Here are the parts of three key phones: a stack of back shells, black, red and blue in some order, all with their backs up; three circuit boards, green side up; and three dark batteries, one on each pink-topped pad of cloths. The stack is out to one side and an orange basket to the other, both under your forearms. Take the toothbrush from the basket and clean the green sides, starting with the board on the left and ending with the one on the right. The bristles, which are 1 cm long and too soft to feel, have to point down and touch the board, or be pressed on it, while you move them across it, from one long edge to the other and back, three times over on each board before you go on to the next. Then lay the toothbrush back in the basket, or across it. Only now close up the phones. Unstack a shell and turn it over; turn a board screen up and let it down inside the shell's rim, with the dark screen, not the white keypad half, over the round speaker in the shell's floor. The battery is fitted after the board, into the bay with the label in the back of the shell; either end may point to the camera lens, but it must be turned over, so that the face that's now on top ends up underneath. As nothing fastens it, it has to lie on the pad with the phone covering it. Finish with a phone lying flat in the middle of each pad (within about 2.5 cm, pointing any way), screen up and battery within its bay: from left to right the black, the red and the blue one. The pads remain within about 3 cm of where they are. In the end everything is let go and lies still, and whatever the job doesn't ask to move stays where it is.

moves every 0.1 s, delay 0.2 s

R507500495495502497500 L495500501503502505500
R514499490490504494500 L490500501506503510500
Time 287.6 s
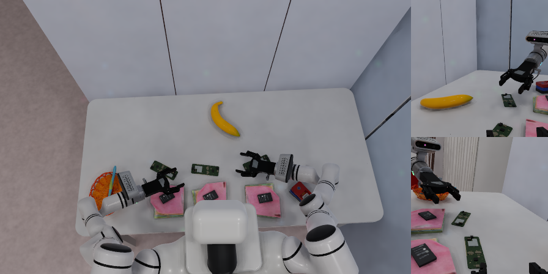C567 R528806355413538530527487595062e576744296 L472801340586525546548497412062e426745273

R523499477482507489500 L480500501511507520500
R532499469475510484500 L473501500514511527500
R538499466474513481500 L467500502516514530500
R540499465474516480500 L465501501516516532500
R542498465476518479500 L462500503516518532500
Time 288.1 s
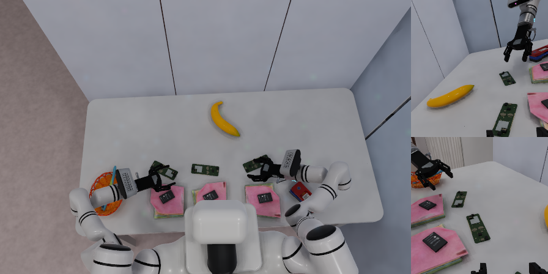C567 R542804347427563526541509591062e567748290 L463801342580544541532527409062e426746269

R546498466478520479500 L462500503514520531500
R547498466479522477500 L462499504512523531500
R546497467481523476500 L462498505511525530500
R545497468485523477500 L461497505510527529500e475480516
R544496469487523477500 L460497505508528528500e477478517
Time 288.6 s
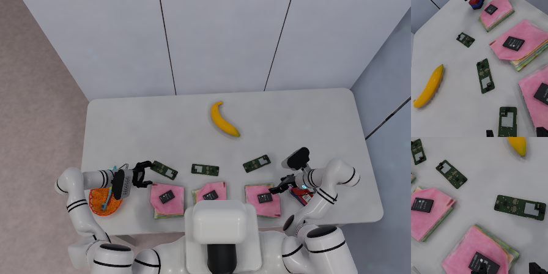C567 R565803330467594512577520561062e568750283 L445801343560574530474554420062e419742272

R533497476491517482500e554497477 L459496507506529527500
R532499478493512486500e546494484 L460496506504530526500
R520499490497506493500 L461495506502531525500
R508499498 L461495506499531524500
L463495507497531521500
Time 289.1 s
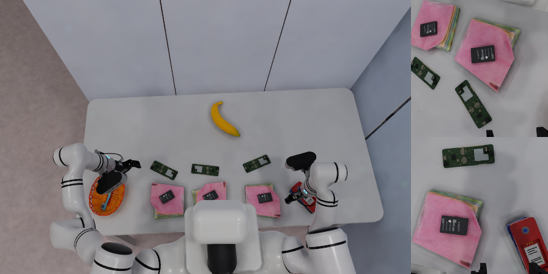C567 R581801319500600499595501531062e583749277 L424800345527595513412530463062e410730283

Re516495496 L464495507496531520500
Re520494495 L473495506497522514500
R505499499 L483495506498513509500
L491497503499506505500
R498501499 L497498502
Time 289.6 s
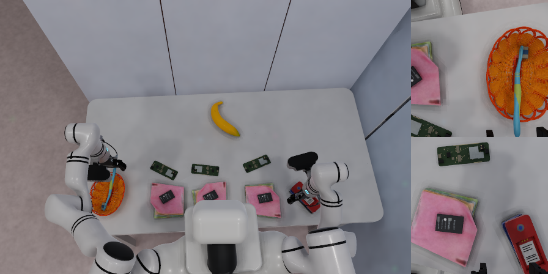C567 R582801319500600500595500531062e587748276 L410799347503600501400503505062e409721294

L498499501
L498500500
hold
hold
hold
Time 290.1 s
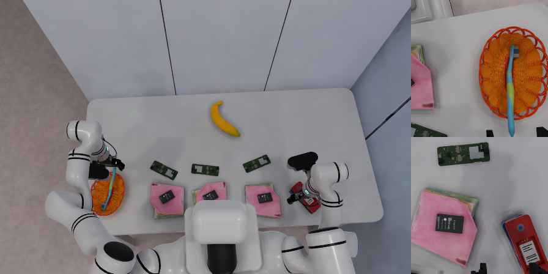C567 R582801319500600500595500531062e588748276 L409799347500600500400500508062e409720295

hold
hold
hold
L500502497500500505464
L501505494499500511464
L505511486498500520476
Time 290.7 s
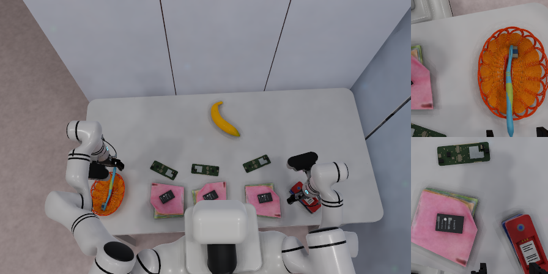C567 R582801319500600500595500531062e588748276 L408799347498600501400498508056e410721295

L506514482498500527494
L509512485497501521500
L508508491498501515500
L504503497500501508500
L505502498
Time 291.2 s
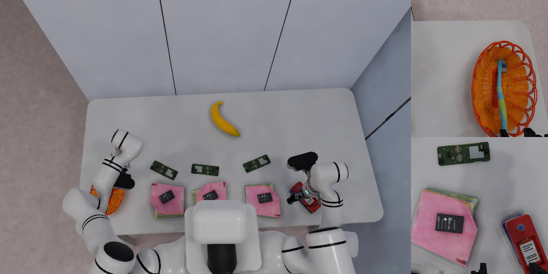C567 R582801319500600500595500531062e588748276 L408803341462593498407463507027e418727295

hold
L501501498
L502501499
L502501499
hold
hold
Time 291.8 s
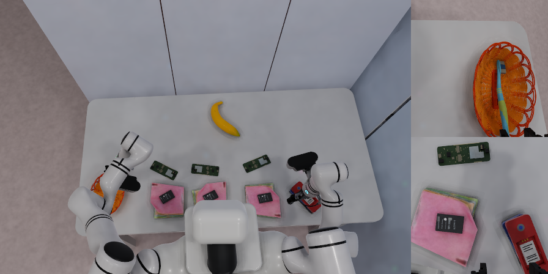C567 R582801319500600500595500531062e588748276 L409804340459591498409459508027e420729296

hold
L498506500499500499500
L495511500498500498500
L493519501499500497500
L492523501499499497500
L492523499
L494520500
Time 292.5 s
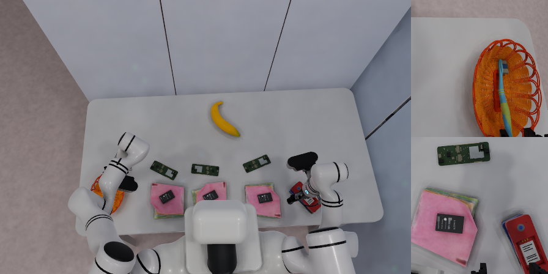C567 R582801319500600500595500531062e588748276 L406811340461592496408461509027e420729295

L497511500
L499503499
hold
hold
L500501500500501500474
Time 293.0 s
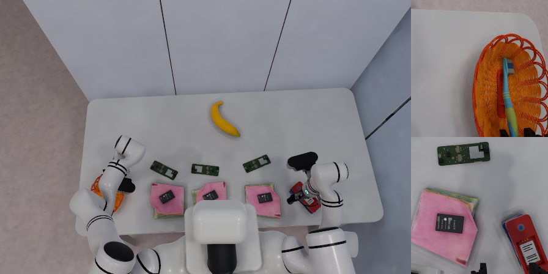C567 R582801319500600500595500531062e588748276 L404816340462592495408462508027e421730295

L500501500500501500474
L501500500500500500486
L501500500500500500490
L501500500500500500490
L500500500500500500490
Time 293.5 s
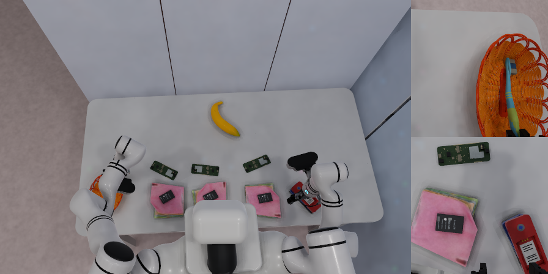C567 R582801319500600500595500531062e588748276 L404816340462592495408462509011e421730295

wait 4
L500499500
hold
L500489500
L500478500
L498467501500498498490
L499461502500497497490
L504472505500491490490
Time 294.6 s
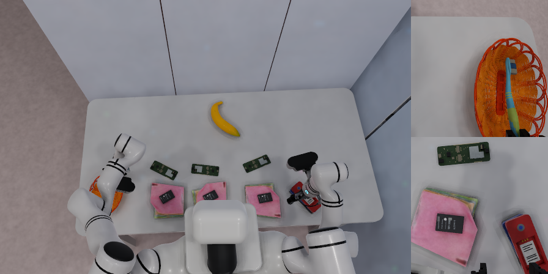C567 R582801319500600500595500531062e588748276 L405810340463593495407463509011e419729295

L511486507499486482490
L515496509499482477490
L519501511500480475490
L520503511503480474490
L520502512506480474490
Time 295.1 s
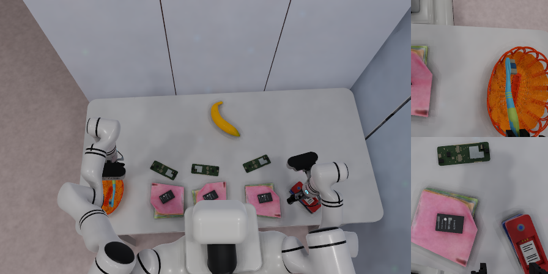C567 R582801319500600500595500531062e588748276 L412802342498599487401496483011e415721299

L517503510508479474490
L517504509509478475490
L516505508512478477490
L516506508515479478490
L518508505517479479490
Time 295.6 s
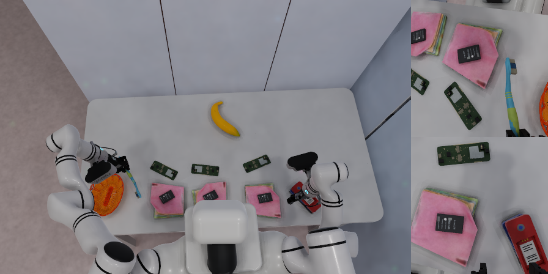C567 R582801319500600500595500531062e588748276 L423803348541591508420540456011e411722294

L518508505518479481490
L519508504519480483490
L519508504520480485490
L515506502515485489490
L511505500509490492490
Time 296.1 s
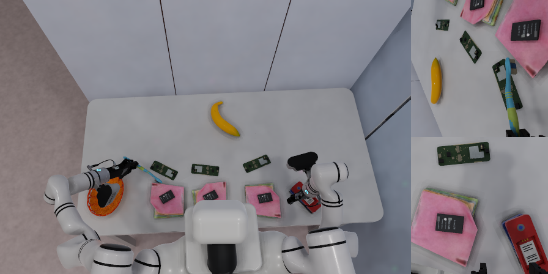C567 R582801319500600500595500531062e588748276 L432805354556559558460581457011e415741269

L504501502505495496490
hold
L498499501
L498499501
hold
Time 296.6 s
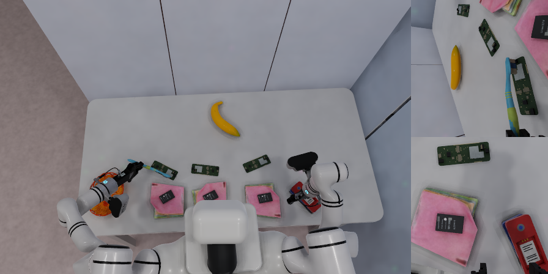C567 R582801319500600500595500531062e588748276 L435807354555550567469587461011e425747260

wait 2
L498502498501497500490
L498503495501493499490
L498508488502486497490
L496511483504481496490
L496514478505477495490
L495513478506475495490e542501458
L500513486503485496490e517498471
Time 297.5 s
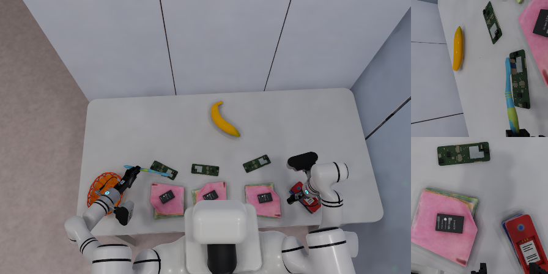C567 R582801319500600500595500531062e588748276 L431809350539545581480590460011e434750252

L496512492500494498490
L497510499
L501511501
L500508501e489499500
L501504502e489498497
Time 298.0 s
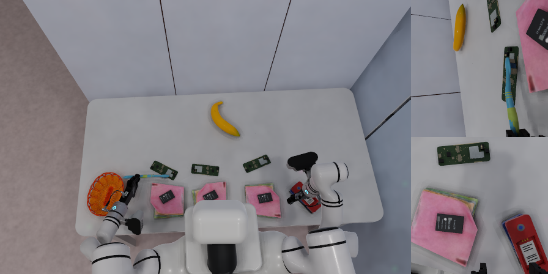C567 R582801319500600500595500531062e588748276 L431816345525540588490592461011e442750244

L503502511
L510501522
L518499529
L519499530
L507500506e493499498
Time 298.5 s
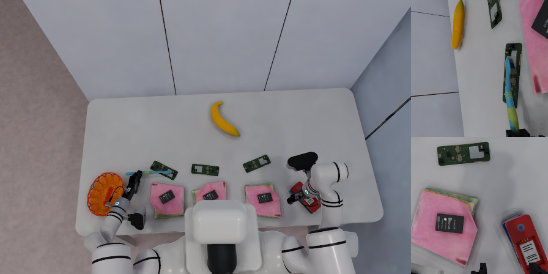C567 R582801319500600500595500531062e588748276 L433817351525540588490592461011e439750246

L496499483e489496484
L479502470
L482501470
L498500494
L509501517
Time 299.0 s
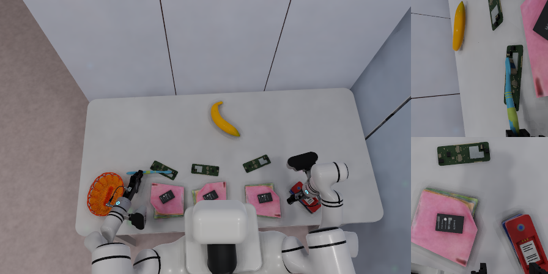C567 R582801319500600500595500531062e588748276 L432817348526540588490592462011e437750245

L518498529
L519499530e496501513
L507500506e492498499
L490498482
L482501470
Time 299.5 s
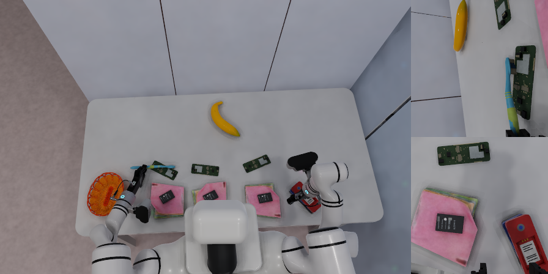C567 R582801319500600500595500531062e588748276 L436817356526539588491592462011e437750247

L486501470
L497500494
L508501517
L518498530e497502514
L519499530e496502515
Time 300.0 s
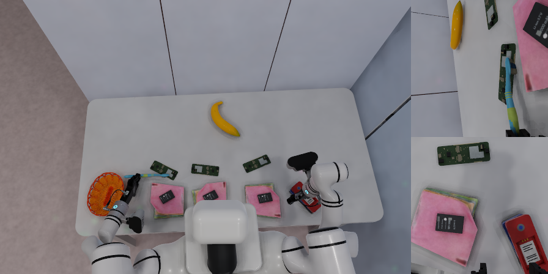C567 R582801319500600500595500531062e588748276 L431818348525540588490592461011e435749242

L502499506
L491499483
L486501470
L485500470
L497500494
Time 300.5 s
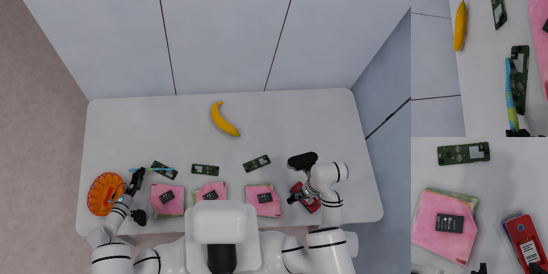C567 R582801319500600500595500531062e588748276 L433817350526540588490592461011e433749244

L508500518
L518498530e496502515
L519498530e496502516
L510492519
L507486509
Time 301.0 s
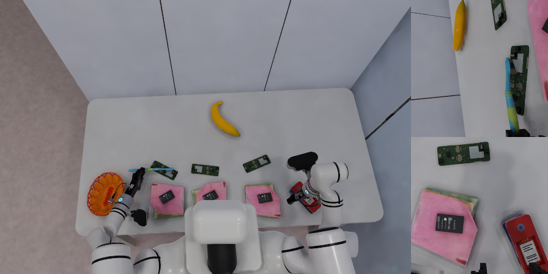C567 R582801319500600500595500531062e588748276 L435818354526540588490592461011e432749244

L519483503498506501490
L528483502496510502490
L542487502495516504490
L550495501494520505490e462486521
L553495502496522505490
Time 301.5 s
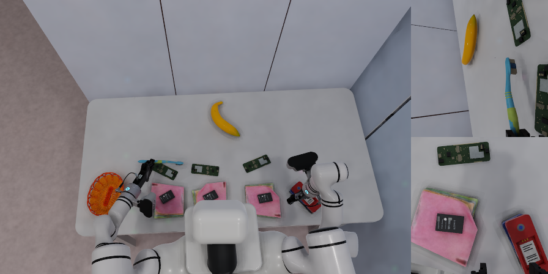C567 R582801319500600500595500531062e588748276 L447810359535543583488590458011e426747245

L550495503497521504490
L538496503498515503490
L525497502499510502490
L511499501499505501490
L504500500
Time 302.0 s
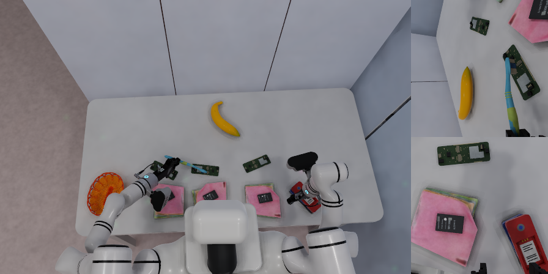C567 R582801319500600500595500531062e588748276 L471808359556551566471586458011e414742257

hold
L501501498
L501501498
hold
hold
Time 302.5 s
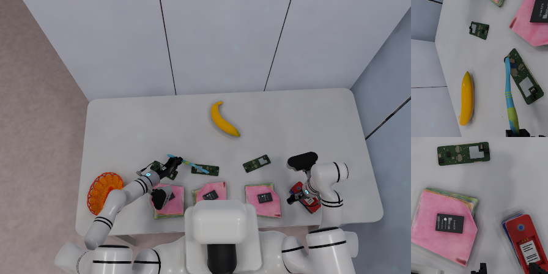C567 R582801319500600500595500531062e588748276 L473808359557552564470586458011e413741260

hold
L501504500
L501507500
L502508501
L503508501500500500490
L503512500
L503514501
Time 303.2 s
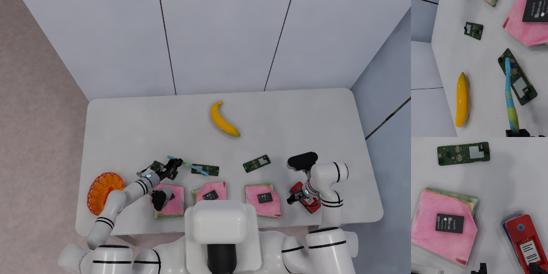C567 R582801319500600500595500531062e588748276 L473812359557552563468585458011e415742260

L503510501
L504504501
L503501514
L505500527
L507496534
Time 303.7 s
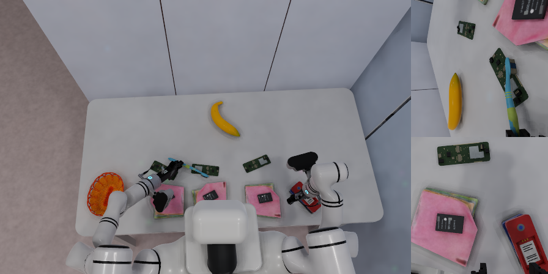C567 R582801319500600500595500531062e588748276 L473817359557553563468585458011e419745262

L508496533
L506496507
L504496481
L495503467
L490504469
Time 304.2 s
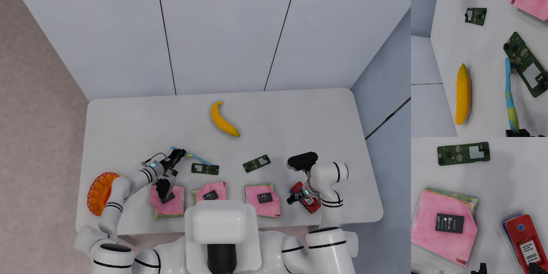C567 R582801319500600500595500531062e588748276 L476816367559552563468586459011e422744271

L495503494
L498502520
L504497534
L509496533
L506497506
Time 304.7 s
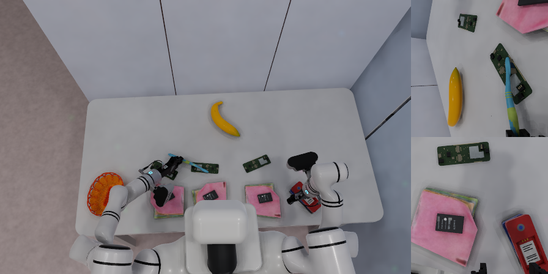C567 R582801319500600500595500531062e588748276 L473818365557553563468585458011e421745266

L503496481
L495503467
L490503469
L495503494
L498503520
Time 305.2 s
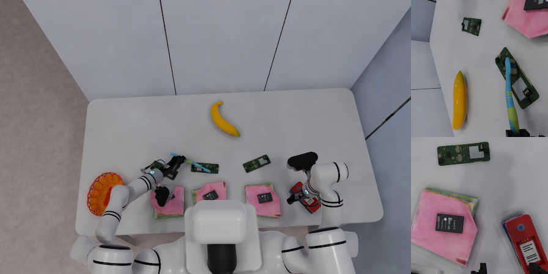C567 R582801319500600500595500531062e588748276 L475816362558552563468585459011e421745267

L505497534
L509495533
L506496507
L503497481
L495503467
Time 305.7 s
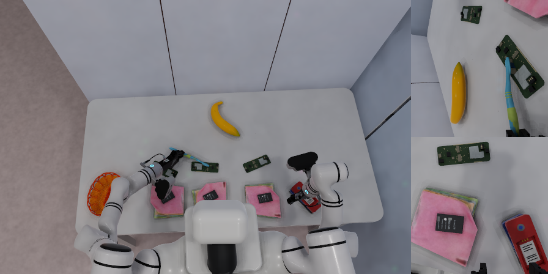C567 R582801319500600500595500531062e588748276 L475816371558552563468585459011e422744271

L490503468
L495502494
L498503520
L504497534
L509496533
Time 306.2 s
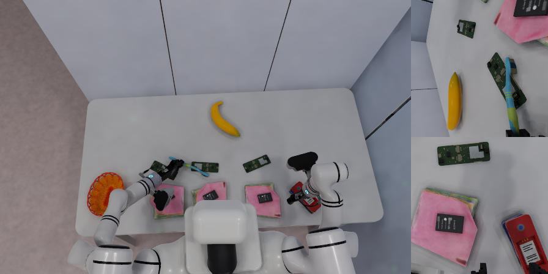C567 R582801319500600500595500531062e588748276 L473818362557553563468585458011e420745264

L509489522
L509482510
L518482502
L526483500500498501490
L545488495
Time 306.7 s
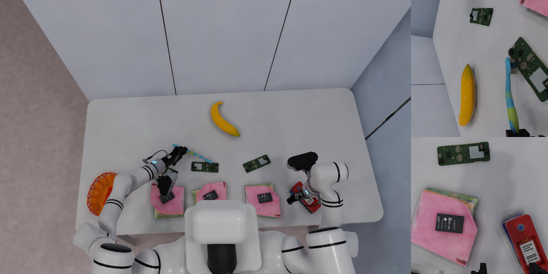C567 R582801319500600500595500531062e588748276 L477813372558552563469585458011e422743274

L552494494501499501490
L560495492e538519492
L561492495503500502490e564533471
L566502487498497501490e576532467
L573504482497498500490e563518486
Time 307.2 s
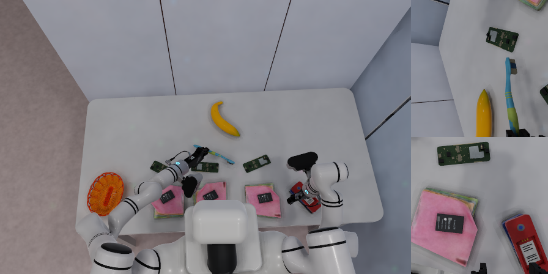C567 R582801319500600500595500531062e588748276 L500808370557552563471585457011e424742277

L558498488
L535496494
L513497499
L506497500
L501499501
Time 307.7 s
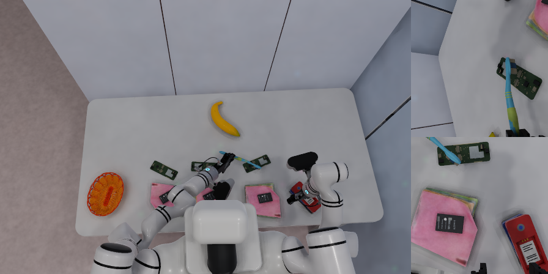C567 R582801319500600500595500531062e588748276 L524809364556554563472584453011e444749273

hold
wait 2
L492500500
L483501499
L462503499499499500490
L448505498
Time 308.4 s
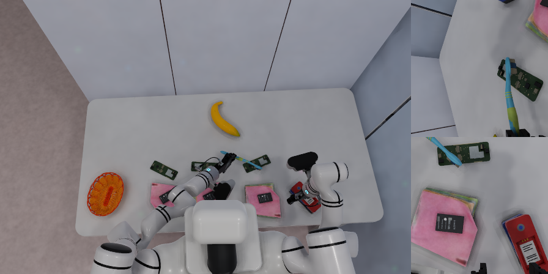C567 R582801319500600500595500531062e588748276 L523809364557553563472584454011e438748274

L436507500498499500490
L434507499
L432504502499498501490
L433503501
L434502501499499500490
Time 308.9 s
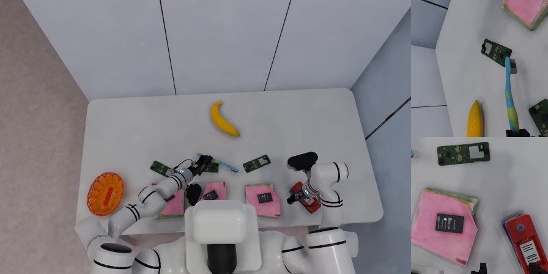C567 R582801319500600500595500531062e588748276 L499811362557554562474583451011e419740276

L432503502
L458504506
L486508505
L504510501
L504511500
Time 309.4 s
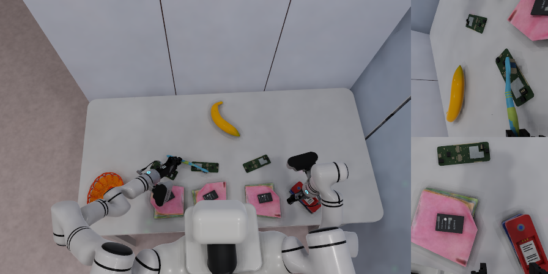C567 R582801319500600500595500531062e588748276 L472815362556556562474582449011e405727282

L503507500
L503504499
L503502508
L503500516
L504497522
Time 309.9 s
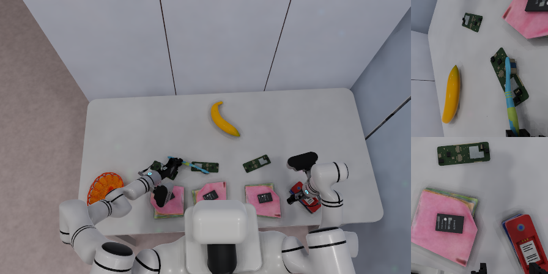C567 R582801319500600500595500531062e588748276 L472819362556556561474582449011e409729285

L505498523
L505499522
L506498521
L505498503e502505496
L505498487e488506482
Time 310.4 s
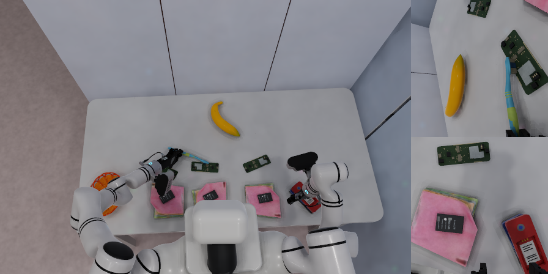C567 R582801319500600500595500531062e588748276 L472819373556555562475582449011e414728291

L498504475
L492504477
L494502478
L494502479
L496501496
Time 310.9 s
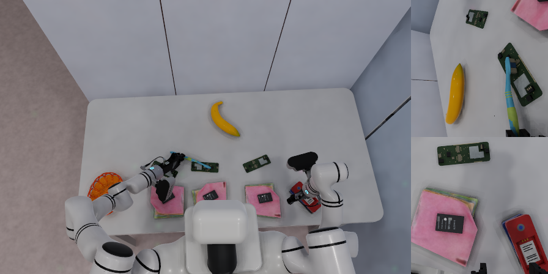C567 R582801319500600500595500531062e588748276 L474818365557555561474583450011e411730286

L497501513
L501499523
L506498523
L505498522
L506498521
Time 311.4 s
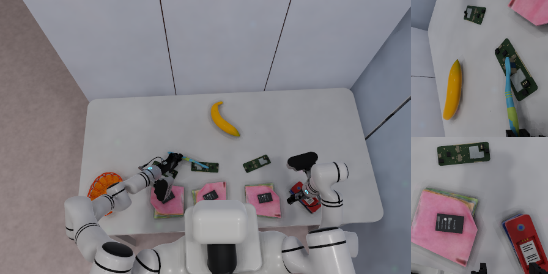C567 R582801319500600500595500531062e588748276 L472819368556556562474582449011e411730286

L504498504
L505498487
L498501478
L492502478
L493502479
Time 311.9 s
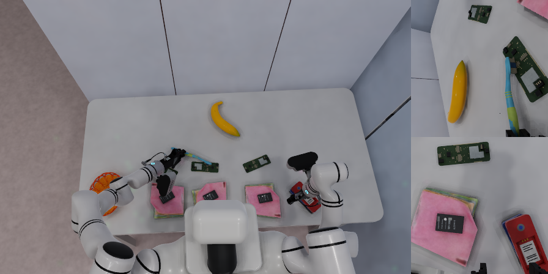C567 R582801319500600500595500531062e588748276 L475818370557555561474583451011e414730289

L494502480
L496501497
L497501513
L501498522
L506498522
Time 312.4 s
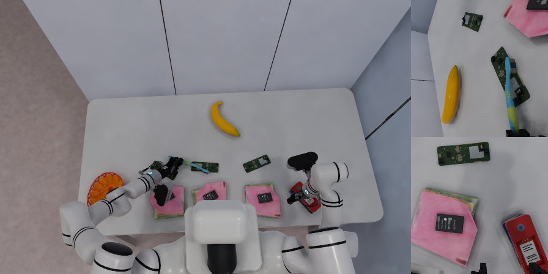C567 R582801319500600500595500531062e588748276 L471819365556556562474582449011e410730284

L505498522
L506498521
L505498504e503503499
L504498487e490504485
L498503476
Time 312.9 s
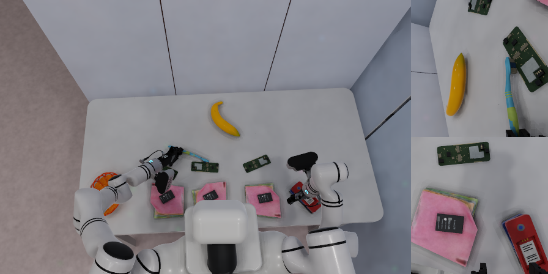C567 R582801319500600500595500531062e588748276 L473818374556555562475583450011e415729291

L492503478
L494502479
L495502479
L496502496
L497501513
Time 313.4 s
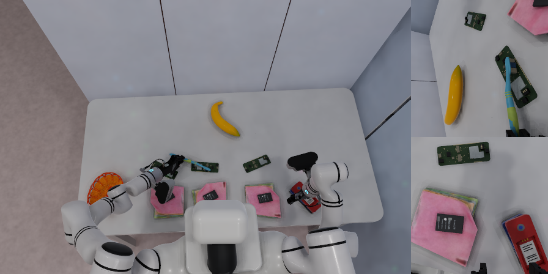C567 R582801319500600500595500531062e588748276 L474818364557555561474583450011e410731284

L501498522
L506497523
L505498522
L506498521
L507491513
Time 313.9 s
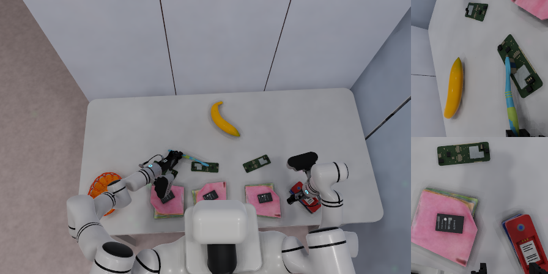C567 R582801319500600500595500531062e588748276 L472819370556556562474582449011e412730287

L508484507
L517480502
L527480500
L546488491499499499490
L554498487
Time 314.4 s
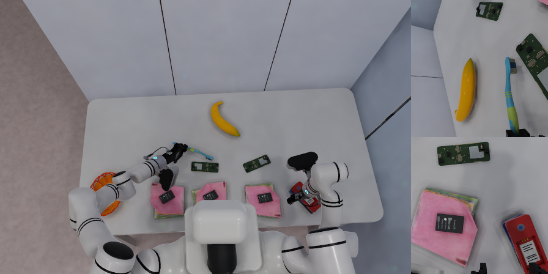C567 R582801319500600500595500531062e588748276 L479812375557555561474583450011e414729291

L564502481
L567501480
L565501481499499499490
L564499481e555531472
L549499485e545521477
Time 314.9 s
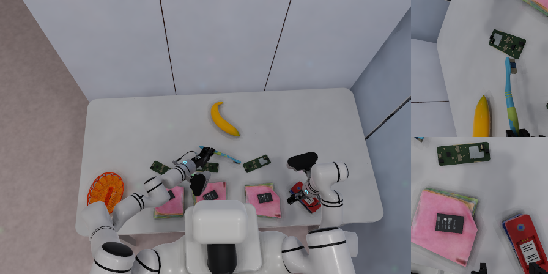C567 R582801319500600500595500531062e588748276 L507810369555555562474583450011e425740284

L536500487497498497490
L515501495
L506500497
hold
hold
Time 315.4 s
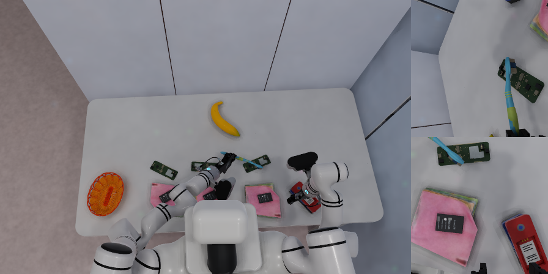C567 R582801319500600500595500531062e588748276 L525809364555555562475582449011e442748275

hold
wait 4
L501504500
L501508500
L501512500
L502513500
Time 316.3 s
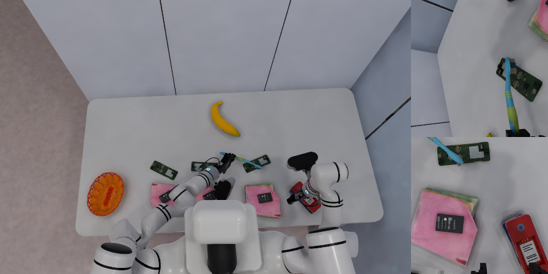C567 R582801319500600500595500531062e588748276 L524811364555556562475582448011e443748275

L502513499
L503511499
L503507500
L503504500
L500501507
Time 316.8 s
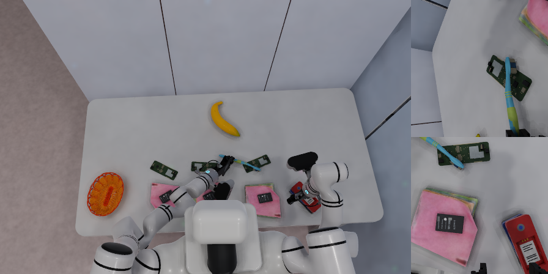C567 R582801319500600500595500531062e588748276 L524818364555556563476582448011e445748277

L496500515
L492498521
L491498522
L491498522
L491498521
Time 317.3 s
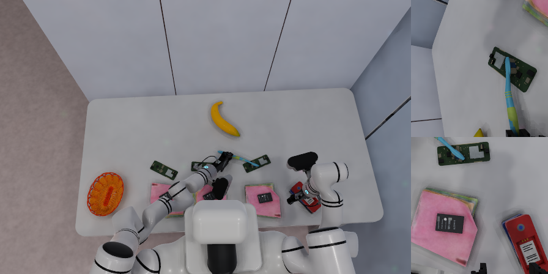C567 R582801319500600500595500531062e588748276 L522819370555556562476582448011e444745283

L498498505
L505497490
L509500480
L509502478
L509503479
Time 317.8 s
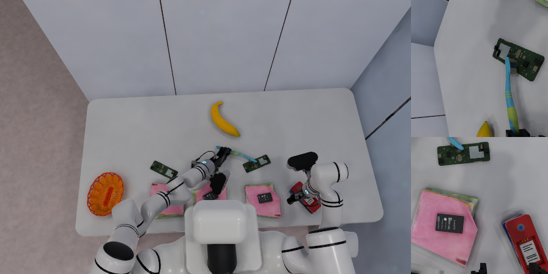C567 R582801319500600500595500531062e588748276 L521818372555555563475583449011e444743287

L509502479
L502501495
L495501511
L491500520
L491499522
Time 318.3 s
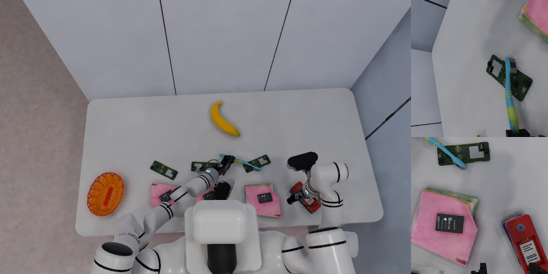C567 R582801319500600500595500531062e588748276 L524819366555555562476582448011e445747280

L491498522
L491497521
L498497505
L505498490
L509501480
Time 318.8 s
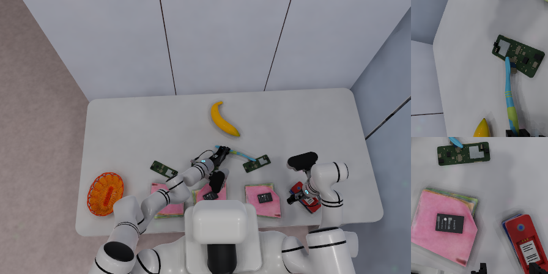C567 R582801319500600500595500531062e588748276 L520819375555555562475582449011e444742289

L509502478
L509502479
L508502480
L502501496
L495501511
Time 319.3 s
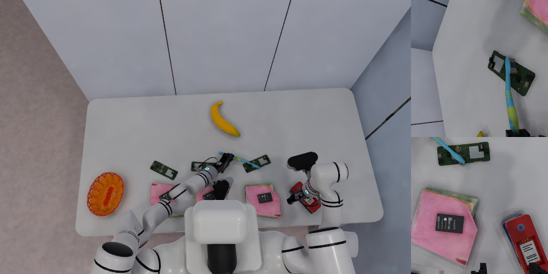C567 R582801319500600500595500531062e588748276 L524818366555555563475582449011e445746281

L491500520
L491499522
L491498522
L491497521
L498497505
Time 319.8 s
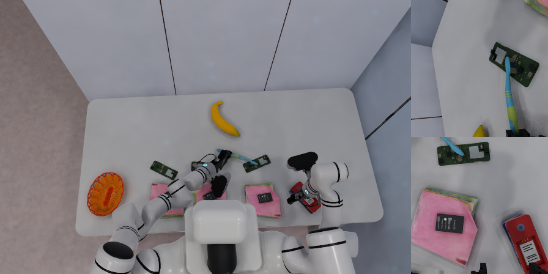C567 R582801319500600500595500531062e588748276 L521819373555556562476582448011e444744285

L506497490
L510501480
L509502478
L508502479
L508502480
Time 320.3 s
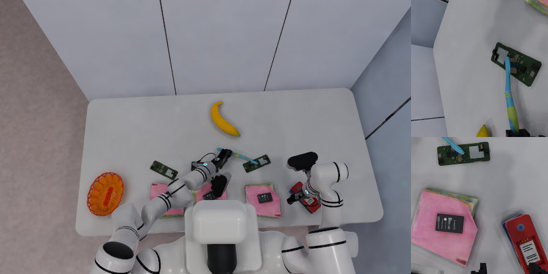C567 R582801319500600500595500531062e588748276 L522818370555555563475583449011e444744285

L501502495
L495501511
L491500520
L491498522
L491498521
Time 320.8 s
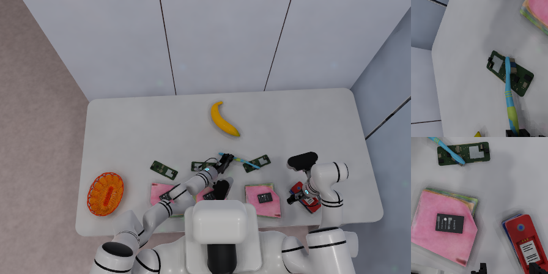C567 R582801319500600500595500531062e588748276 L523819368555556562476582448011e445746282

L491498521
L496488511
L501478502
L491471492497503503490
L477470488495505507490
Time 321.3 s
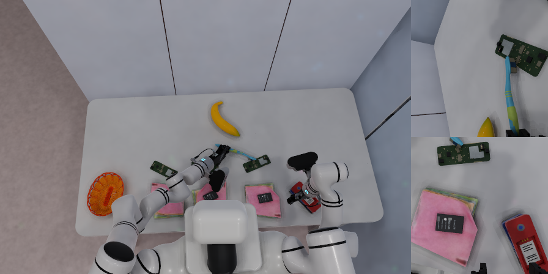C567 R582801319500600500595500531062e588748276 L521815375556555562476582449011e441740291

L453477487492509513490e449467519
L438488483488514518490e450446529
L431492478484515518490
L430488483485516518490
L431486485485516516490
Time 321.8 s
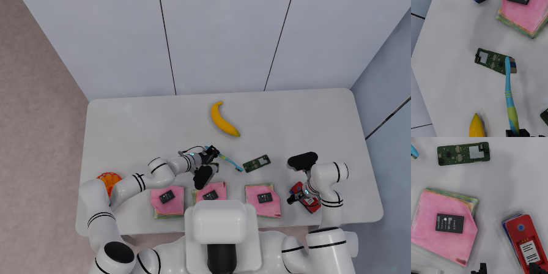C567 R582801319500600500595500531062e588748276 L505805364553574541450567445011e422726299

L435487481484516514490
L436490479484517514490
L438491479485518514490
L438492482490517516490
L439494485494517518490
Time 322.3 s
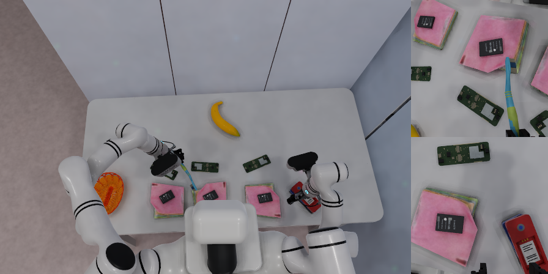C567 R582801319500600500595500531062e588748276 L469801353535594502417533456011e415704308

L434497488496518521490
L432497490498518522490
L433497490501518521490e488493495
L432496490503518520490e479493489
L432498489504516520490
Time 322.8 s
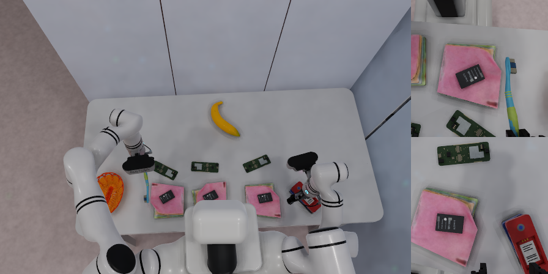C567 R582801319500600500595500531062e588748276 L436800345499599487401497485011e418697311

L432498489505516520490
L451497493504512515490
L466497496502507510490
L485499500501504504490
L493499500e496504496
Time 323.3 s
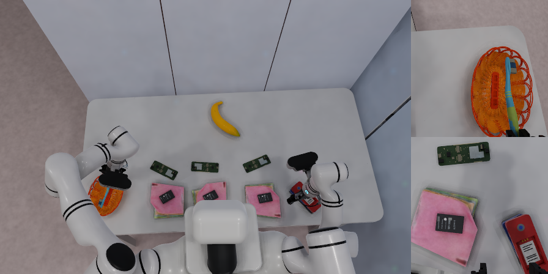C567 R582801319500600500595500531062e588748276 L407799340465594498407466511011e409694305

L498499501e497504497
L499501498
hold
hold
hold
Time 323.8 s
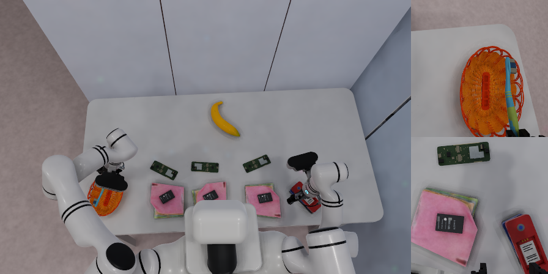C567 R582801319500600500595500531062e588748276 L404798340463593499408464513011e407695304

hold
L500506500
L499512501
L498522500
L499528499
L501526498
L501522499
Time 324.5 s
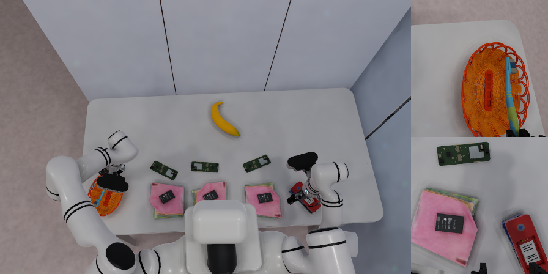C567 R582801319500600500595500531062e588748276 L404806340463593499408463512011e409699304

L500519500e504520497
L500518499e503519496
L500511497
L501504498
L499500500
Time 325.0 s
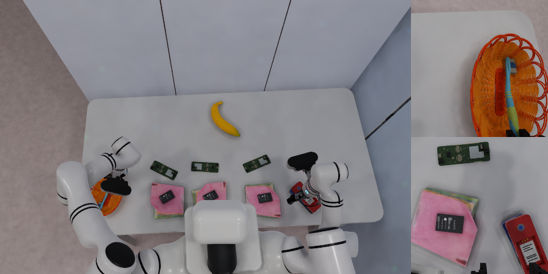C567 R582801319500600500595500531062e588748276 L404815340463593499408464513011e411707304

hold
R494501499 L499500500500500500517
R487502498499502500500 L499500500500500500517
R470505497498504500500 L499500500500500500513
R457508497498505499500e484504508
R450508496497505500500e482503509 L502494501
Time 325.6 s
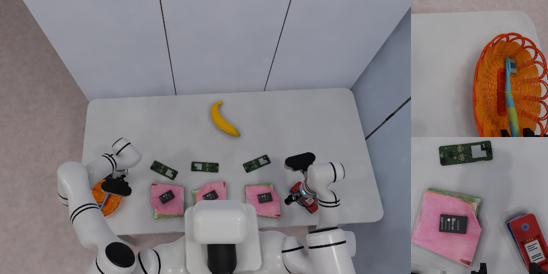C567 R578802318500600498596500528062e586748276 L404815339463593499408464513025e411707304

R454507497497505500500 L504489501
R465506498498504500500 L507476501
R475504499 L509466501
R489502499e506497506 L505468502
R495500500e515495507 L501476502
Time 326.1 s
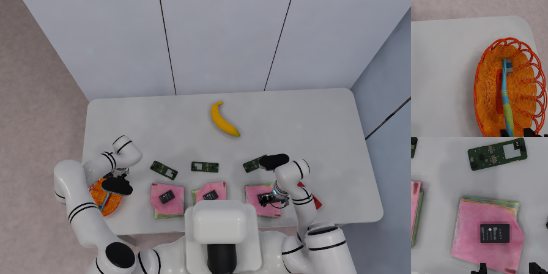C567 R558806316501600494598500519062e576750280 L407809339464593499408464513026e410704304

R503499502 L499487501
R502499502 L500495501
hold
hold
hold
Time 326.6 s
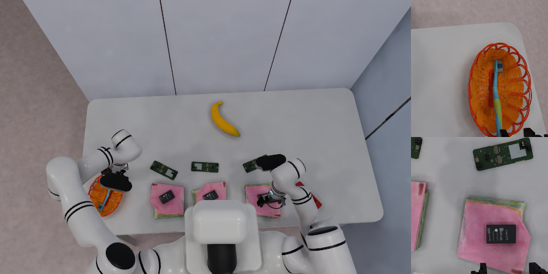C567 R556806316501600494598500519062e579749281 L407801340463593499408464513026e409698305

R498506508502501500500
R497513516504500501500
R496522520505500501500
R497527520505500501500e514496499
R499526511e517495500
R505523504
R504514499
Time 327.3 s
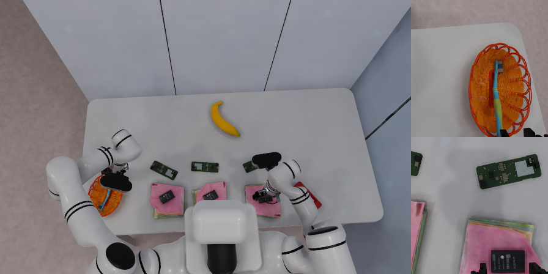C567 R553815324499600501598501520062e581749280 L407801340463593499408464513026e409698305

R501505498
hold
hold
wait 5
R500500500500501500460 L505498499499504496526
R500500500500500500460 L511496497498508492526
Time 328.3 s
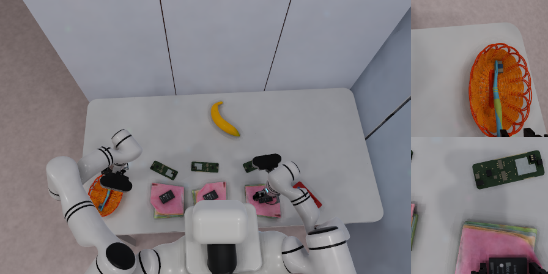C567 R554820325499600501598500520062e583749279 L407801340463593499408464513026e408698304

R501500500500500500460e510495507 L520491495497515486516
R501500500500500500460e512494508 L529487492496521480500
R501499500500499499460 L532485492498523477500
L532485491500524477500
L533484490502525477500
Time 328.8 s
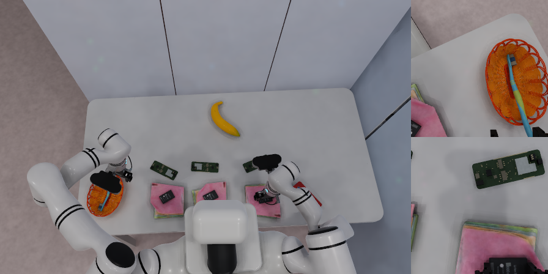C567 R554820324499600501598500519052e586747281 L420796338488599501410489542051e401693298

Re510494507 L533484489504525476500
R500491501e511493509 L534485489507523476500
R500483501500500501490 L534486489508522477500
R491473502500498507490 L535486489510523477500e491525474
R484467501500494513490 L536486489512522476500e495532477
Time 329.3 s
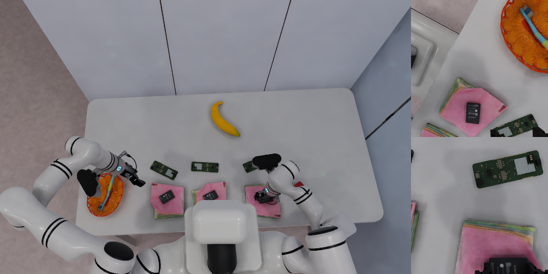C567 R554818324500600501598500519052e588746282 L439787334533594505444515582051e391693284

R475467502501491521490 L538488485513520476500
R468470500501489528490 L539487487515519476500
R465471498501489530490 L539486488518518476500
R465472498502490531490 L540485488519517476500
R463471499503491531490 L540485488520515476500
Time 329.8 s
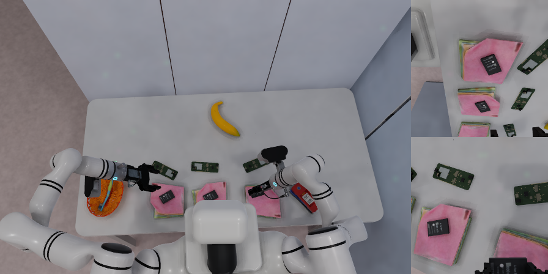C567 R542801326464593501587533535052e593744281 L458778330570571507489501599051e390708273

R463470499503492531490e494505491 L541484490522513475500
R462469499505492532490e488508494 L541484489524511475500e528545490
R460469498505493532490 L542483489524509475500
R461468499506494532490 L541484489523507476500
R461467501507495533490 L539483491523505477500
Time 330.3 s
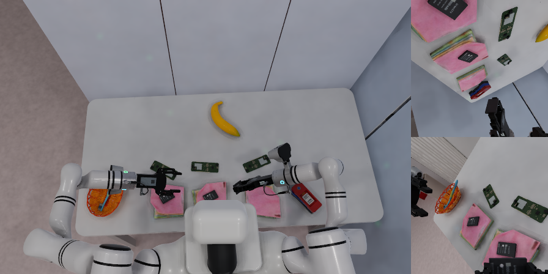C567 R523786326420559497548568555052e592746277 L478769325595532507508457590051e400727268

R462467501506496532490 L529487493517502483500
R463468501506497530490 L520490495510501488500
R472475500505498522490 L509495498505500494500
R481483499502498515490 L504499499
R491491500500499507490 L501500500
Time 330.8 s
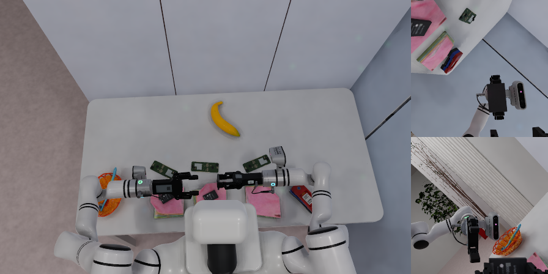C567 R506771327401509496504572569052e582749280 L491763321600501506496430571051e412739269

R496497501e504498503
Re506498501
R502501502
R502501501
hold
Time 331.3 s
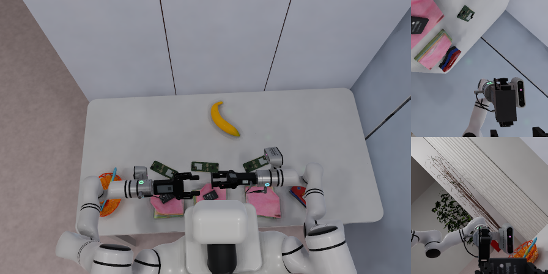C567 R502768327400499495496570571052e580749283 L492763321600500506496429570051e413740269

hold
hold
hold
hold
L504504505
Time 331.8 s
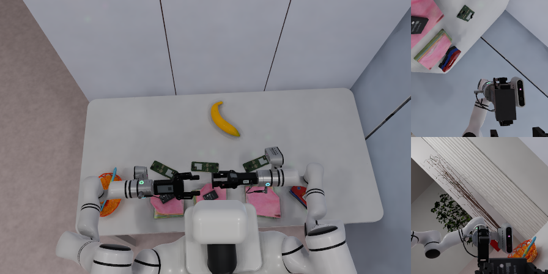C567 R502768327400500495496571570052e581748283 L492763321600500506495429570051e413740270

L509508509500501501500
L517511512
L523513513
L526508508
L525502503
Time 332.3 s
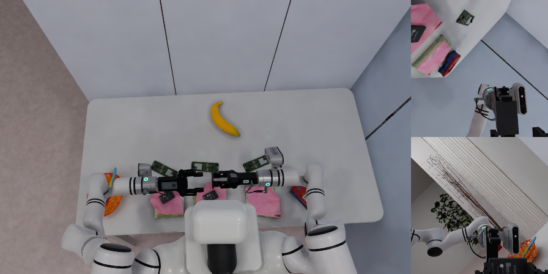C567 R502768327400500495496571570052e581748283 L496766326600500506496429570051e416740274

L514501500
L505501499
hold
hold
hold
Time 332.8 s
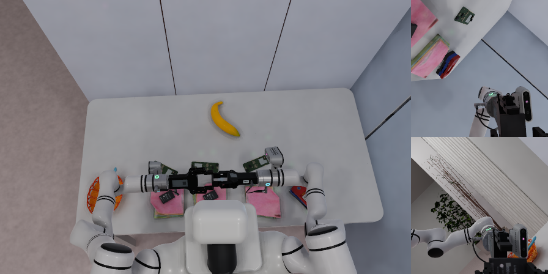C567 R502768327400500495496571570052e581748283 L503768327600500506496429570051e420741277

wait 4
L500500500500501500460
L500500500500501500460
L500499500500500500462
L500499500500500500468
L500500500500500500468
L500500500500500500468
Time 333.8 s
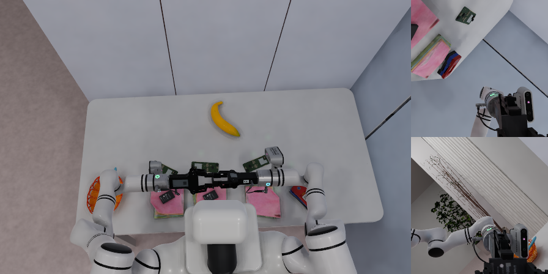C567 R502768327400500495496571570052e581748283 L503768327600501505497429571033e421741277

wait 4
R499500500500500500514
R499500500500500500511
R500500500500500500509
hold
hold
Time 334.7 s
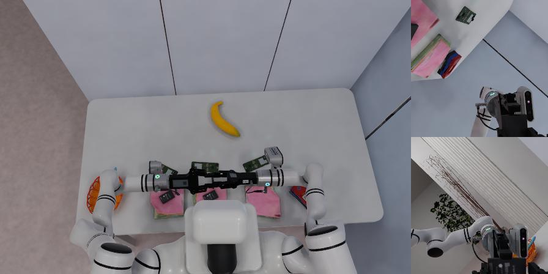C567 R502768327400500495497571570060e581748283 L503768327600501505497429571033e420741277

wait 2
R502500500
R504500500
R515500501 L498500500
R527500502 L497500500
R528500503 L486505498502500505490
R523500503 L475511497504500510490
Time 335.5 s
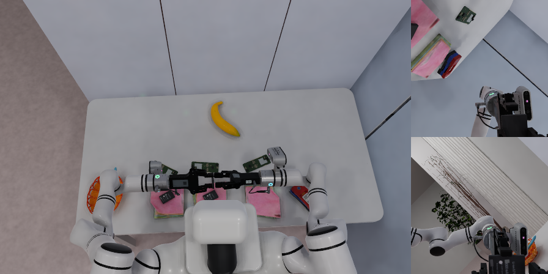C567 R508768327400499495496571570061e583747284 L503768327600501505497429571033e418740276

R512500502 L461523495508501520490
R504500501 L454531493511502527490
L449534493512503530490
L449536491512504532490
L448535491512506532490
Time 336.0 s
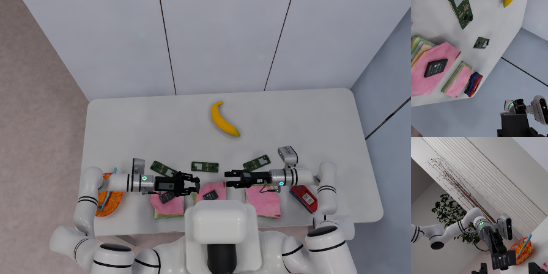C567 R513768327400500495496571570061e586745286 L488776324596529504521423560033e408735271

L448535491511508532490e481481489
L448535492510510532490e485483494
Re505498499 L449533491510511531490
Re506498499 L449532491508512531490
R502501502 L449531492507512531490
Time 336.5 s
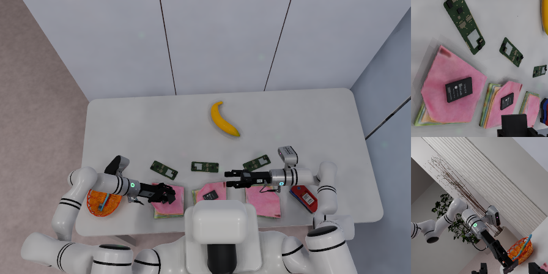C567 R513768327400500494496571570061e587745286 L464794319566575502569439538033e397725266

L449530495506514531490
L450530495504515530490
L457527496503513526490
L465526497502511522490
L481524499501507513490
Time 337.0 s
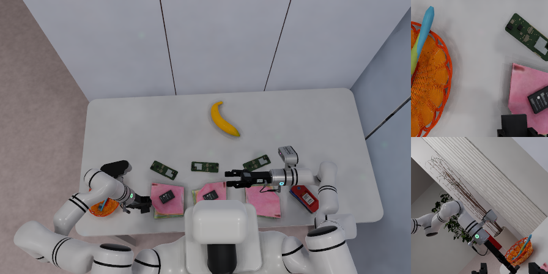C567 R514768328400500495496571570061e588745286 L438811314517599500598483514033e394719270

L493522501500503506490
L499522502
L501522502
L501512502
L501504500
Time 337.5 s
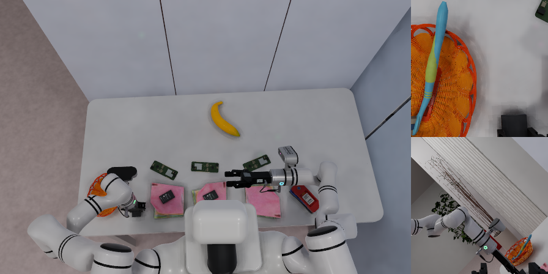C567 R514768328400500495496571570061e588745286 L431823313500600500600500506033e398724273

hold
hold
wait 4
L500500500500500500518
L500500500500500500518
L500500500500500500514
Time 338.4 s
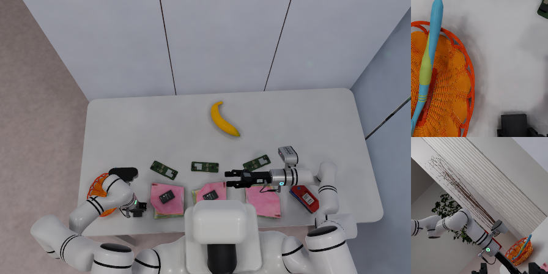C567 R514768328400500495496571570061e588745286 L431825313500600500600500506034e399725273

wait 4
L500499500
hold
L501488500500501500500
L501478500500503500500
L506473504500515500500
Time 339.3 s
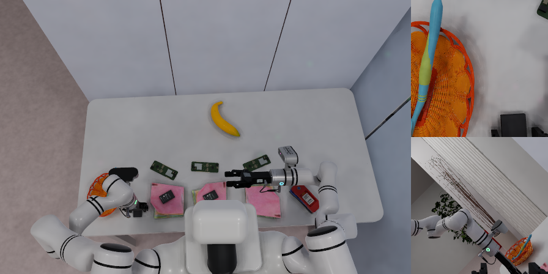C567 R514768328400500495496571570061e588745286 L432824312500600500600500505049e399724275

L511472505500526500500
L520476508500537499500
L522481509500545500500
L525483510500546500500
L524483510501545499500
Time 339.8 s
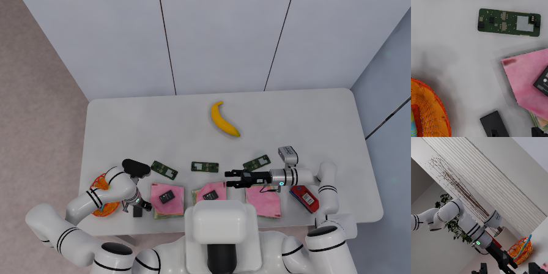C567 R514768328400500495496571570061e588745286 L438813314501600499592499460049e398718281

L518487507501532499500
L512491505500520500500
L505495503500510500500
L502498501
hold
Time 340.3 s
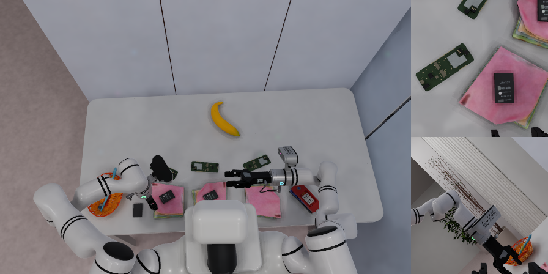C567 R514768328400500495496571570061e588745286 L447807318501600499553499415049e402713291

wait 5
L508506505
L516512510501501500500
L523521513
L525527514
L518526508
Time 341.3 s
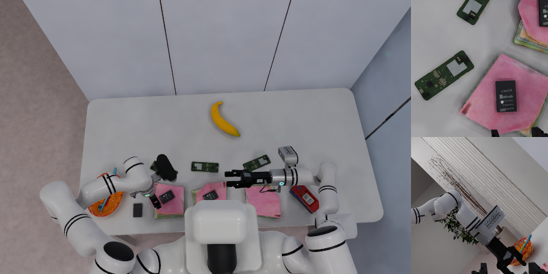C567 R514768328400500495496571570061e588745286 L451810320501600500552499415049e405715294

L510523502
L502514500
L501505499
hold
hold
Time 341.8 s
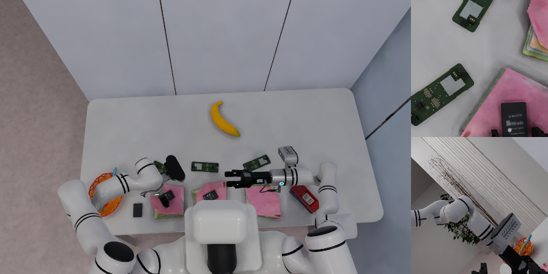C567 R514768328400500495496571570061e588745286 L456820323502600500552499414049e412721296

hold
R500502497500500500491 L501500500500501500460
R499505494500500500491 L500500500500501500460
R499506492500499500494 L500500500500500500464
R498506491 L500500500500500500468
R499503494 L500500500500500500468
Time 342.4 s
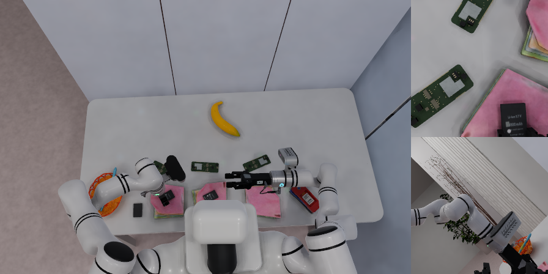C567 R514769326400500495496571570053e588745285 L456820323502600500551499414033e412722296

R499501497 L500500500500500500468
hold
hold
L500493500
L500487500
L505475502500499495490
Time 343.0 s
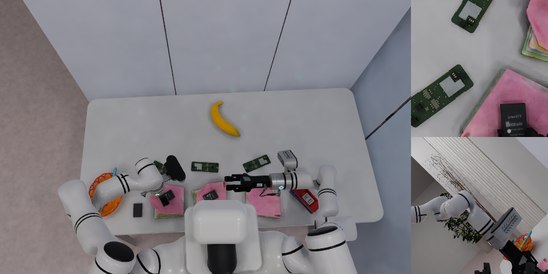C567 R514770325400500495496571570053e588746285 L456820323502600500551499414033e411721295

L509467502501497490490
L517467502501495481490
L524470500500494473490
L527472500499492470490
L528473498498492469490
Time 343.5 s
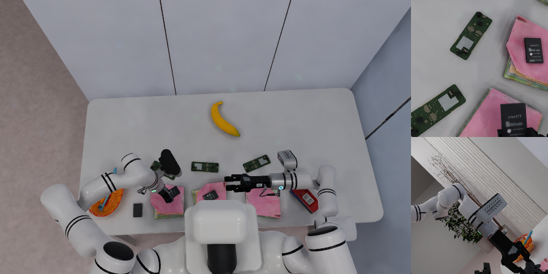C567 R513770324400500494496571570053e588746285 L464806324524597501552488415033e404717290

L530472499497493469490
L531472499496493469490
L535471499495494467490
L535471497494494467490
L537469498494495467490
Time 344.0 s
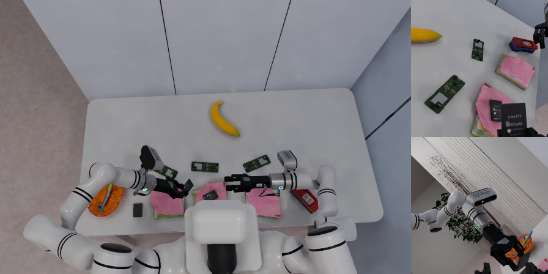C567 R513770324400500494496571570053e588746285 L480791324572569504544459421033e399724274

L537468498495497466490
L536468499495498467490
L535468499495499469490
Re505498500 L527474500496500477490
Re505498500 L520482500497500484490
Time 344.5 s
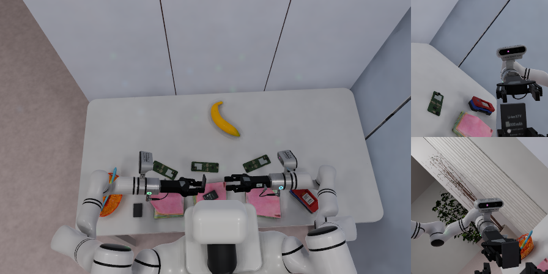C567 R513770324400500494496571570053e588746285 L496777324598519506517434427033e411737272

R502499504 L510489501499500492490e515506505
L504494500
L501498499
hold
hold
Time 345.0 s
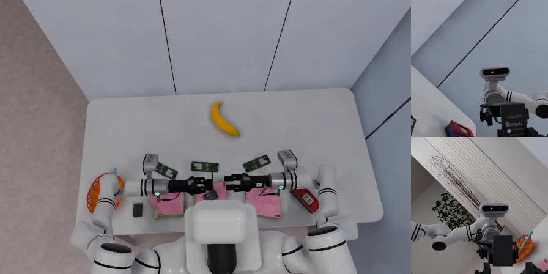C567 R513770325400500494496571570053e588745285 L503771324600501506505429430033e420742275

hold
R495497504
R491493508
R482489510
R476487511
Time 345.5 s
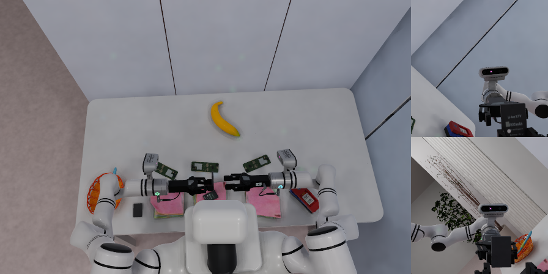C567 R512770326400500494496572570053e588745285 L503770324600501505504429430033e421742275

R475491506
R477497500
R486500498
R495500499
hold
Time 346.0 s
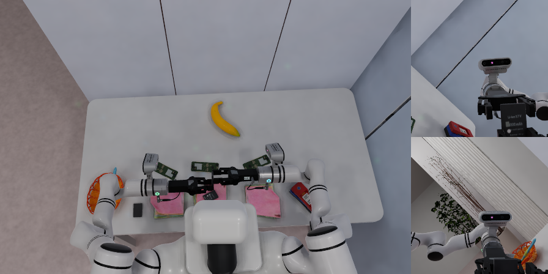C567 R502766329400500494496571570053e585747285 L503770324600501505504429430033e421742275

hold
R500500500500500500460
R500500500500500500460
R500500500500500500461
R500500501500500500468
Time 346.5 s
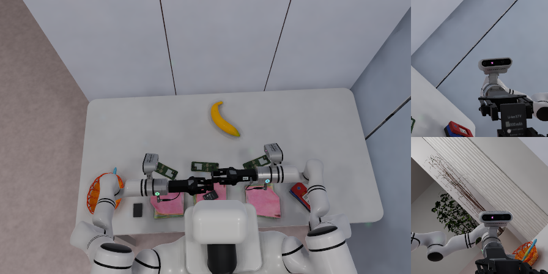C567 R502766329400500494496571570036e584747285 L503770324600501505504429430033e421742275

R500500501500500500468
R500500501500500500468
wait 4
L500500500501500500530
L500500500500500500530
L500500500500500500525
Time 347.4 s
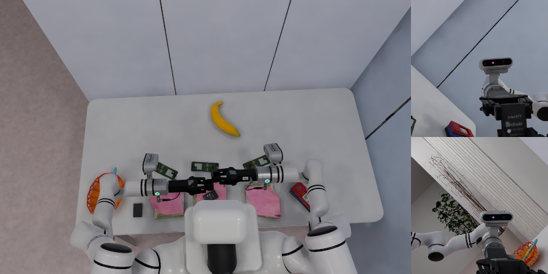C567 R502766329400500494495571570033e584747285 L503770324600501506505429429035e421742275

L500501502500499500507
L500502502
L500502502
hold
L498500501
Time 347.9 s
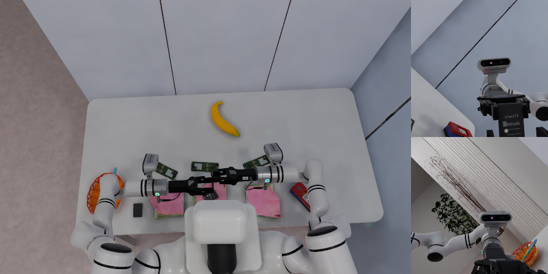C567 R502766329400500494496571570033e584747285 L503770324600500505504429429061e420742275

L496500500
R502500500 L483501499499500501500
R504501500 L469502498499500503500
R515508499502500493490 L458510495495499511500
R524514498503500486490 L454517491490499517500
R533525497505500477490 L452527487487497525500
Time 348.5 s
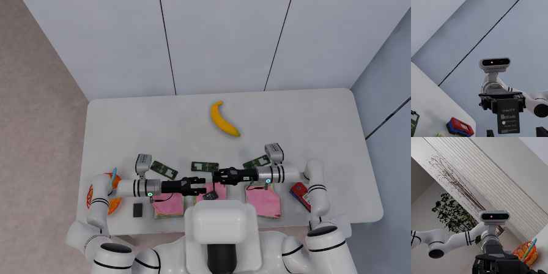C567 R503766329400501494496571570033e586746285 L495771323600504505507428431061e416739274

R536533495507499470490 L454531486485496530500
R538536496509498467490 L453532485486495531500
R538536495509498467490 L453532485487493531500e474474478
R538535495508497467490 L453531485487492531500e479475481
R538535495507496466490 L453531485488491531500
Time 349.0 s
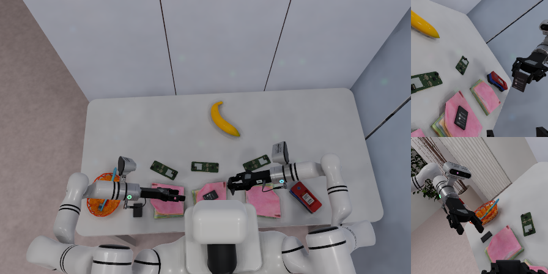C567 R519780326412547494525557578033e598741280 L474783317587549505545424454061e399728263

R537534497508495466490 L453530485490490531500
R536531498508494467490 L453529485491490531500
R537531498506493467490 L453528486492489531500
R536530498506493467490 L454527488494489531500
R532528499505493470490 L456525489496489530500
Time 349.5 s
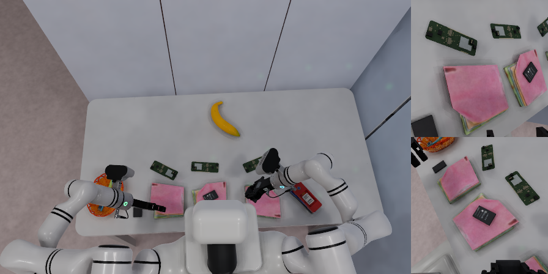C567 R538798323456589496545526585033e605735284 L452799308548588502587453484061e391716260

R527527499504493474490 L458524490497490529500
R516526501503495483490 L472517494498493520500
R506524501501497492490 L484510497500496513500
R500524500 L492505498500498506500
R498524499e492511490 L498502499
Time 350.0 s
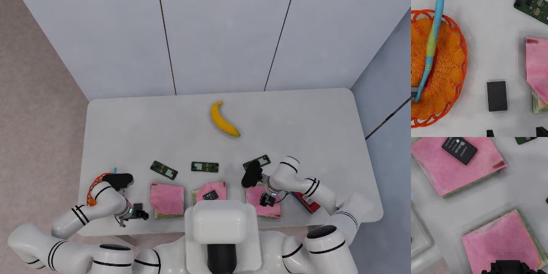C567 R552813322499600499542501591033e598735294 L433810303503600500600497505061e392716267

R498515498e495508491
R498505497
R499501499
hold
hold
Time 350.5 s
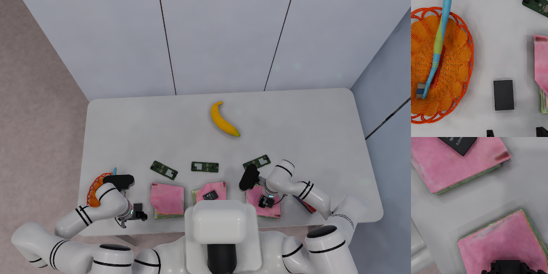C567 R552820322500600500541500591033e596738292 L432811302500600500600500506061e393718268

hold
R500501499500500500518 L500503506500500500489
R499500499500500500518 L499507511500500500489
R499500499500500500514 L500514520501501500493
L500520525
R500493499 L502521521
R500486499 L503520514
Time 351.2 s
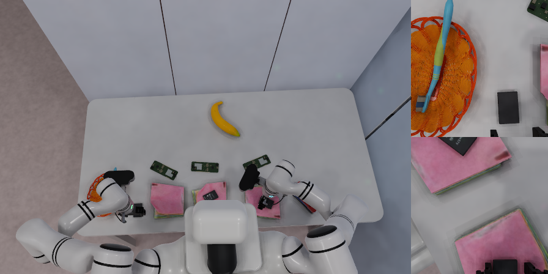C567 R552820322500600500542500591049e596738292 L430815308500600500600500506051e394719270

R490479501500505500500 L502519505
R480475500501509500500 L502518501
R459480497501513500500 L502511499
R446488495500519500500 L501504498
R435491494501520501500
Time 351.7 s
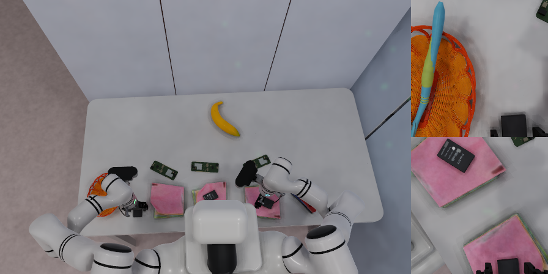C567 R547812321501600499552500585049e591739295 L431825314500600501600500505051e399724274

R434492492501521501500
R436493492500520501500
R439493492500519501500
R455494493500513500500e464491510
R469495495500508500500e480487515
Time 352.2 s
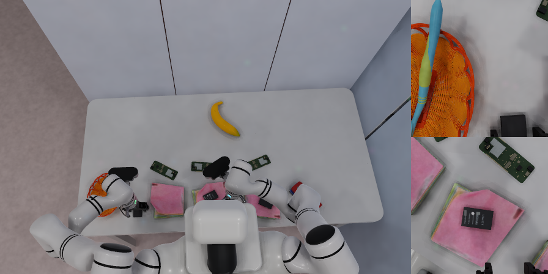C567 R517808318501600499582500557049e565743300 L431825313500600501600500505051e399725274

R486497500501503500500
R496499502
hold
hold
hold
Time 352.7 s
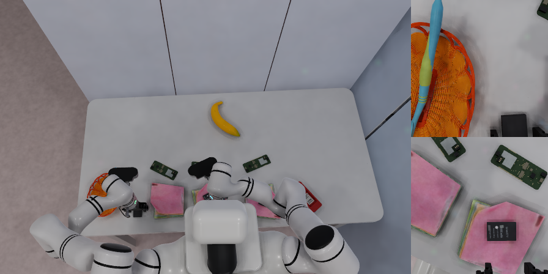C567 R506807316500600499588500548049e555740303 L431825313500600500600500505051e399725274

hold
R496506509501500500513 L500500500500500500460
R491512517501500500513 L500500500500500500460
R488520523501500500508 L500500500500500500462
R486525524e492487514 L500500500500500500468
R491525514e497490512 L500500500500500500468
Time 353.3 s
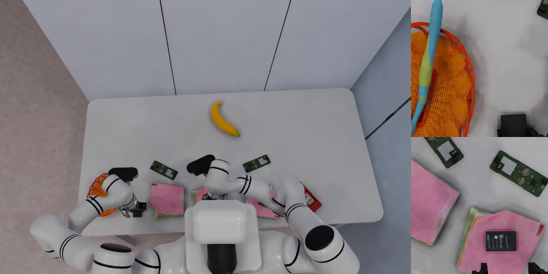C567 R504811320501600500588500548060e554739304 L431825313500600500600500505033e399725274

R496521507 L500500500500500500468
R499512501
R499504499
Re504491510 L501491500
Re505489513 L502482501500499500490
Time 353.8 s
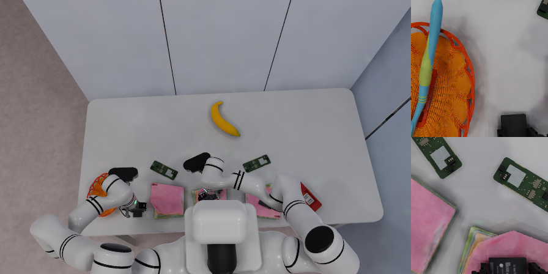C567 R501820325500600501588500548061e552736307 L431825313500600500600500505033e399725274

L512475507500488500490
R501499502 L524472510500478500490
L545478515500468500490
Re504488512 L557484518500460500490
Re504486514 L559489519501464499490
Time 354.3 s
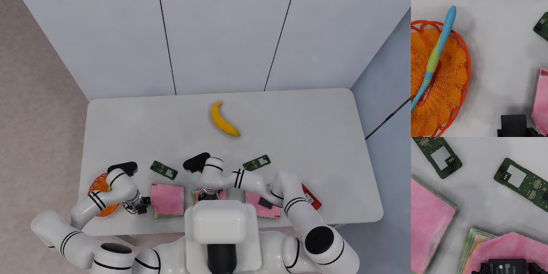C567 R501820325500600500588500548061e553734310 L438815315499600500595501531033e402725278

L553493516501467499490
L534504509500480499490
L519514504500493499490
Re502489510 L505520502500496500490
Re502487511 L503521500
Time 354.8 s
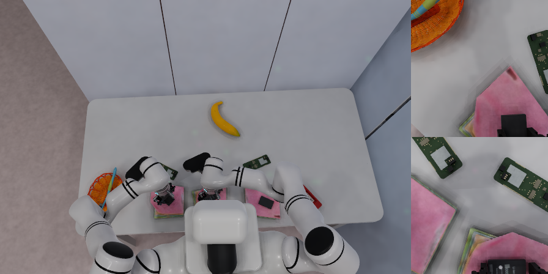C567 R501820325500600500588500548061e553731312 L460813323500600500564500577033e419734289

L500513499
L500504500
hold
hold
hold
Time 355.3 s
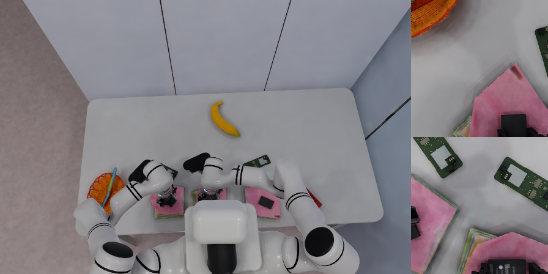C567 R501820325500600500588500548061e553728314 L461820323500600500562500578033e421736287

hold
hold
hold
hold
R500500500500500500460 L500500500500500500518
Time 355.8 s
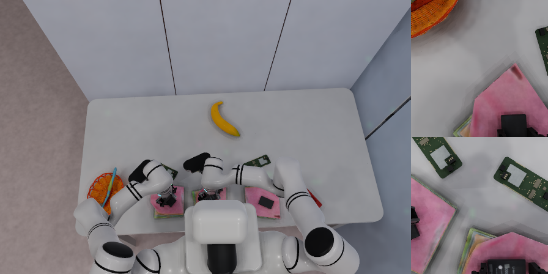C567 R501820325500600500588500548061e553728315 L461820323500600500562500578033e421736287

R500500500500500500460 L501500500500500500518
R501500500501500500460 L501500500500500500515
R501500500501500500460 L500499500
R500501499500500500460
R500501499
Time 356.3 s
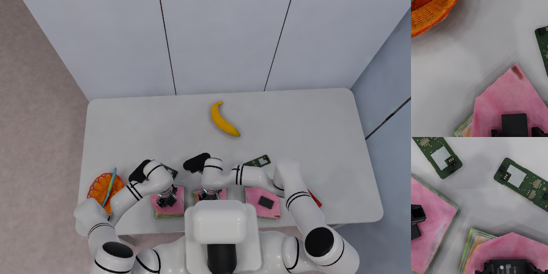C567 R501820325500600501588499548052e554728315 L461820323500600500562500578049e421736287

hold
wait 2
L500491500
Re500493506 L500482500500501499500
Re500491507 L505474500501508493500
L507470500502514488500
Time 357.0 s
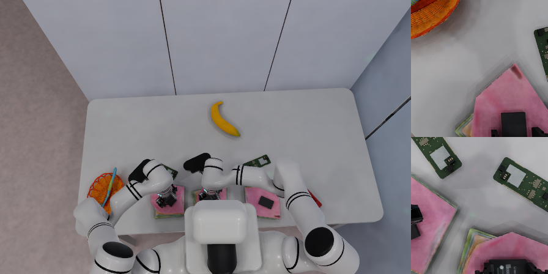C567 R501821325500600501588499548052e554728315 L461817323501600500562499578049e420736287

R500492501 L510473499504519481500
R500486501 L514477499506523476500
R500476502499504505490 L513480497509523475500
R500469503499507509490 L514480497511522475500
R505470504497514516490e552495505 L515480497513521475500
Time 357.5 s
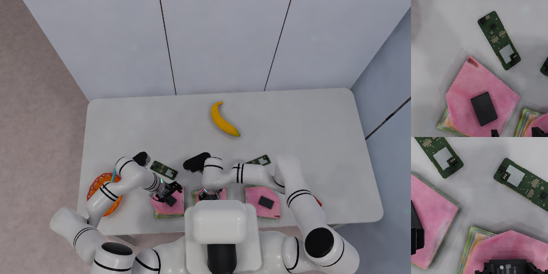C567 R501816325498600500588501547052e557725317 L469803323533594503582470549049e409731280

R505472503495519523490e568503493 L516478498515520475500
R508475504492521525490 L517478498516518475500
R507476502490521526490 L518478499518517474500
R506476500487521526490 L520477498520515473500
R506476498485520526490 L521476497521513473500
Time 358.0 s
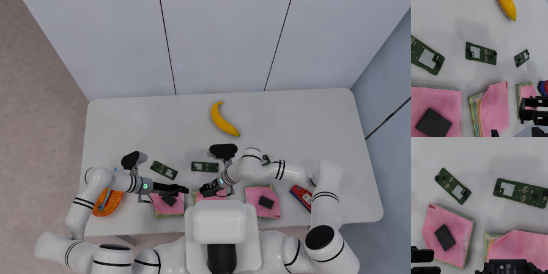C567 R500799326457590498589543517052e585728310 L478790323576565505565424493049e405733267

R504476497483518527490e534516450 L522476497523511474500
R503475496481517527490e520517451 L522475497524509474500
R501475495477516527490 L522475498524507474500
R498472495477513528490 L521476499524505475500
R498471497476511528490 L517481499518503482500
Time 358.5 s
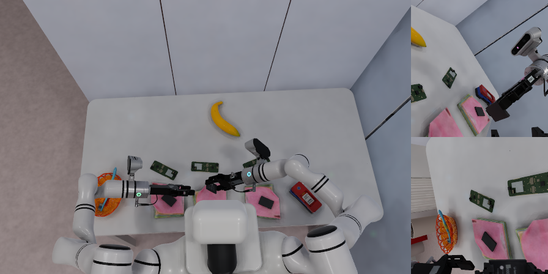C567 R502787327422562496562576480052e601735290 L486779322596526507525418449049e412739267

R497470498475509528490 L513486499511502487500
R497470499475506527490 L507493500505501494500
R497470499477504526490 L504497500
R496476501483502519490
R496483501489500512490
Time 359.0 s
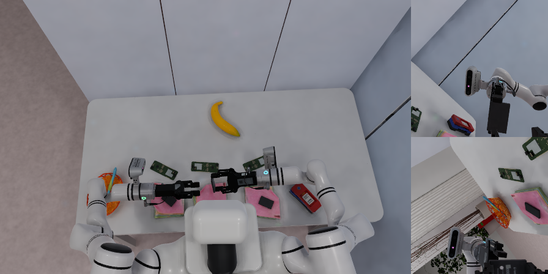C567 R503773326401516494516578440052e597742281 L492773321600501506504429429049e420742276

R497490502495500506490
R497496503
R498498503
R498498503
R498498503
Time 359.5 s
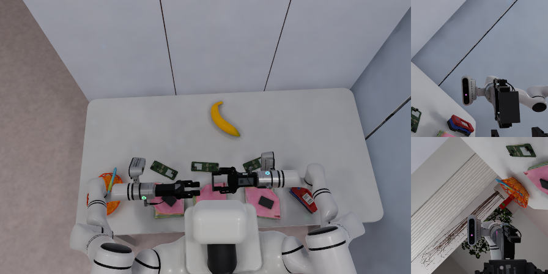C567 R503768326400500494504571430052e592744283 L492773321600501506505429429049e420742276

R499498503
hold
hold
hold
hold
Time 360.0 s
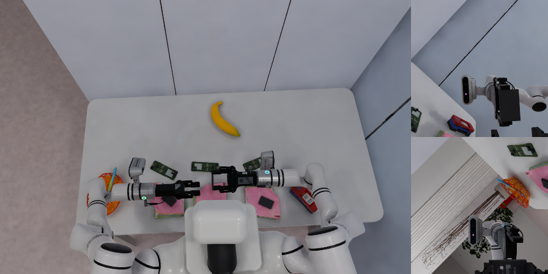C567 R502768326400499494504571429052e592744284 L492773321600501506505429429049e420742276

hold
L504495504
L507490507
L514486510
L519486512
L522490508
L522496503
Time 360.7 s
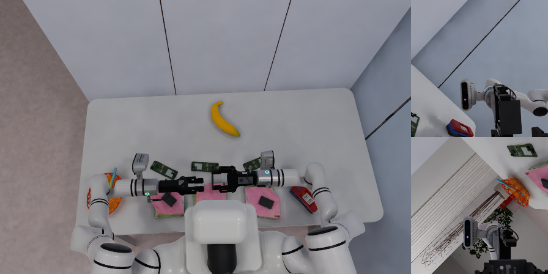C567 R502768327400500494504571429052e592744284 L496769325600501506505429430049e421742275

L513500499
L504501499
hold
hold
hold
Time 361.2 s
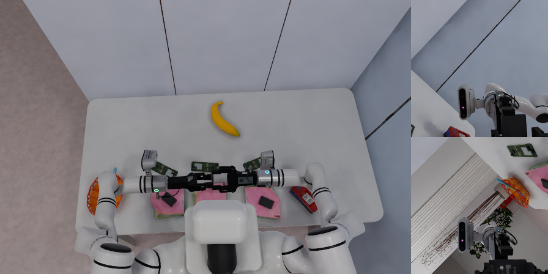C567 R502768327400500494504571429052e592744284 L502767326600500506505429429049e423744274

hold
L501500499501501500460
L501500500501500500460
L500499499500500500464
L500500500500500500468
L500500500500500500468
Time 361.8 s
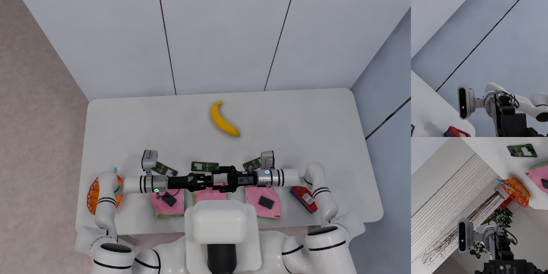C567 R502768327400500494504571429052e592744284 L503767326600501506505430429033e423744275

L500500500500500500468
hold
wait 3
R499500500500500500514
R499500500500500500511
R500500500500500500509
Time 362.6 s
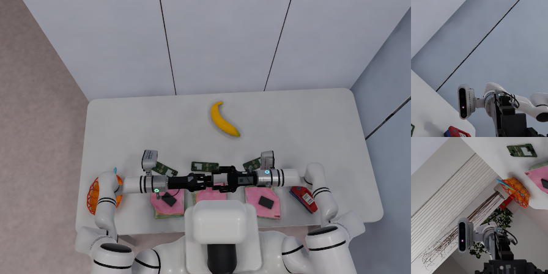C567 R502768327400500494504571429052e592744284 L503767326600500506505430429033e423744274

hold
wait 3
R501500500
R503500500
R517501501501500499500 L498500500
R530502502502500498500 L496501500
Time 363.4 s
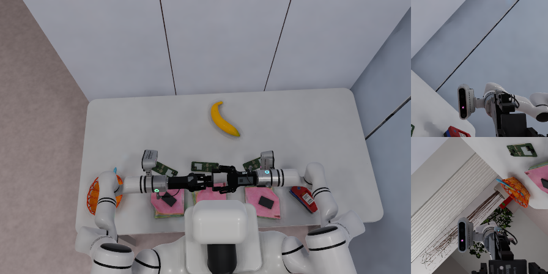C567 R502768326400500494504571429061e593743284 L503767326600500506505430429033e423744274

R543508502508500492500 L492507499503500508490
R551513500514499486500 L489513499505501515490
R555519498519498479500 L491525498508501525490
R554523496523496475500 L496532498509502532490
R555525496524493474500 L498533499510504533490
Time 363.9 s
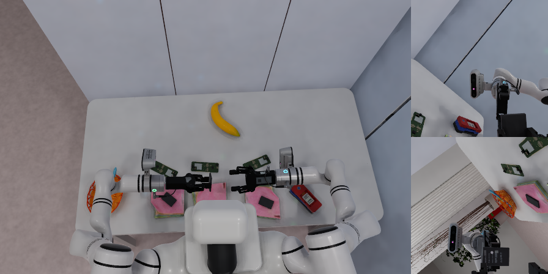C567 R520771326401515493516579441061e602737283 L501771325599516505514434426033e420742272

R556525496523491473500 L497534501511505534490
R555524497522489474500 L498532501511507534490
R555524496521488474500e517480487 L498530502510509533490
R555523495519486473500e514482489 L499530503509511533490
R554523494517483473500 L500529502508512534490
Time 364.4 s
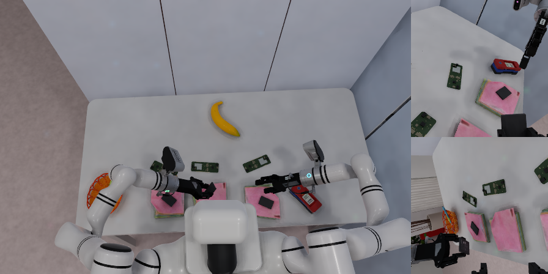C567 R547783325420559494559579484061e616725276 L501788323573568503539462416033e414737276

R554522496516481474500 L503527502506513533490
R554522495515481474500 L505525502505514532490e563486550
R554522494512480474500 L505525501503513529490
R555522494510478473500 L508525498502512526490
R552519497508478474500 L506523499501508516490
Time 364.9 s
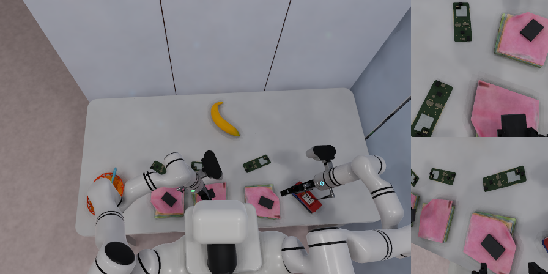C567 R576796322462592497587537533061e622716273 L499807323516599500533495406033e434729301

R549517498506479476500e500499502 L507521498500505507490e525494505
R536512499504484482500e498503501 L502522500500501503490e511496503
R521509497501490488500 L503521501
R509505499500495495500 L502512500
R502501501 L501504499
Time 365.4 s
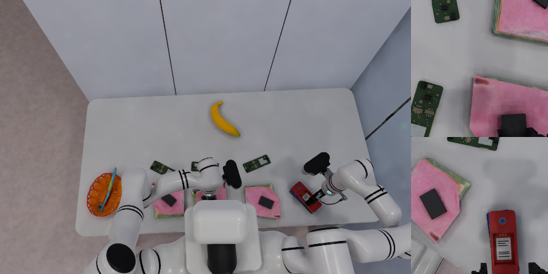C567 R597803320497600500579502561061e623713273 L500818323500600500527500404033e451726306

hold
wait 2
R495504504 L500500500500500500518
R492508509 L500500500500500500518
R485515516 L500499500500500500515
R482520520
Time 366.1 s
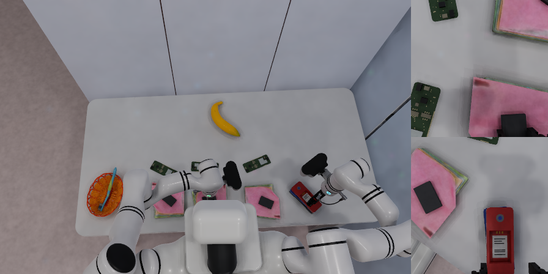C567 R597805321500600500578500563061e622714275 L501820323500600500527500404040e451727306

R483521517 L500489500e497487510
R488519511 L500480500e495482513
R494515504 L500477504
R497511501 L498480504
R499509499 L499488502
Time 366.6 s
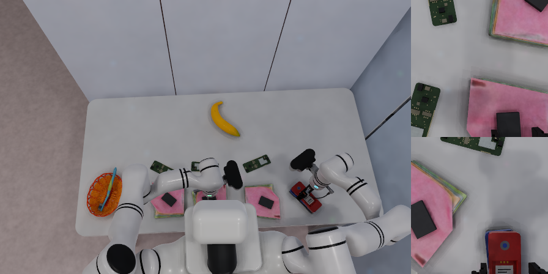C567 R591814328500600500578500563061e617721282 L501815322500600500526500404049e450723308

R500508499 L499496502
R500505499
R500502499 Le499494504
Le499494504
L499498502
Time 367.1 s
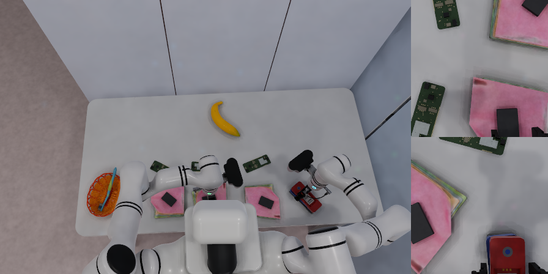C567 R591817328500600500578500563061e616723282 L501811322500600500526500404049e450721310

hold
hold
hold
hold
hold
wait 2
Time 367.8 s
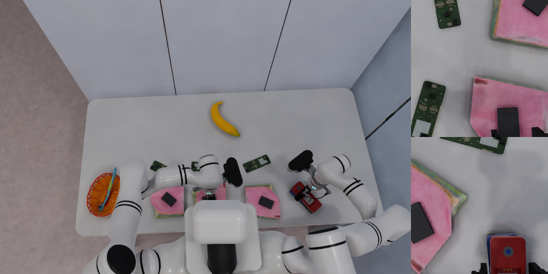C567 R591818328500600500578500563061e616723282 L500811323500600500527500404049e449720310

R500500499500500500460 L500497499501497496513
R500500499500500500460 L499494499501494491513
R500500500500500500460 L495490499501487483508
R500500500500500500460 L493485499500481477500
R500500500500500500460 L488484499498479474500
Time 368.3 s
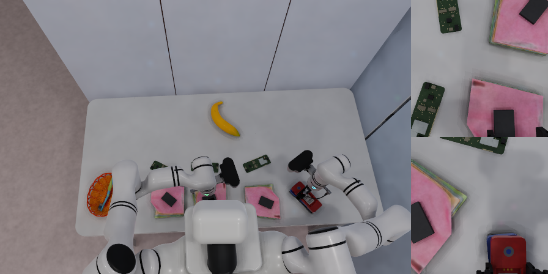C567 R591818328500600500578500563048e616723282 L502809321511599501532498405061e441721308

R500500500500500500460 L488483499497478472500
R500495500 L488483496494479471500
R500490500 L488483495492480471500
R492478501500501504490 L488483495489480471500
R483469502500502509490 L489483494487482471500
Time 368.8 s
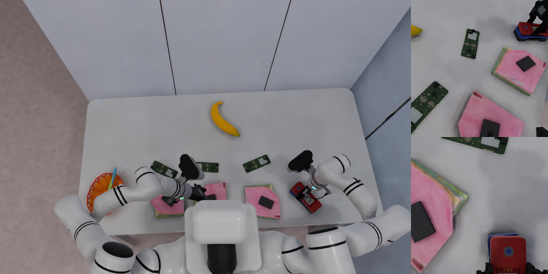C567 R591816328500600499578500563048e617722282 L500797320561579509554466423061e409729282

R464469501498505519490 L491482495485483470500
R450473499496506526490 L493481495484485469500
R440475499495507530490 L496479493483488468500
R435476499495508532490e487523494 L498477493482491467500
R433476500494507533490e482528496 L499477494483494468500
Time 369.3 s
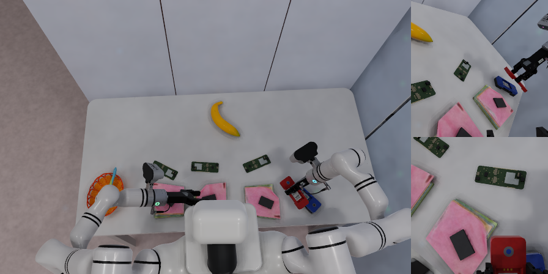C567 R573802329469595498577526558048e618721281 L495789318589544514544428447061e404734261

R431477497492506533490 L499477495484496469500
R432474500492506533490 L501480497489498477500
R431472502493505534490 L503485498493500484500
R431472502492504534490 L502492500497500492500
R431471502491503533490 L503496500
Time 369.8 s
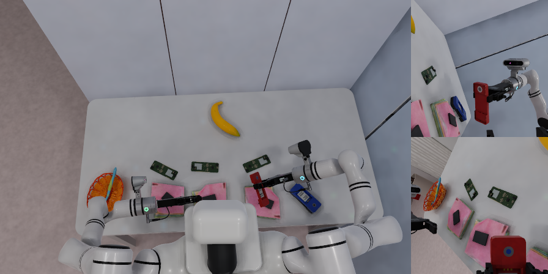C567 R540790329422562495554572543048e608733281 L493780315599502516506404473061e415742263

R433471502491502532490 L501498500
R435471501491502532490e448520521 L500499501
R450478500493501524490e457513520
R463484497495499517490
R483490501498500508490
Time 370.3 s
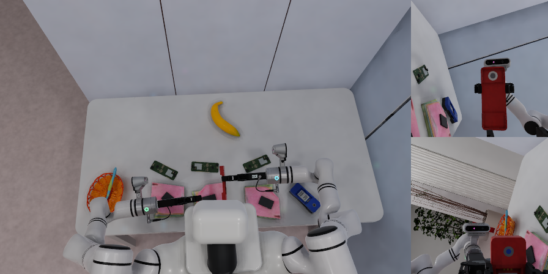C567 R507777330400507495506596527048e589744288 L493778315599498515502403474061e417743266

R493494500
R499498501
hold
hold
hold
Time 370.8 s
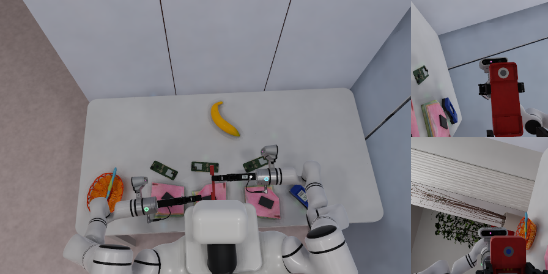C567 R502775330400501495499597525048e583745291 L493778315599498516502403474061e417743266

hold
L504499506500501499500
L507498512
L515495517502502498500
L519495520502502497500
L523494514501502498500
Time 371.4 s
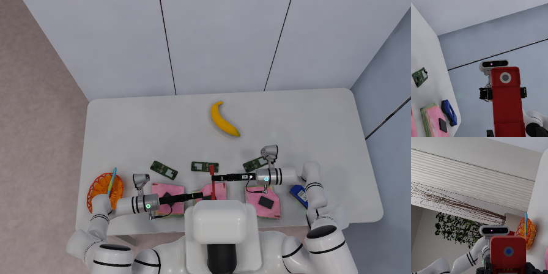C567 R502775330400500495499597526048e583745291 L495778318599497515501403474061e419743270

L524495507
L513500501
L504502498
L501502498
L501501498
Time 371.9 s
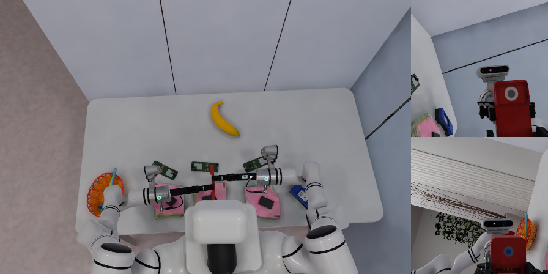C567 R502775330400500495499597526048e583745291 L504776324599494514498404473061e424744276

L501501498
L500502498
hold
hold
hold
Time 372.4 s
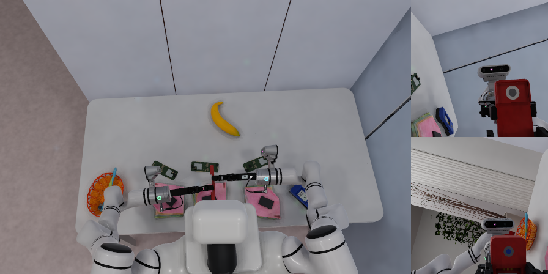C567 R502775330400500495499597526048e583745291 L504776324599495514499404473061e424744276

hold
L500499500500500499460
L500500500500500499460
L500499501500500500460
L500499501500500500460
L500500501500500500460
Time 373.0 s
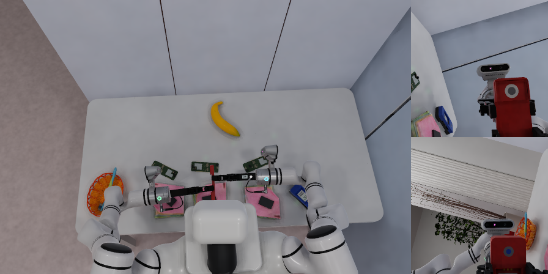C567 R502775330400500495499597526048e583745291 L504776323599494513498404473048e425744276

L500501500500500500460
hold
hold
hold
hold
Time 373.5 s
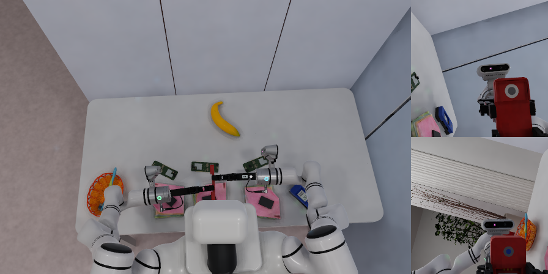C567 R502775330400500495499597526048e583745291 L504776323599494513498404473048e425744276

R500499500500499501515
R500499500500499501515
R500499500500500500513
R501502502
R502503500
hold
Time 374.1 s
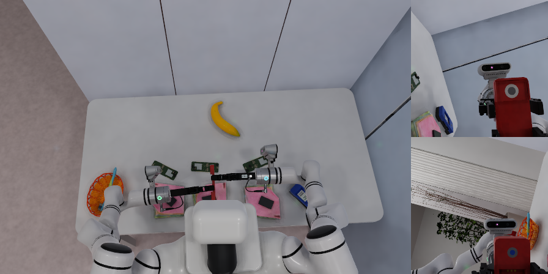C567 R502774330400500494498597526061e582745292 L504777323599495513498404473048e425744276

hold
R501500501
R503500501
R515501502501500499500 L497500500
R526502503502500498500 L494500499
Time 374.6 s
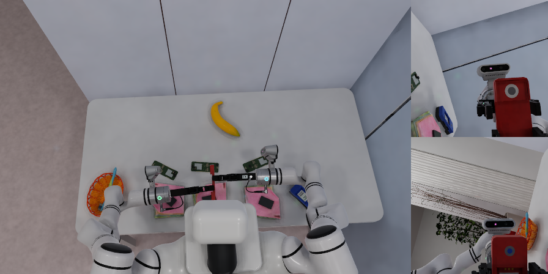C567 R502775330400500494498597525061e583744291 L504777323599495513498404473048e425743276

R528508509508500492500 L491500499
R525513512513500486500 L488500499
R516521515519498480500 L492500500
R508527517523496476500 L497500501
R504527518524494475500
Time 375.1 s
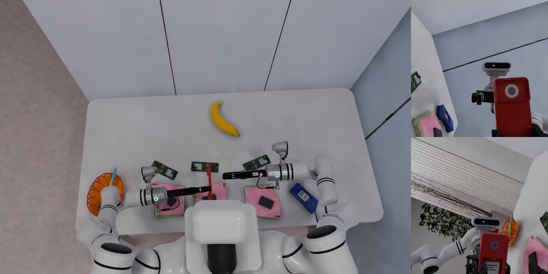C567 R513778333401515494512591540061e589741293 L501777323599495513498404473048e424743277

R505527518523492474500
R505527519523490474500
R504525520523487474500
R504524520520485474500
R503523521519484475500
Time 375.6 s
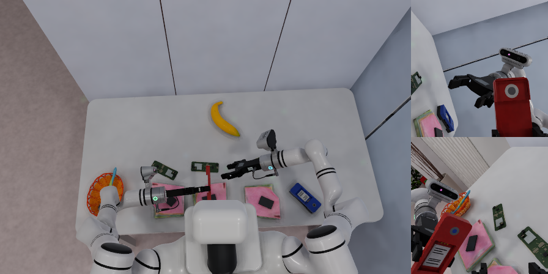C567 R514793342420560496537554575061e593738295 L500777323599495513498404473048e424743277

R502522521517481475500e477487532
R502522521515480474500
R499521518513479475500
R499520517511479477500
R498514513507485483500
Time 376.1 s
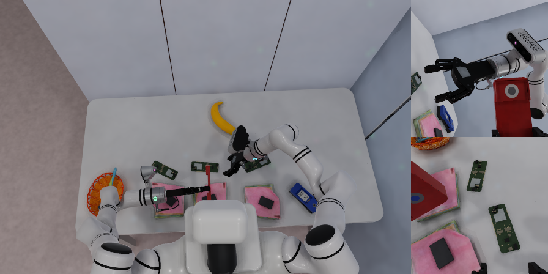C567 R517806351457590498523513596061e584731309 L500777323599495513498404473048e424743278

R496508508504490489500
R498503503502495495500
hold
hold
hold
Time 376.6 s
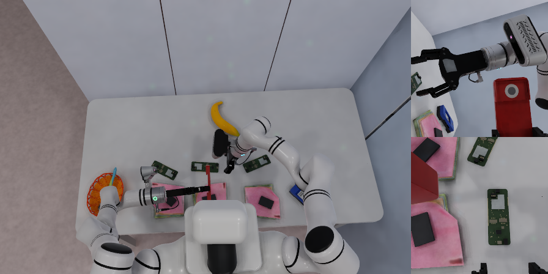C567 R517811356479598501505500600061e571725318 L500777323599495513498404473048e423743277

hold
R491507500500500500491 L493502500498500504490
R482513500500500500491 L487504501496501509490
R472519500500499500494 L471512502493501520490
R469524500 L459516503490500527490
R478522498 L450518504490499532490
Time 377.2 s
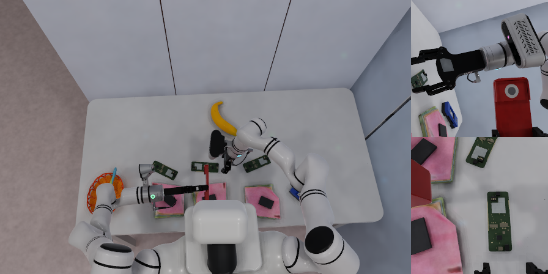C567 R512817357479598501506500600053e566726317 L496777323599508511510403480048e415738273

R488518497 L449519503489499533490
R496513499 L450516505490498532490
R497509499 L452515505491498531490
R496504500 L464510505495500523490e486470511
R497502499 L474507505498500516490e494483509
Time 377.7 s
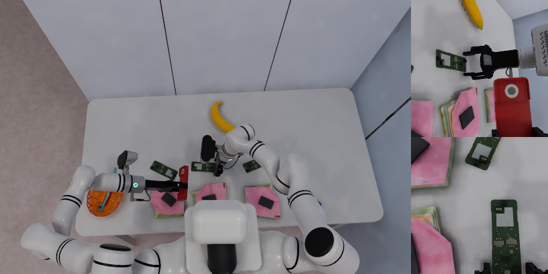C567 R507825356480598501505500600053e556726317 L475784325583556506556417500048e396722270

R500500500 L500500500500500500490
R500500500 L500500500500500500490
L498502498498499502490
L497501501
hold
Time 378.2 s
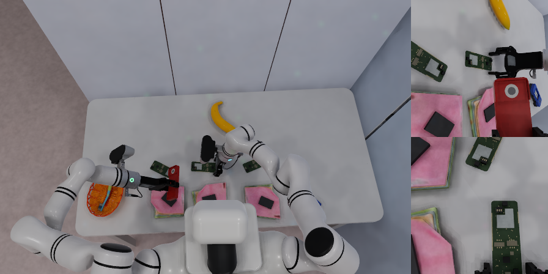C567 R507825356479598501505500600053e555726317 L468786326573568504568427504048e393716273

hold
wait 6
R499500500500500500460
R499500500500500500460
R500500500500500500460
R500500500500500500460
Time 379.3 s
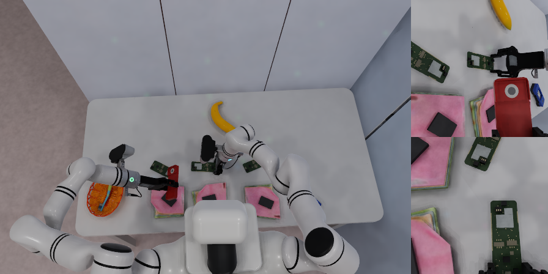C567 R507825356479598501505500600041e555726317 L468786326572569505569428504048e393715273

R500500500500500500460
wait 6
R500491499 L504507506501501505490
R501482499 L508514513503503511490
R510472495497510504490 L518524527508508520490
R519467490495519507490 L526533538510512528490
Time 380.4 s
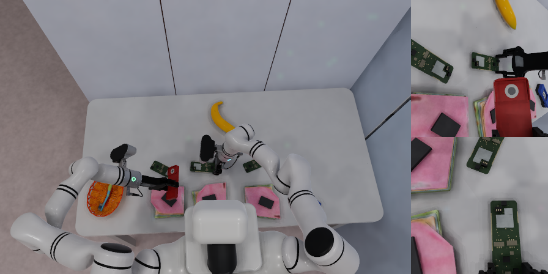C567 R506823356479598501505500600041e558727316 L468789327568573504573432503048e395714277

R532470484490528510490 L533533545511516530490
R538473478486535513490 L535534547510517531490
R541475474483537514490 L534534540506516529490
R540475472481536514490 L536533533504516527490
R538475472478535513490 L527530517501511517490
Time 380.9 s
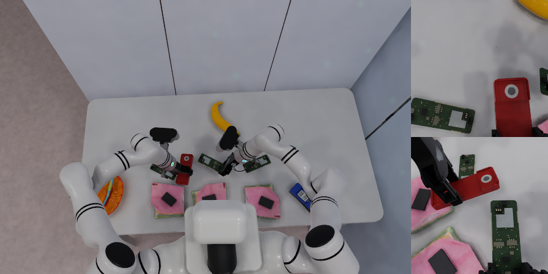C567 R515806348460592499547522586041e582732308 L478808347523597507596479481048e419711306

R537475471477534513490 L522527502499507508490
R534475471476532513490 L508527498499502503490
R533476471474529513490 L507526496
R525483478480520510490 L503516496
R517489485487513506490e506502481 L503506495
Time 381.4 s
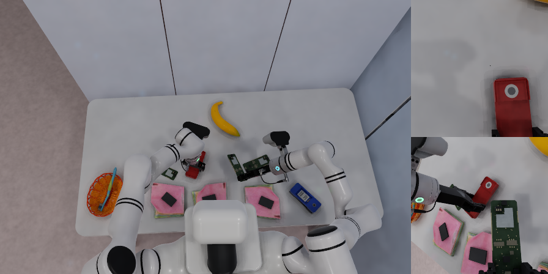C567 R532791335436577497573562527041e601736288 L485822356502600508595501468048e452715313

R508494492494507503490e501503490 L504501496
R501499496 L503501496
R499499498 L502501497
R499499499 L501501497
L501501498
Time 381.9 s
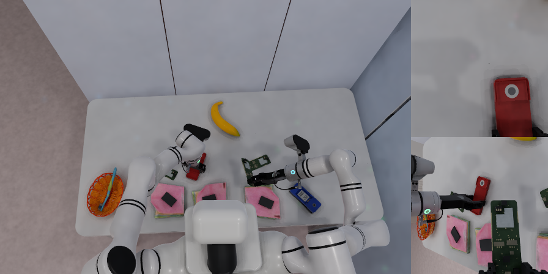C567 R538787330430571496571570504041e605737280 L486824355502600508595501468048e454717312

L500501498
hold
hold
L500501498500500500516
L500501498500500500516
L500501499500500500513
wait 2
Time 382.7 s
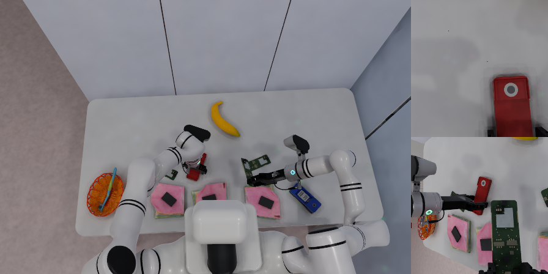C567 R538787330429571496571571504041e605737280 L486825354502600507595500468060e454717312

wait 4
L499491501
L499483501
L496475498501497494500
L496469493502494488500
R493499497499502504490 L492470486501489480500
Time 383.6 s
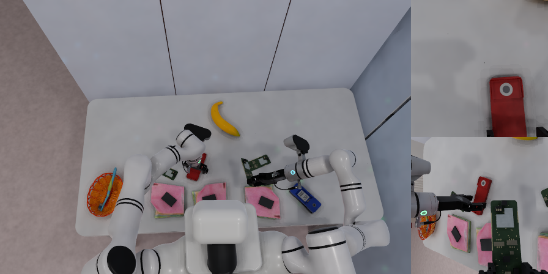C567 R538787330429571496571571504041e604737280 L488820354505600507595498468061e448716312

R486498495498504508490 L495473481501486473500
R471494489496508517490 L493477476499485470500
R460491485494512524490 L494477474497486469500
R453491480492513528490 L495478473495486469500
R451490481491513530490 L497478471493486469500
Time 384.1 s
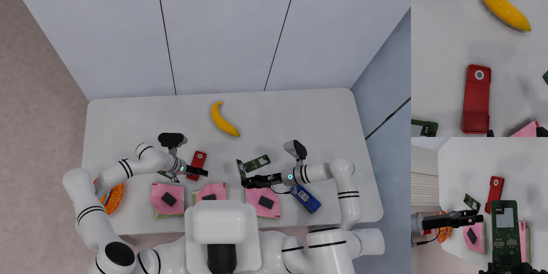C567 R530785326418558500558581496041e600741273 L490805343546588512588456484061e414717299

R452490481490511530490 L499478470491487468500
R454489483491510529490 L501477469489489467500
R465491487493506522490 L504476467487491466500
R476493492495504515490 L507474468487493466500
R489495497498502507490e502499498 L507474471488496467500
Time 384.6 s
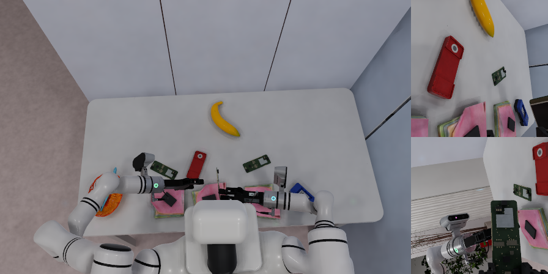C567 R507781317402514512511597476041e583750258 L490792329584551517551414506061e402730270

R496497498e511497499 L507473473489498468500
R504501503 L506478481492499476500e525518499
L505484487495499484500e519513502
L504492494498500492500
Re506498501 L502496499499500497500
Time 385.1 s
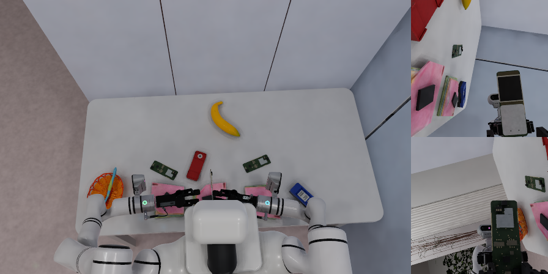C567 R503780316401505514501596473041e582750257 L492781316598508516504403524061e412741263

Re506498501 L501497501
R502501502 L501498500
hold
hold
hold
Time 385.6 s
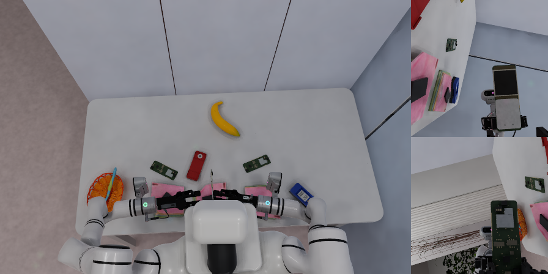C567 R503780316401505514501596473041e583750257 L492780315599503516499403525061e414742263

hold
hold
hold
hold
L503501506
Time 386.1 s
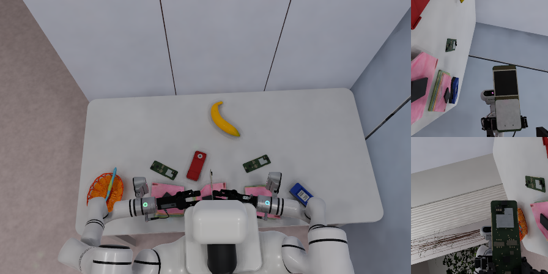C567 R503780316401505514501596473041e583750257 L492780315599503516499403526061e415742264

L507502513
L514502519500500501500
L519502521
L521502514
L522501508
L513501502
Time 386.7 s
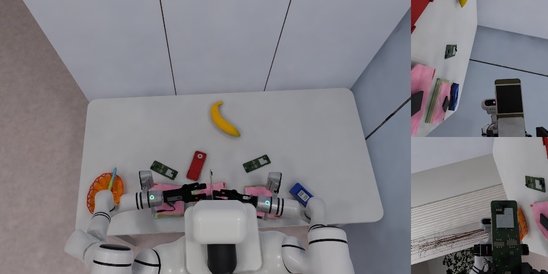C567 R503780316401505514501596473041e583750257 L498781322599504517500404526061e418743269

L505500500
hold
hold
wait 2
L500501499500500500460
L500501499500500500460
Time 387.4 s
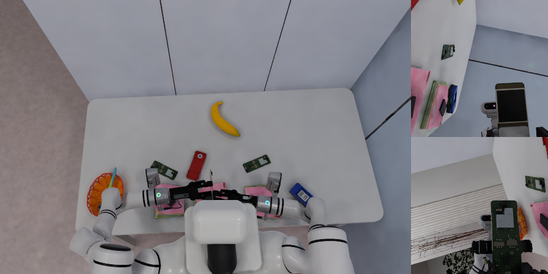C567 R503780316401505514501596473041e583750257 L503781324599504516500403526061e420743270

L500500499500500500460
L500500499500500500460
L500500499500500500460
L500500500500500500460
hold
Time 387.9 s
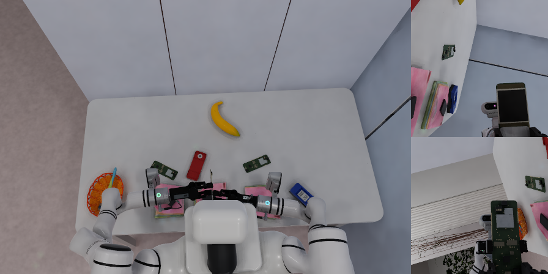C567 R503780316401505514501596473041e583750257 L503781324599504517500403526041e420744270

hold
hold
hold
R500500500500500500522
R500500500500500500522
R500500500500500500519
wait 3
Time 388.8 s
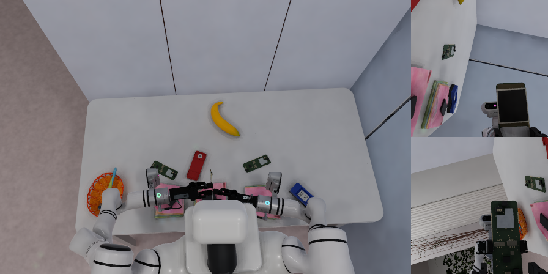C567 R503780316401505514501596473061e584750257 L503782324599504517500403526041e420744270

hold
R502500499
R504499499
R519500498501500499500 L498500500
R534501497501500497500 L496500500
R548508498505499488500e535485495 L490504503503499506490
R555513499510498480500e539480492 L485508507505499512490
R560518502513496473500 L483517511508500523490
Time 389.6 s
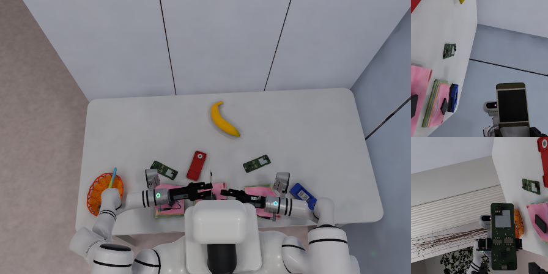C567 R512780315401508514505597476061e589747257 L502782324599505516501403525041e419743270

R560521502514494469500 L484523516510501530490
R560521502514492467500 L483524520512502533490
R560522502514490467500 L483526520512503534490
R560521503513487468500 L485522522512506533490e482471531
R560520503511486468500 L484521523511508534490e492469545
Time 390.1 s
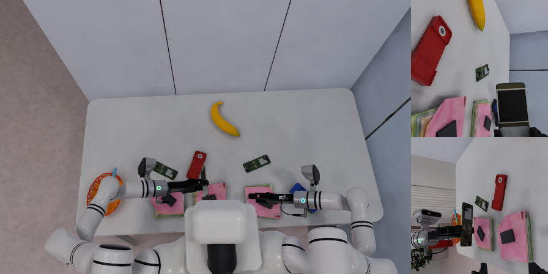C567 R541789316415552511553585502061e606736255 L496791330587546517544411512042e407734270

R560518505510484468500 L486519524511511534490
R560518504508483469500e514485515 L488518525510514533490
R559518504506481469500e510488519 L489517526508515533490
R558518504504480470500 L491517524505515532490
R556516506503480471500 L495516520502515530490
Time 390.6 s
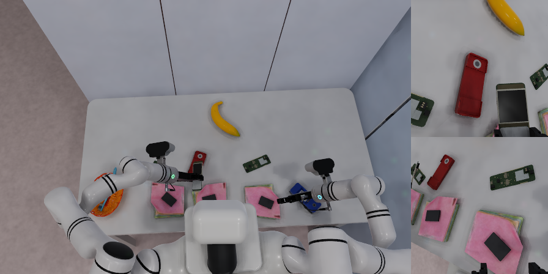C567 R571799318454589505584542534061e617725260 L488804340548586515588453491041e408719293

R555514506501481472500 L497516518500515529490
R540509505500486480500 L501511512500511521490
R527505505500490487500 L505507506499508513490
R513503502500495493500 L502504502499504506490
R505500501e498504501 L503501499
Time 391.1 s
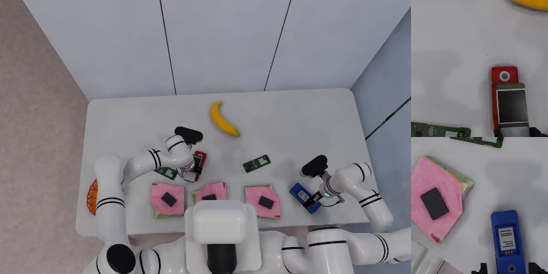C567 R595807319496600500579503561061e620721270 L483812349505599511595498470041e434712313

L501501498
L501501498
L501501498
hold
hold
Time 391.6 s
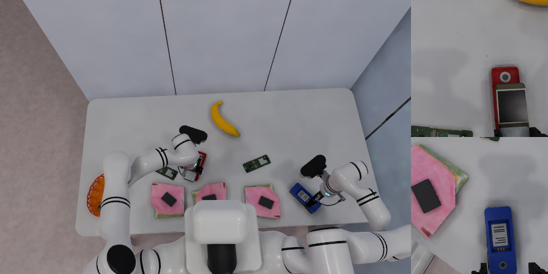C567 R598807320500600500577500563061e619722272 L484813349502599511595501468041e439712314

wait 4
R498507503500498500500 L501502503
R496515505500496500500 L503504507
R494523507500495501500 L506508512500500499490
R494527508500494501500 L509512516500500497490
R495521506500497500500 L508513512
R496514504 L507512507
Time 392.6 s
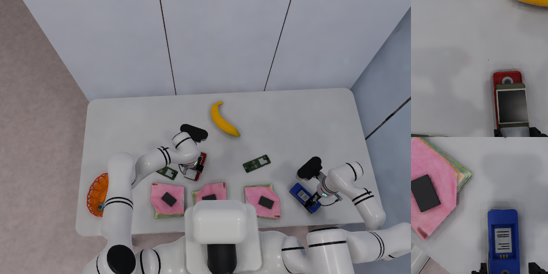C567 R597814321500600499573501568061e617725273 L484816353503599511595501468041e442714313

R498510502 L506510502
R499509501 L504508500
R500505501 L502505500
L501504500
L501504500
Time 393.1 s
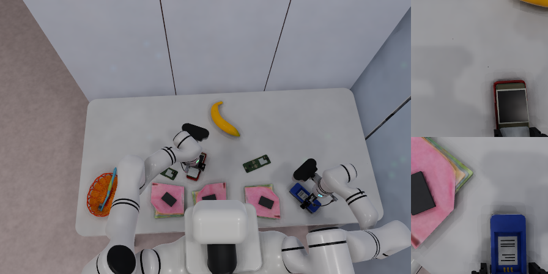C567 R596821322500600499572500569061e615728274 L486821356504599511595499468041e448717312

L501504500
L501502500
hold
hold
hold
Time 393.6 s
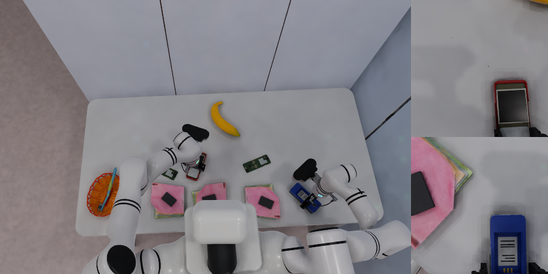C567 R596821322500600499572500569061e615728274 L486823356504599511595499468041e449717312

R500500500500500500460 L500500500500500500522
R500500500500500500460 L500500500500500500522
R500500500500500500460 L500500500500500500519
R500500500500500500460
R500500500500500500460
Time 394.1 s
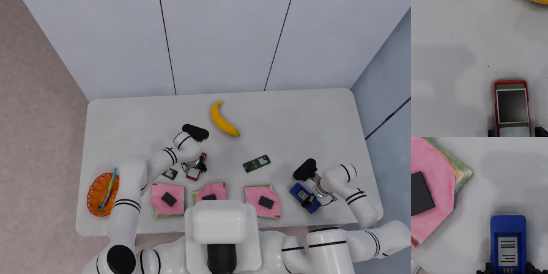C567 R596821322500600499572500569048e615728274 L486823356504599511595499468060e449717312

R500500500500500500460
hold
L500501500
hold
L500504498
L500507497500500501500
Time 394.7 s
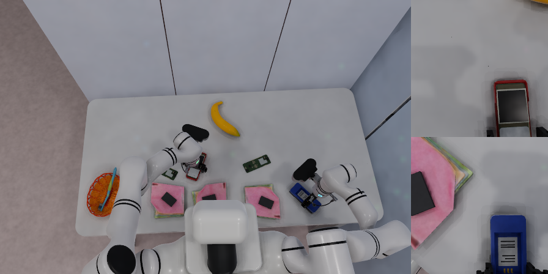C567 R596821322500600499572500569048e615728274 L486823356504599511595499468061e449718312

R500498500 L499505497
R500497500
R500488500
R500479501 L498500501
R502479501 L498500501
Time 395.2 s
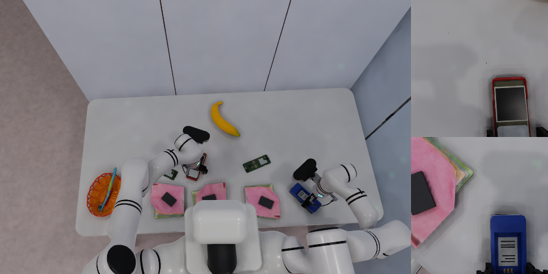C567 R596819322500600499572501569048e615727274 L487825355504599510595499468061e450718311

R502483500
R501491500
R501497500
hold
hold
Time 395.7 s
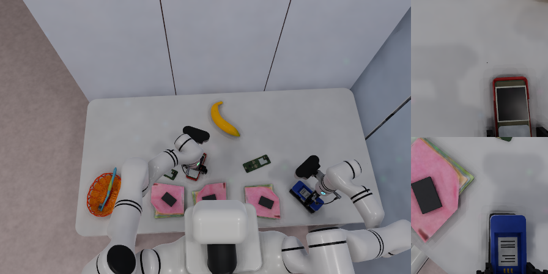C567 R596813322500600499572501569048e617724274 L486825355504599510595500468061e450718311

L500500501500500500460
L500500501500500500460
L501500499500500500460
L502500499499500500460
L500500500499500500460
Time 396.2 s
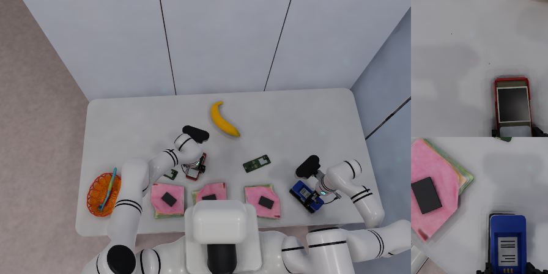C567 R596813322500600499572500569048e617724274 L486825355503599511595500468048e450718311

L500500499500499500460
hold
L498501501
L498500502
hold
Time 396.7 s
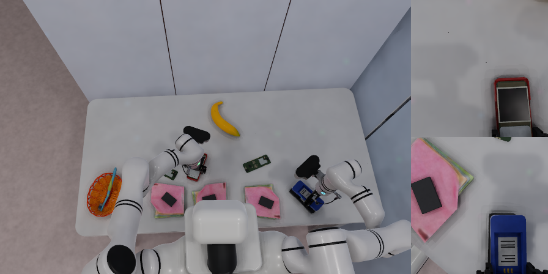C567 R596813322500600499572500569048e617724274 L486825355503599510595500468048e450718311

L501498499
L501495499
L499484500
L497474501500501500490
L493472493501508500490
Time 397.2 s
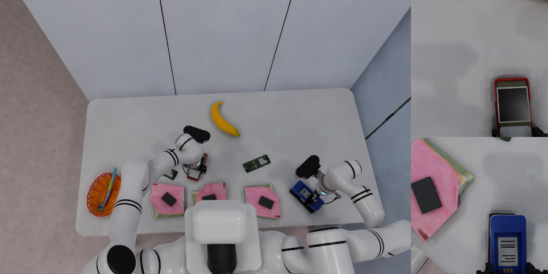C567 R596813322500600499572500569048e617724274 L487823354504599510595500468048e448717312

L490474484501514500490
L481486469500524501490
L477494461500530502490
L476499455499532501490
L477499456500533500490
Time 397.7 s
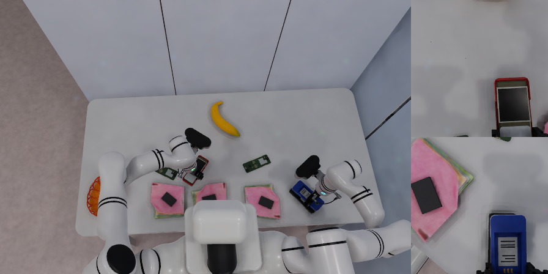C567 R596813322500600499572500569048e617724274 L484812344507599509581500442048e434711313

L477499457501531500490
L479499458501530500490
L485499471501522500490
L490499482500513500490
L496499493500506500490
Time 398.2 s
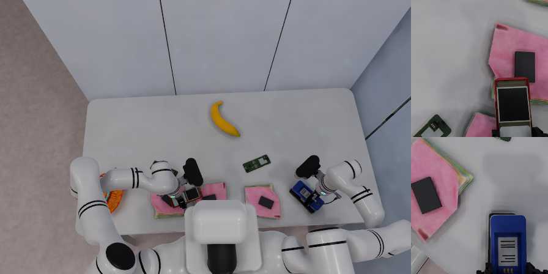C567 R596813322500600499572500569048e617724274 L474812320510599504535500406048e418709308

L497500498e496504496
Le497505496
hold
hold
hold
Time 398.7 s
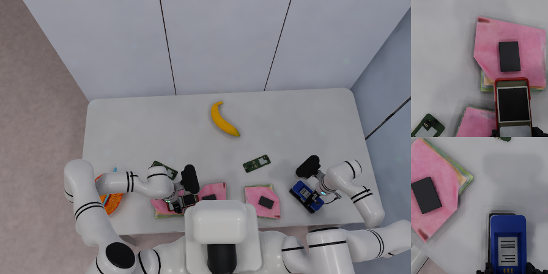C567 R596813322500600499572500569048e617724274 L472812317510599503527500404048e415709306

hold
L509500502
L516501503
L532501505
L544501507
L552501506
L550503504
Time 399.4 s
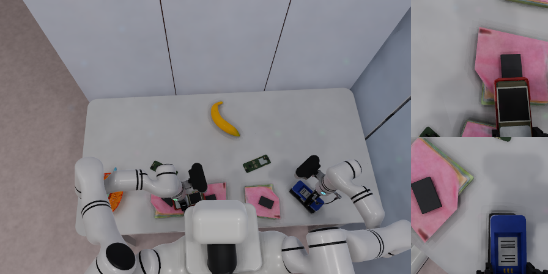C567 R596813322500600499572500569048e617724274 L480812320509599503528501404048e422711309

L537507502
L526510500
L511512499
L504512498
L499511499
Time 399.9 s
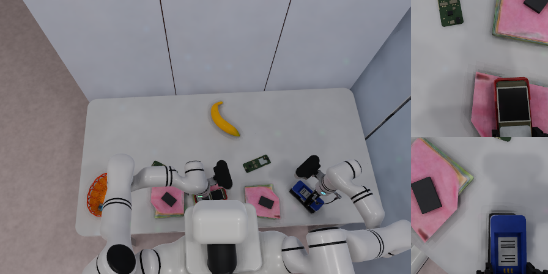C567 R596813322500600499572500569048e617724274 L499815322510599503527500404048e440715313

L500509499
L500506499
L499503499
hold
hold
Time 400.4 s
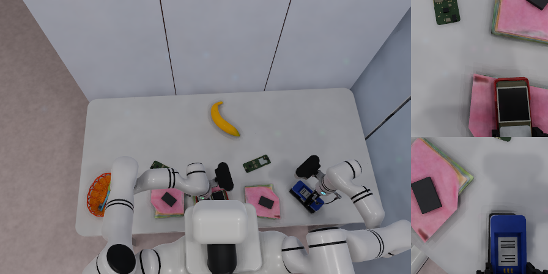C567 R596813322500600499572500569048e617724274 L499819322510599503527500404048e441717312

hold
L499500500500500500516
L499500500500500500516
L499500500500500500513
hold
hold
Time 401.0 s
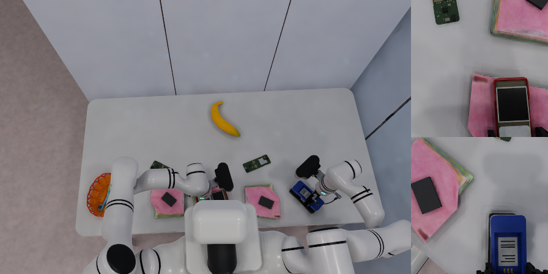C567 R596813322500600499572500569048e617724274 L499819322510599503527500404061e441717312

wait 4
L501492500
L501485500
L501474501500494497500
L499467501499489495500
R491496501500497504490 L496468503497478490500
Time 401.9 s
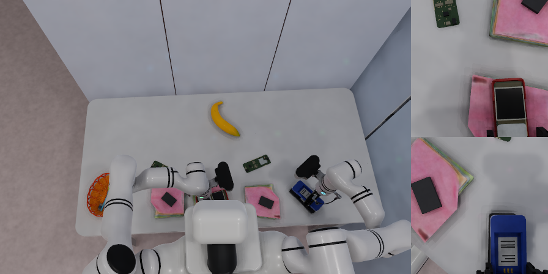C567 R596813322500600499572500569048e617724274 L500815322511599503528500404061e439716312

R482493501500494509490 L495471503495469485500
R465486502501489517490 L492474503492465483500
R451480502501485523490 L492474503490464482500
R443476503503483527490 L492475501488464482500
R441475504505482529490 L493475500486465481500
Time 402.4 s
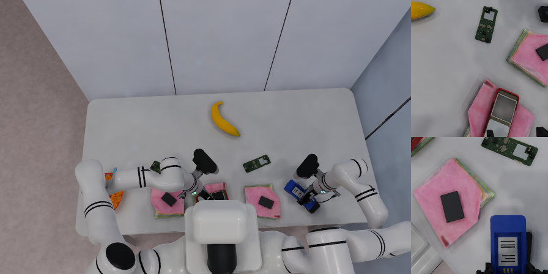C567 R585808323482598499561512579048e618724274 L500799322534594505567479429061e420714306

R439475504507484529490e488517502 L494475500483467481500
R437474503508485529490e483522505 L493475500480468480500
R435474501509485530490 L495475500478469480500e477511459
R436473503511486530490 L494475499476470480500e483512459
R437473504513488530490 L495475498474472479500
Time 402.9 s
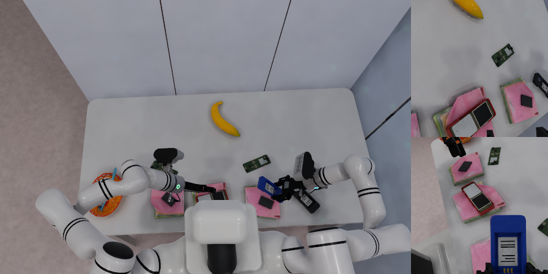C567 R555795324437577497522522595048e613729275 L498784323561579508579440489061e402718288

R436473503514489530490 L495475499472473479500
R436472503515491530490 L496474500471475479500
R436471503515493531490 L497473500470477479500
R438472503515495530490 L497473499468480479500
R440472502515496529490 L498472499468483478500
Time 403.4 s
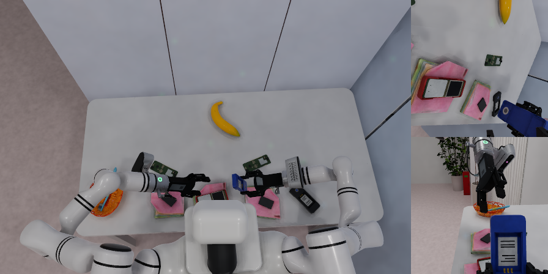C567 R524782326407536496495498600048e600740280 L496771323583555511541428555061e396723271

R455478501511497521490 L498472500468485478500e507513486
R468484500506498514490 L498473500468487479500e508513488
R485492501503499507490 L500479499477492484500
R493497499 L500485500486496489500
R498498500 L500492501493498495500
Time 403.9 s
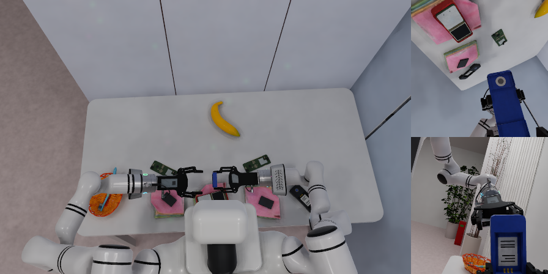C567 R503772327400501495495475597048e584746287 L494758323595529512499465594061e398727263

L501497501
L501498500
hold
hold
hold
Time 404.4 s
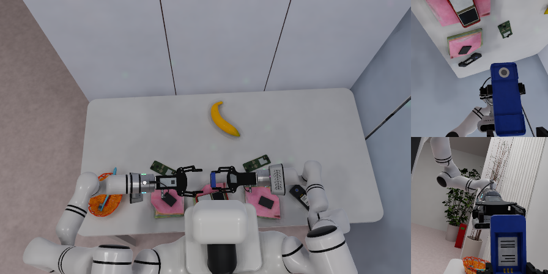C567 R502771327400500494495475597048e583746288 L494755323596524512495474596061e399728262

hold
L503506503500499499500
L505512505500498499500
L513519505500497499500
L518522507501497499500
L522516505
L523508504
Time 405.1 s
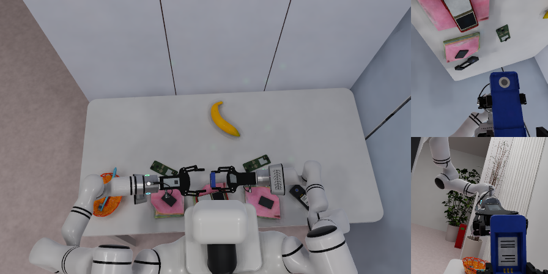C567 R502771327400500494495475597048e583746288 L497761325596523515491473596061e401731262

L515502502
L506500500
hold
hold
L501500500500500500460
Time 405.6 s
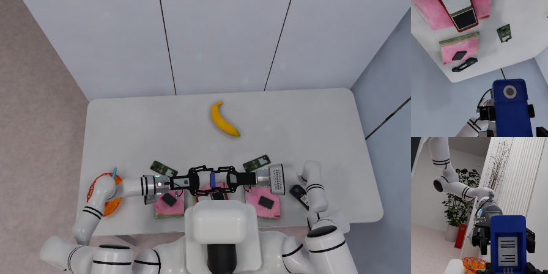C567 R502771327400499494495475597048e583746288 L503764327596522516490473596061e405735264

L501500500500500500460
L501500500500500500460
L501500500500500500460
L501500500500500500460
L501500500500500500460
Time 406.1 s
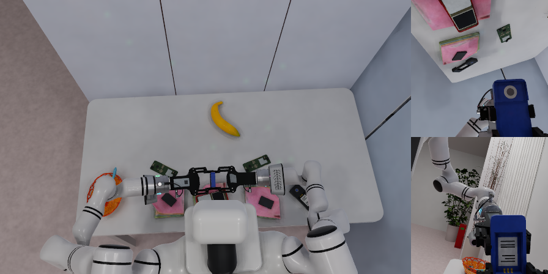C567 R502771327400500494495475597048e583746288 L503764327596522516490473596048e405735264

hold
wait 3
R500500499500500500515
R500500499500500500515
R500500499500500500513
hold
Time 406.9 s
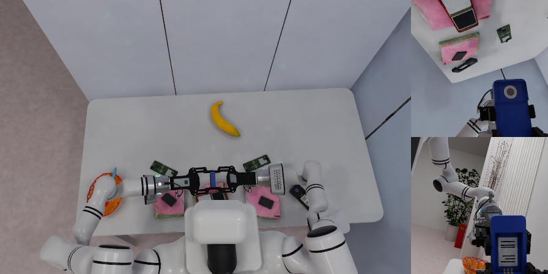C567 R502771327400500494495474597054e583746288 L504764327596523516490473596048e405735264

hold
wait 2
R503501500
R505501500
R519501502498500499500 L498499500
R531500504496500498500 L496499499
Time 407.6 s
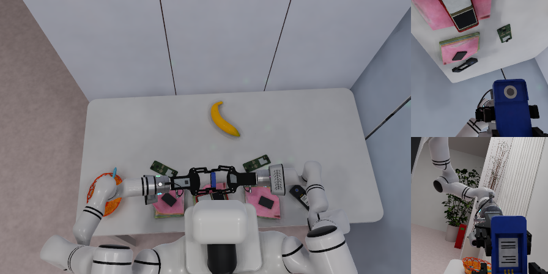C567 R503771327400500494495475597061e585745288 L504764327596523516490473596048e405735264

R534504505486501492500 L492505502505500505490
R532507504476502487500 L489511506509501511490
R528512503470505483500 L491522513516502520490
R524514503465506481500 L495530517522504527490
R522514502465509480500 L498533519524508530490
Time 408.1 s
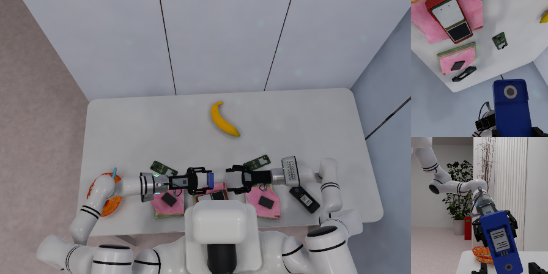C567 R516773328401511494495505600061e592742287 L501767328593531517495463593048e403732265

R522513503466511480500 L498533522524510531490
R523514502467513480500 L499532523523512531490e508485543
R523514503468515480500 L499531523522515531490e518491545
R523513503469518480500e515490494 L502531521519518531490
R523513503470519480500e513489497 L504530520516519532490
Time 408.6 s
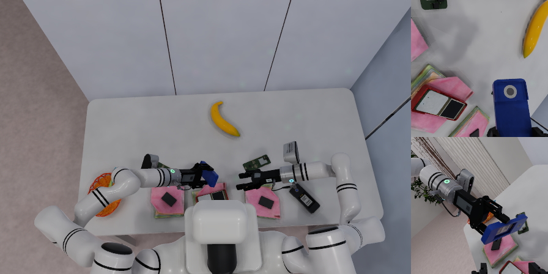C567 R526780329409541495525565572061e603737281 L500785337569568524536439571048e403724282

R522513502472520481500 L504530522514520532490
R522512502474521482500 L505529520511522531490
R516508503483516487500 L506529520508523531490
R511505503490510491500 L507529519506523531490
R505502502495505495500 L508528515503520526490
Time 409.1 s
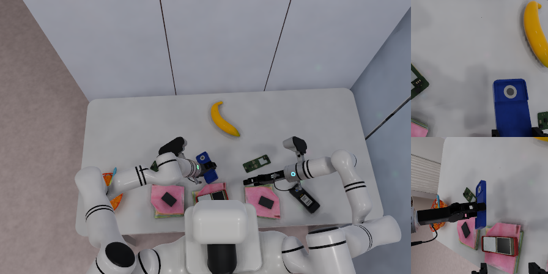C567 R536786329425566496565575513061e610732280 L499803348529592525586463535048e425719305

R502500502 L509527510500517522490
L506525504499510514490
L507523498499505506490
L503521497500502502490
L502517498
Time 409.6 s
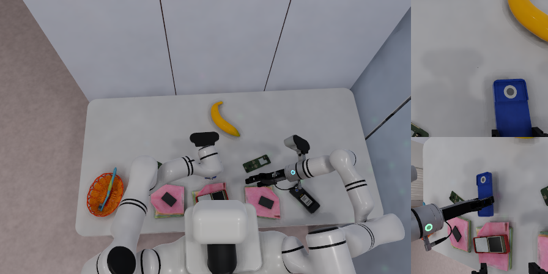C567 R538787329429570496570571503061e611730281 L501817355500597525600499507048e456716312

L501513499
L499510500
L499506500
L499503500
L498501500
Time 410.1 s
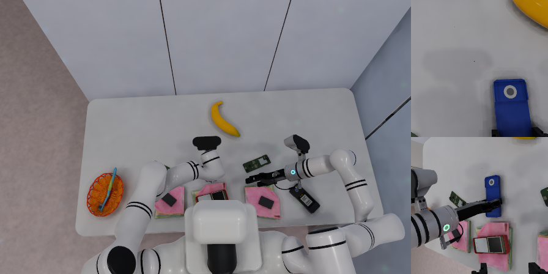C567 R538787330429571496571571503061e611730281 L502824354499597525600499507048e461720309

hold
L498500501
L497500502
L497500502
L498500501
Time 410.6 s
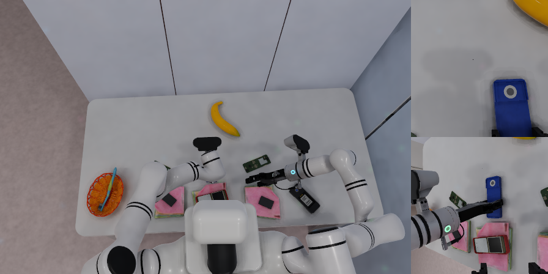C567 R538787330429571496571571503061e611730281 L502824354499597525600499506048e461720309

hold
hold
hold
L500500500500500500516
L500500500500500500516
L500500500500500500513
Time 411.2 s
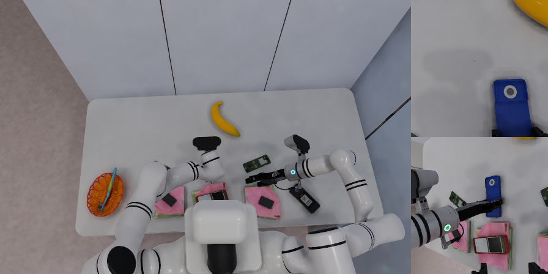C567 R538787330429571496571571503061e611730281 L501824354499597525600500506048e461720309

hold
hold
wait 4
L500494500
L500488500
L492480500499494499500
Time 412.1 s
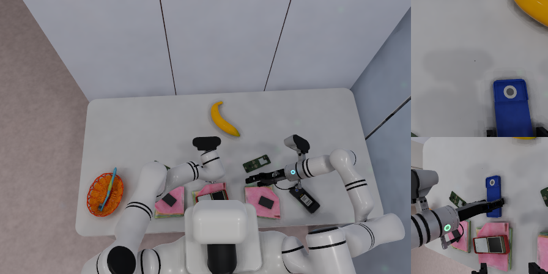C567 R538787330429571496571571503061e611730281 L501823354499597525600499506061e459719310

L486475499497488497500
L470481497495476495500
L458488495493466493500
L450493493491463494500
L449494493490461495500
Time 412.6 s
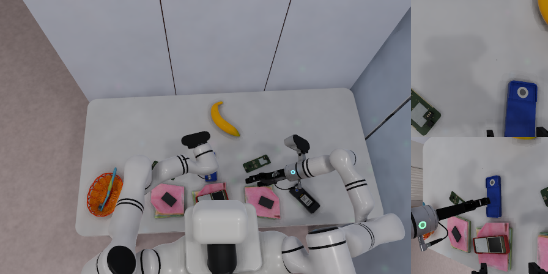C567 R538787330429571496571571503061e611730281 L494815352499598519595494532061e450716312

L452495491491462496500
L455495491492464497500
L467496493493474498500
L478497496495483499500
L492498498498492499500
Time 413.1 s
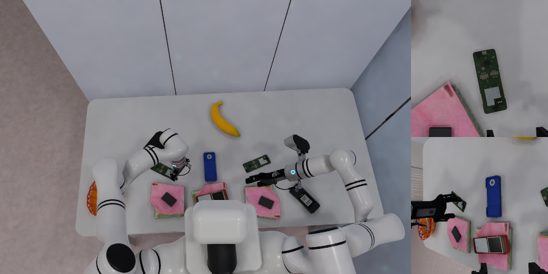C567 R538787330429571496571571503061e611730281 L471812348500600503554497584061e433716311

L498500500
L501500500
hold
L502500500
L502499500
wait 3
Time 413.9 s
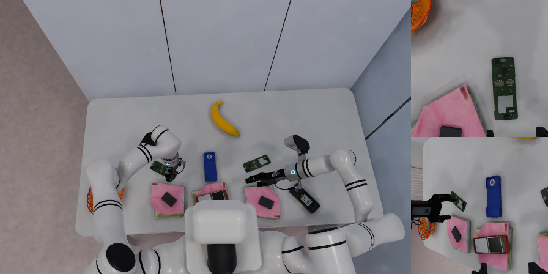C567 R538787330429571496571571503061e611730281 L467812348500600500544500590061e430715310

hold
L494504503500500500491
L488509506500500500491
L480516510500499500494
L477521511
L484521507
L494519502
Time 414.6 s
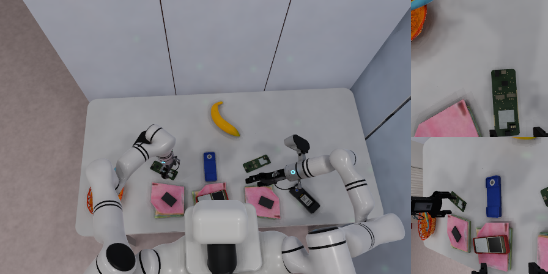C567 R538787330429571496571571503061e611730281 L459817352500600501545499589053e431717310

L501515499
L502512498
L502509498
L502506498
L501505499
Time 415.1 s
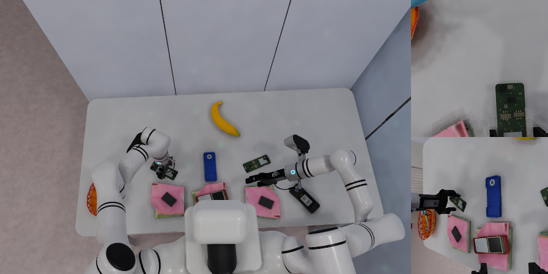C567 R538787330429571496571571503061e611730281 L457823353501600501544499590053e433719309

L500504499
L501503499
hold
hold
hold
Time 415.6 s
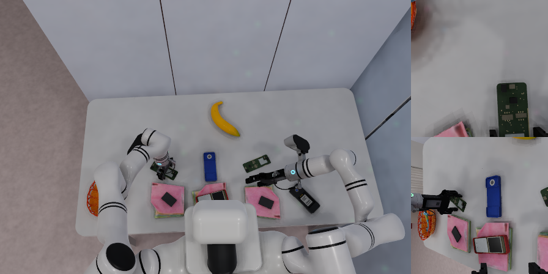C567 R538787330429571496571571503061e611730281 L457825353501600500544499590053e434720309

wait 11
L500501500
hold
hold
hold
hold
R495497497503498506500 L500501500500500500460
R489495495505497511500 L500501500500500500460
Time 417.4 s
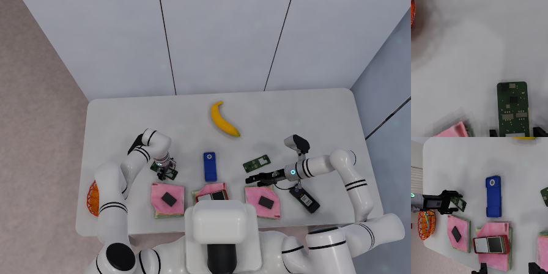C567 R538787330429571496571571503061e611730280 L457825352501600500544500590053e435720309

R479491488509498520500 L500501500500500500460
R470485483513497528500 L500501500500500500460
R467484480513499532500 L500501500500500500460
R465483481515500534500
R465482481515502533500 L500500499
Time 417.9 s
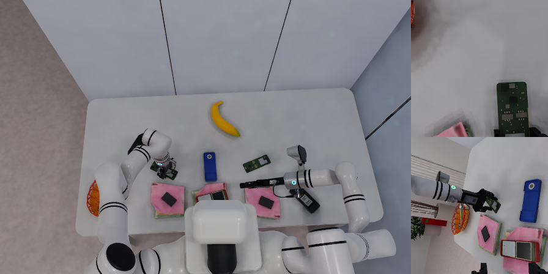C567 R529782325411545501544586524061e605738272 L457825353500600500544500590041e435720309

R465481482515503532500
R474484488511502524500 L500492499
R481488492507502517500 L500483499
R490492498504501508500 L504471497500493494490
R495496499 L509465495499487488490
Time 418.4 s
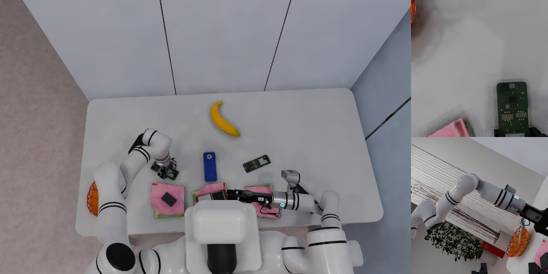C567 R515775316400496509501588548061e589748267 L458823352501600500545499590041e432720308

R499498501 L512465491498481481490
L518468488496476476490
L520470485493474474490
L522470486491474473490
L523470485488476473490
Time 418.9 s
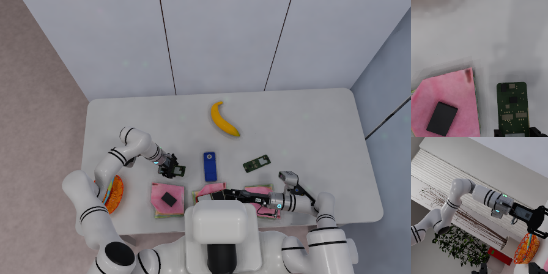C567 R513774316401491509497587550061e587749268 L468807348532595501514494599041e416719301

L524470485486477473490
L526470484484479473490
Re506498501 L527470483482481472490
Re507497501 L527469483479483471490
R503501502 L528468483478485471490e512524480
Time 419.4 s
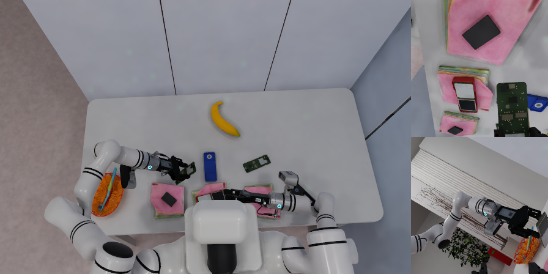C567 R513774316401491509497587550061e587749268 L481790342573568504474521594041e408726287

L529467484477488471490e517524485
L530468482476491470490
L529468484477493471490
L528467485477495472490
L521474489483498479490
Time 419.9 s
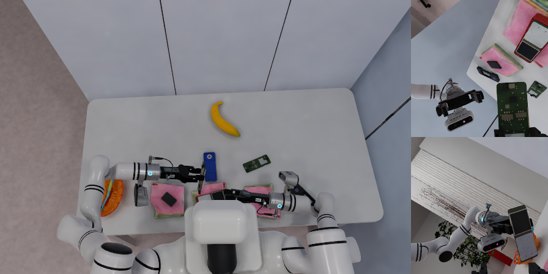C567 R513774316401491509497587550061e589748269 L497773333598521506481573565041e415737279

L514482493489500486490
L507490497495500493490
L503494499
L500497500
L499497500
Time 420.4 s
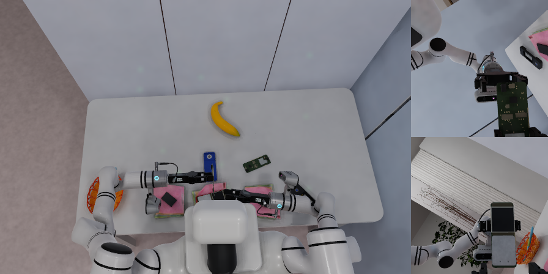C567 R513774316401491509497587550061e589748269 L503766330600500506497587550041e421741279

L500497500
L500497500
L500498500
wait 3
R496497505
R493494510
R486490515
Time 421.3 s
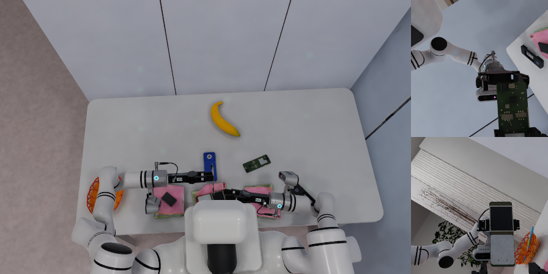C567 R513774317401491509497587550061e589748269 L503766330600500506497587550041e421741279

R481489517500499501500
R478491512
R478494507
R486497501
R495498500
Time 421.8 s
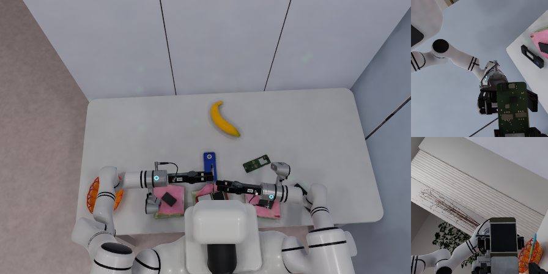C567 R505770323401491509497587549061e586749272 L503766330600500506497587550041e421741279

hold
hold
hold
R499500499500500500460
R499500500500500500460
R500500500500500500460
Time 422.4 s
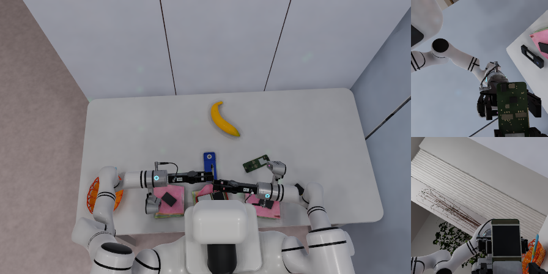C567 R503769323401491508496587550055e585749272 L503766330600500506497587550041e421741279

R500501500500500500460
R500501500500500500460
R500500500500500500460
hold
hold
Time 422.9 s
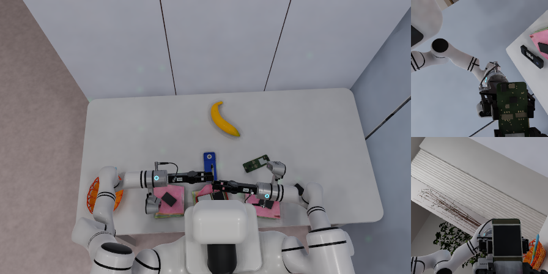C567 R503769323401491508496587550041e585749272 L503766330600500506497587550041e421741279

hold
hold
L500500500500500500522
L500500500500500500522
L500500500500500500519
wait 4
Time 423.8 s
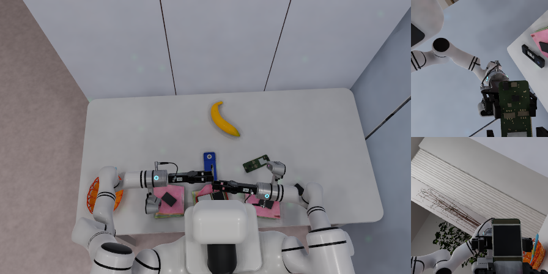C567 R503770323401491508496587550041e585749272 L503765330600499506498587550061e421741279

L497501500
L495500500
R502500500 L482501499502500501500
R504501500 L470502498505500502500
R507508503499501493490 L468505498517501507500
R508514506498503487490 L471507498528502510500
R506524511496505478490e525490480 L477511498535503513500
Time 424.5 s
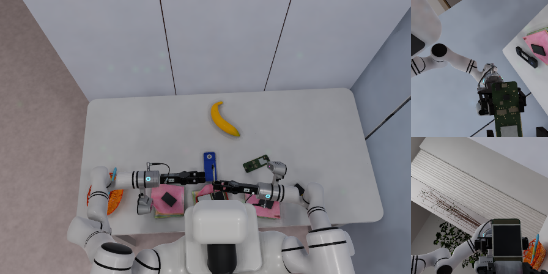C567 R503770323401492508497587549041e586749271 L495766330600502505495582557061e418739279

R502532514494507471490e529487484 L482513497539504515500
R503533519496508468490 L484514498540507515500
R502535519496508467490 L483515498539508515500
R501533521498507466490 L483513499538510515500
R500530522500506466490 L483514498538512516500
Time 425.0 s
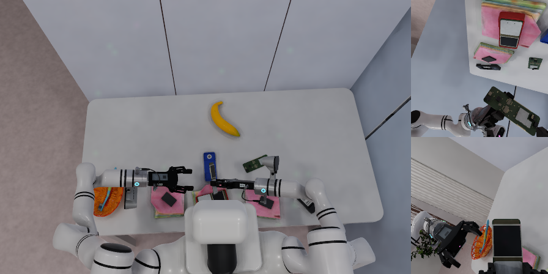C567 R503785330411543516546583533041e595744270 L484772329597525505491514599061e411736275

R500529524501506466490e476505548 L484513498537514515500e497500493
R497529523500506466490e453510552 L484513497536516515500e498501493
R492526520499506468490 L486514495535519515500
R490525518498506469490 L485513497535520515500
R490524517498506470490 L483513499534521515500
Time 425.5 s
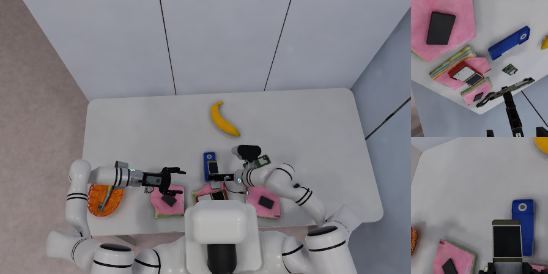C567 R504802340455586522589542517041e585742290 L477779327588548504525448581061e407734271

R489523515497505471490 L483513498533523514500
R489516510498503479490e440472531 L484513497531524514500
R490508506500501486490e459474521 L485513497528524514500
R495502505501500493490 L489510498520518510500
R497499502 L493507498512511507500
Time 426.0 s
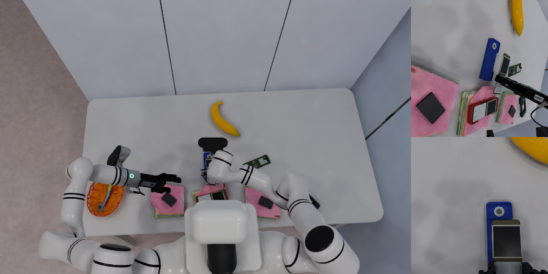C567 R502813346496598519600503505041e556736308 L469784327576565504562426525061e405732271

L497503499505505503500
Re502495505 L498502499
Re502495505 L499501499
R500499504
hold
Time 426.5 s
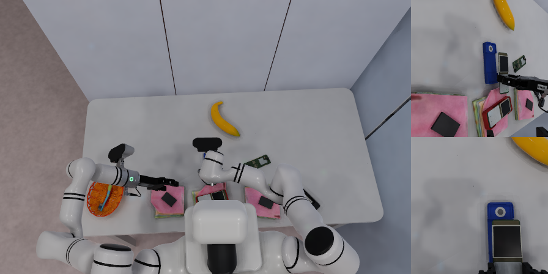C567 R501814346500598520600499506041e552732311 L467786326571570504570429504061e404731270

hold
hold
hold
hold
hold
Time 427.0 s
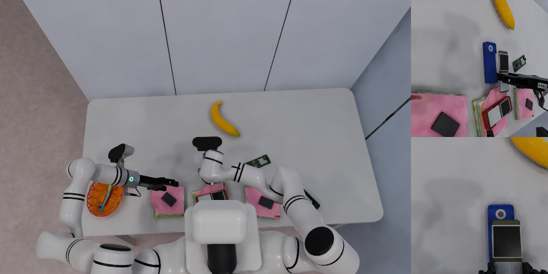C567 R501813347500598520600499506041e552731312 L467786326571570504570429504061e404731270

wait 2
R500502503
R500504506499500500490
R499509512498500501490
R498512516e493487509
R498513513499500500490e492487508
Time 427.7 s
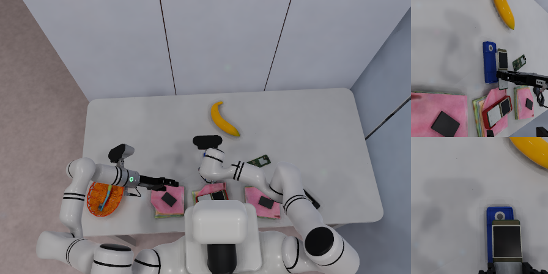C567 R502815349500598519600499506041e551730312 L467786326571570504570429504061e404731270

R497510511
R498509505
R497508499
R498506498
R499505498
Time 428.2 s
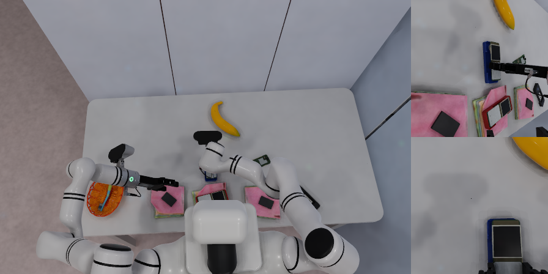C567 R502821354500598518600499505041e548727314 L467786326571570504570429504061e404731270

R499505498e499494504
R500505498e499493505
hold
hold
hold
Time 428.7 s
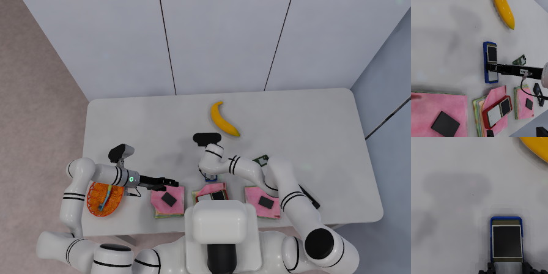C567 R501823354500598518600499506041e547726315 L467786326571570504570429504061e404731270

hold
R500500500499500500522
R500500500499500500522
R500500500500500500518
hold
hold
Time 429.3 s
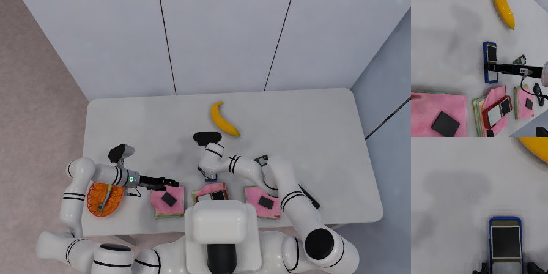C567 R501823354500598518600499506059e547725315 L467786326571570504570429504061e404731270

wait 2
R500501499
R500502499
R500505499
R500507498499500501500
R500505498
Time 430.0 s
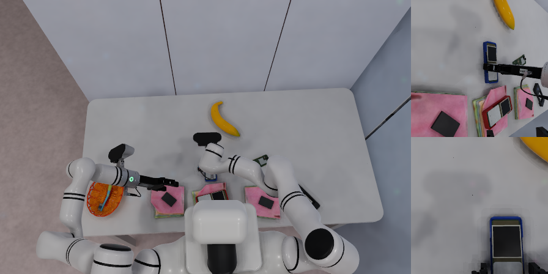C567 R501824354500598517600499506061e547726315 L467786326571570504570429504061e404731270

Re500497503
Re500496503
hold
hold
hold
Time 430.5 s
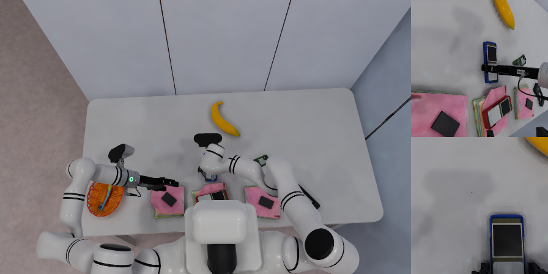C567 R501825353499599517600500506061e547725315 L467786326571570504570429504061e404731270

R499499500500500500460
R499500500500500500460
R500499500500500500460
R500499500500500500460
R500500501500500500460
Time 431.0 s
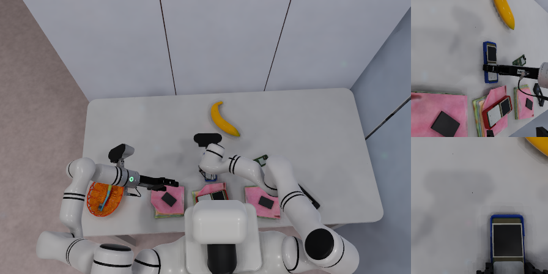C567 R501825353499599516600500506048e547725315 L467786326571570504570429504061e404731270

R501500501500500500460
hold
hold
hold
hold
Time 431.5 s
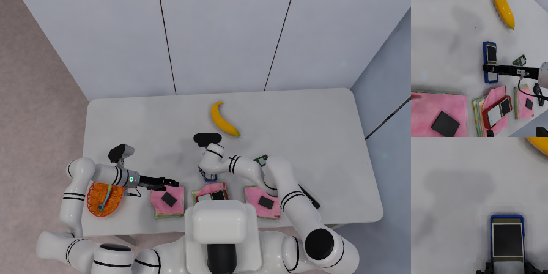C567 R501825353499599516600500506048e547725315 L467786326571570504570429504061e404731270

R500498500
R500495500
R501484500
R502473500
R514473497500494500490
R526476494500489499490
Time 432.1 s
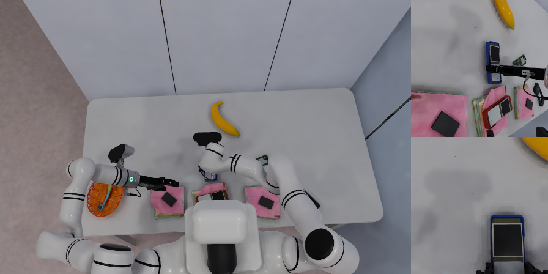C567 R501821352499599516600500506048e550724317 L467786326571570504570429504061e404731270

R547487488499484499490e557494508
R557495484499479499490e569496501
R566499482499478499490
R565499482499478500490
R565500481499478500490
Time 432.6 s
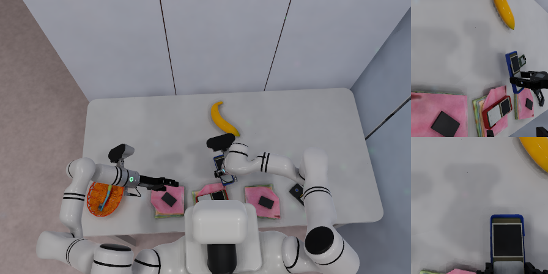C567 R518812345494599514593500537048e574721319 L467786326571570504570429504061e404731270

R565499482500478500490e564489469
R564499481501478500490e560486462
R564501478500478500490
R562500478500479501490
R560499481501481501490
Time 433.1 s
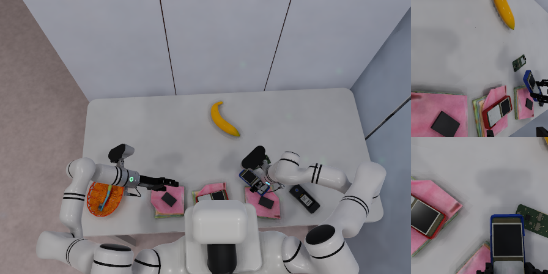C567 R549812334488599509565501576048e606715306 L467786326571570504570429504061e404731270

R545499486501487500490
R531499491500493500490e515489478
R513499498501496501490e507498487
R506501498
hold
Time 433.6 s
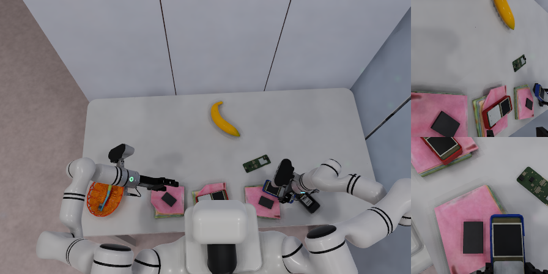C567 R570812326484599507541500591048e620704293 L467786326571570504570429504061e404731270

hold
hold
R492500497
R485500494
R472502487
R463504484
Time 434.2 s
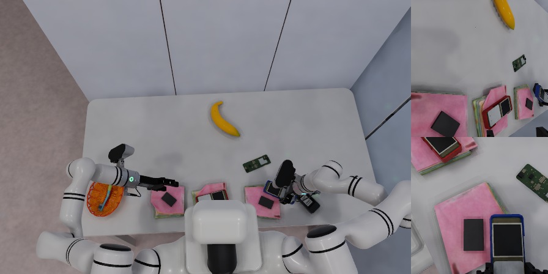C567 R570812325485599507542500591048e621705292 L467786326571570504570429504061e404731270

R467507486499498501490
R477510491
R489512497e493518497
R495513499e496515494
R500512499
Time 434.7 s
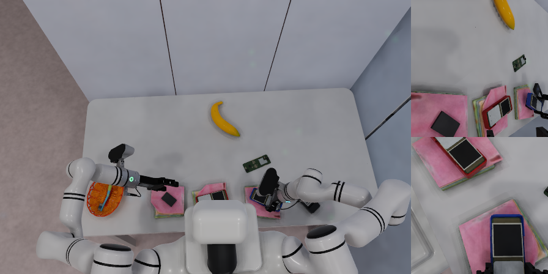C567 R557815319484599506541501591048e616713294 L467786326571570504570429504061e404731270

R499510499
R499505500
R499502500
hold
hold
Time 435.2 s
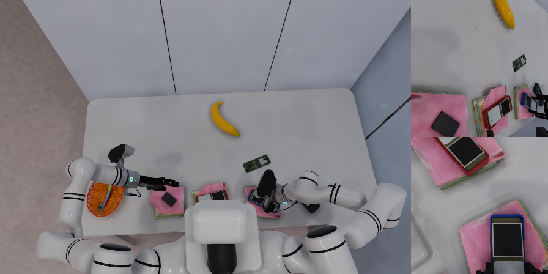C567 R556819319484599506541501591048e615717293 L467786326571570504570429504061e404731270

R500501500500500500515
R500501500500500500515
R500501499500500500513
hold
hold
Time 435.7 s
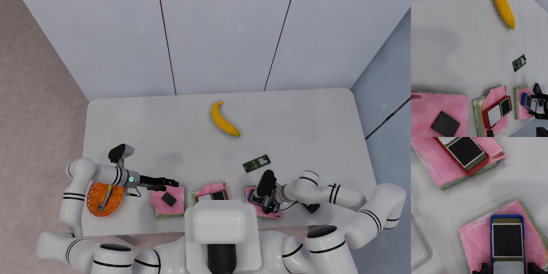C567 R556820319484599506541501591060e615717293 L467786326571570504570429504061e404731270

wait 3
R500499500
R500491500
R500484500
R510478502500502499500
R520474501499504498500
R541483499498508496500
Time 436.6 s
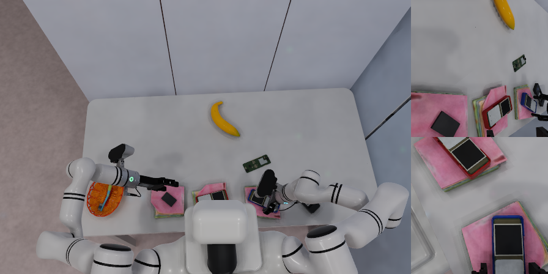C567 R557814319483598505542502591061e617713292 L467786326571570504570429504061e404731270

R557494496497512494500
R567500494496515493500e517482470
R567500495496515494500e514485470
R566503489495515494500
R563502491496515494500
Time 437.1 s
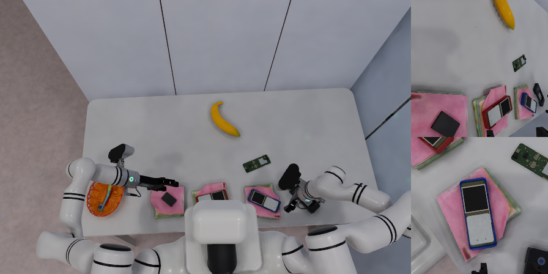C567 R579810318491600504557502582061e624704285 L467786326571570504570429504061e404731270

R546500496498511495500
R531499498499507496500
R513499500500503499500
R505499501e500503495
R501499501e500504497
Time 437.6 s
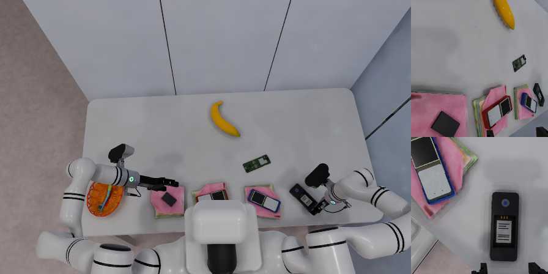C567 R603811315500600499572501570061e627698277 L467786326571570504570429504061e404731270

hold
hold
hold
hold
hold
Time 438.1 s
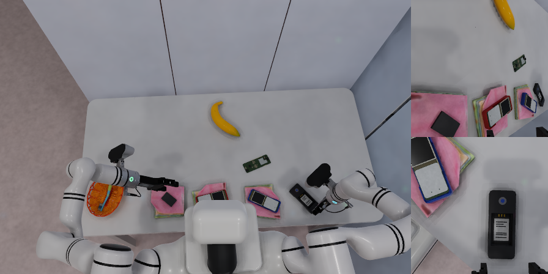C567 R603811315500600500572501569061e627699277 L467786326571570504570429504061e404731270

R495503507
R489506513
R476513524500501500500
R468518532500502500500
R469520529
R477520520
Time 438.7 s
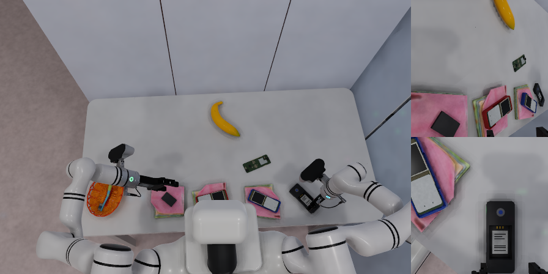C567 R598814321501600499574500567061e624704282 L467786326571570504570429504061e404731270

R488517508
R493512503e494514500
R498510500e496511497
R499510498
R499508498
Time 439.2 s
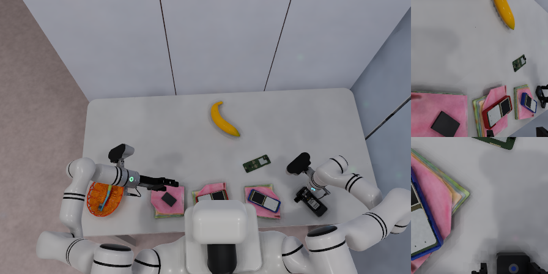C567 R591822328500600500573500568061e618714289 L467786326571570504570429504061e404731270

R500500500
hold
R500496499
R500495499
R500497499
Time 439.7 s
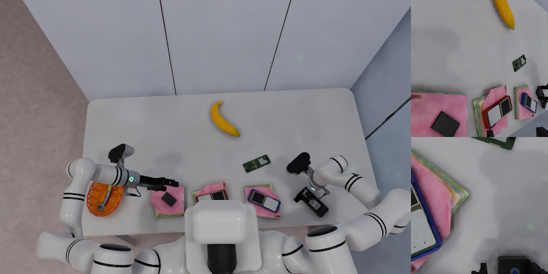C567 R591822328500600499573500568061e618714289 L467786326571570504570429504061e404731270

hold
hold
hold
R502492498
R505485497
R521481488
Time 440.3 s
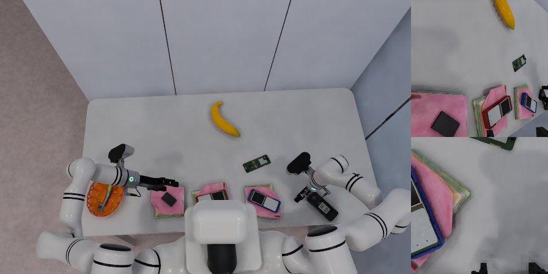C567 R591820328500600499573501568061e619712288 L467786326571570504570429504061e404731270

R534480478500499499500
R548485469
R553489466500500499500
R543493472e509483466
R529495480e504491476
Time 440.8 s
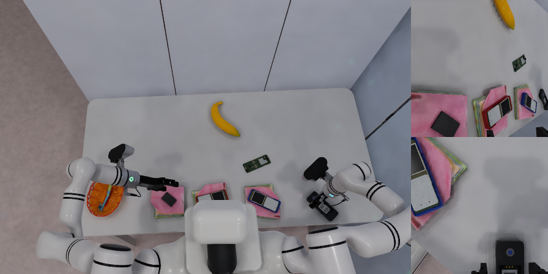C567 R605812319500600500571500570061e625703279 L467786326571570504570429504061e404731270

R512499489
R505500495
hold
hold
R496504505500499501500
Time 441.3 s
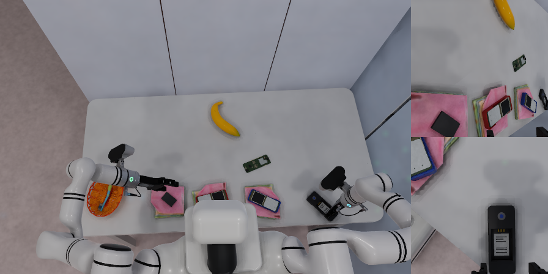C567 R615810312500600499572500569061e627699270 L467786326571570504570429504061e404731270

R492508510
R484516516
R480521520
R481521517
R486520512
R493516505
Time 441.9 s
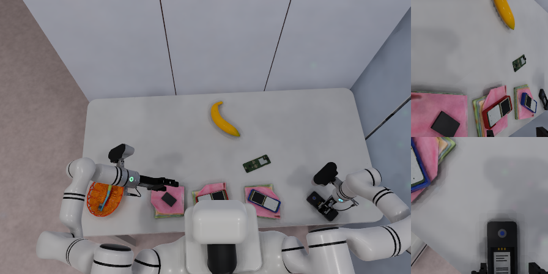C567 R609818319500600499572500569061e625706276 L467786326571570504570429504061e404731270

R496511503
R499509501
R499508501
R498505501
R498502501
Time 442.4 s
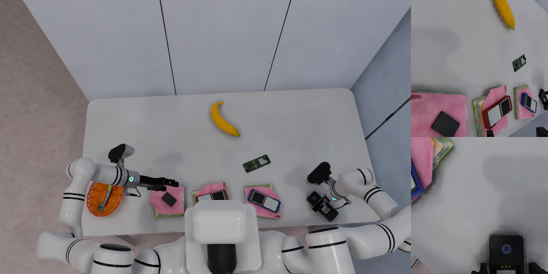C567 R608823320500600499572501569061e623711278 L467786326571570504570429504061e404731270

hold
hold
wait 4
R500500500500499500460 L505499498502501496500
R500500500500499500460 L511497495504501491500
R500500500500500500460 L523493491506500482500
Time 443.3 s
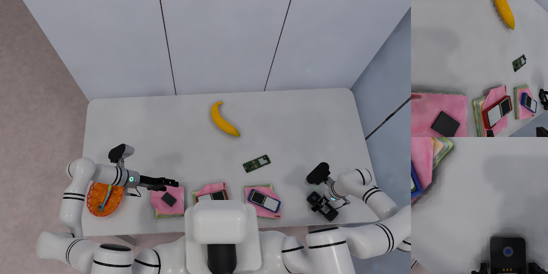C567 R607824320500600499572501570055e623712278 L467786326572570504570428503061e404732269

R500500500500500500460 L532490487509500474500
R500500500500500500460 L537489484510500470500
R500500500500500500460 L538488483510499469500
R500497500 L538487485509498470500
R500494500 L537487486509498471500
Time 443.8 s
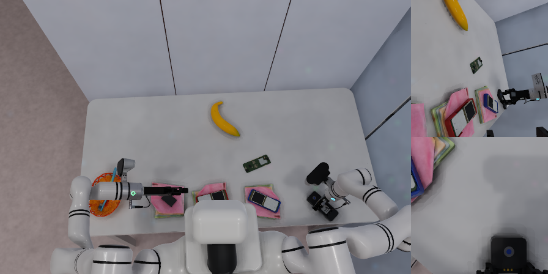C567 R607824320500600499571501570048e623712278 L480782320592537511538408487061e412740262

R496482500500501502490 L528489490507499478500
R492472501500502504490 L520491494504499485500
R476470501499504511490 L510494499503499493500
R461472501498505518490 L504497500
R447474502497506523490 L501498501
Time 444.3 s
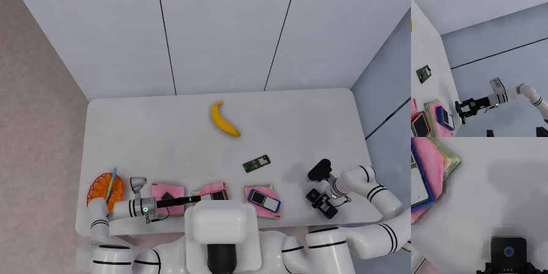C567 R603816321494600500573505569048e624708278 L493779315599499516503403474061e424747263

R443476501495508524490 L501498501
R438477502494508526490e493522498
R437477503495507526490e490528500
R435478500494506526490
R436477500493505526490
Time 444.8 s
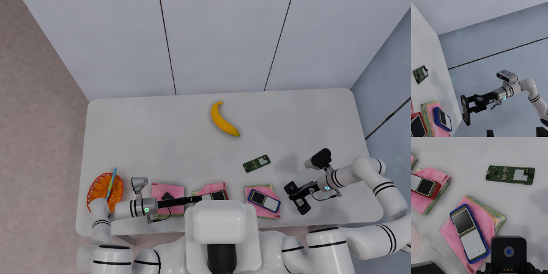C567 R575803324454589497571539559048e623711277 L493778315599498516502404474061e425747264

R436475505493505527490
R435474505493505527490
R435474505493504527490
R435473504492503527490
R435473504492503527490 Le495498502
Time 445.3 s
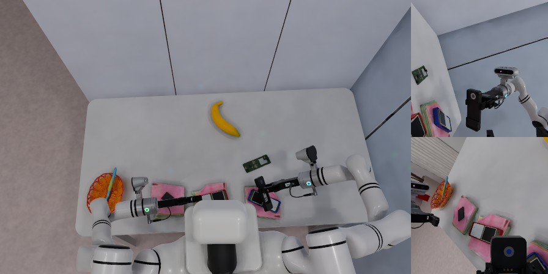C567 R544791326419558495550574545048e615725280 L494778315599497516502404474061e425747264

R435472505492502527490e457534512 Le494497502
R437473504491501526490e453531515 L497501500
R437474500492500525490 L499501499
R453479501494500519490
R469484501496500513490
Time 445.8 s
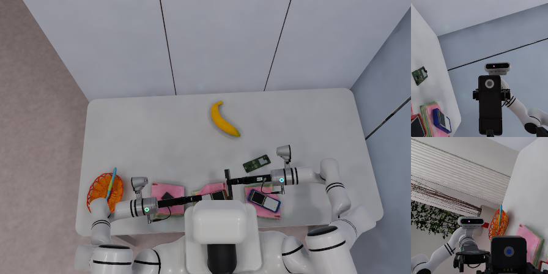C567 R513779328401515494513594530048e597739287 L493778315599497516502404474061e424746264

R485491501498500506490
R494495500
R500498501
hold
hold
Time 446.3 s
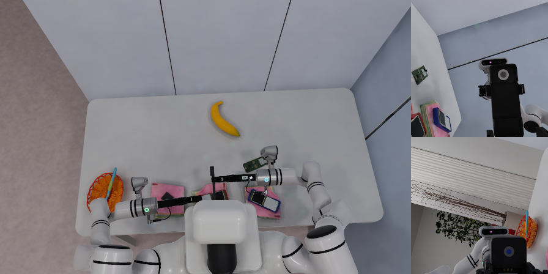C567 R502774329400500493499597525048e587743292 L493778315599497516502404474061e423746264

R500498500
hold
hold
hold
hold
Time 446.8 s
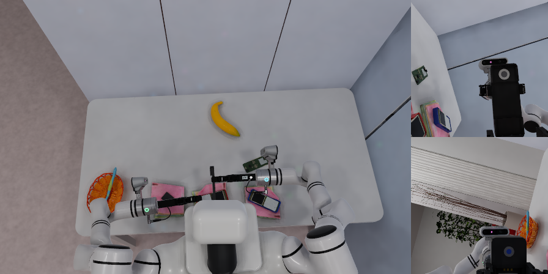C567 R502774329400500493498597526048e587743292 L493778315599497516502404474061e423746264

L504499506
L507497511500501499500
L515495516
L520493518500501498500
L523494513
L523496507
L514498502
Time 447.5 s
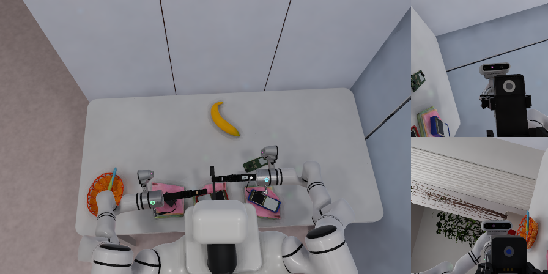C567 R502774329400500494498597526048e587743292 L499777321599496515501403474061e426746269

L505500499
hold
hold
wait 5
L500500500500501500460
L500500500500501500460
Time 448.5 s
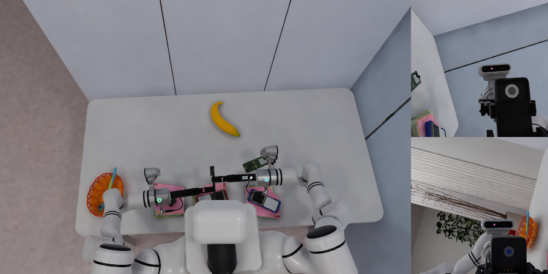C567 R502774329400500494498597526048e587743292 L504776322599496515500403474061e428747269

L500499501500500500460
L500500500500500500460
L500500500500500500460
L500500500500500500460
hold
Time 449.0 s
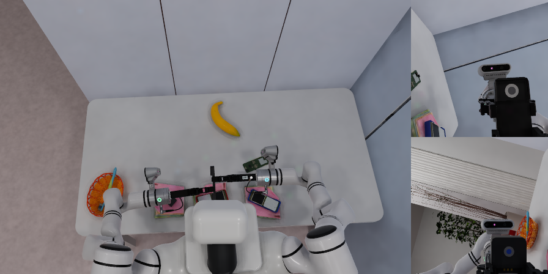C567 R502774329400500494498597526048e587743292 L504776322599496514500403474048e428747270

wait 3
R500500500500500500515
R500500500500500500515
R500500500500500500513
hold
hold
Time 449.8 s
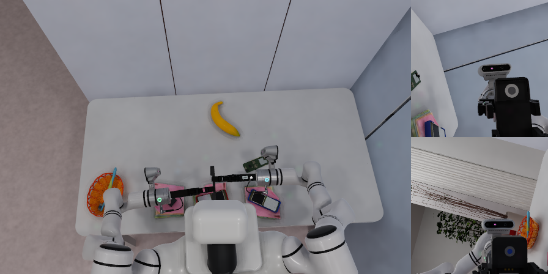C567 R502774329400500494498597526060e587743292 L504776322599496514500403474048e428747270

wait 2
R501501500
R503500500
R516501501 L498500500
R529502503499500498500 L496501500
R533506510492501490500 L490507504501499508490
R532511513487502484500 L485511510501499515490
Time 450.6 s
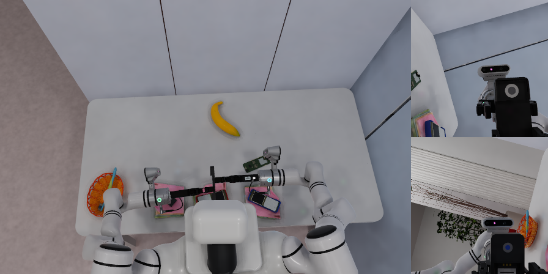C567 R506774329400500493498597525061e588742292 L504776322599496514500403475048e427747269

R529520516484504477500 L483522517501498524490
R524525518480506472500 L486529522502498531490
R522524520482508471500 L487530525503499534490
R522525520482509471500 L486530525503500535490e477483517
R522524521483512472500 L486529527503502535490
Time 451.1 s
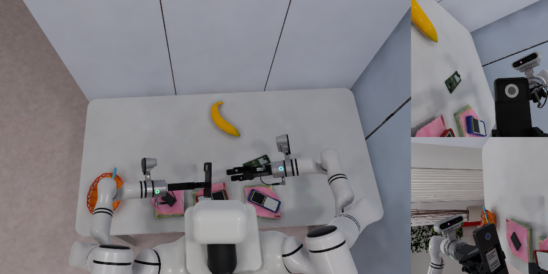C567 R518782335406533494534594492061e601734292 L498785329593533516536410475048e420744266

R520521522486513472500e509476518 L486527529503502534490
R521521521487514472500e503476522 L488525530503503534490
R519521521488515472500 L490524529503505534490
R519520522490517472500 L490523529501506534490
R518518524492518472500 L492523528500506534490
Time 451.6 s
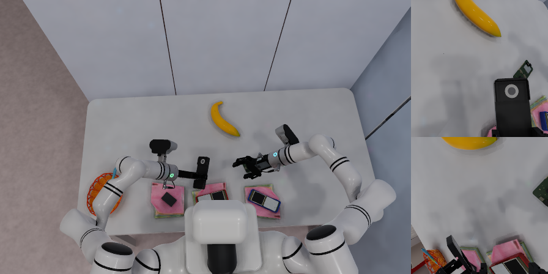C567 R528796344433574495566556450061e606721301 L491802341556581514582448475048e417734284

R517517524494519473500 L496521525499506530490
R516517524496520473500 L500521521498506526490
R514517520497519475500 L503521513499504516490
R511517518498519476500 L507519505500503507490
R506512513500514482500e458506514 L504518501
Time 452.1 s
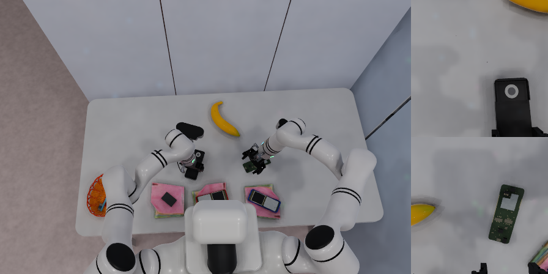C567 R540808355481598499553509416061e593711318 L486816354505599509595498469048e443724308

R501507508500507489500e469507507 L503516500
R501505502500503495500 L503512500
L501509500
L502505500
L502502500
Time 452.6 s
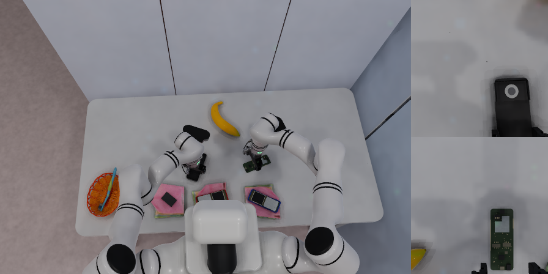C567 R542812359500600500541500409061e579712323 L486823354503600509595500468048e451724308

hold
hold
hold
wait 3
R506504502499501500491 L502500500500500500516
R512508505499501500491 L502500500500500500516
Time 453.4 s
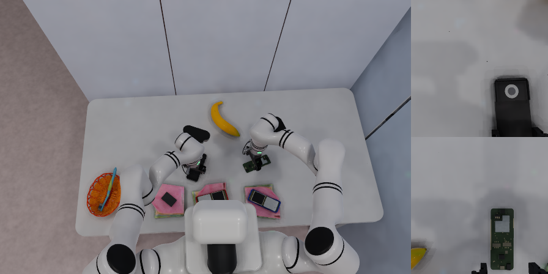C567 R542812359500600500541501409061e579712323 L486824354503600509595500468048e452724308

R520516508500501500494 L502500500500500500513
R523521509 L501499500
R518521505 L500489500
R508519502 L499479500
R500515499 L495479502
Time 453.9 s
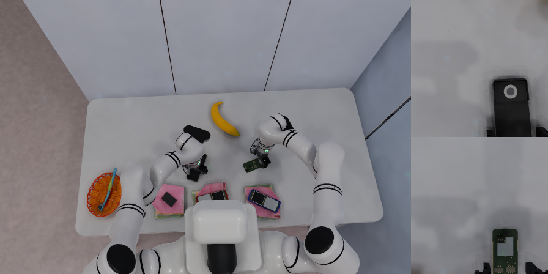C567 R551819363500600501541500409053e579715322 L487823354503600509595500468061e452724308

R499511498 L494482501
R499508499 L496489501e491491506
R500506499 L497496501e495492505
R499504499 L498498503
R499503499 L499499502
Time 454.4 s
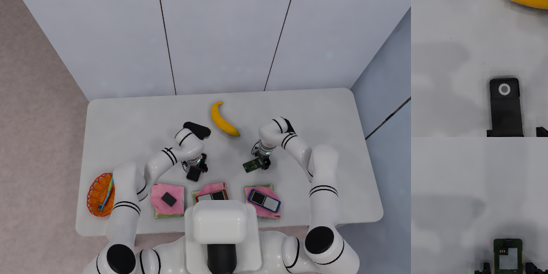C567 R552825363500600500540500409053e576718321 L487816354503600508595500468061e447721310

R500502499
L498500501
hold
hold
hold
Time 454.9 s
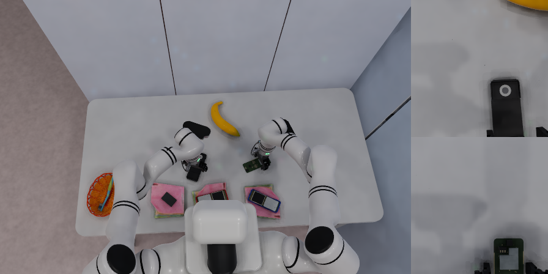C567 R552825363500600500540500409053e576719321 L486815354503600509595500468061e447720310

hold
R500501500499500500460 L501496496500499495500
R500501500499500500460 L502491491501498490500
R499501499500500500460 L499484483501494481500
R499501499500500500460 L499478477501492473500
R499501499500500500460 L494476473499491470500
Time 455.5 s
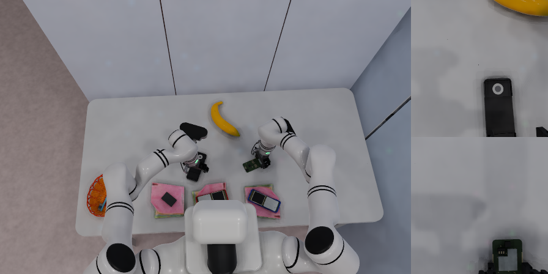C567 R552825363500600500540500409041e575719321 L489812351515598510594489469061e438723307

L495476471498491469500
L497475471497491468500
L499474470496491468500
R499494499 L500473469494492468500
R499488499 L502473469493494467500
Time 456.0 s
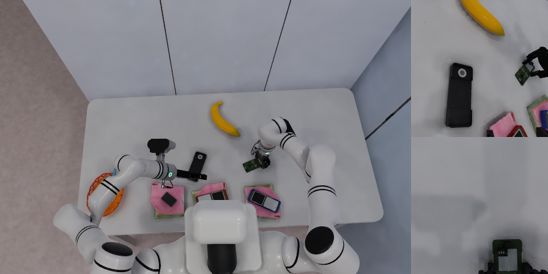C567 R552825363500600500540500408041e576718321 L490798338564576514577439480061e411733282

R497477498500497505490 L503472469492495466500
R494469495501494509490 L506470469492496466500
R487469490501488516490 L507469470492498467500
R481472485502483522490 L507469472492500468500
R477474481503483526490 L505476480495500476500
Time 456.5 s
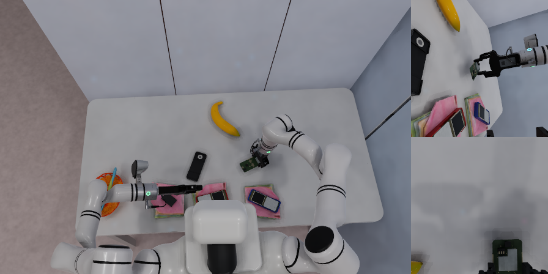C567 R547816361489599500549505413041e585715319 L491783322595529514530405493061e412740262

R476475479504483528490 L505483488497501484500
R475475478507484528490e527521465 L503490495499501492500
R473476477508485528490e517526466 L503495499
R472478473509485528490 L501497501
R469476474510486529490 L501498500
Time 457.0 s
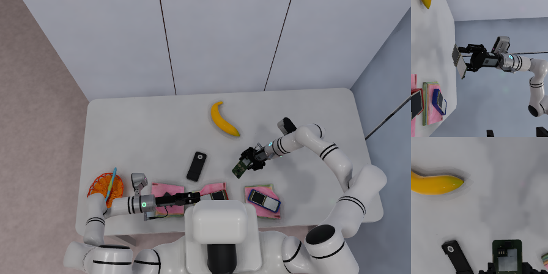C567 R532801352444583499565543438041e602720306 L492775315599501512501400500061e418744263

R469475476511488530490 L501498500
R468475476512489530490 L501498500
R467474476514491530490
R466472476515493530490
R467473477515495529490
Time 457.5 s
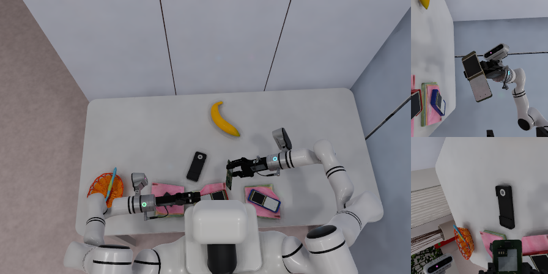C567 R517788340411545495544585471041e600733294 L492775315599500512500400500061e418744263

R468473478515496529490
R476479484511497522490
R482484489507498515490
R491490496503500507490
R496495499
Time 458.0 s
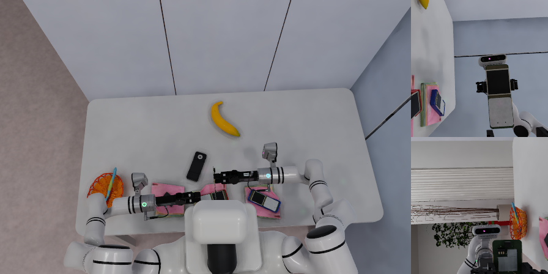C567 R504777330400503494503600498041e587743292 L493775315599500512500400500061e418744263

hold
hold
hold
L503500506
L507500511500499501500
L514500517500498501500
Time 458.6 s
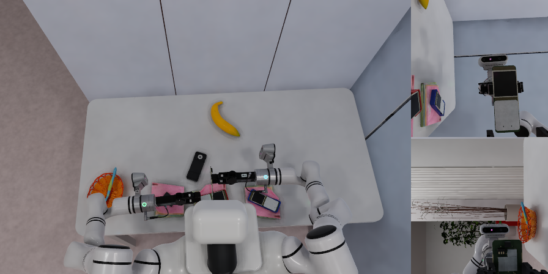C567 R502775330400500494500600500041e585743293 L493775315599500512500400500061e418744263

L519500518501498501500
L522500513
L522500508
L513501503
L505501500
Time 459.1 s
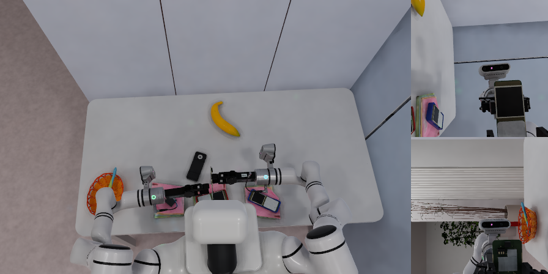C567 R502775330400499494499600500041e585743292 L502774322599501515501400499061e421745266

hold
hold
L500501500499500500460
L500501500499500500460
L500500500500500500460
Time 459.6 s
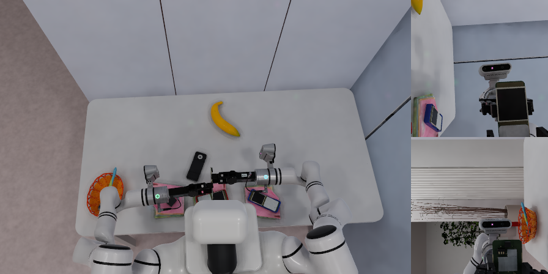C567 R502775330400499494499600500041e585743292 L503774323599501515501400499055e423746266

L500500500500500500460
L500500500500500500460
L500500500500500500460
hold
hold
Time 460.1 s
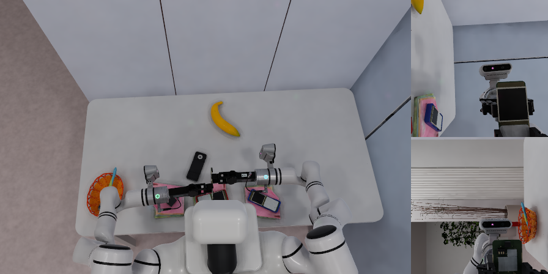C567 R502775330400499494499600500041e585743292 L503775323599501515501400499041e423746266

hold
hold
R500500500500500500522
R500500500500500500522
R500500500500500500518
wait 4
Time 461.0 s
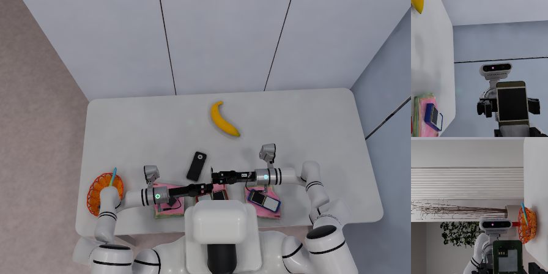C567 R502775330400499494499600500061e586743293 L503775322599501515501400499041e423746266

R503500500
R506500500
R521501501501500498500 L499500500
R535502502501500496500 L498500500
R545508504503500485500 L491505502501500506490
R547512503505500476500 L485509505502500511490
R549517502507500469500 L483520511504499521490
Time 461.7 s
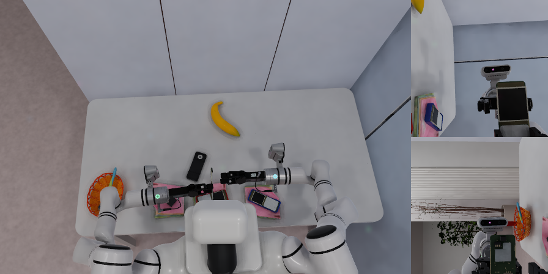C567 R512775330400505493505600500061e591740292 L502775323599502515502400499041e422745266

R549521500507499465500 L485527515505500529490
R549519501508498465500 L485529518506501532490
R549519502507497465500e528468496 L485530519507502533490
R548518502507496465500e521469504 L486529520507504533490
R547517503507496465500 L485528521506506534490
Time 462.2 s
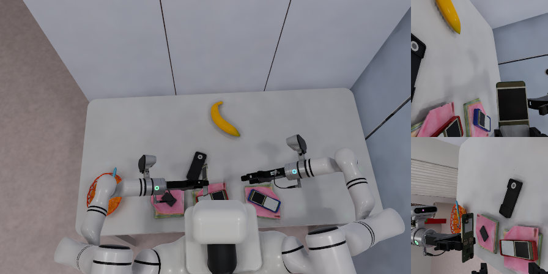C567 R537784330422563494562578510061e613726284 L496787330587548515549413492041e412738269

R546515503506495465500 L486526523506507534490
R546514505506494465500 L487524524506508533490
R544512506506494466500 L488524523504510533490
R543510506505494468500 L489524522502510533490
R530506506504494476500 L493522521501510530490
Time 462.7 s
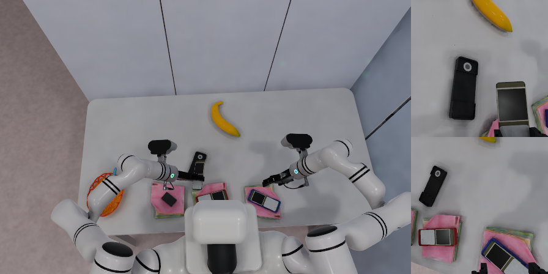C567 R558792330469595496593532519061e618713291 L489802339550586512586452482041e412728288

R518503506503495484500e488504517 L496520519499510529490
R506502503502497493500e493506507 L498515513499507521490
L504508507499506513490
L500505502499503507490
L502501500
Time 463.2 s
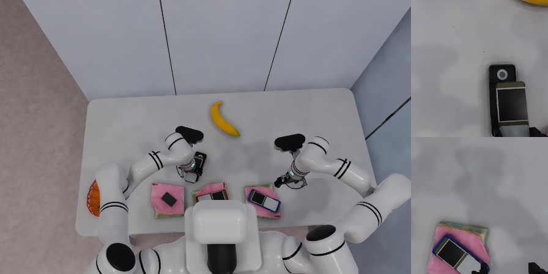C567 R570795332500600500597500525061e614711300 L484812348506600507595496470041e436720309

hold
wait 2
L501504504
L503507509
L507511513501500498490
L510515515501500497490
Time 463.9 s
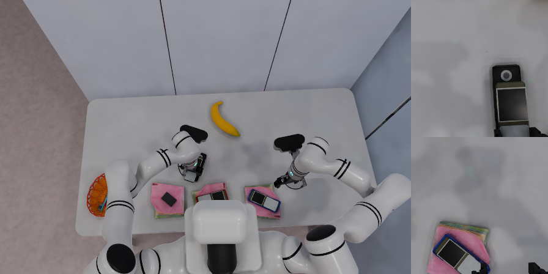C567 R570795331500600500597500525061e614711300 L483814349502600507595501468041e442719311

L507515509
L507512503
L505509500
L503506499
L503504499
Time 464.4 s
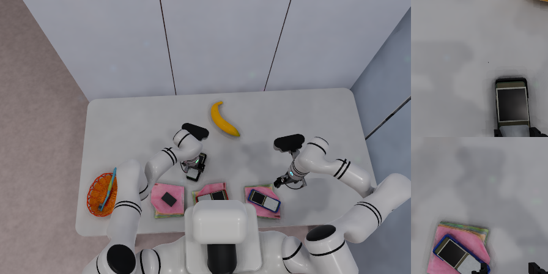C567 R570795332500600500597500525061e614711300 L485821354503600508595499468041e449721310

L502505500
L501503500
L502501499
L502501499
L502501499
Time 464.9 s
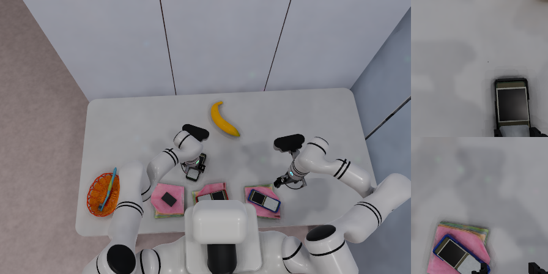C567 R570795332500600500597500525061e614711300 L486823354503600508595499468042e450721310

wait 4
L502500500500500499522
L502500500500500499522
L501500499500500499518
hold
L498500501
L498500501
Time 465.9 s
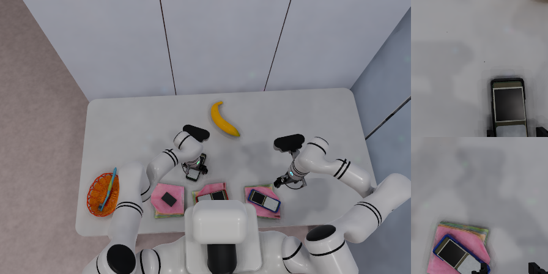C567 R570795332500600500597500525061e614711300 L487823354505600508595498467061e450722310

hold
hold
L499501501
L499504501499500502500
L499507500
L506504498
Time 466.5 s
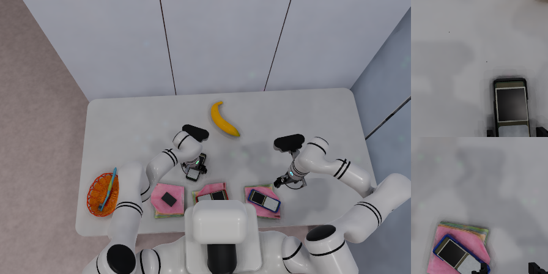C567 R570795332500600500597500525061e614711300 L485823354504600507595499468061e450722310

L504501498
L503500499
L502500499
L502500499
hold
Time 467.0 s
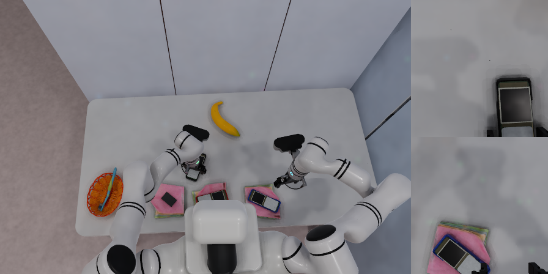C567 R570795332500600500597500525061e614711300 L485825354502600507595500468061e453721309

hold
hold
L501500500500500501460
L501500500500500501460
L502500500500500500460
L499500500500500500460
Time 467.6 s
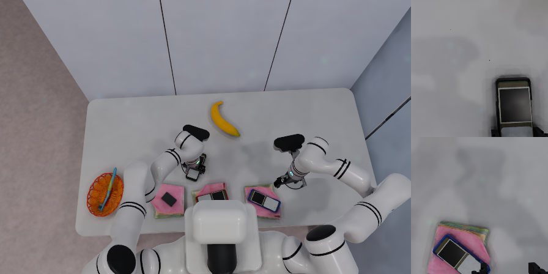C567 R570795332500600500597500525061e614711300 L486825354502600507595500468048e454721309

L499500500500500500460
L499500501500500500460
hold
hold
hold
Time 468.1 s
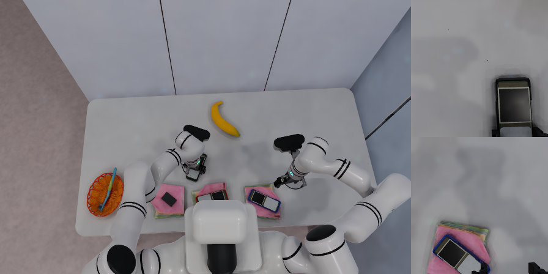C567 R570795332500600500597500525061e614711300 L486825354503600507595500468048e454721309

hold
L500498500
L500495500
L498484500
L496475500
L493474496500493501490
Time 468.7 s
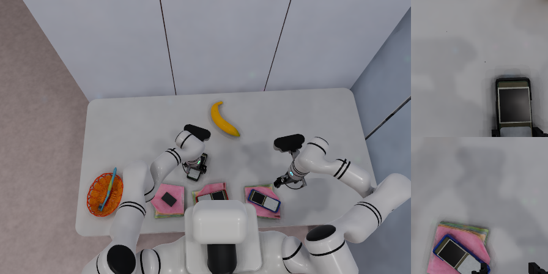C567 R570795332500600500597500525061e614711300 L487823354503600506595499468048e452721310

L490476490500485501490
L489486481499477501490
L487496475499470501490
L487501470499468501490
L488501470499467501490
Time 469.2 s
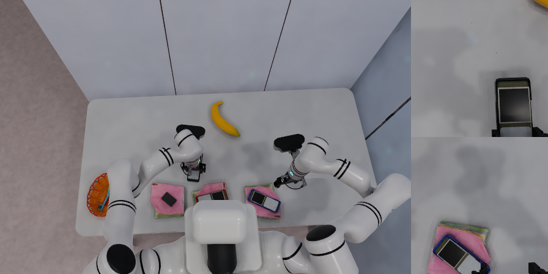C567 R570795332500600500597500525061e614711300 L485812347501600507600499502048e442720310

L489501470500467501490
L490501469500467501490
L492502469499468501490e492511490
L492502470500469501490e494510490
L494500479500479501490
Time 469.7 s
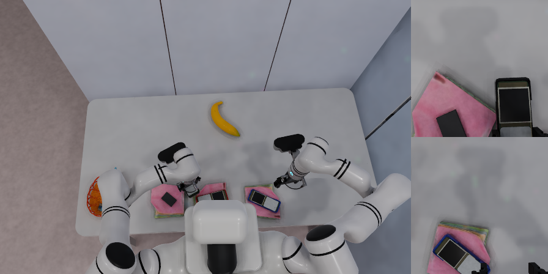C567 R570795332500600500597500525061e614711300 L481812333497600506582499557048e436727305

L495501486500488501490
L498501494500494500490
L499501496
hold
hold
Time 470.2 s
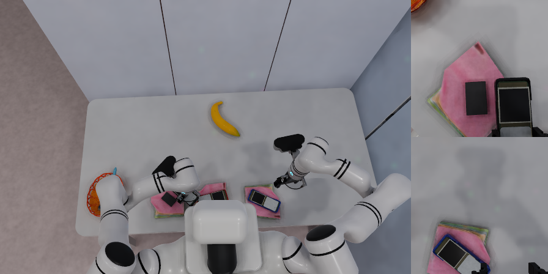C567 R570795332500600500597500525061e614711300 L479812325495600505563500578048e434730301

hold
L492501498
L485501497
L470503495500499500490
L460504493
L464508494499498500490
L475511496
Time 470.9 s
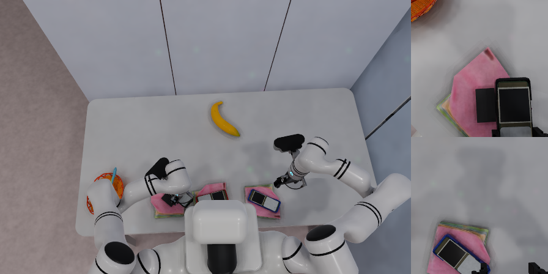C567 R570795332500600500597500525061e614711300 L469812323496600505563499578048e427730298

L489513497
L495513499
L499511500
L501509499
L501505499
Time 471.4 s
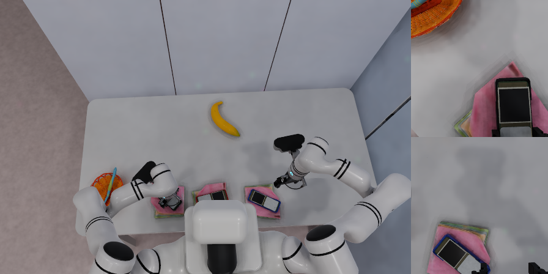C567 R570795332500600500597500525061e614711300 L463818322496600504561500579048e420731293

L501502499
hold
hold
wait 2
L500500500500500500516
L500500500500500500516
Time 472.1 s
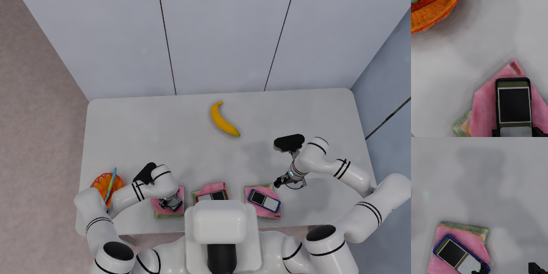C567 R570795332500600500597500525061e614711300 L463819322496600504561500579048e420732293

L500500500500500500513
hold
hold
hold
hold
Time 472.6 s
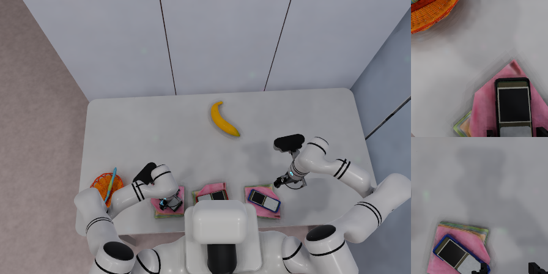C567 R570795332500600500597500525061e614711300 L463819322496600504561500579061e420731293

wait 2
L500494500
L500488500
L495478502500504500500
L490470502499508500500
L478470504499520501500
L468473505499531501500
L459475506498536500500
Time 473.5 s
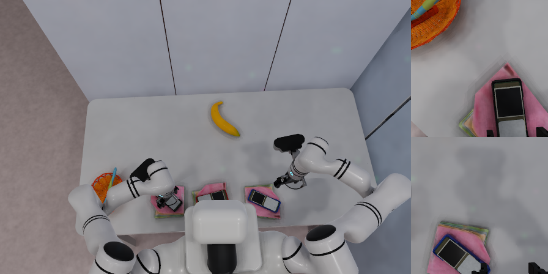C567 R570795332500600500597500526061e614711300 L461810321497600503571500571061e416727294

L456476507498539500500
L456478506499537500500
L459479505499535499500
L469484504499524499500
L478489503500513500500
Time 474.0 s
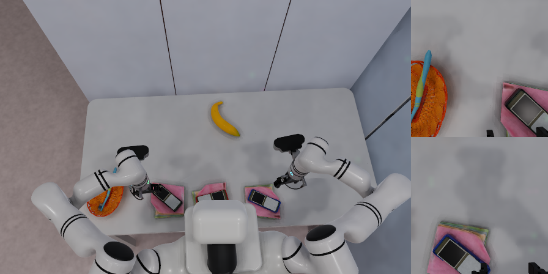C567 R570795332500600500597500526061e614711300 L443799323500600501600500505061e401711292

L490495501500506500500
L496498501
hold
hold
hold
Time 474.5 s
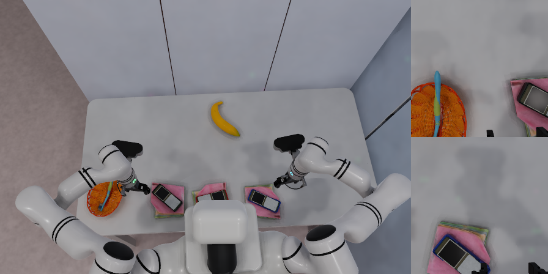C567 R570795332500600500597500526061e614711300 L435795324500600500599500486061e396705289

hold
hold
hold
hold
hold
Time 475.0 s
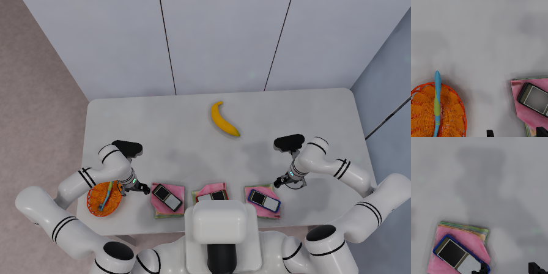C567 R570795332500600500597500526061e614711300 L435795324500600500599500486061e396705289

hold
hold
hold
hold
hold
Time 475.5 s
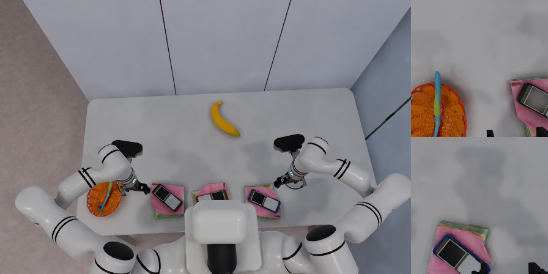C567 R570795332500600500597500526061e614711300 L435795324500600500599500486061e396705289

done
